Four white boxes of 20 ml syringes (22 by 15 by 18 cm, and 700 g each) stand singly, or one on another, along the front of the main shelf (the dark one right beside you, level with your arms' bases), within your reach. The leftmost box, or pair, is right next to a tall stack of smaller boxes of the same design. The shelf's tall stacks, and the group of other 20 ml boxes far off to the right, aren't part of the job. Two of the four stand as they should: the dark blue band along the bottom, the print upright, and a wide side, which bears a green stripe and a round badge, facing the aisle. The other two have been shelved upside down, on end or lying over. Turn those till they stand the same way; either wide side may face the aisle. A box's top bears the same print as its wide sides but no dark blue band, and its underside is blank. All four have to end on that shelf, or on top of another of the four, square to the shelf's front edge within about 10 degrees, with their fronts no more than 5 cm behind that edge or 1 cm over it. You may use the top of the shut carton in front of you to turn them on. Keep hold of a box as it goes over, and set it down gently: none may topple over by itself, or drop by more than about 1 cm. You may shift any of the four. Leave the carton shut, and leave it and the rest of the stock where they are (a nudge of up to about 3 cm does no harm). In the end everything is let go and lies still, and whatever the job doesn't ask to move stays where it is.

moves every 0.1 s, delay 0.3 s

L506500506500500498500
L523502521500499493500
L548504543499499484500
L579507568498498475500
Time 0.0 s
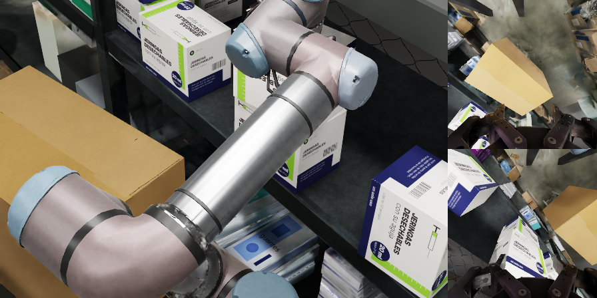C542 R527695520501587548400501499087 L357696516499587549400501496088

L608512589496498465500
L592511574497499471500
L610516583494499466500
L582513560495500475500
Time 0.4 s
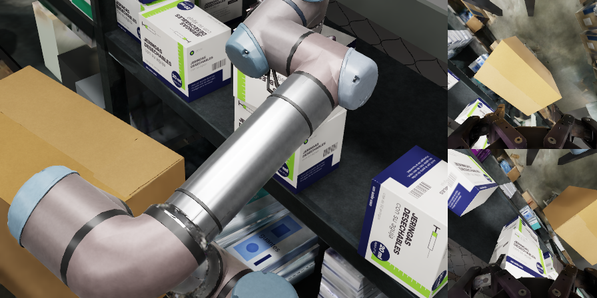C542 R527695520501587548400501499087 L368697524508588548401512495088

L602519569492500469500
L619526573488500465500
L599522559490500471500
L610528559487501468500
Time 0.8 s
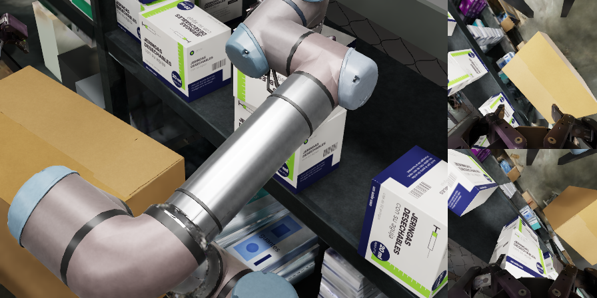C542 R527695520501587548400501499087 L392701542530585544407537493088

L610533553485503468500
L610537548483504468500
L600536539483504471500
L578530528486504477500
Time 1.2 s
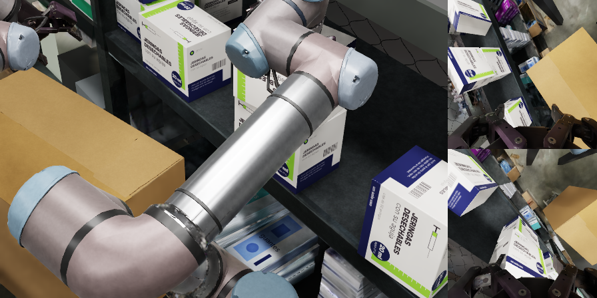C542 R527695520501587548400501499087 L418707557551578535420558488088

L551521517491503485500
L530512509495502491500
L515506505497501496500
L508503502
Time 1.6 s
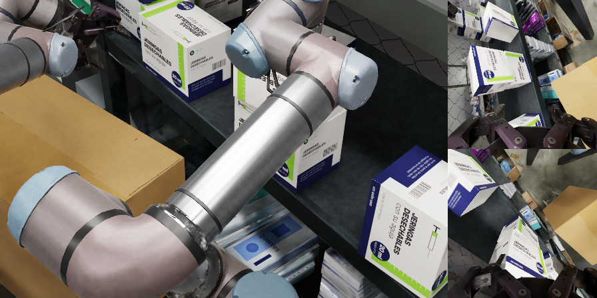C542 R527695520501587548400501499087 L443715566570568523435574481088

L504501501
L502500501
hold
hold
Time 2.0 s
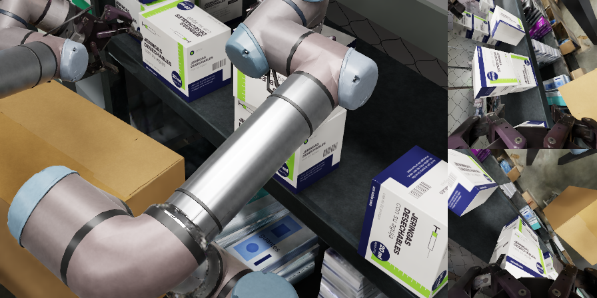C542 R527695520501587548400501499087 L448717567573565520439576479088

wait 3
R502504502503498499500 L504501503500500498500
R504508503505495499500 L509502506499500497500
R505511505507493498500 L514503510499500495500
R506514505509492497500 L517504512498500495500
R506514505509492497500 L518504512498500495500
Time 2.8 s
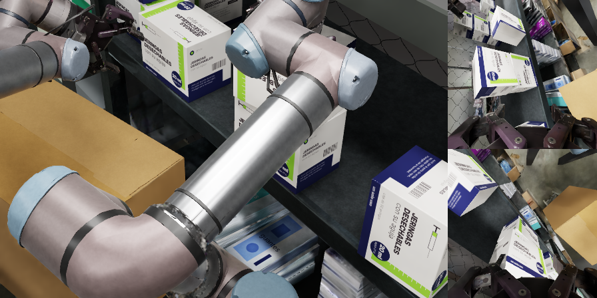C542 R527695520501587549400501499087 L449717568574565520439576479088

R507514506509492497500 L519504512498499494500
R508514506510491497500 L519504512498499494500
R508515507510491497500 L520505513498499494500
R509515507510491497500 L520505513498500494500
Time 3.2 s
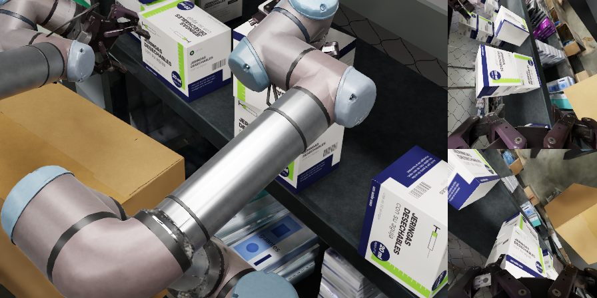C542 R529698522499584554400504493087 L452718570576562519442578477088

R509515507510491497500 L520505513498500494500
R509515508510491497500 L520505514498500494500
R509515508510491498500 L520505514498500494500
R510515508510491498500 L520504514498500494500
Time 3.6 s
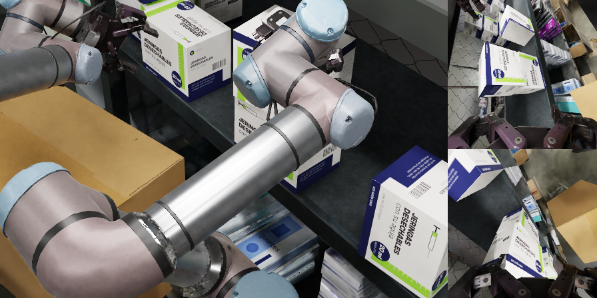C542 R531701523497579561401507486087 L457719573579559518446580475088

R510515508510492498500 L521504514498500494500
R510515508510492498500 L521504513498500494500
R509512507508493498500 L517504511498500495500
R509512507508493499500 L517504511499500494462
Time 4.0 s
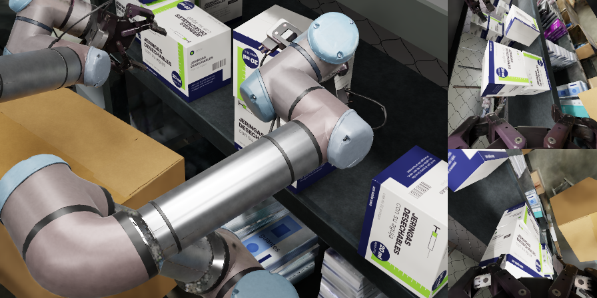C542 R533705525494574567403511479087 L462720576582555517450582474088

R510512508508493499500 L517504511499500494462
R510513508509493500500 L518504512498500494462
R511514509510493500500 L520505513498500494490
R512515509510493501500 L520505513498500494471
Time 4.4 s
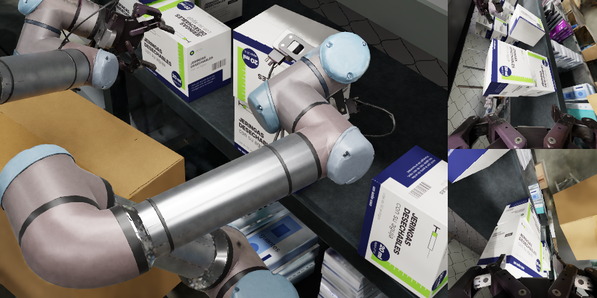C542 R535708527491569572404514474087 L467721579584551516454584472088

R510513508509494501500 L518504511498500495487
R511513509508493501500 L518504511499500495465
R511513509508493501500 L518504511499500494464
R511513509508492501500 L519505512499500494465
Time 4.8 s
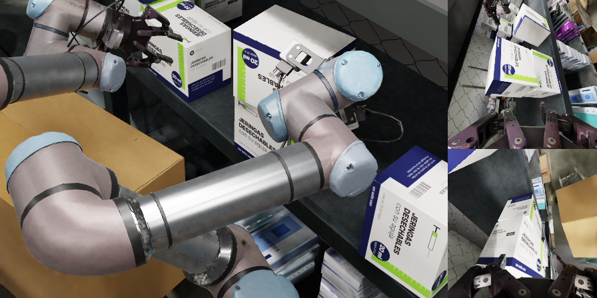C542 R538712529486563577406517469087 L472723582587547515458586471050

R512513509508492501500 L519505512498500494490
R511512509508493502500 L518505512498500494475
R511511509508493502500 L517504511498500495490
R508509507506495501500 L514503509499500496500
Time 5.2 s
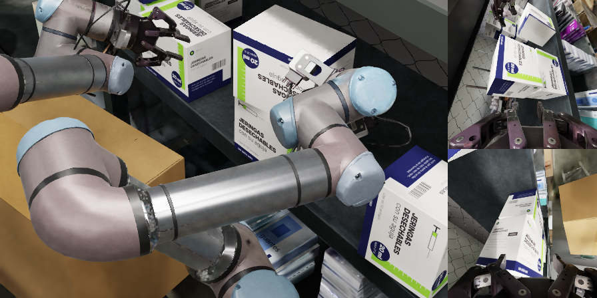C542 R540714531482558579408519465087 L476724584589544515462587470032

R508508506505495501500 L513503508499500496486
R507508506504495501500 L512503507499500496486
R507507506503495501500 L511503507499500496486
R507507506503495501500 L511503506499500497490
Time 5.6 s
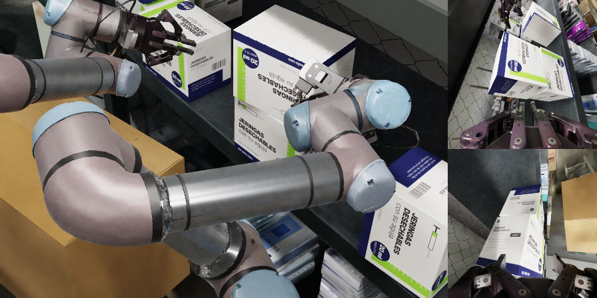C542 R543717532477553582410520461087 L480725587590540514466588468014

R507506506503495501500 L510502506499500497494
R506505505503496501500 L509502505
R506504505502496501500 L508502505500500498500
R505504505502497501500 L507502504500500498500
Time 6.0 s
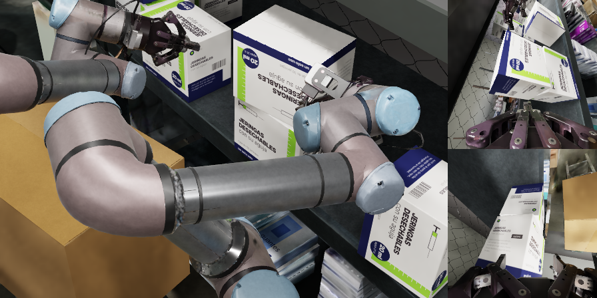C542 R545719534473550582412521458087 L482725588592538514468589467000

R505503504502497500500 L507502504
R504503504502497500500 L506502504500500498500
R504503503501497500500 L506502503
R503503503 L505501503499500498500
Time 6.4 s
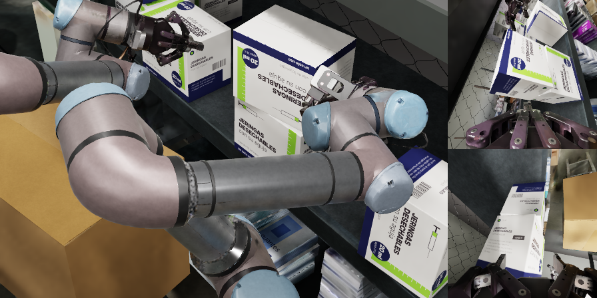C542 R546720535470549582413521456087 L484726590592536513470589467000

R503502503501498500500 L505501503
R502502503 L504501502
R502502503501498500500 L504501502500501498500
R502502503 L504501502
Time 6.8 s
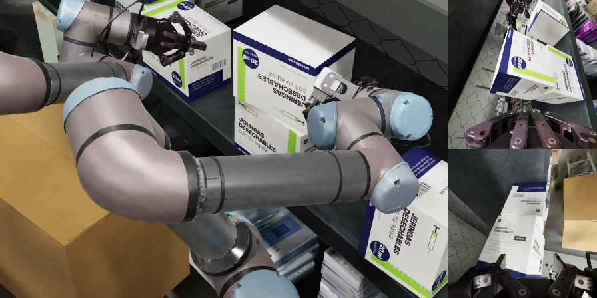C542 R547721536468548582414522454087 L486726591593535513471590466000

R503502502501498500500 L504501502
R502501502 L504501502
R502501502501498501500 L504501502
R502501502 L504501502500500499500
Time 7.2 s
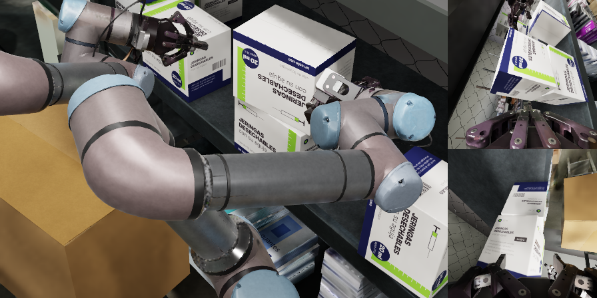C542 R548721536467547582414522453087 L487726591593534513472590466000

R503502502 L504501502
R503502502501498501500 L503501502
R502502502 L503501502499500499500
R502501502 L502501501
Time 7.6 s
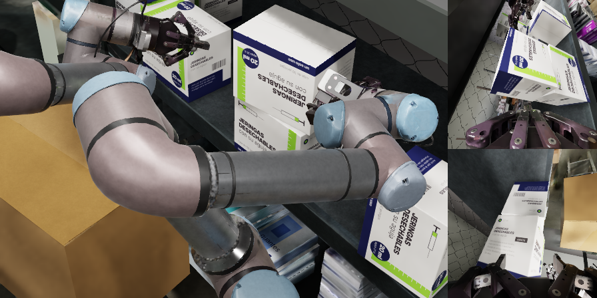C542 R548722537466546582415522452087 L488726592594533513473590466000

hold
hold
hold
hold
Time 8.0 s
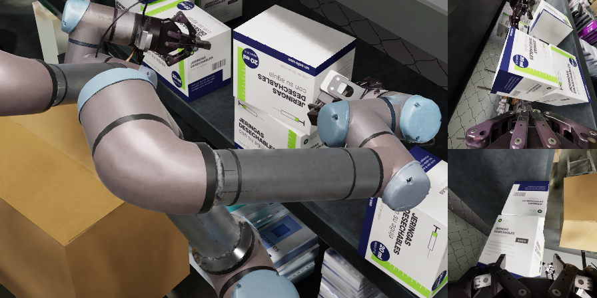C542 R549722537465546581416522451087 L488727592594533512473590466000

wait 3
R505503501501498498500 L504501504500499498500
R510505502502495496500 L509502507500499496500
R515508503502493494500 L513503511500499495500
R518510504502492492500 L515504513500499494500
R520511504502491492500 L517504514500500494500
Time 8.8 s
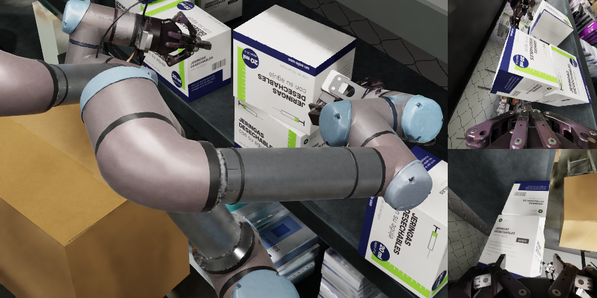C542 R549722537464546581416522450087 L489727592594532512474590465000

R517510504502492493500 L514504512500500495500
R514510508502492495500 L515504511500500494500
R512509512501492497500 L516504511499500494500
R510509515501492499500 L518504510499499494500
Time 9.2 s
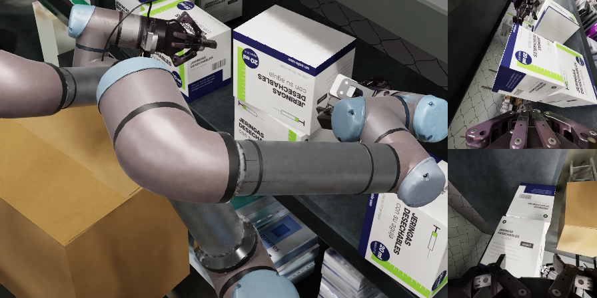C542 R553724538461546580421528446087 L492728595595528513478591465000

R510509518501491500500 L519504510499499494500
R510509519501491501500 L520505510500499494500
R510509520501491501500 L520505511500499494500
R510509520501491501500 L520505511500499493500
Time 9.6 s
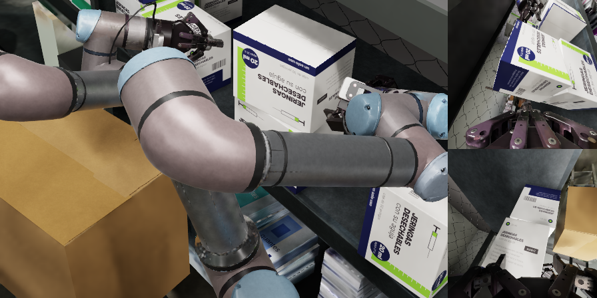C542 R556726541458547578425531441087 L496729597596523513483592465000

R508508516500492500500 L517504509500500494500
R503507517500492504500 L517503505499500495500
R498507517500493507500 L518503502499500496500
R495507519500493510500 L519502499499501496500
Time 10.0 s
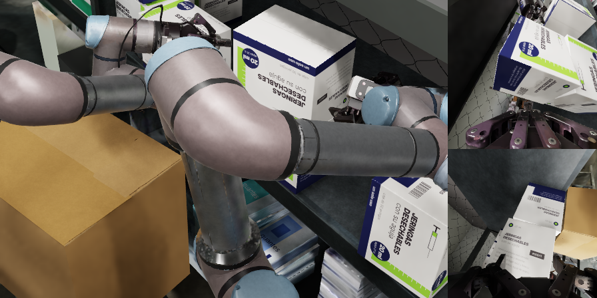C542 R559728545452546575430531436087 L501730600597518514488593464000

R492507520500493512500 L521502498500501497500
R493506517500494510500 L517502498
R494505514500495509500 L515502497500500498500
R494504512500496508500 L512502497
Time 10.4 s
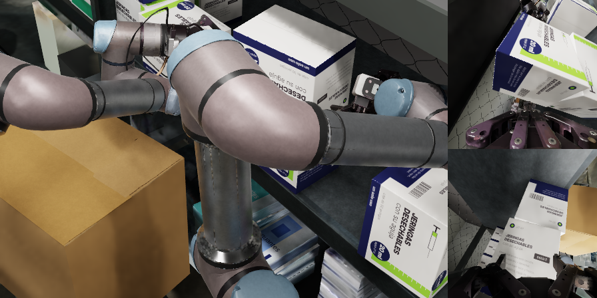C542 R559730549445543572433528431087 L506730600598514513491593463000

R493503511500497506500 L510501496
R491502511500498504500 L509501496
R490501510 L508500495
R489501510 L508501495
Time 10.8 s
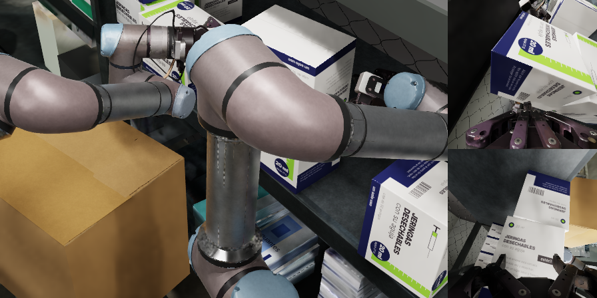C542 R557731553438537569434522428087 L510731599598512513493593463000

R489501510 L507501494
R488501510 L507500494
R490501507 L507499494
R493501505 L507497493500501499500
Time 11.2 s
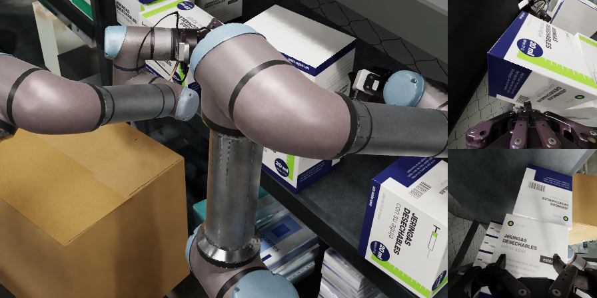C542 R555731556436536568434521428087 L512731598598512513493593463000

R495501502 L507497493
R497500501 L507497493
R497500500 L508498492
R497500500 L509498491
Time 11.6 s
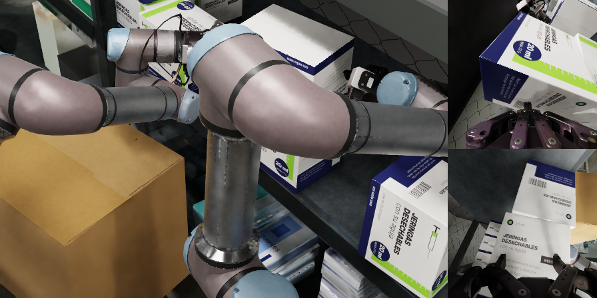C542 R553731558436536568434521428087 L513732597598512513493593463000

R498498500 L508496491
R498496500 L507493492
R498493500 L507489492
R498489500 L506486493
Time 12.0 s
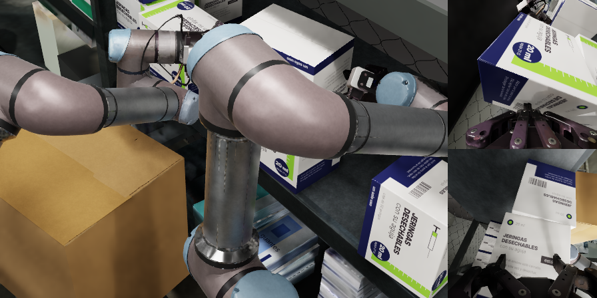C542 R553732558437536568434521428087 L514731596598512513494593463000

R498485499501499501500 L506481491
R498482497 L506477490501502500500
R498485497 L506479490
R498487496 L505481488
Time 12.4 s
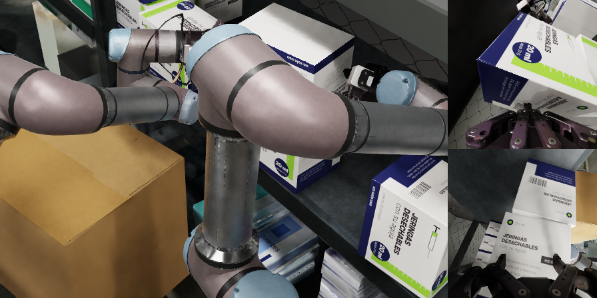C542 R553730558436536568434521428087 L514730596598512514494593463000

R497490496501499501500 L505484487501501501500
R497492495 L505486487
R498494495 L505487487
R498494495501499501500 L505489487502501501500
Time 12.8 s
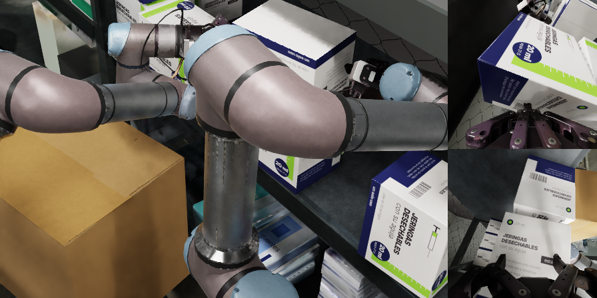C542 R553727557436535568434521427088 L514726595598512513494593463000

R498495496 L505489487
R498496496 L505491488
R498497497501499501500 L505492488
R498498497 L505493488501501501500
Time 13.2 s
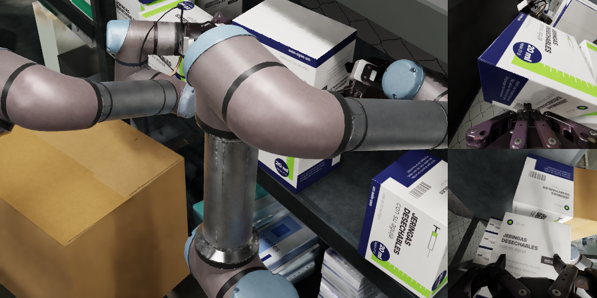C542 R553725556435534568435521427088 L514724594598513514493593464000

R498498497 L505493488
R498499497501499501500 L505493488
R498499497 L505494488
R498499497 L505494489501501501500
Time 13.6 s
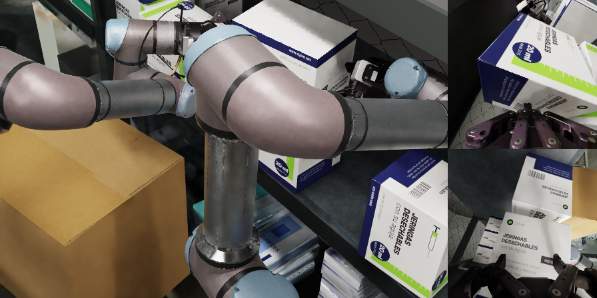C542 R553725555435533568435521427088 L513723593598513514493593465000

R498499497 L506494489
R498500497501499501500 L506494489
R499500497 L506494489
R498500497 L506495489
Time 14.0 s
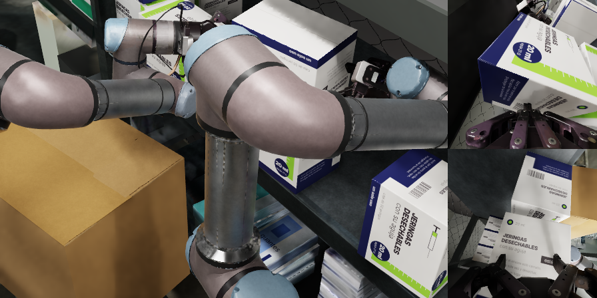C542 R553724555434533568435521427088 L513723592598514515492593465000

R498500497 L505495489501501500500
R498500497500499501500 L505495489
R498500497 L505494489
R498500497 L505494489501501500500
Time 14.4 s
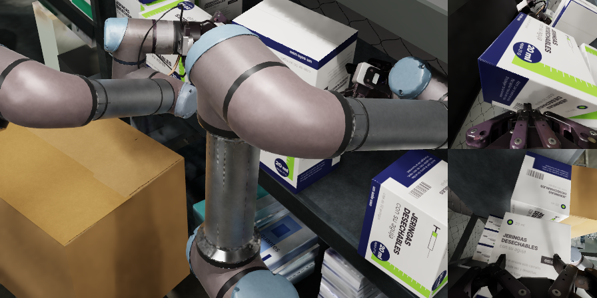C542 R553724554434532568435522427088 L513722591598515515491593465000

R498500498 L505494490
R498500499 L506495491
L506495492
L506496492
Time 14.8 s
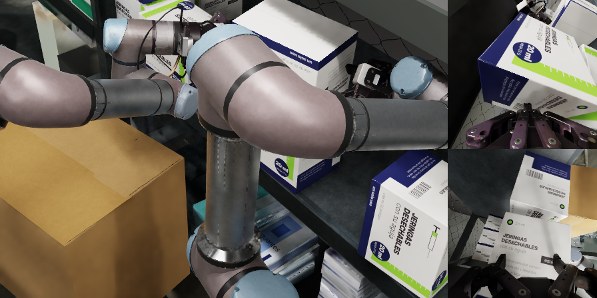C542 R553724553433532567436521426088 L513722590598515516491594466000

L506496492
L506496492
L506496492
L506496493
L506496493
L506496493
L506496493
R498500500 L506496493
L506496493
R498499500503499500500 L506496493
R498499500506499499500 L506496493
R497497500512498497500 L506496493
R497497500516498495500 L506496493
R496497499518497494500 L505496493
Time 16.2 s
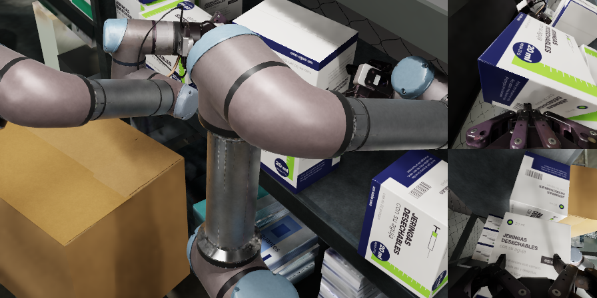C542 R553724553433531568436522426088 L513722590598515516491594466000

R496497499519497493500 L505496493
R495497499519497493500 L505496493
R495497499518497493500 L505496493
R495497499518496493500 L505496493
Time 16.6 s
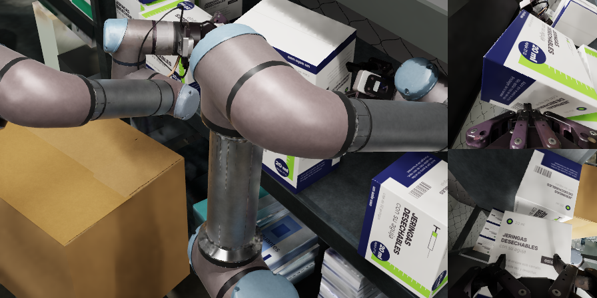C542 R553723553433526570438533429088 L513722590598515516491594466000

R495497499518496493500 L505495493
R495497499518495493500 L505495493
R495497499517495493500 L505495493
R495497499517495492500 L505495493
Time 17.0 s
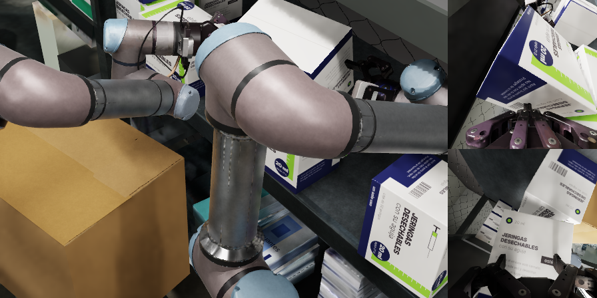C542 R553722553433519572443548433088 L513722590598515516491594466000

R495497499517495492500 L505495493
R494497498518495491500 L505495493
R494497498518495490500 L505495493
R494497498519495490500 L505495493
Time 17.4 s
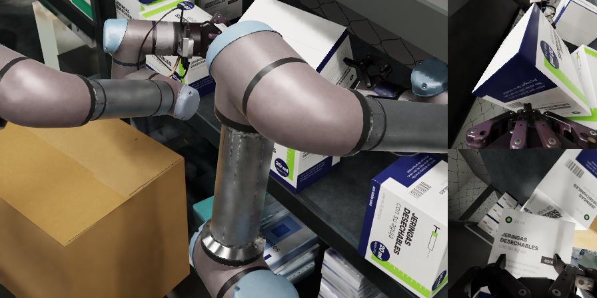C542 R552722553431513572449561439088 L513722590598515516491594466000

R494498497519495489500 L505495493
R493498497519495488500 L505495493
R493498497520495487500 L505495493
R493498496521495486500 L505495493
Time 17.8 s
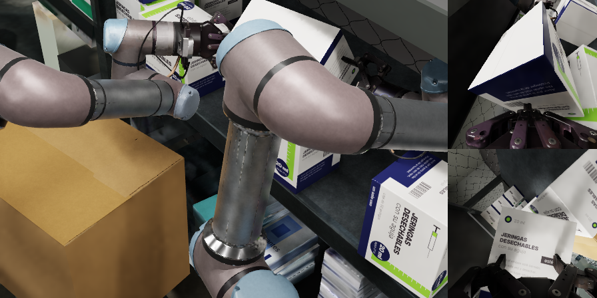C542 R552721552430509571457573448088 L513722589598515516491594466000

R492498496522495485500 L505495493
R492499495522495484500 L505495493
R492499495522496483500 L505495493
R493500496518496485500 L505495493
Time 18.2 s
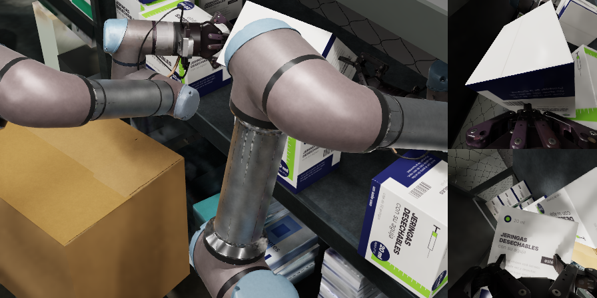C542 R551720551428505569467585459088 L513722589598515516491594466000

R493500496517497486500 L505495493
R493501496515497487500 L505495493
R493501496514498488500 L506495493
R493501497512498490500 L506495493
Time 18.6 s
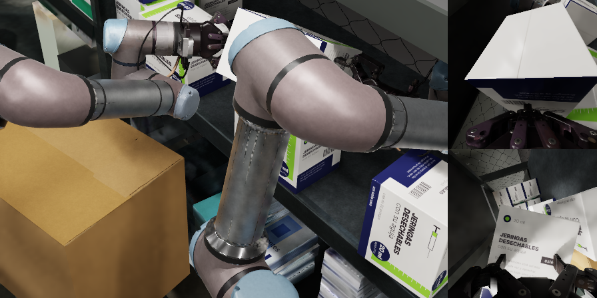C542 R550720550427504568481595474088 L513722590598515516491594466000

R493501497511499491500 L506495493
R493500497510499491500 L506495493
R493500497511499490500 L506495493
R494500497511499490500 L506495493
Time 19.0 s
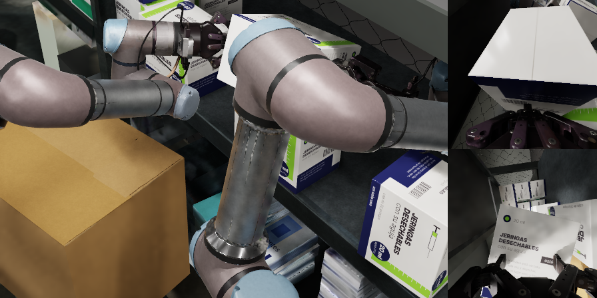C542 R549720550426504567492599485088 L513722589598515516491594466000

R495500497509499492500 L506495493
R494500498509499491500 L506495493
R494500498509499491500 L505495493
R494500498510499490500 L505495493
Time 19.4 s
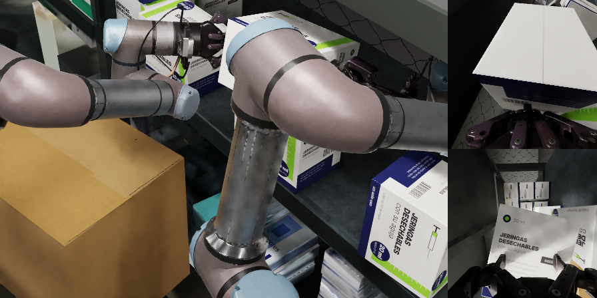C542 R548720549426504567500600494088 L513722590597515516491594466000

R494501498510500490500 L505495493
R494501497511500489500 L505495493
R494501497511500489500 L505495493
R495500498508499492500 L505495493
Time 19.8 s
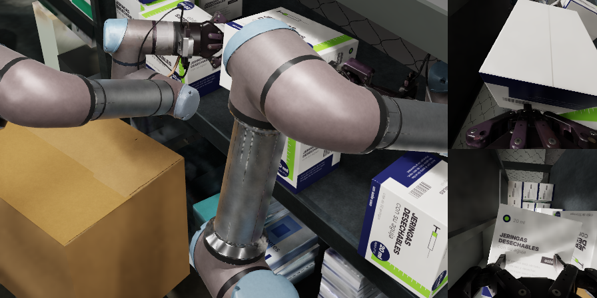C542 R548720548426505567508600501088 L513722590598515516491594466000

R495500500506499494500 L505495493
R496500500503499497500 L505495493
R496500500 L505495493
R496500500 L505496493
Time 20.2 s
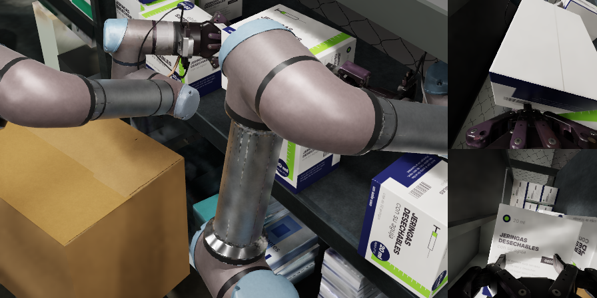C542 R547721548427506568516598509088 L513722590598515516491594466000

R496500500 L505496493
R496499500 L505496493
R496499500 L505496493
R497499500 L505496493
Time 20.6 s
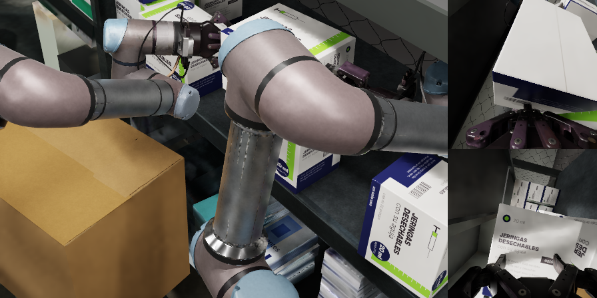C542 R547721548427506568518598511088 L513722590598515516491594466000

R497499500 L505496493
R497499501 L505496493
R497499501 L505496493
R497499501 L505496493
R497497501501501500500 L505491493
R497494501501502501500 L505486493
R497495500 L505486493
R497495500 L505487493
R496497500 L505489493
R496498501 L505491493
R496499501 L505492493
R497500501 L505493493
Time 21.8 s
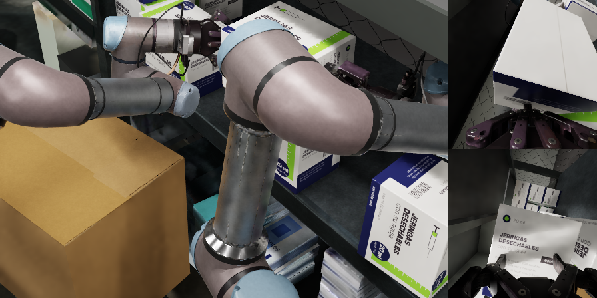C542 R547720547427505569518598512088 L513720590598515516491594466000

R497500500 L505493493
R497500500 L505493493
R497500500 L505493493
R497500500 L505493493
R497500500 L505493493
R497500501 L505493492
R497500501 L505494492
R497500501 L505494493
R496500500503500497500 L505494493
R496500499505500494500 L505494493
R495501498510499489500 L505493493
R494501497514499484500 L505493492
R494501497517499480500 L505494492
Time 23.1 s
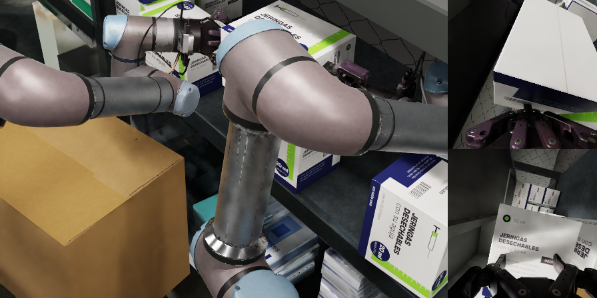C542 R547719548428505569518598512088 L513720590597515516491593466000

R494501497519499478500 L505494492
R494501498519498477500 L505494492
R495501498519498476500 L505494493
R496501498519498475500 L505494492
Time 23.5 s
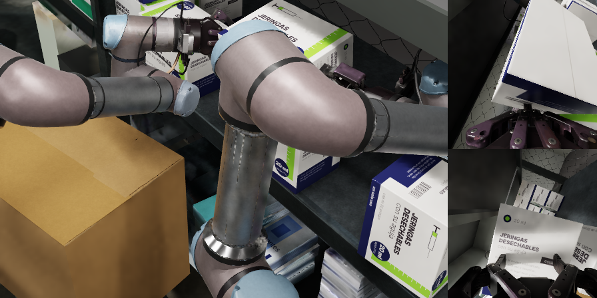C542 R546720547428507569532592523088 L513720590597515516491593466000

R496501498519497475500 L505494492
R496501499519497474500 L505494492
R497501500519496474500 L505494492
R497501500518496474500 L505495492
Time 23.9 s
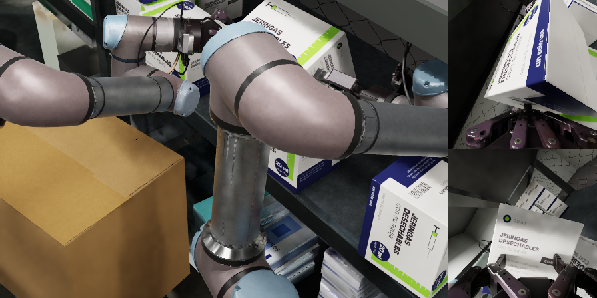C542 R546720546429511570547581535088 L513720590597515516491594466000

R498501501517495475500 L505495493
R499501501517495474500 L505495493
R499502501517495474500 L505495493
R500502502517495474500 L505495493
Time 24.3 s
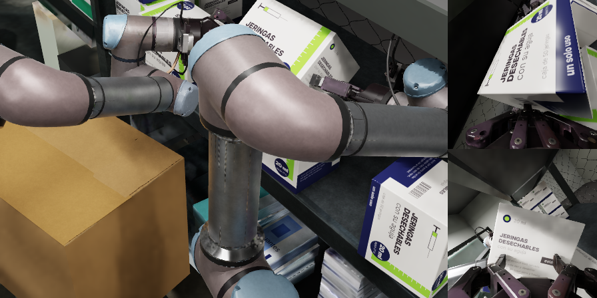C542 R546720546430516570562562548088 L513719590597515516491594466000

R500503502516494473500 L505495493
R501503502515495475500 L505495493
R501502502514495476500 L505495493
R500502502512496480500 L505495493
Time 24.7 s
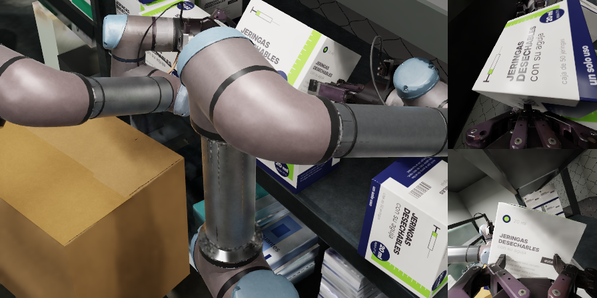C542 R546720546432522570572540557088 L513719590597515516491594466000

R500502502511496481500 L505495493
R500502502510497483500 L505495493
R500502502510497483500 L505495493
R499502502508498486500 L505495493
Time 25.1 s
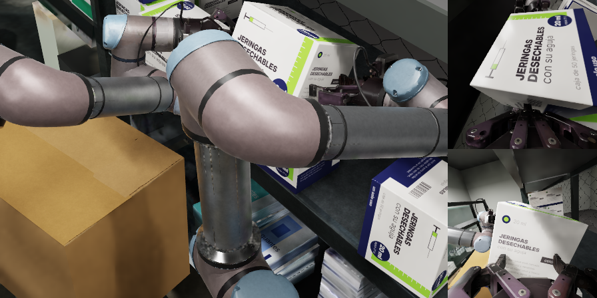C542 R547721547435528570575518563088 L513719590597515516491594466000

R499501502508498486500 L505495493
R499501502508498486500 L505495493
R500501502508498486500 L505495493
R499501502507498487500 L505495493
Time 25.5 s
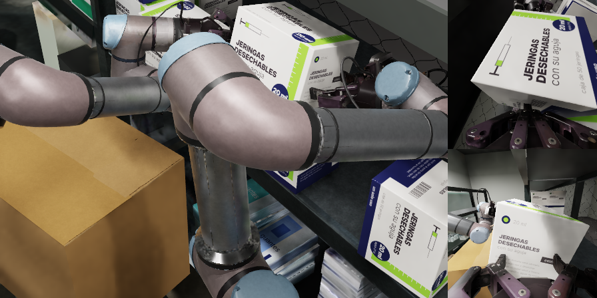C542 R548721547437532571576503565088 L513719590597515516491594466000

R499502502507498487500 L505495493
R499502502507498488500 L505495493
R499502501506499491500 L505495493
R498501500504499494500 L505495493
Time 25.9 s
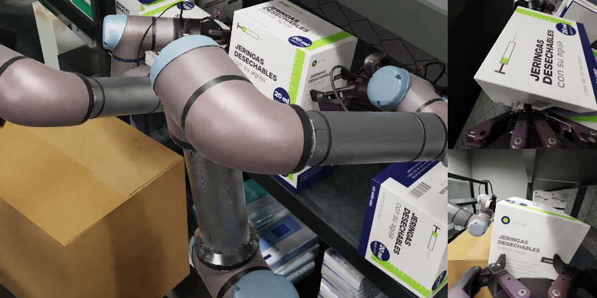C542 R549722548440535572574490566088 L513719590597515516491594466000

R497501500502499496500 L505495493
R497500500 L505495493
R497500500 L505495493
R497500500 L505495493
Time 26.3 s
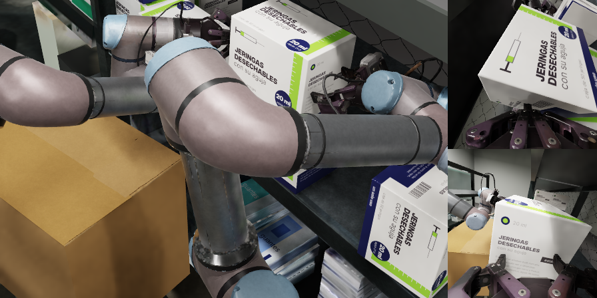C542 R549722548443536574573481566088 L513719590597515516491594466000

R497500500 L505495493
R497500500 L505495493
R496500500 L505495493
R496500500 L505495493
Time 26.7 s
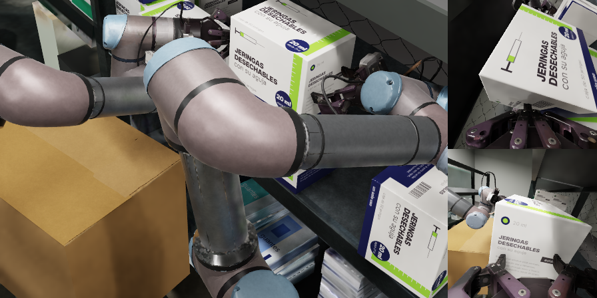C542 R549722548443537574572480566088 L513719590598515516491594466000

R496500500 L505495493
R496500500 L505495493
R496501499 L505495493
R497501504503500501500 L508495498
R498501508506501503500 L510495504500504499500
R499501511507501503500 L512495507500504499500
R499503513506502503500 L513501510499505499500
R498504514504503502500 L512504511499505499500
R497506514502503501500 L512505512499505499500
R496505512 L510505509499504499500
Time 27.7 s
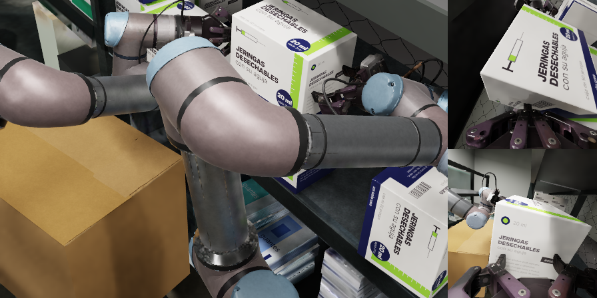C542 R550722550443533575573478565088 L514718591598514515491594466000

R497506510500502500500 L510506507499504499500
R497507508 L509507504499504499500
R497508508499501499500 L509508503500504499500
R497509507 L509508503500504499500
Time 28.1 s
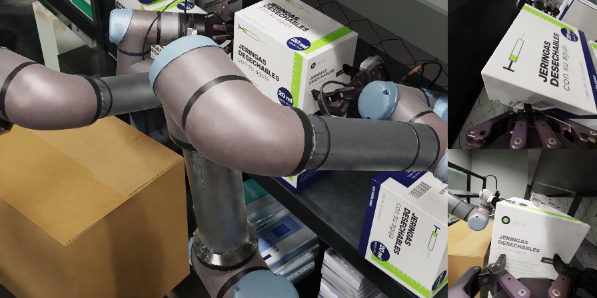C542 R550723553445531578575477562088 L516720595598514513491593466000

R497508506499501500500 L508507502500504499500
R496509505 L507507500500503499500
R496509504 L506506499
R496509504 L505506498
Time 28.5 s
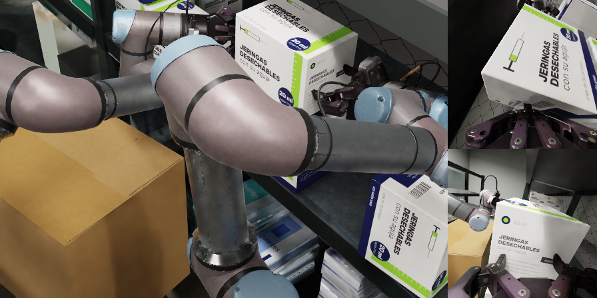C542 R551725554446532578576476561088 L517722597599513510491593465000

R496508503 L505506498
R496508503 L505505497
R496508502500500500500 L505505497
R496507502 L505504497
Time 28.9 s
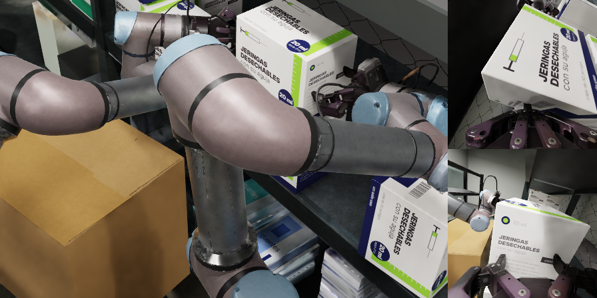C542 R551726555447532579576477561088 L518724598599513510491593465000

R496507502 L505504496
R496505501 L505502496
R496504501 L504502495
R497504500 L504501495
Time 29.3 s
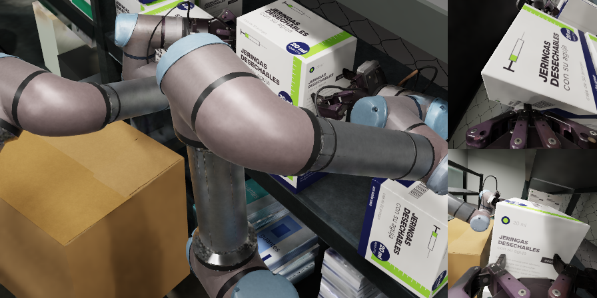C542 R551728556447532579576477561088 L518726599599513510491593465000

R497504500 L504501495
R497505500 L503501495
R497505500 L503502496
R497504500 L503501496
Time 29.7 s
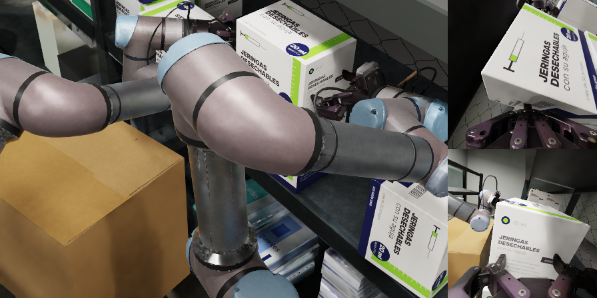C542 R551729556447532579576477560088 L518727599599513510491593465000

R497504500 L503501496
R497504500 L503501496
R497504500 L503502496
R497505500 L503502496
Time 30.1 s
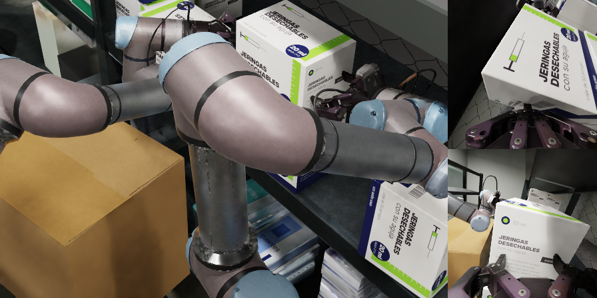C542 R551730556447532579576477560088 L518728599599513509491593465000

R497505500 L503502496
R498504500 L503502496
R498504500 L503501496
R498503500 L503500496
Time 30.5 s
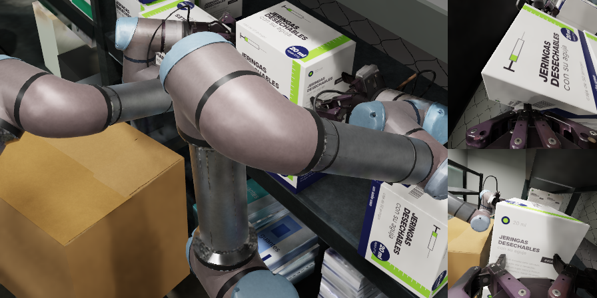C542 R551731556447532579576477560088 L518728599599513509491593465000

R498503499 L503500496
R497503499 L504500496
R497503499 L504499496
R497503499 L504499496
R498503499 L503499496
R498502499 L503499496
R498502499 L503499496
R498502499 L503499496
R498502500 L503499496
R498502500 L503499496
R498502500 L503499496
R499502498 L502499498
R500502497 L500499499
R501502496 L499500501499500500500
R502502495 L497500503
R505501493 L495500506
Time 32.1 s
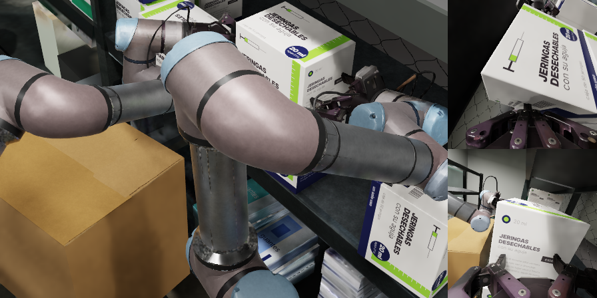C542 R551731556447532579576476560088 L518729600599513509491593465000

R507500491 L493500509
R509499490 L491500511
R510499489 L489500512
R510504490497499495500 L487498507498500502500
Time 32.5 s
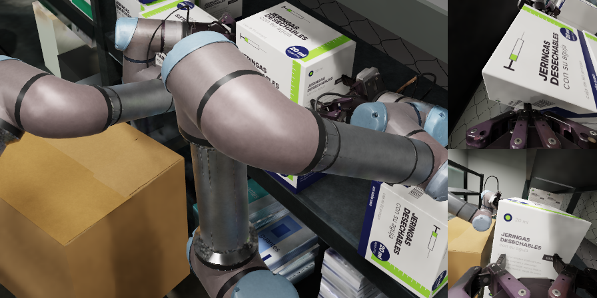C542 R551732555447532578576477561087 L517729600599513509491593465000

R511509492495497491500 L484496502497499503500
R511513494492495487500 L481494498495499505500
R509511496493495488500 L484492496496499504500
R510513497492494487500 L483491494495499505500
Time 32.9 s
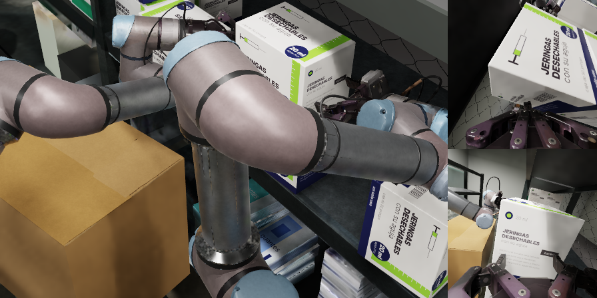C542 R553732553447533578576477561087 L515729602599513509491593464000

R511514498492494486500 L483491492495499505500
R512516498491493485500 L481491491494498506500
R510514498493494487500 L484492492495498505500
R511515498493494487500 L483491491495498505500
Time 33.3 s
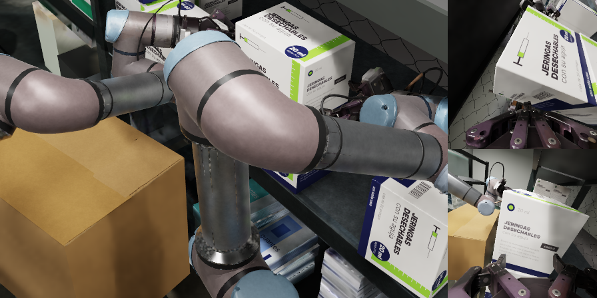C542 R556735551447543574570473566087 L511728602598517509488591461000

R511516498492494486500 L483491491495497505500
R512518498491494485500 L482490490494497506500
R510515498492495487500 L484491491495497505500
R511516498492494487500 L484491490495497505500
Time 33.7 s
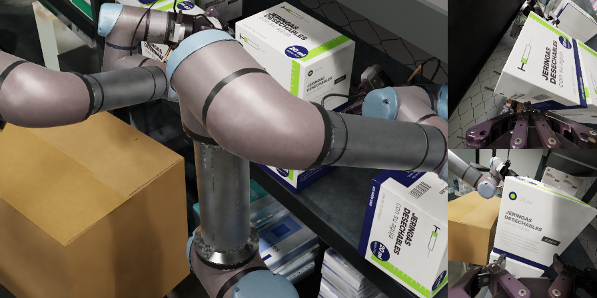C542 R558738551449553567564471571087 L508726600597522509484589457000

R511517498492494487500 L483491489495497506500
R512519498492493486500 L483490487494497506500
R511517498493494487500 L484491488495497506500
R512518498493494487500 L485490487495497506500
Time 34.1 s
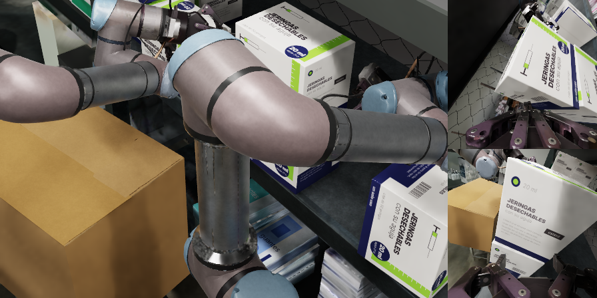C542 R560742550452564561557469576087 L504724598596527511481586452000

R512519498492494488500 L486490486495497506500
R513521498492493487500 L486490485494496506500
R513521498492493488500 L486490484494496506500
R513521497492493488500 L488490483494496507500
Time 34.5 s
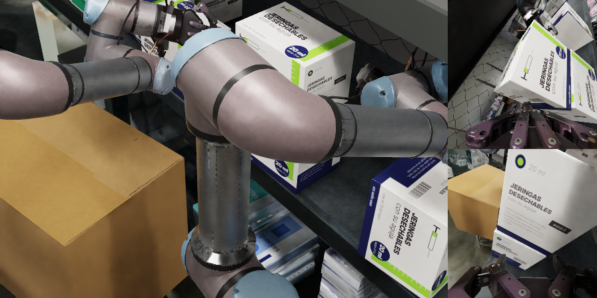C542 R563746550457572554549469581087 L500722595594532511478583448000

R513522497492493488500 L489490482494496507500
R513522497492493488500 L490490481494496507500
R513522497492492488500 L491490480494496507500
R511519498493494490500 L492491483495496506500
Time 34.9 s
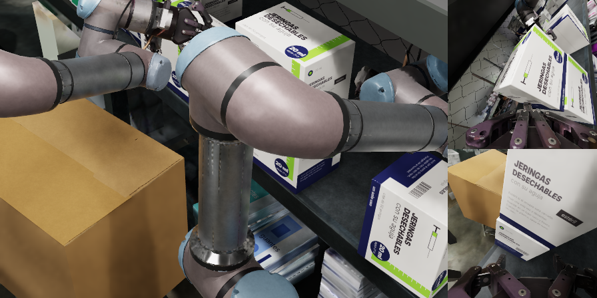C542 R566751549461580546541470586087 L497720591592538513475579444000

R510519498493493491500 L493491482495496506500
R510520498493493491500 L494491481495496506500
R511521498492493491500 L495491480495496507500
R511522498492492491500 L496491478494495507500
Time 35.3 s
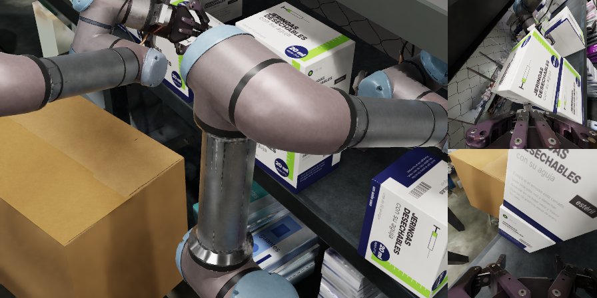C542 R569756548466586538533473590087 L495718587589544514473575439000

R511520498493493491500 L496491480495496507500
R511520498492493492500 L497491479495495507500
R511520498492492492500 L497491479495495507500
R511521498492492492500 L498491478495495507500
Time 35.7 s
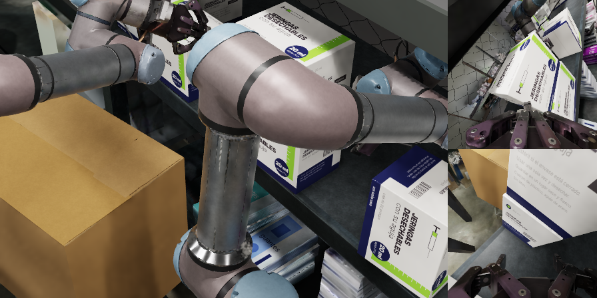C542 R571762548471591530525477594087 L494716582585550515471570435000

R511522497492491492500 L498491477495495507500
R510521497492492493500 L499491478495495507500
R510520497492492494500 L499491477495495507500
R510520498492491494500 L500491477495495507500
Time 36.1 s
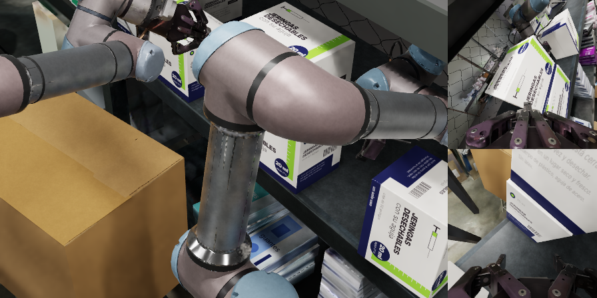C542 R573766547474594523519482597087 L493714578582555516470566431000

R510519498491491495500 L500491477495495507500
R510520498491491495500 L501491476495495507500
R509519497491491495500 L501491477496495507500
R509518497491491496500 L501492477496495506500
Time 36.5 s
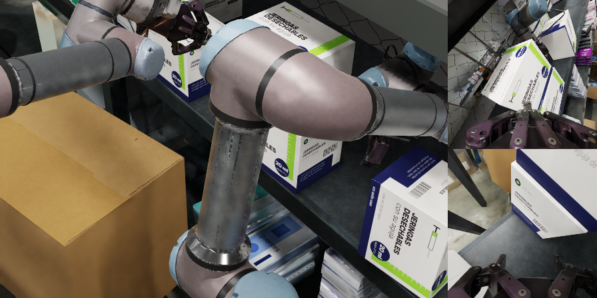C542 R576771547478596515511487599087 L493712573578560517469561427000

R509518497491491496500 L502492477496495506500
R509517498490491497500 L502492476496495506500
R509517498490490497500 L502492476496495506500
R508516498490491497500 L502492477496495506500
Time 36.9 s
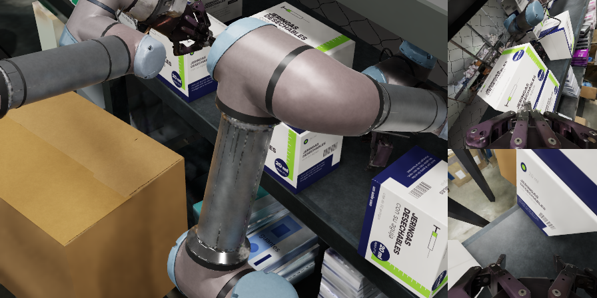C542 R578775546481598506503495600087 L493710567574565518468557424000

R508515498490491498500 L502492477497495506500
R508514498490491499500 L503492477497495506500
R509513497489491499500 L503492477497494506500
R509513497489491500500 L503492476497494506500
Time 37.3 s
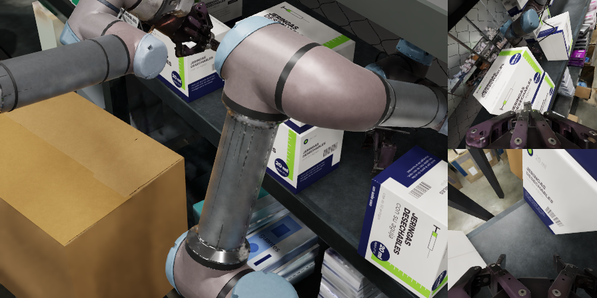C542 R580779546483598496495503600087 L494709562570569519469553421000

R508512497489491500500 L503493478497495506500
R508511498489492501500 L503493478497495506500
R508510498489492501500 L503493478497495506500
R508509498488492502500 L503492477497495506500
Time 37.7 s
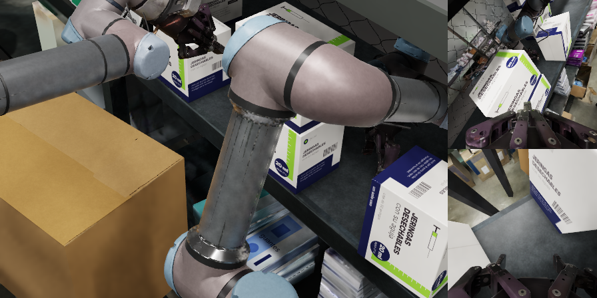C542 R582783545484598485487513598087 L495707556565573520470549418000

R509508498488492502500 L504491477497494506500
R508507498489493502500 L503492480498495505500
R508506498489494503500 L504492480498495504500
R508505498488494504500 L504492480498495504500
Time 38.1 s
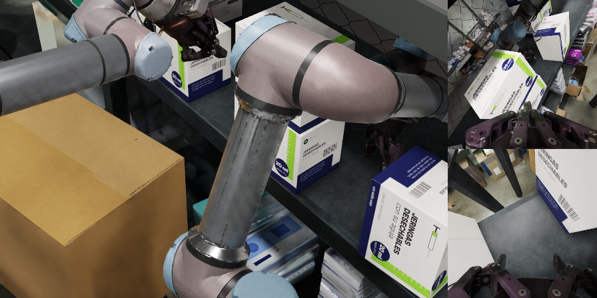C542 R584785545484596477481520596087 L496706551561577521471546416000

R508504498487494504500 L504492479498495504500
R508503498486494505500 L505492478498495505500
R507502499489495504500 L504493482498496504500
R507501499489496504500 L504493481499495504500
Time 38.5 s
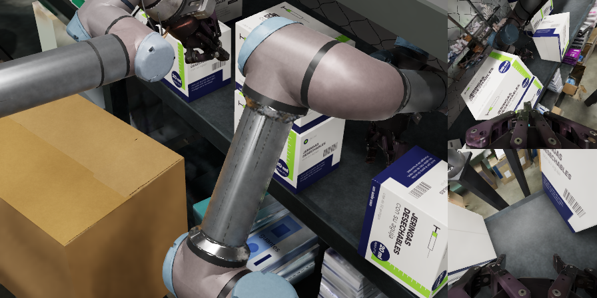C542 R586786544483593467475529593087 L497704546557580522473543414000

R507500498489496504500 L504493481499495504500
R507499498489497505500 L505492479499495504500
R507498498488497505500 L505492478499495504500
R507498498488497505500 L505492479498495504500
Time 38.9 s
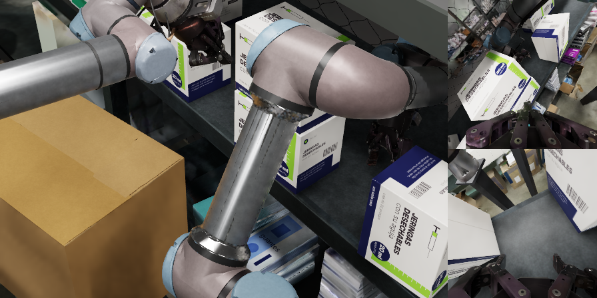C542 R587787544481588457470536588087 L498703541553582523475540412000

R507498498488497505500 L506493479499495504500
R508497498489498506500 L506493478499494504500
R508497497489499506500 L506493478499494504500
R508496497489500506500 L506493477499494504500
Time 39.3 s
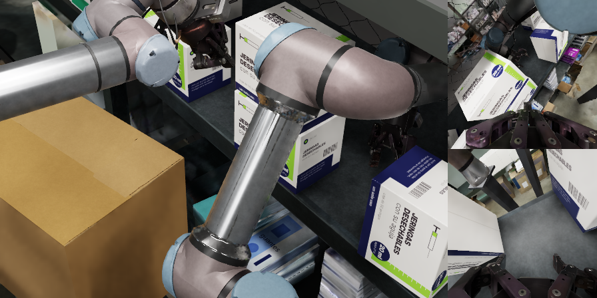C542 R589787544478583448466543584087 L499702536549584524477539411000

R508496497489500506500 L506493477499494504500
R507496497491500505500 L505494481499495504500
R507496497491501505500 L506494482499495504500
R507496497491501505500 L506494481499495503500
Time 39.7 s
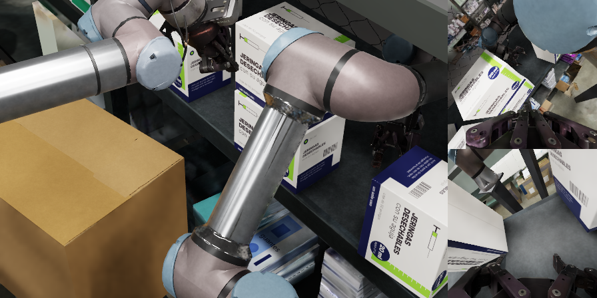C542 R590786543475577441462549579087 L501700531545586525480537409000

R508496496491502506500 L507494480500495503500
R508495496491502506500 L508494479500495503500
R509495496491502506500 L508494478500495504500
R509495496491502506500 L508494478500494504500
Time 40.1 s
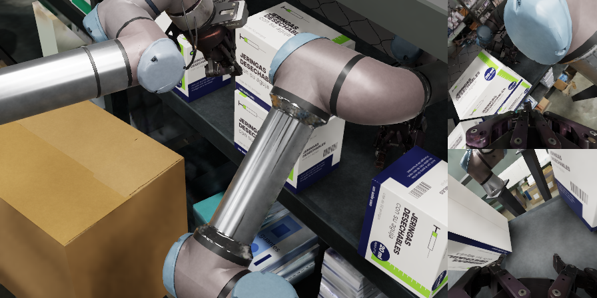C542 R592785543470570435460553575087 L503699526540588526483535408000

R507496496493502504500 L506495483500495503500
R507496496493502504500 L506495483500495503500
R506496496493502503500 L507496483500495502500
R506496496493502503500 L508496481500495502500
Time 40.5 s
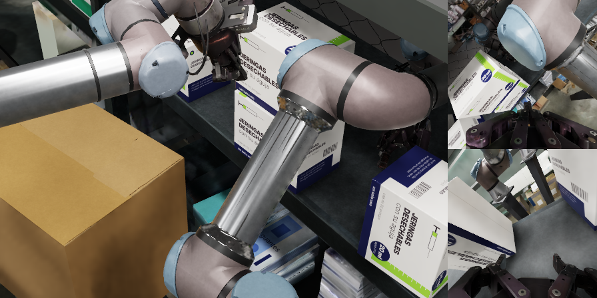C542 R594783542466564431459556572087 L505699521537589528486535407000

R507495496493503503500 L509496480501495502500
R507495495493503504500 L510496479501495503500
R507495495493503504500 L510496479501495503500
R507495495493503504500 L511496479501495503500
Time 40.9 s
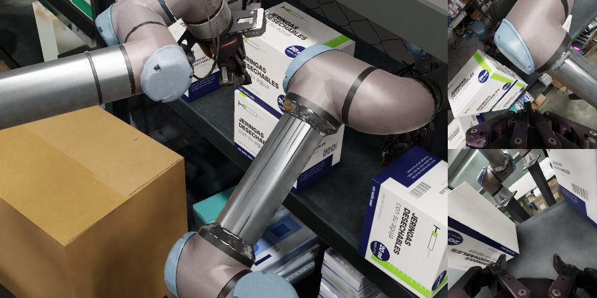C542 R595782541463559428458558570087 L506698517534589529489535407000

R507495495493503504500 L510496479500495503500
R507495496493502503500 L511498480501495503500
R506495495493502502500 L512499480501494503500
R506495495493501501500 L512500480501494502500
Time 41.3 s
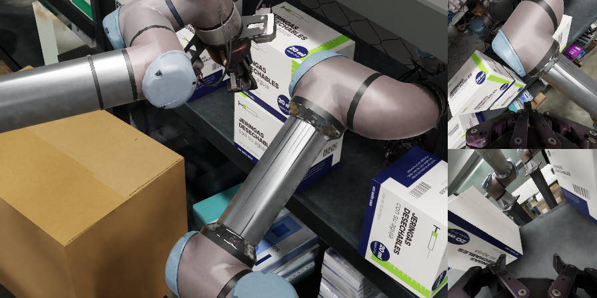C542 R597781540459553426458561567087 L509697511530590531492535407000

R506495495493501501500 L513500480501494502500
R506495495493501501500 L513500480501494502500
R506495495494501501500 L513500480501495502500
R506495495494501501500 L513500480502495502500
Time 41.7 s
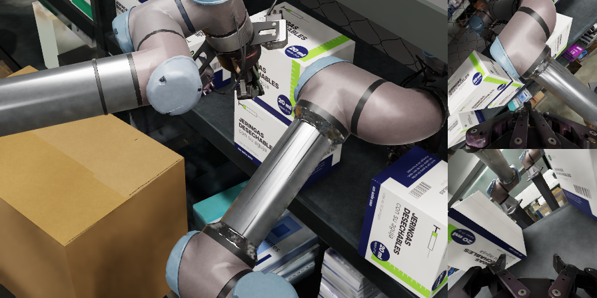C542 R598780539457549424457563565087 L512697507527590533495536407000

R506496495494501500500 L513500481502495502500
R506496495494501500500 L513501481502495502500
R506496495494500499500 L514502482502495502500
R506496495494500499500 L514503482502495502500
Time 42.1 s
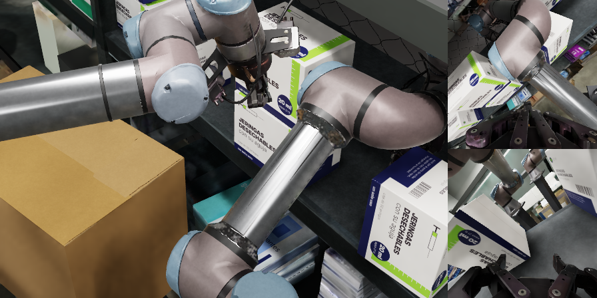C542 R599778538456544422457566561087 L515697502524590535499536407000

R506496495494500499500 L515503482502495502500
R506496494494500499500 L515503482502494502500
R505496494494500499500 L515503482502494502500
R505496494494499499500 L515503482502494502500
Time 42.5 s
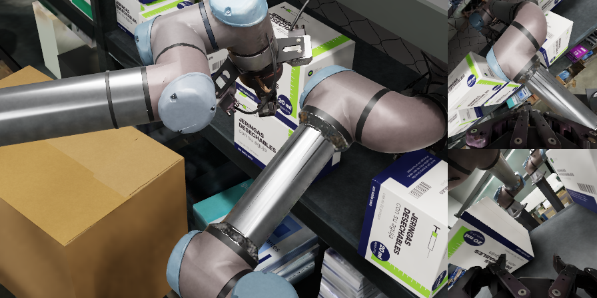C542 R600777537456540420457570558087 L519698496521590538503538408000

R505496495494499499500 L515504483503495502500
R505496495494499498500 L515505483503495501500
R505496495495499498500 L515505484503495501500
R505496495495499497500 L515506484503495501500
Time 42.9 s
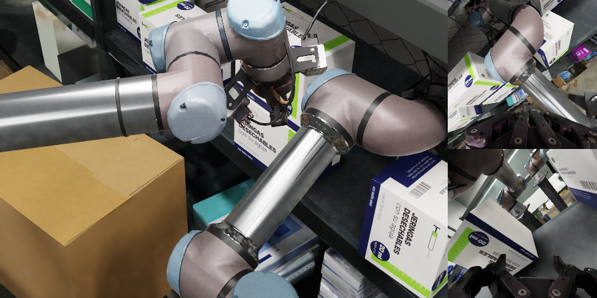C542 R601776536456537418458572555087 L522698492518590540506539408000

R505497495495499497500 L516506484503495501500
R505497494495498497500 L516507484503495501500
R505497494494498497500 L516507484503495501500
R504497494494498497500 L516507484504495501500
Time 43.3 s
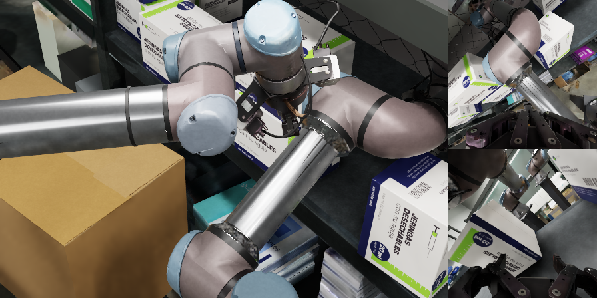C542 R602775535457533416459576551087 L526700488516589543510542410000

R504497495494498497500 L516507485504495501500
R504497495495498497500 L516508486504495501500
R504497495495498497500 L516509487504494501500
R504497495495498497500 L516510488504494501500
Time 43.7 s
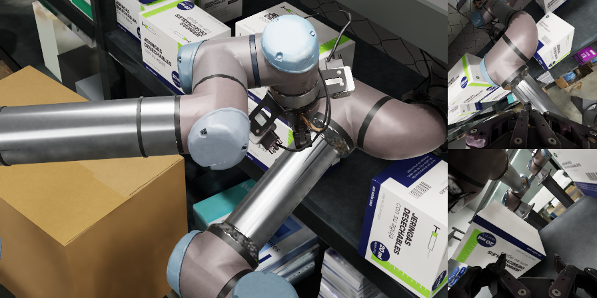C542 R603774533459531414460578547087 L529701484513588546513544411000

R504497494495498497500 L517511488504494501500
R504497494495498497500 L517511488504495501500
R504497494495498496500 L517512488504495501500
R504497494495498496500 L517512488504495501500
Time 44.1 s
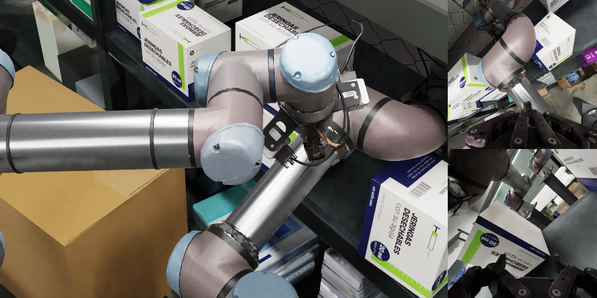C542 R604773532461528412461582543087 L534704480510586549518547414000

R504498494495498496500 L516511488504495501500
R504498494495498497500 L516512490504495501500
R503499494495498497500 L516513491504495501500
R503499494495498496500 L516514492505495501500
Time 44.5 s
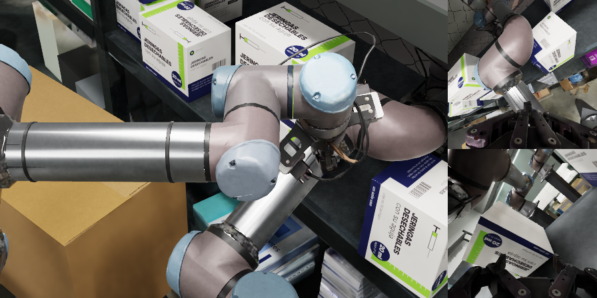C542 R605773531463526411463584539087 L537706477508585552521550416000

R503499493495499496500 L516515492505495500500
R503499493495499496500 L516515492505495500500
R504498493496499496500 L516516492505495500500
R504498493496499496500 L516516493505495500500
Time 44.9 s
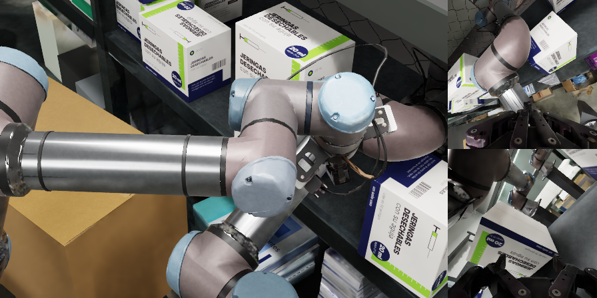C542 R605772530465523409464586535087 L541710475505583555524553418000

R504498493496499496500 L515515493504495501500
R504497493496499496500 L514516495504495501500
R504497493496499496500 L514517496505495501500
R504496493496500496500 L514518497505495500500
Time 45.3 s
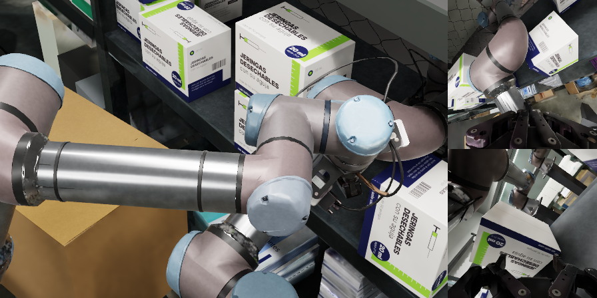C542 R606772528467520408467589531087 L546714473503581559528556422000

R504496492497500496500 L514518497505495500500
R504497492497500496500 L514518497505495500500
R504497492497500496500 L514519497505495500500
R504497492497500495500 L514519497505495500500
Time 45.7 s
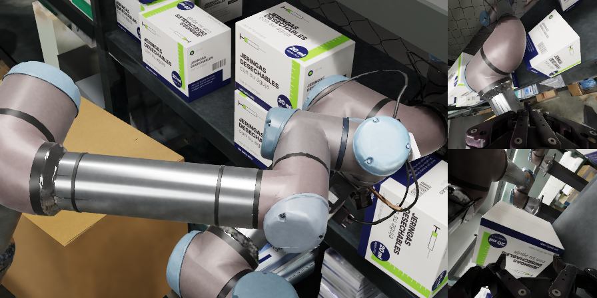C542 R606772527468518407469591528087 L549718471500579562530559425000

R504497492497500495500 L514518498505496500500
R504497492497501495500 L513519499505496500500
R504497492497501496500 L513519500505496501500
R504498492497502496500 L512520500505496501500
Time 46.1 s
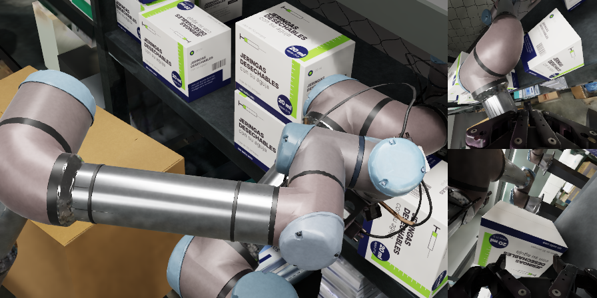C542 R607771525468517407472593526087 L552722470498576565534562429000

R504497492497502496500 L512520501505496500500
R504497492497502496500 L512520501505496500500
R504497491497502496500 L512521501505496500500
R504497491497502496500 L512520501505495500500
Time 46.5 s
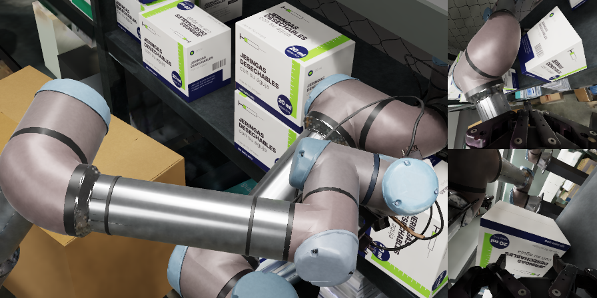C542 R608771523468515406476594524087 L555727470495573568536564432000

R504498492498502496500 L511520501505496500500
R503498492498502496500 L511519502505496500500
R503498493498502497500 L510517502505497500500
R503498493498502497500 L509516502504497500500
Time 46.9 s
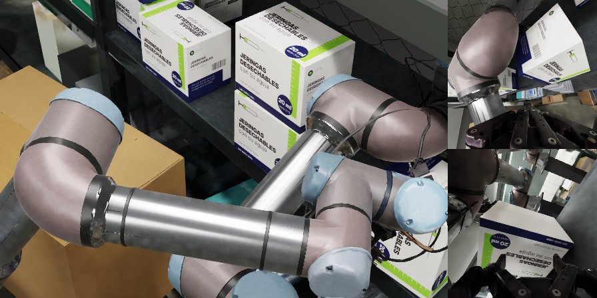C542 R608771522467514407479595522087 L558732470493571570538567436000

R503498494498502497500 L507514502504497500500
R502498494498501497500 L506513502503498500500
R502498495498501498500 L506512502503498500500
R502498495498501498500 L505511502503498500500
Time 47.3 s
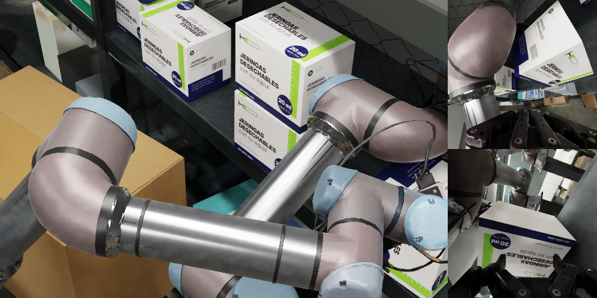C542 R609771520466513407482596520087 L561736470491568573541569440000

R502498495 L505509502
R502499495499501498500 L504508502
R502499496 L504507502502499500500
R502499496 L504507501
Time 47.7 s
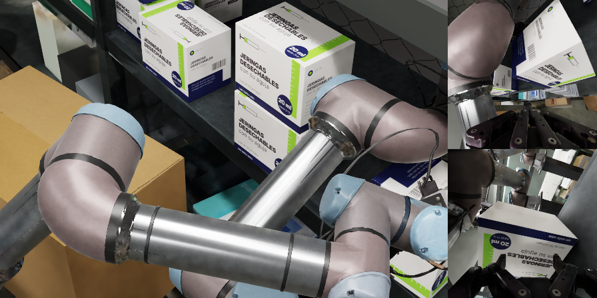C542 R609770519465512407484597519087 L562739471490566574542570443000

R502499497499501498500 L503506501
R502499497 L503506501502499500500
R502498497 L502505501
R501498497 L502504501
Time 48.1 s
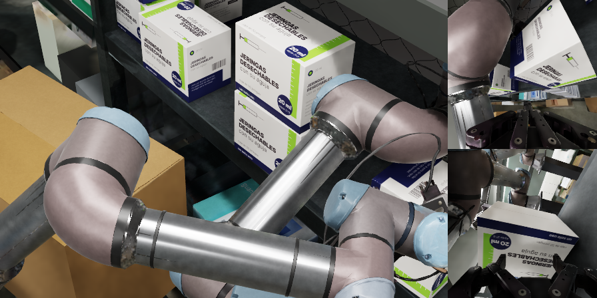C542 R610770518465512407485597518087 L563741471489565575543571444000

R501499498 L502504501
R501499498 L502503501501499500500
R501499498499501499500 L502503501
R501499498 L502503501
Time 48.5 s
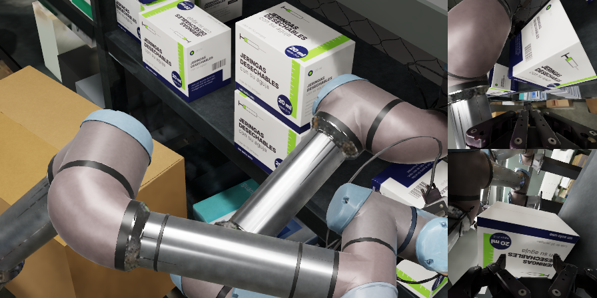C542 R610770517464511407486598517087 L564743471489564576543572445000

R501499498 L501503501
R501499498 L501503501501499500500
L501503502
L501503502
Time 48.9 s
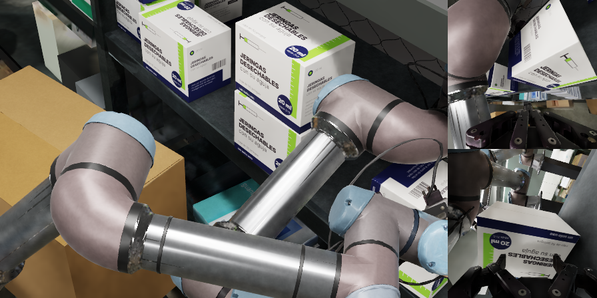C542 R610770517464511407487598517087 L565744471489564576543572446000

R500500499500501499500 L502503502
R500500499 L501503501501499500500
L501502501
L500501501
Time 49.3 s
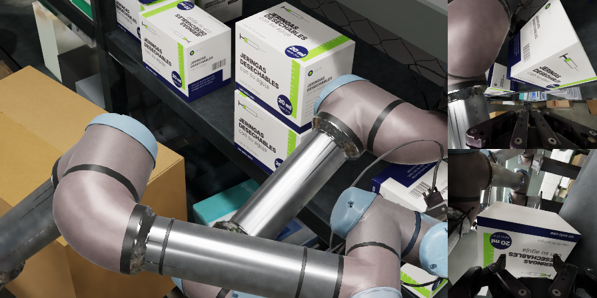C542 R610770517463511408487598516087 L565745471488564576544572447000

hold
hold
hold
hold
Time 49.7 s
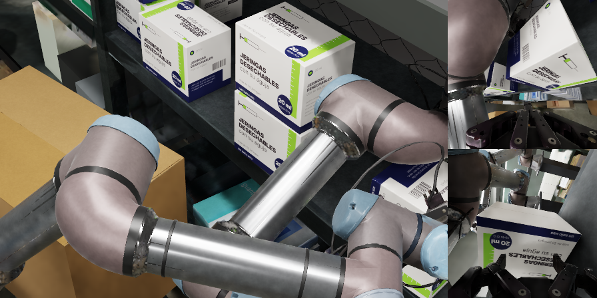C542 R610770516463511408488598516087 L565745471488563576544572447000

R505498501503496500500 L501506501502499500500
R510496502506493499500 L503512500503498500500
R515494503510490499500 L504517500505498500500
R515494503510489498500 L505517499504498500500
R513495501508492498500 L505519499505497500500
R511497499505494498500 L505520499505497500500
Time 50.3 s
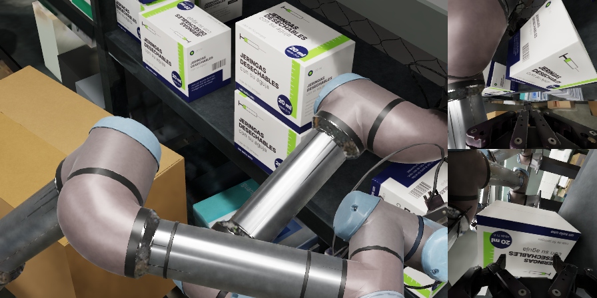C542 R611770516465513407488598518087 L565746472487562577545573449000

R510498497503497498500 L506522499505497500500
R509499496501498497500 L506523499506497500500
R508499496500499497500 L506523499506497500500
R508499495500499497500 L506523498506497499500
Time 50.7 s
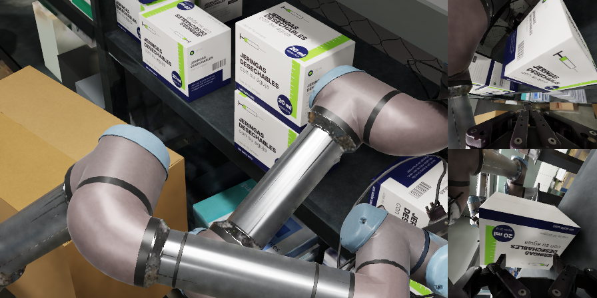C542 R614769517472520406489596524087 L567751471485559579546575453000

R508499495500499497500 L506524498506497499500
R508499495 L506523498506497499500
R505499492498503497500 L507523500505498499500
R502500490496506496500 L509522502505498499500
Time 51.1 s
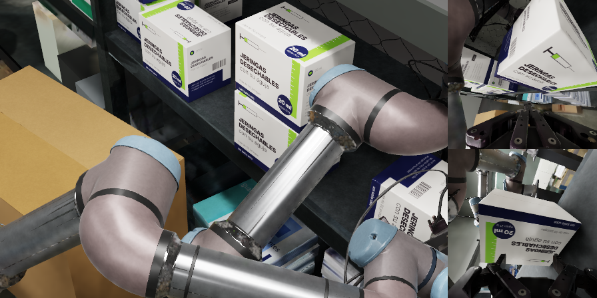C542 R616768516473521406491596525087 L568756471483555582548577458000

R499500488494510495500 L510522503505498499500
R496501487493512495500 L511522504505498499500
R496502489493510496500 L509517504504499499500
R494503488491511498500 L510515506504499498500
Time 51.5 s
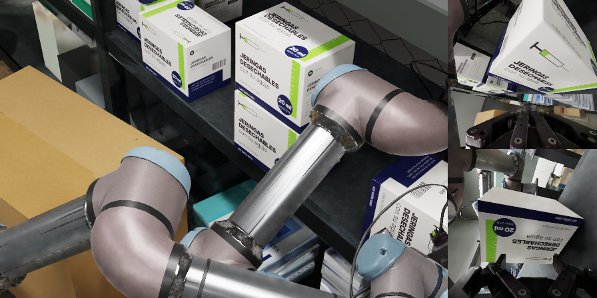C542 R618768514472521406494597524087 L570762471482551584549579462000

R492504487489511499500 L511513509503499498500
R490505486487513499500 L513513511503500498500
R492505488489511499500 L511510509
R491506488488511500500 L511510510502500498500
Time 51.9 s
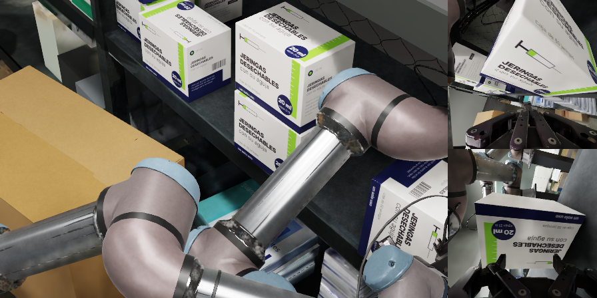C542 R616768511464517408499598518087 L572766472482548586550579466000

R491506488486511501500 L512510511502500498500
R490505488489509501500 L512507512
R489504488492506501500 L513505512
R489503488495504501500 L512503512
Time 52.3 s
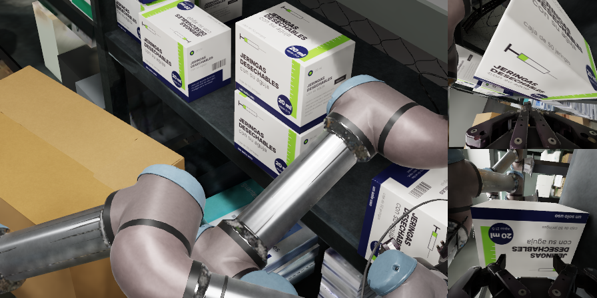C542 R614769508456508411501600508087 L575769474482547587552579468000

R488503489497502501500 L512502512
R491500491 L510500511
R493500493 L508499510
R495500495 L507499510500500499500
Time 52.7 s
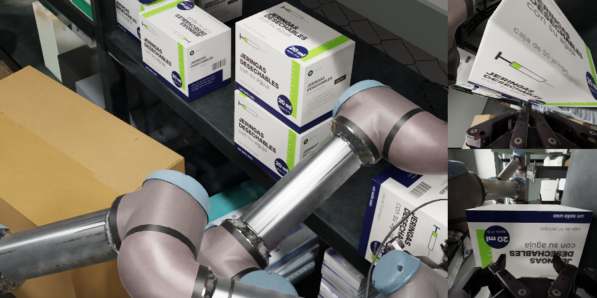C542 R611770505450500413500600501087 L578770477483546587553579469000

R496500497 L506498509
R496499498 L506498509
R497499498 L506498509
R497497499 L505496507501500499500
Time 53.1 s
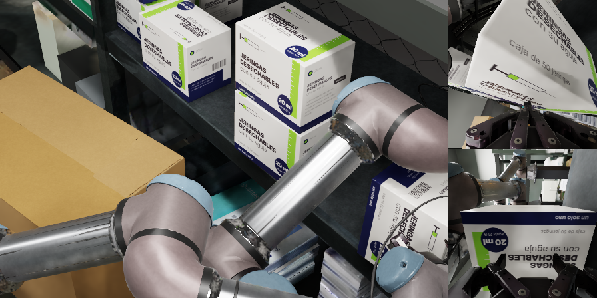C542 R610770503450500414500600500087 L580770479483546587553579469000

R498496499 L504494506
R499492499 L502491504
R499489500 L502488503
R497485501 L499484504
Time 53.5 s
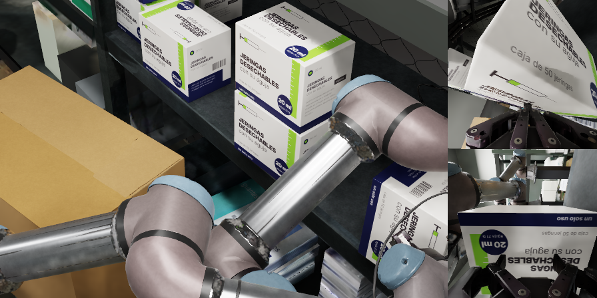C542 R609770503450500414500600500087 L582770481483546587553579469000

R495482502 L496481504
R494481503 L495480505
R490481505 L491478506
R487482506 L488480508
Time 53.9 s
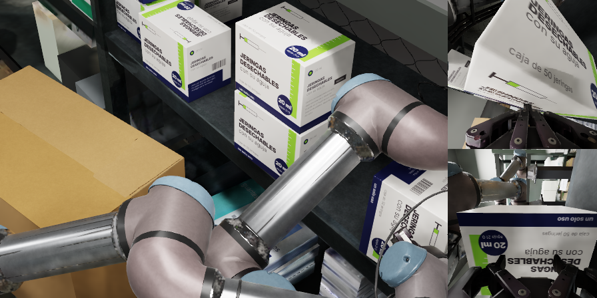C542 R609768503450500414500600500087 L582768481483546587553579469000

R485484507 L487482508
R483486507 L485484508
R481487508 L484485509
R481489508499499501500 L483487509500499499500
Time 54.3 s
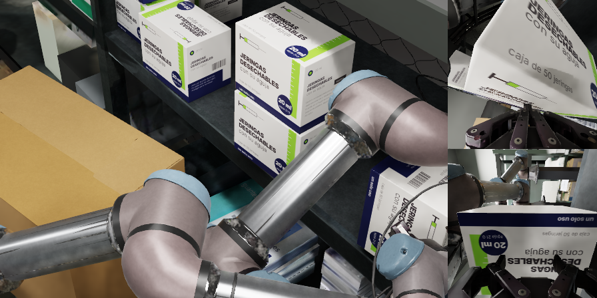C542 R607764504450500414500600500087 L580764482483545587553579469000

R481490509 L483488510
R482492508 L484490509
R483493508 L484491509
R484494507 L486492508
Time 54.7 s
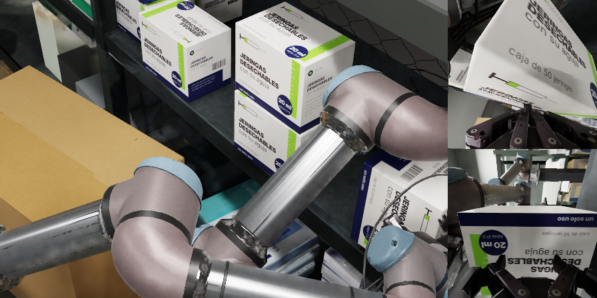C542 R603761506450500414500600500087 L576761484483546587553579469000

R485495506 L487493508
R486496506 L488494507
R488496505 L489494507
R489497505 L490495506
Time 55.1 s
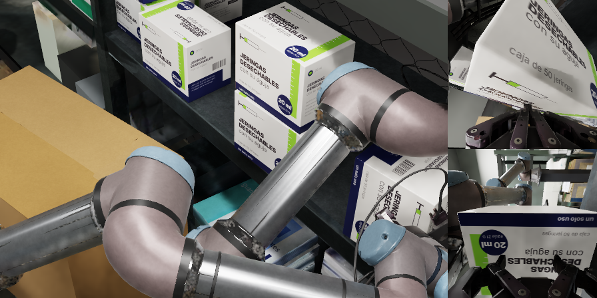C542 R599760508450500413500600500087 L573760486483546587554579470000

R490497505 L491495506
R490497504 L492495506
R491498504 L493495505
R492498503 L494496505
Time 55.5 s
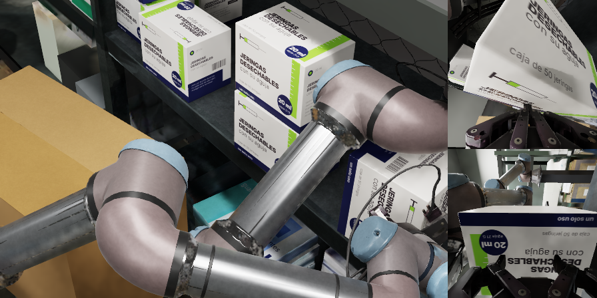C542 R596759509450499413499600500087 L570759487483546587554579470000

R493498503 L494496505
R493498503 L495496504
R494498503 L495496504
R494499502 L495496504500499499500
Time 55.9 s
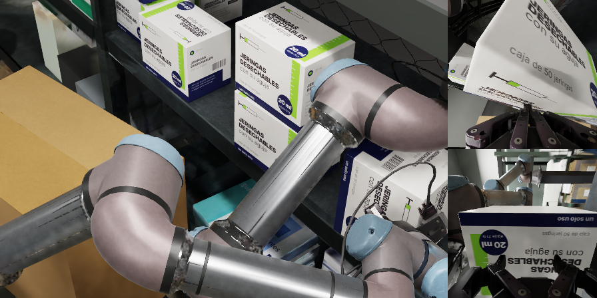C542 R594759510450499413499600500087 L568759488483546587554579470000

R495499502500499500500 L496496504
R495499502 L496496504
R495499502 L496496504
R495499502 L496497504
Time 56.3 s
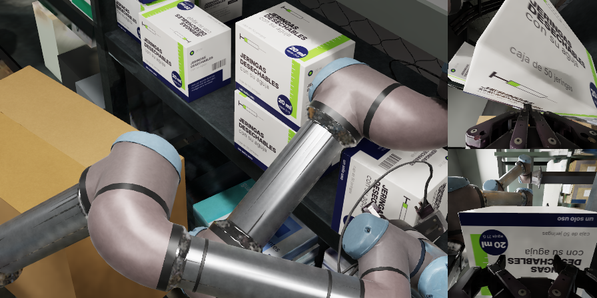C542 R593758511450499413499600500087 L567759489482546587554579470000

R495499502 L496497504
R495498502 L496497503
R495498502 L496497503
R495498502 L496496503
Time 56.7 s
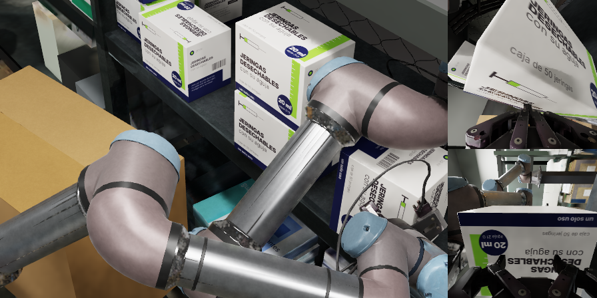C542 R592759511451500413500600500087 L566759489482546587554578470000

R495498502 L496496503
R496499502 L496496503
R497499501 L497497503
R498499501 L498497503
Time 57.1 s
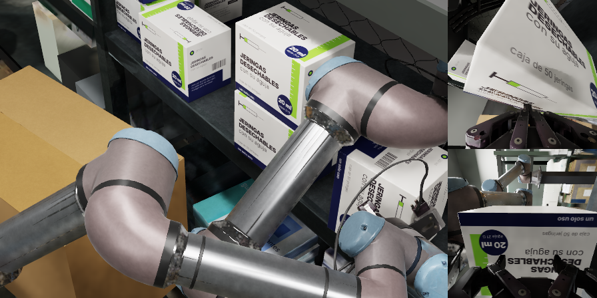C542 R591758512451500413500600500087 L565759490482546587554578470000

R498499500 L499497502
L500497502
L500496502
L500496502
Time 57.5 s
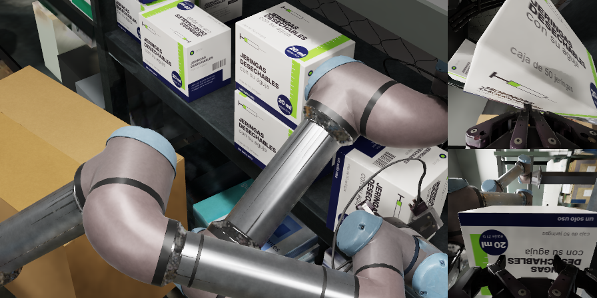C542 R591758512451500413500600500087 L564759490482546587554578470000

L500496502
L500496502
L500496502
L500496502
L500497502
L500497502
L500497502
L500497502
R498499499 L500497502
R497499498 L500497502
R497499498 L500496502
R496499497 L500496502
R496498497 L500496502
R496498498 L501496502
R497498498 L501496503
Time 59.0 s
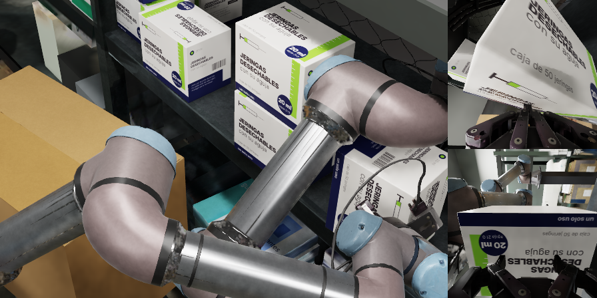C542 R590759512451500413500600500088 L564759490482546587554578470000

R497498498 L501496503
R497498498 L501496503
R497498498 L501496503
R497498498 L501496503
R497498498 L501496503
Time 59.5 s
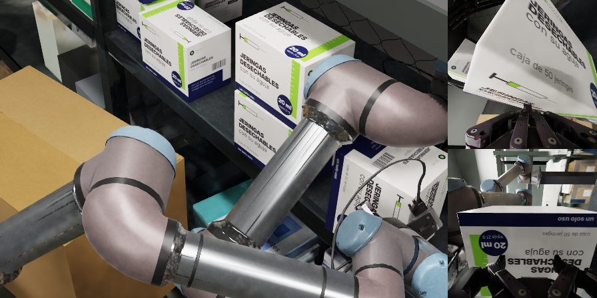C542 R590759512451500413500600500088 L564759490482546587554578470000

R497498498 L502496503
R498498499 L501496504
R498498499 L501495504
R498498499 L502496504
R498499499 L502496504
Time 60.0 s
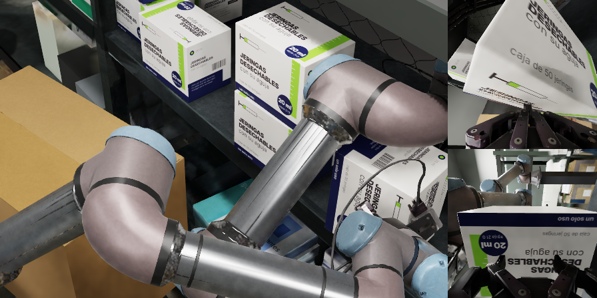C542 R590759512451500413500600500088 L564759489482546587554578470000

R498499499 L502496504
R498498499 L502496504
R498498499 L502496504
R498499499 L502496504
R498499499 L502496504
R498499499 L502496504
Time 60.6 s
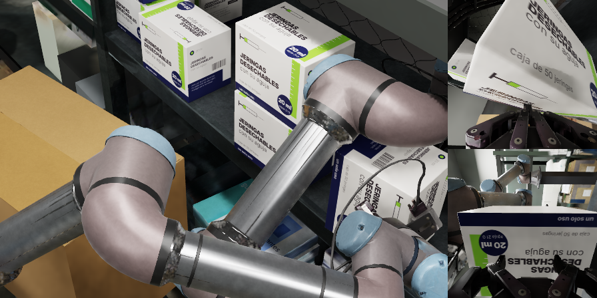C542 R590758512451500413500600500088 L564759489482546587554578470000

R498498499 L502496504
R498499499 L502497504
R497500498 L501497504
R498499499 L501497504
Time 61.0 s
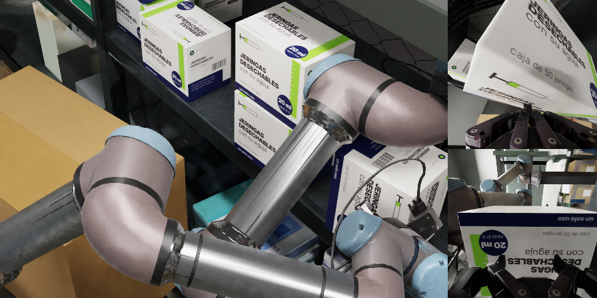C542 R590758512451500413500600500088 L564759489482546587554578470000

R498499499 L502496504
R498499499 L502496504
R497500498 L502497504
R497500498 L502496504
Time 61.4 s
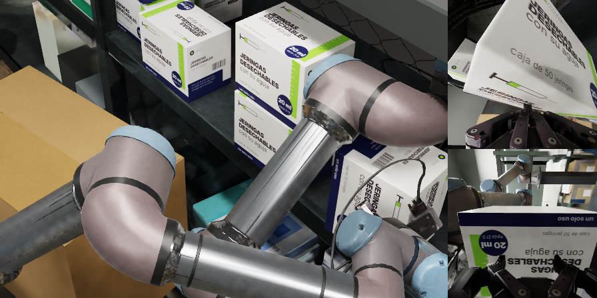C542 R590758512451500413500600500088 L564759489482546587554578470000

R498499499 L502497504
R498498499 L502496504
R498498499 L502496504
R497500498 L502497504
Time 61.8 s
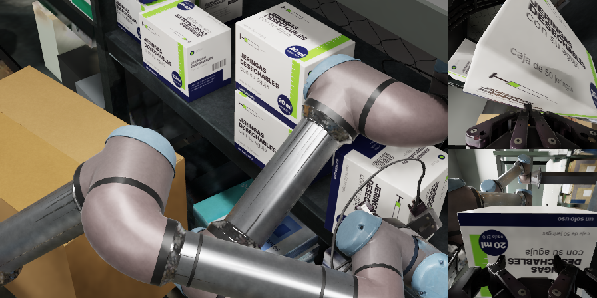C542 R590758511451500413500600500088 L564759489482546587554578470000

R498500498 L502497504
R498499499 L502497504
R498499499 L502496504
R498499499 L502496504
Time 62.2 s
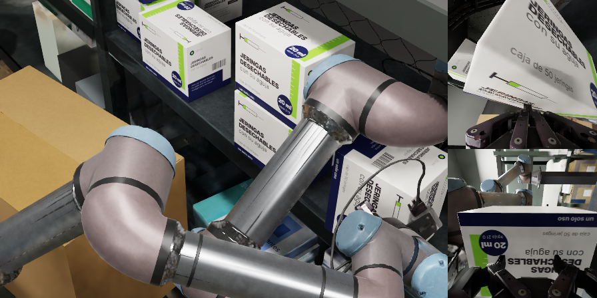C542 R590758512451500413500600500088 L564759489482546587554578470000

R497500498 L502497504
R498500498 L502497504
R498499499 L502496504
R498498499 L502496504
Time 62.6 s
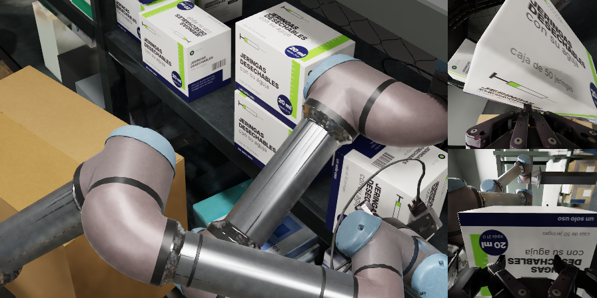C542 R590758512451500413500600500088 L564759489482546587554578470000

R498498499 L502496504
R497500498 L502497504
R498500498 L502497504
R498499499 L502496504
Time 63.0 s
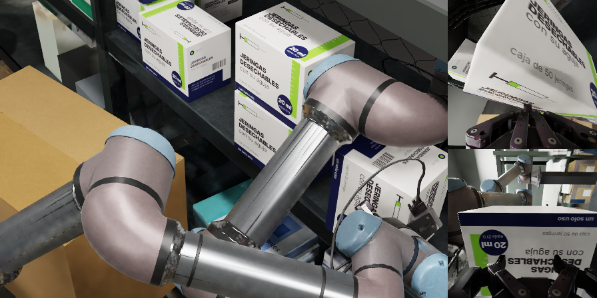C542 R590758512451500413500600500088 L564759489482546587554578470000

R498498499 L502496504
R498499499 L502496504
R497500498 L502497504
R498500498 L502497504
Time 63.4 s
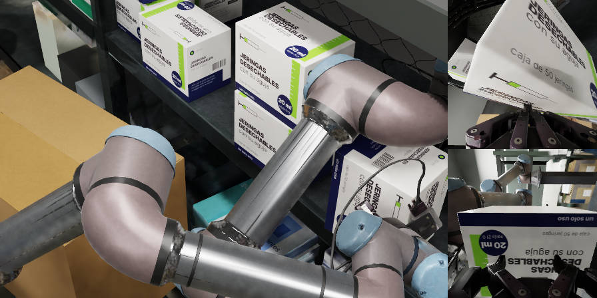C542 R590758512451500413500600500088 L564759489482546587554578470000

R498499499 L502497504
R498498499 L502496504
R498499499 L502496504
R497500498 L502497504
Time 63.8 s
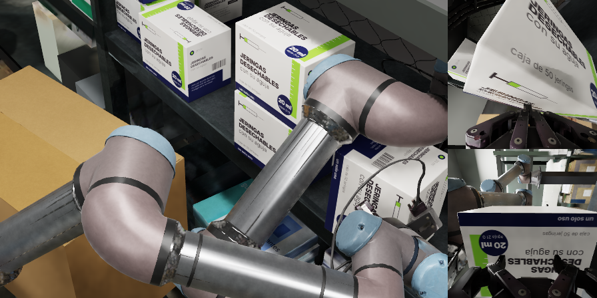C542 R590758511451500413500600500088 L564759489482546587554578470000

R498500498 L502497504
R498499499 L502496504
R498498499 L502496504
R498498499 L502496504
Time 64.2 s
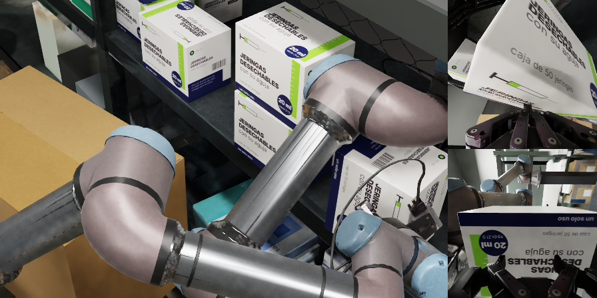C542 R590758511451500413500600500088 L564759489482546587554578470000

R497500498 L502497504
R498500498 L502497504
R498499499 L502496504
R499498499 L502496504
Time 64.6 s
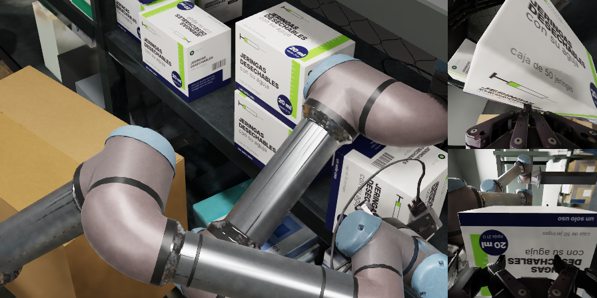C542 R590758512451500413500600500088 L564759489482546587554578470000

R498499499 L502496504
R497500498 L502497504
R497500498 L502497504
R498499499 L502497504
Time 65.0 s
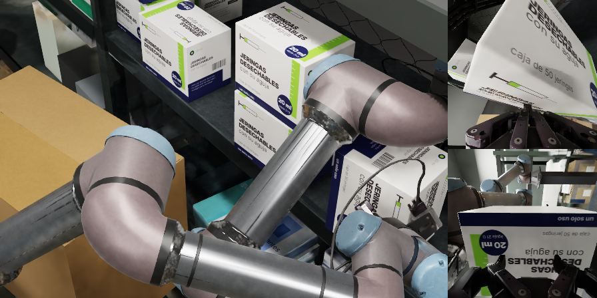C542 R590758512451500413500600500088 L564759489482546587554578470000

R498498499 L502496504
R498499499 L502496504
R498500498 L502497504
R497500498497502499500 L502497504
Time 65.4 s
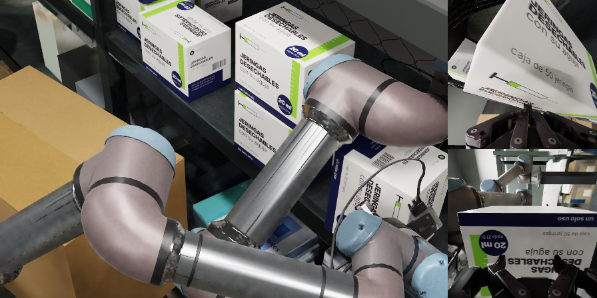C542 R590758512451500413500600500088 L564759489482546587554578470000

R498498499496504496500 L502496504
R497497499492509492500 L502496504
R497498499489513488500 L502496504
R496498498487515485500 L502497504
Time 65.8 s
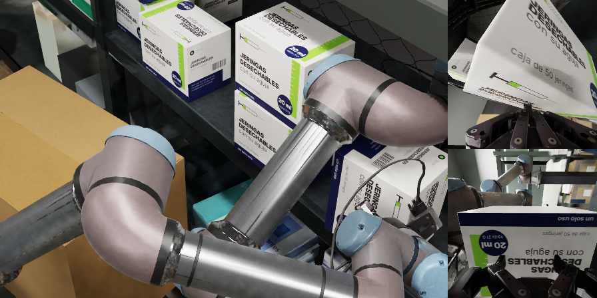C542 R590758512451500413501600500088 L564759489482546587554578470000

R496498498486517482500 L502497504
R496498499486516481500 L502497504
R496498498485516480500 L502497504
R496499498485514478500 L502497504
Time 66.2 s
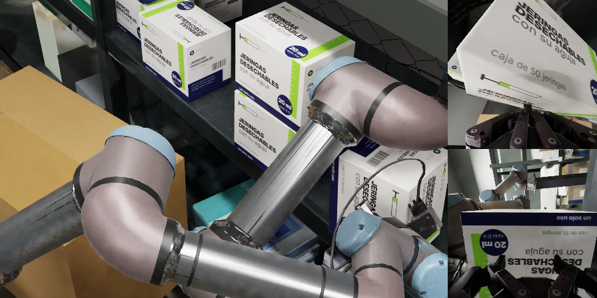C542 R589758512443499418510599492088 L564759489482546587554578470000

R496498499485513477500 L502497504
R496498500484510477500 L502497504
R496499499483508476500 L502497504
R496499499482506476500 L502497504
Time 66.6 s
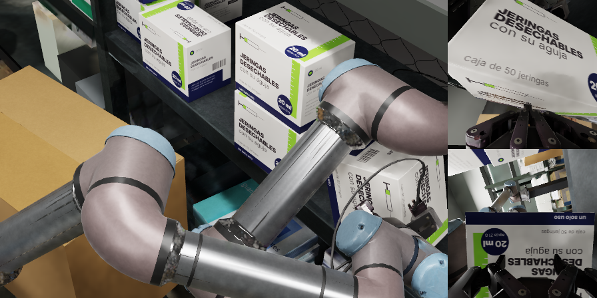C542 R589758512433500426524595478088 L564759489482546587554578470000

R496500500481505477500 L502497504
R496500501480504477500 L502496504
R496500500480503477500 L502496504
R496500500480502477500 L502496504
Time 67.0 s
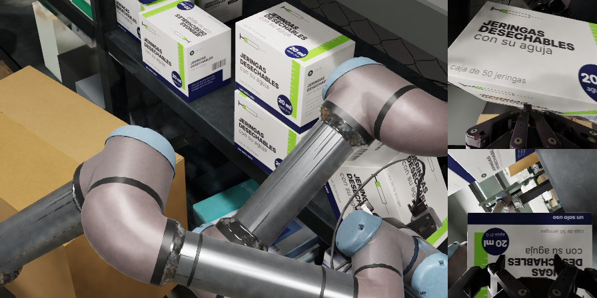C542 R589758512428504431540584463088 L564759489482546587554578470000

R497499500480502477500 L502496504
R497499500481502477500 L502496504
R497499499481502476500 L503496504
R498499499482502476500 L503496504
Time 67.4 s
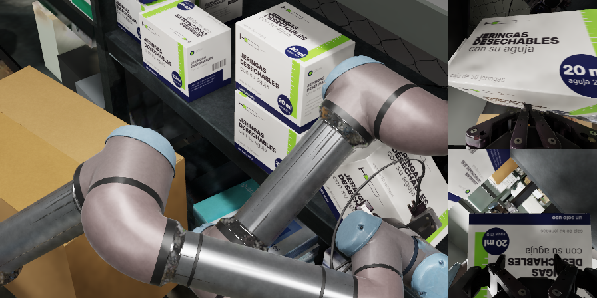C542 R588759512427507432555565447088 L564759489482546587554578470000

R498498498482502476500 L503496504
R499498498483503476500 L503496504
R499497498483503475500 L503496504
R499497497484503475500 L502496504
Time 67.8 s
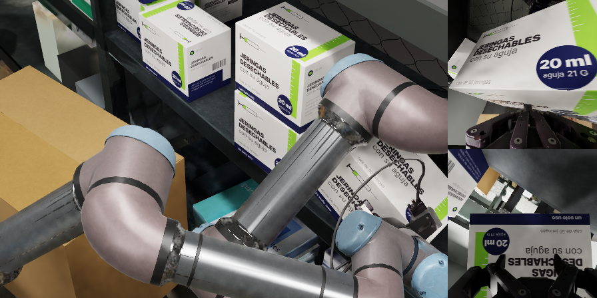C542 R588759512427510432563547438088 L564759489482546587554578470000

R500496496484504474500 L502496504
R500496496486504478500 L502496504
R500497496488503481500 L502496504
R499498496491502487500 L503496504
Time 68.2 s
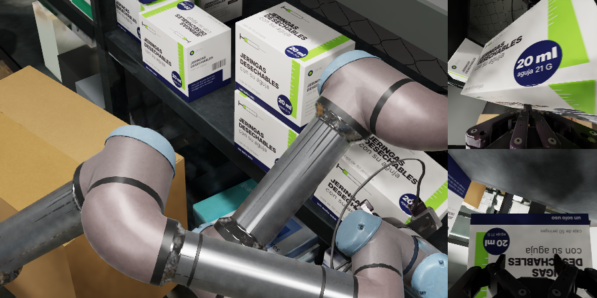C542 R589758512428515432569523432088 L564759489482546587554578470000

R499498497494501492500 L503496503
R499498498496501496500 L503496504
R499498498 L503496504
R498498498 L503496504
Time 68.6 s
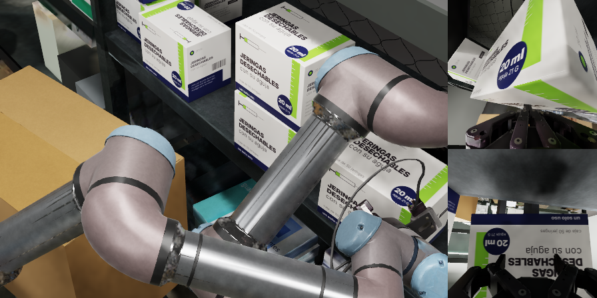C542 R589758512429520433569504428088 L564759490482546587554578470000

R498499498 L503495504
R498499498 L503495504
R498499499 L503496504
R498499499 L503496504
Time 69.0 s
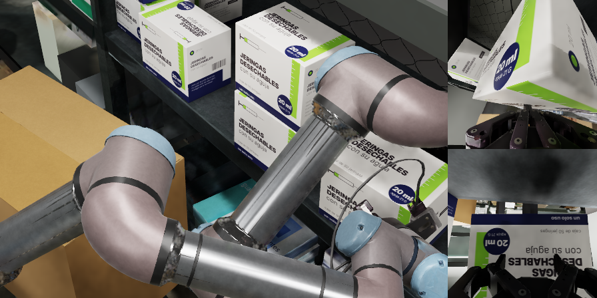C542 R589758511429521433569501428088 L564759489482546587554578470000

R497500498 L503496504
R497500498 L503496504
R498500498 L502496504
R498499499 L502496504
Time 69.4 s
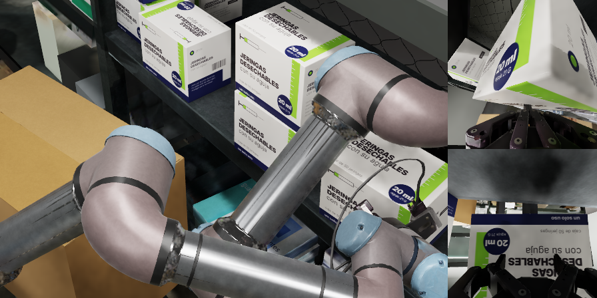C542 R589757511429521433569501428088 L564759490482546587554578470000

R498499499 L502496504
R497500498 L502496503
R497500498 L502495503
R497500498 L503495503
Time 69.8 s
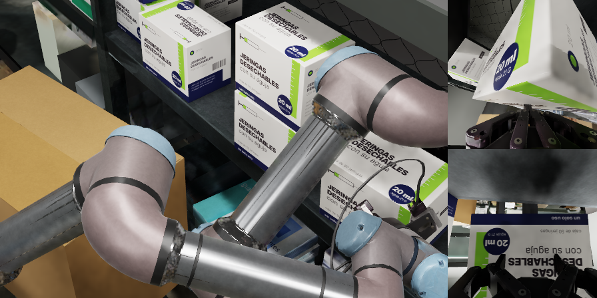C542 R589757511429521433569501428088 L564759490482546587554578470000

R498499499 L503495504
R498499498 L503495504
R497500498 L503495504
R497500498 L503495504
R498499498 L503496504
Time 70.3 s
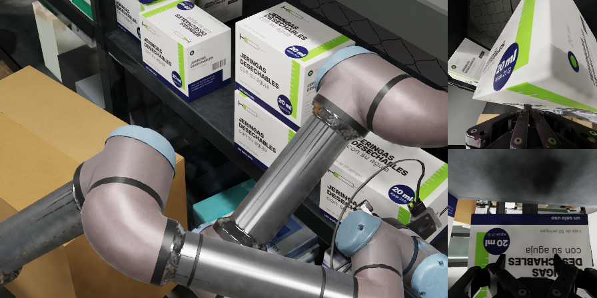C542 R589758511429521433569501428088 L564759490482546587554578470000

R498498499 L503496504
R498498498 L503496504
R497500498 L503495503
R497500498 L502495503
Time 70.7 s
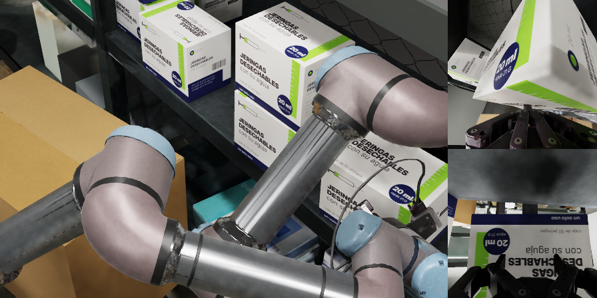C542 R589758511429521433569500428088 L564759490482546587554578470000

R498499499 L502496504
R498499499 L502496504
R497499498 L503496504
R497500498 L503495503
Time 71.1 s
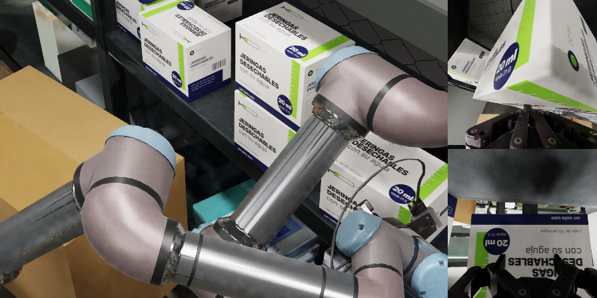C542 R589758511429521433569500428088 L564759489482546587554578470000

R498500498 L503495504
R498499499 L503495504
R498499499 L503495504
R497500498 L503495504
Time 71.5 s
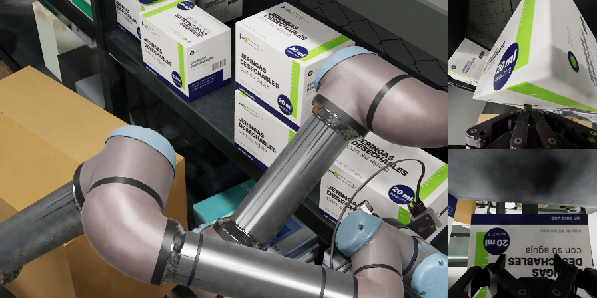C542 R589758511429521433569501428088 L564759489481546587554579470000

R497500498 L503495504
R498500498 L503496504
R498499499 L502496504
R498499499 L502496504
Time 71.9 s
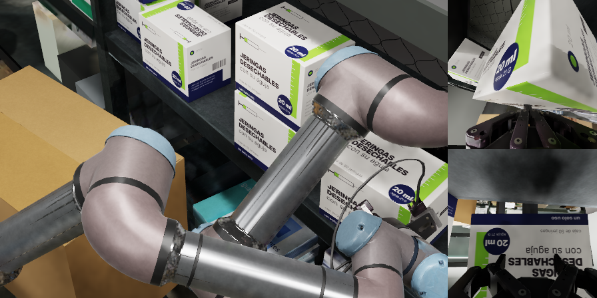C542 R589758511429521433569501428088 L564759489482546587554578470000

R497500498 L502496504
R497500498 L502496503
R497500498 L502496503
R498499499 L502496504
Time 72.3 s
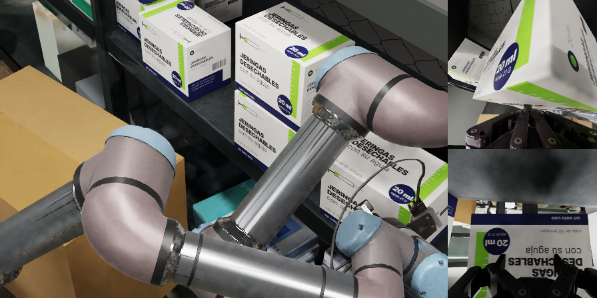C542 R589758511429521433569500428088 L564759490482546587554578470000

R498499499 L502496504
R497500498 L503495503
R497500498 L503495503
R498499498 L503495503
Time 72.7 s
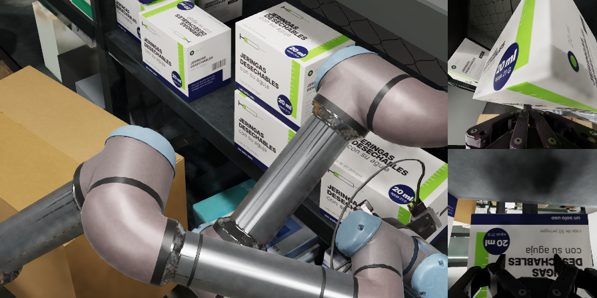C542 R589758511429521433569501428088 L564759490482546587554578470000

R498499499 L503495504
R498499498 L503495504
R497500498 L503496504
R497500498 L503496504
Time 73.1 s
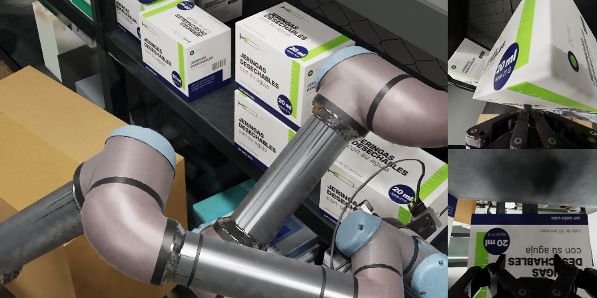C542 R589758511429521433569500428088 L564759490482546587554578470000

R498499498 L502496504
R498499499 L502496504
R498499498 L502496504
R497500498 L502496504
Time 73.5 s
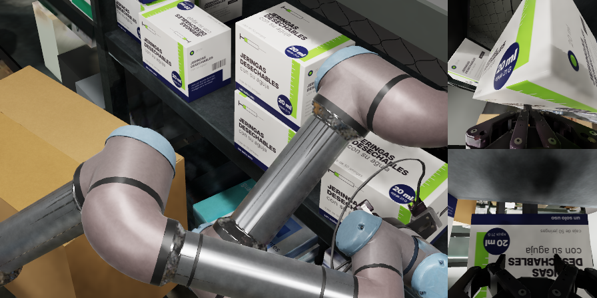C542 R589758511429521433569500428088 L564759489482546587554578470000

R497500498 L502496503
R498499499 L502495504
R498499499 L502495504
R498499498 L503495504
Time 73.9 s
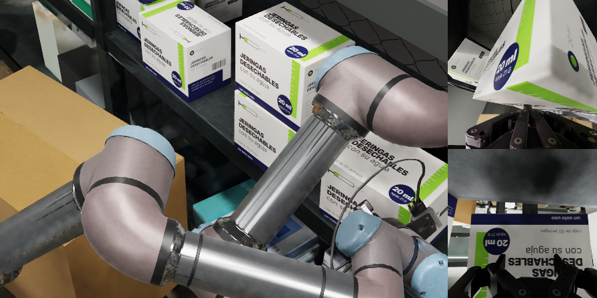C542 R589758511429521433569501428088 L564759489482546587554578470000

R497500498 L503495503
R498499498 L503495503
R498499498 L503495504
R498499498 L503495504
R497500498 L503495504
R497500498 L503495504
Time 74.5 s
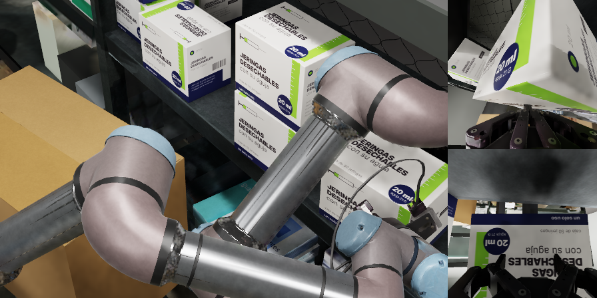C542 R589758511429521433569500428088 L564759490482546587554579470000

R501500503499501501500 L504495509501502499500
R504502508499502501500 L506495515501503499500
R505503510498503502500 L507494518500504500500
R507506513498504502500 L508496521500504500500
R508508514498505502500 L509498523500505500500
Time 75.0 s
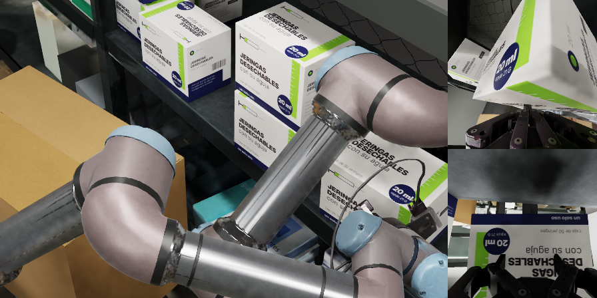C542 R590758512429521433569500427088 L564759490482546587554579469000

R507509513498505502500 L508500522500504499500
R507512513498504502500 L508503522500504499500
R507514513498504502500 L509506521500504499500
R506514511498504502500 L508506519500504499500
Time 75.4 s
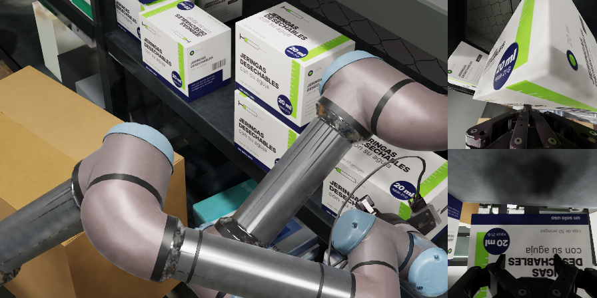C542 R592759514427520435567500425088 L565760493484546587552579467000

R505516510499503502500 L507509517500504499500
R505517509499503502500 L507511516500503499500
R504517508499503502500 L507512515
R503517507499502502500 L506513513501502500500
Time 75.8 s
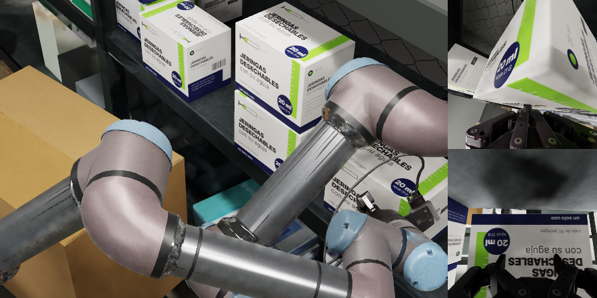C542 R594762518424519437564500423088 L567762497487547587551579465000

R502516506 L505513511
R501516504 L505512510
R500515504499501501500 L504511509500502499500
R500512503 L504508508
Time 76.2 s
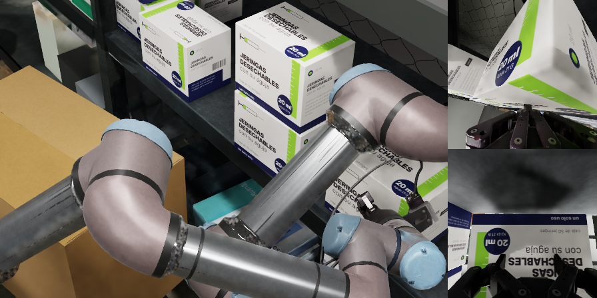C542 R595766520423518439562500422088 L568765500489547587550579464000

R499511502 L503507507
R499510501 L503507506
R499510501 L503507505
R499510500 L503507504
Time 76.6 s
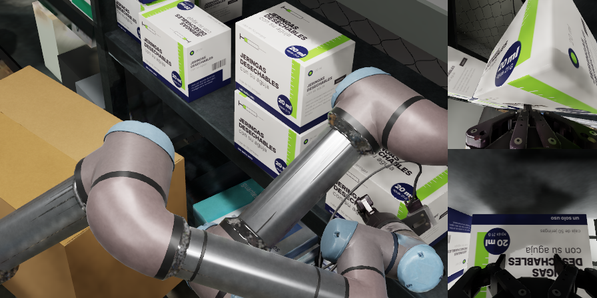C542 R596769521422518439562500421088 L568768501490548587549579463000

R499509500 L503506504
R498509500 L503506504
R498508500 L502504503
R498507500 L502503503
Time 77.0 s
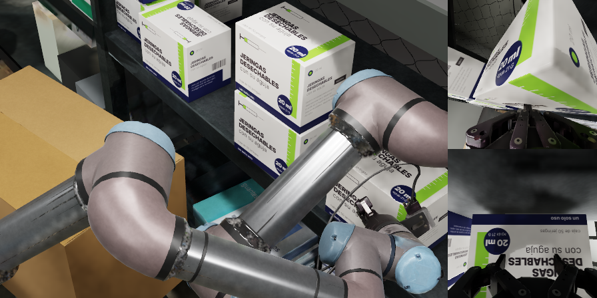C542 R596771521422518440561500421088 L568771502490548587549578462000

R498506500 L502501503
R498505499 L502501503
R498505499 L502501503
R498504499 L502501503
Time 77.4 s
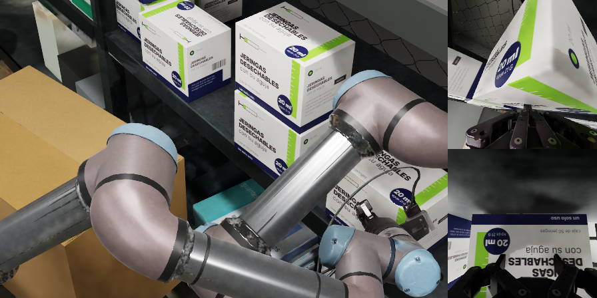C542 R596773521422518440561500421088 L569773502490548587549579462000

R498504499 L501502502
R498504499 L501501502
R499504499 L501501502501500500500
R499505499 L501501502
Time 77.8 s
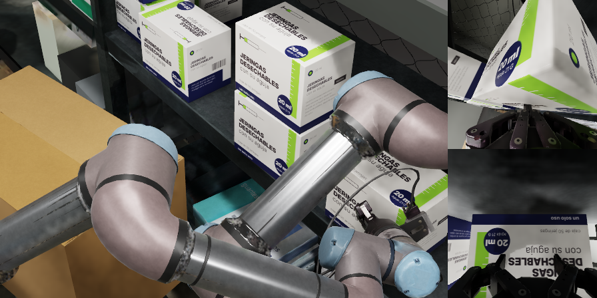C542 R596774521422518440561500421088 L569774502490548587549579462000

R499505500 L501501502
R499505500 L501501502
R499505499 L501501502
R498505499 L501502501
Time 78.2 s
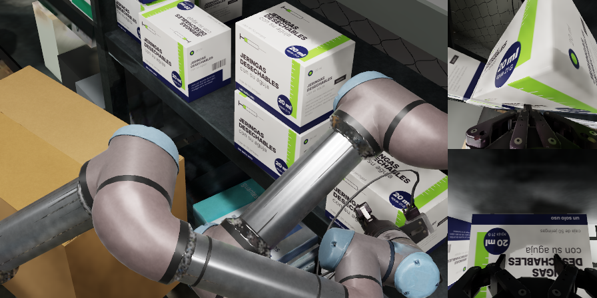C542 R596775521422518440561500421088 L568774502490548587549579463000

R498504499 L501502501
R498503499 L501502501
R498503499 L501502501
R498502499
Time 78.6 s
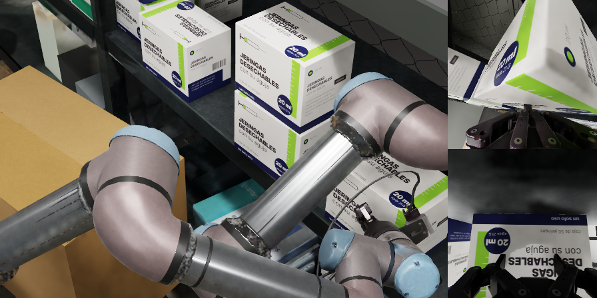C542 R596776521422518440561500421088 L569775502490547588549579463000

R498501498
R497501498
R497501498
R498501498
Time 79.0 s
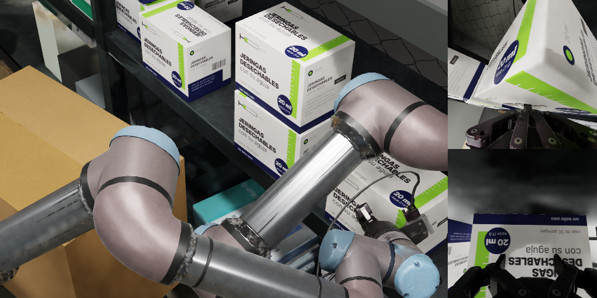C542 R597776521422518440561500421088 L569775502490547588549579463000

R498501498
R497501498
R497501498
R498501498
R498501498
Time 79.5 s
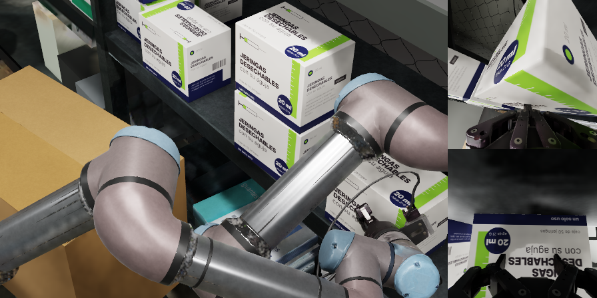C542 R597777521422518440561500421088 L569775502490547588549579463000

R498501498
R500501500500501500500 L498501499
R502500502 L496502497
R503500503 L494502495499500500500
R505500504 L492502493
R507501506 L491500491
R509502507 L490499490
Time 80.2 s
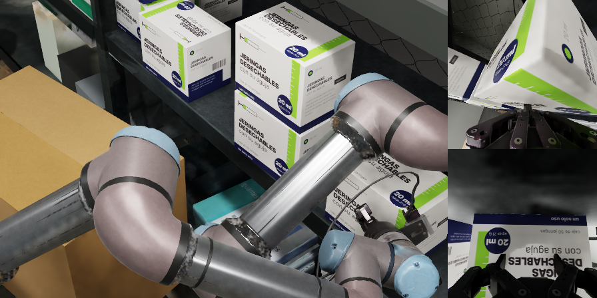C542 R597776522422518440561500421088 L568776502490547588549579463000

R511502508 L489499490
R512502509 L488498490
R513502512503498495500 L487497488500500502500
R514502515506496489500 L485496486500501503500
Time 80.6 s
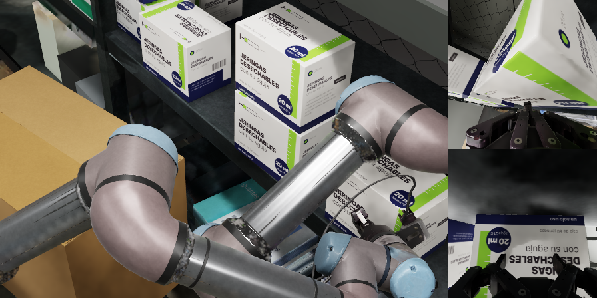C542 R598776523422518441561500420087 L566776500490547587549579463000

R512502514508495487500 L486496486500501504500
R513502516509494484500 L485495485500501505500
R514499517511494482500 L485495485500501506500
R514500518511495482500 L485495485500501506500
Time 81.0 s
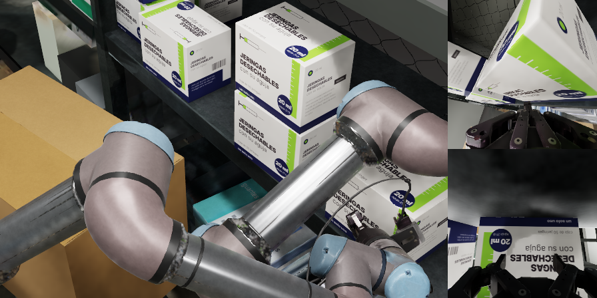C542 R601777525423522440561500421087 L563776498489547587548580463000

R514500518511496483500 L486494486500502506500
R514499517510497485500 L486494487500502506500
R513499516509498486500 L487494488500502506500
R512499515509499488500 L488494489500502506500
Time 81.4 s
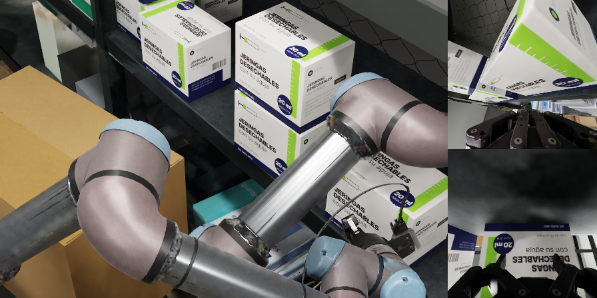C542 R605777529430538439565497424087 L560775495488546588544582463000

R511499513508499489500 L490495489499502505500
R508499510506500492500 L492496492499501504500
R507499509505500494500 L493496493499501503540
R506499508505500495500 L494496493499501503540
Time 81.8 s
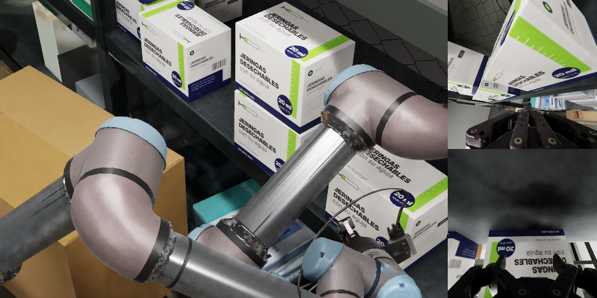C542 R608777533437550441565495425087 L557774492487545588539584462000

R506499508505500496500 L494495493499502503540
R506498508505500496500 L494495493499502503540
R505498507504500496500 L494495494499502503540
R505498507504500496500 L494496494499501503540
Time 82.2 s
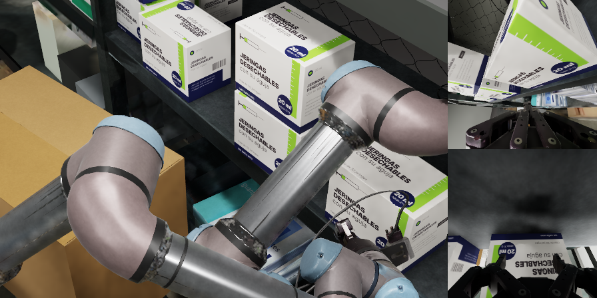C542 R610777535440557444565494424087 L555774490487545588536585462005

R505499506503500497500 L495496495500501503531
R504499506503500497500 L495496495500501503531
R504499505503500498500 L496497495500501502526
R503499505503500498500 L496497496499501502513
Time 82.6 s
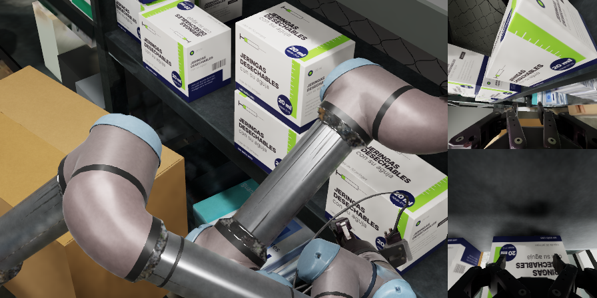C542 R612776537442561446565495424087 L554773489487546588533586461043

R503499505503500498500 L496497496
R503499504 L497497496
R503499504502500498500 L497497496499501502500
R502499503 L497497497
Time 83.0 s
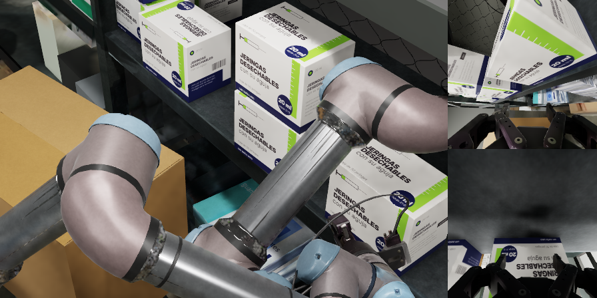C542 R613776538443564448565495424087 L553772488486545588531587460071

R502499503502500498500 L497497497
R502499503 L497497497
R502499503502500498500 L497497497500501501500
R502499504 L497497497
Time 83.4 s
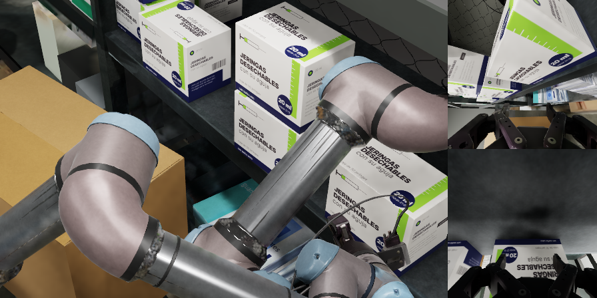C542 R614776539444565449564495424087 L552772487486545588529587460072

R502499504502499499500 L497497497499501502517
R502499504 L497497497499502502517
R502498503502499499500 L498497498499502502517
R501498503 L498498498499501501517
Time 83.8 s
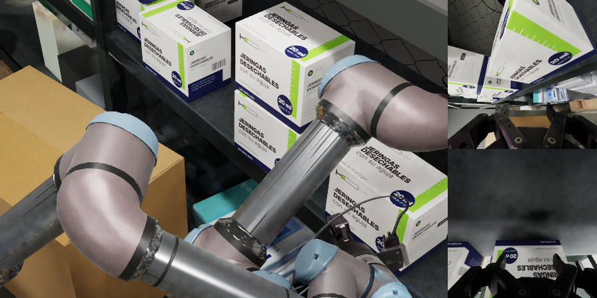C542 R614776539445567450564495423087 L551772487486545588528587460072

R501499502 L499498499499501501508
L499498499
hold
hold
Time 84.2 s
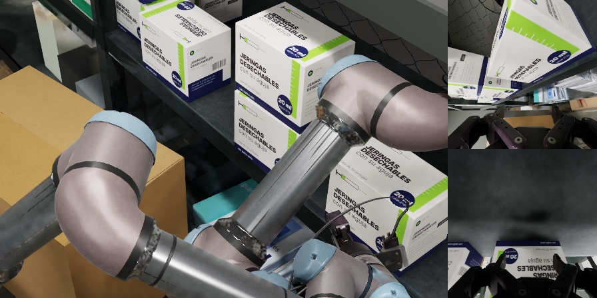C542 R615775540446568450565496424087 L551771486487546588526587459088

hold
hold
hold
hold
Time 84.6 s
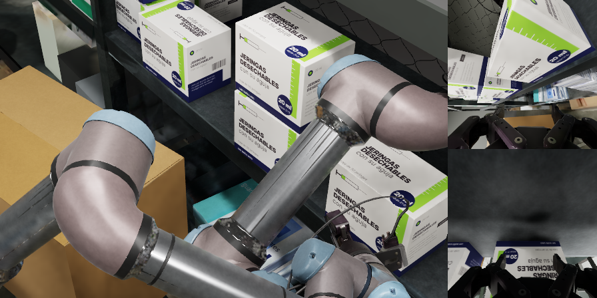C542 R615775540446569451565496424087 L551771486487546588525587458088

hold
hold
hold
hold
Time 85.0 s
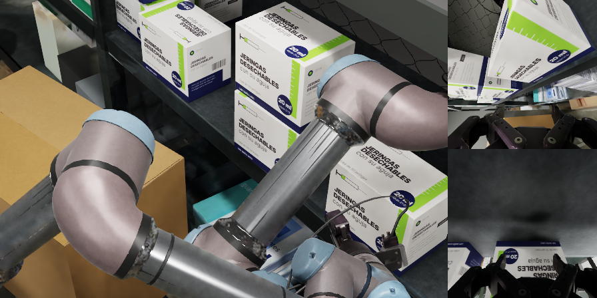C542 R615775540446569451565496424087 L551771486487546588526587458088

hold
hold
hold
hold
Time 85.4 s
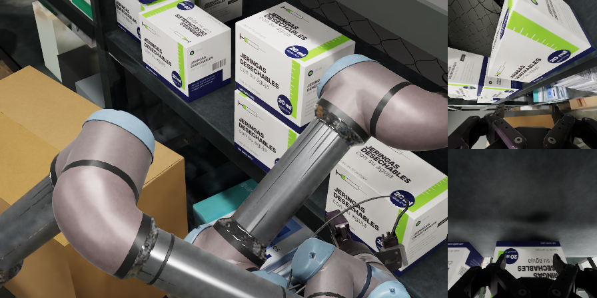C542 R615775540446569451565496424087 L551771486487546588526587458088

hold
hold
hold
hold
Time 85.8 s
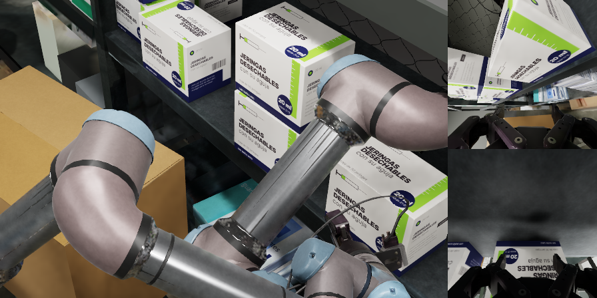C542 R615775540446568451565496424087 L551771486487546588526587458088

done
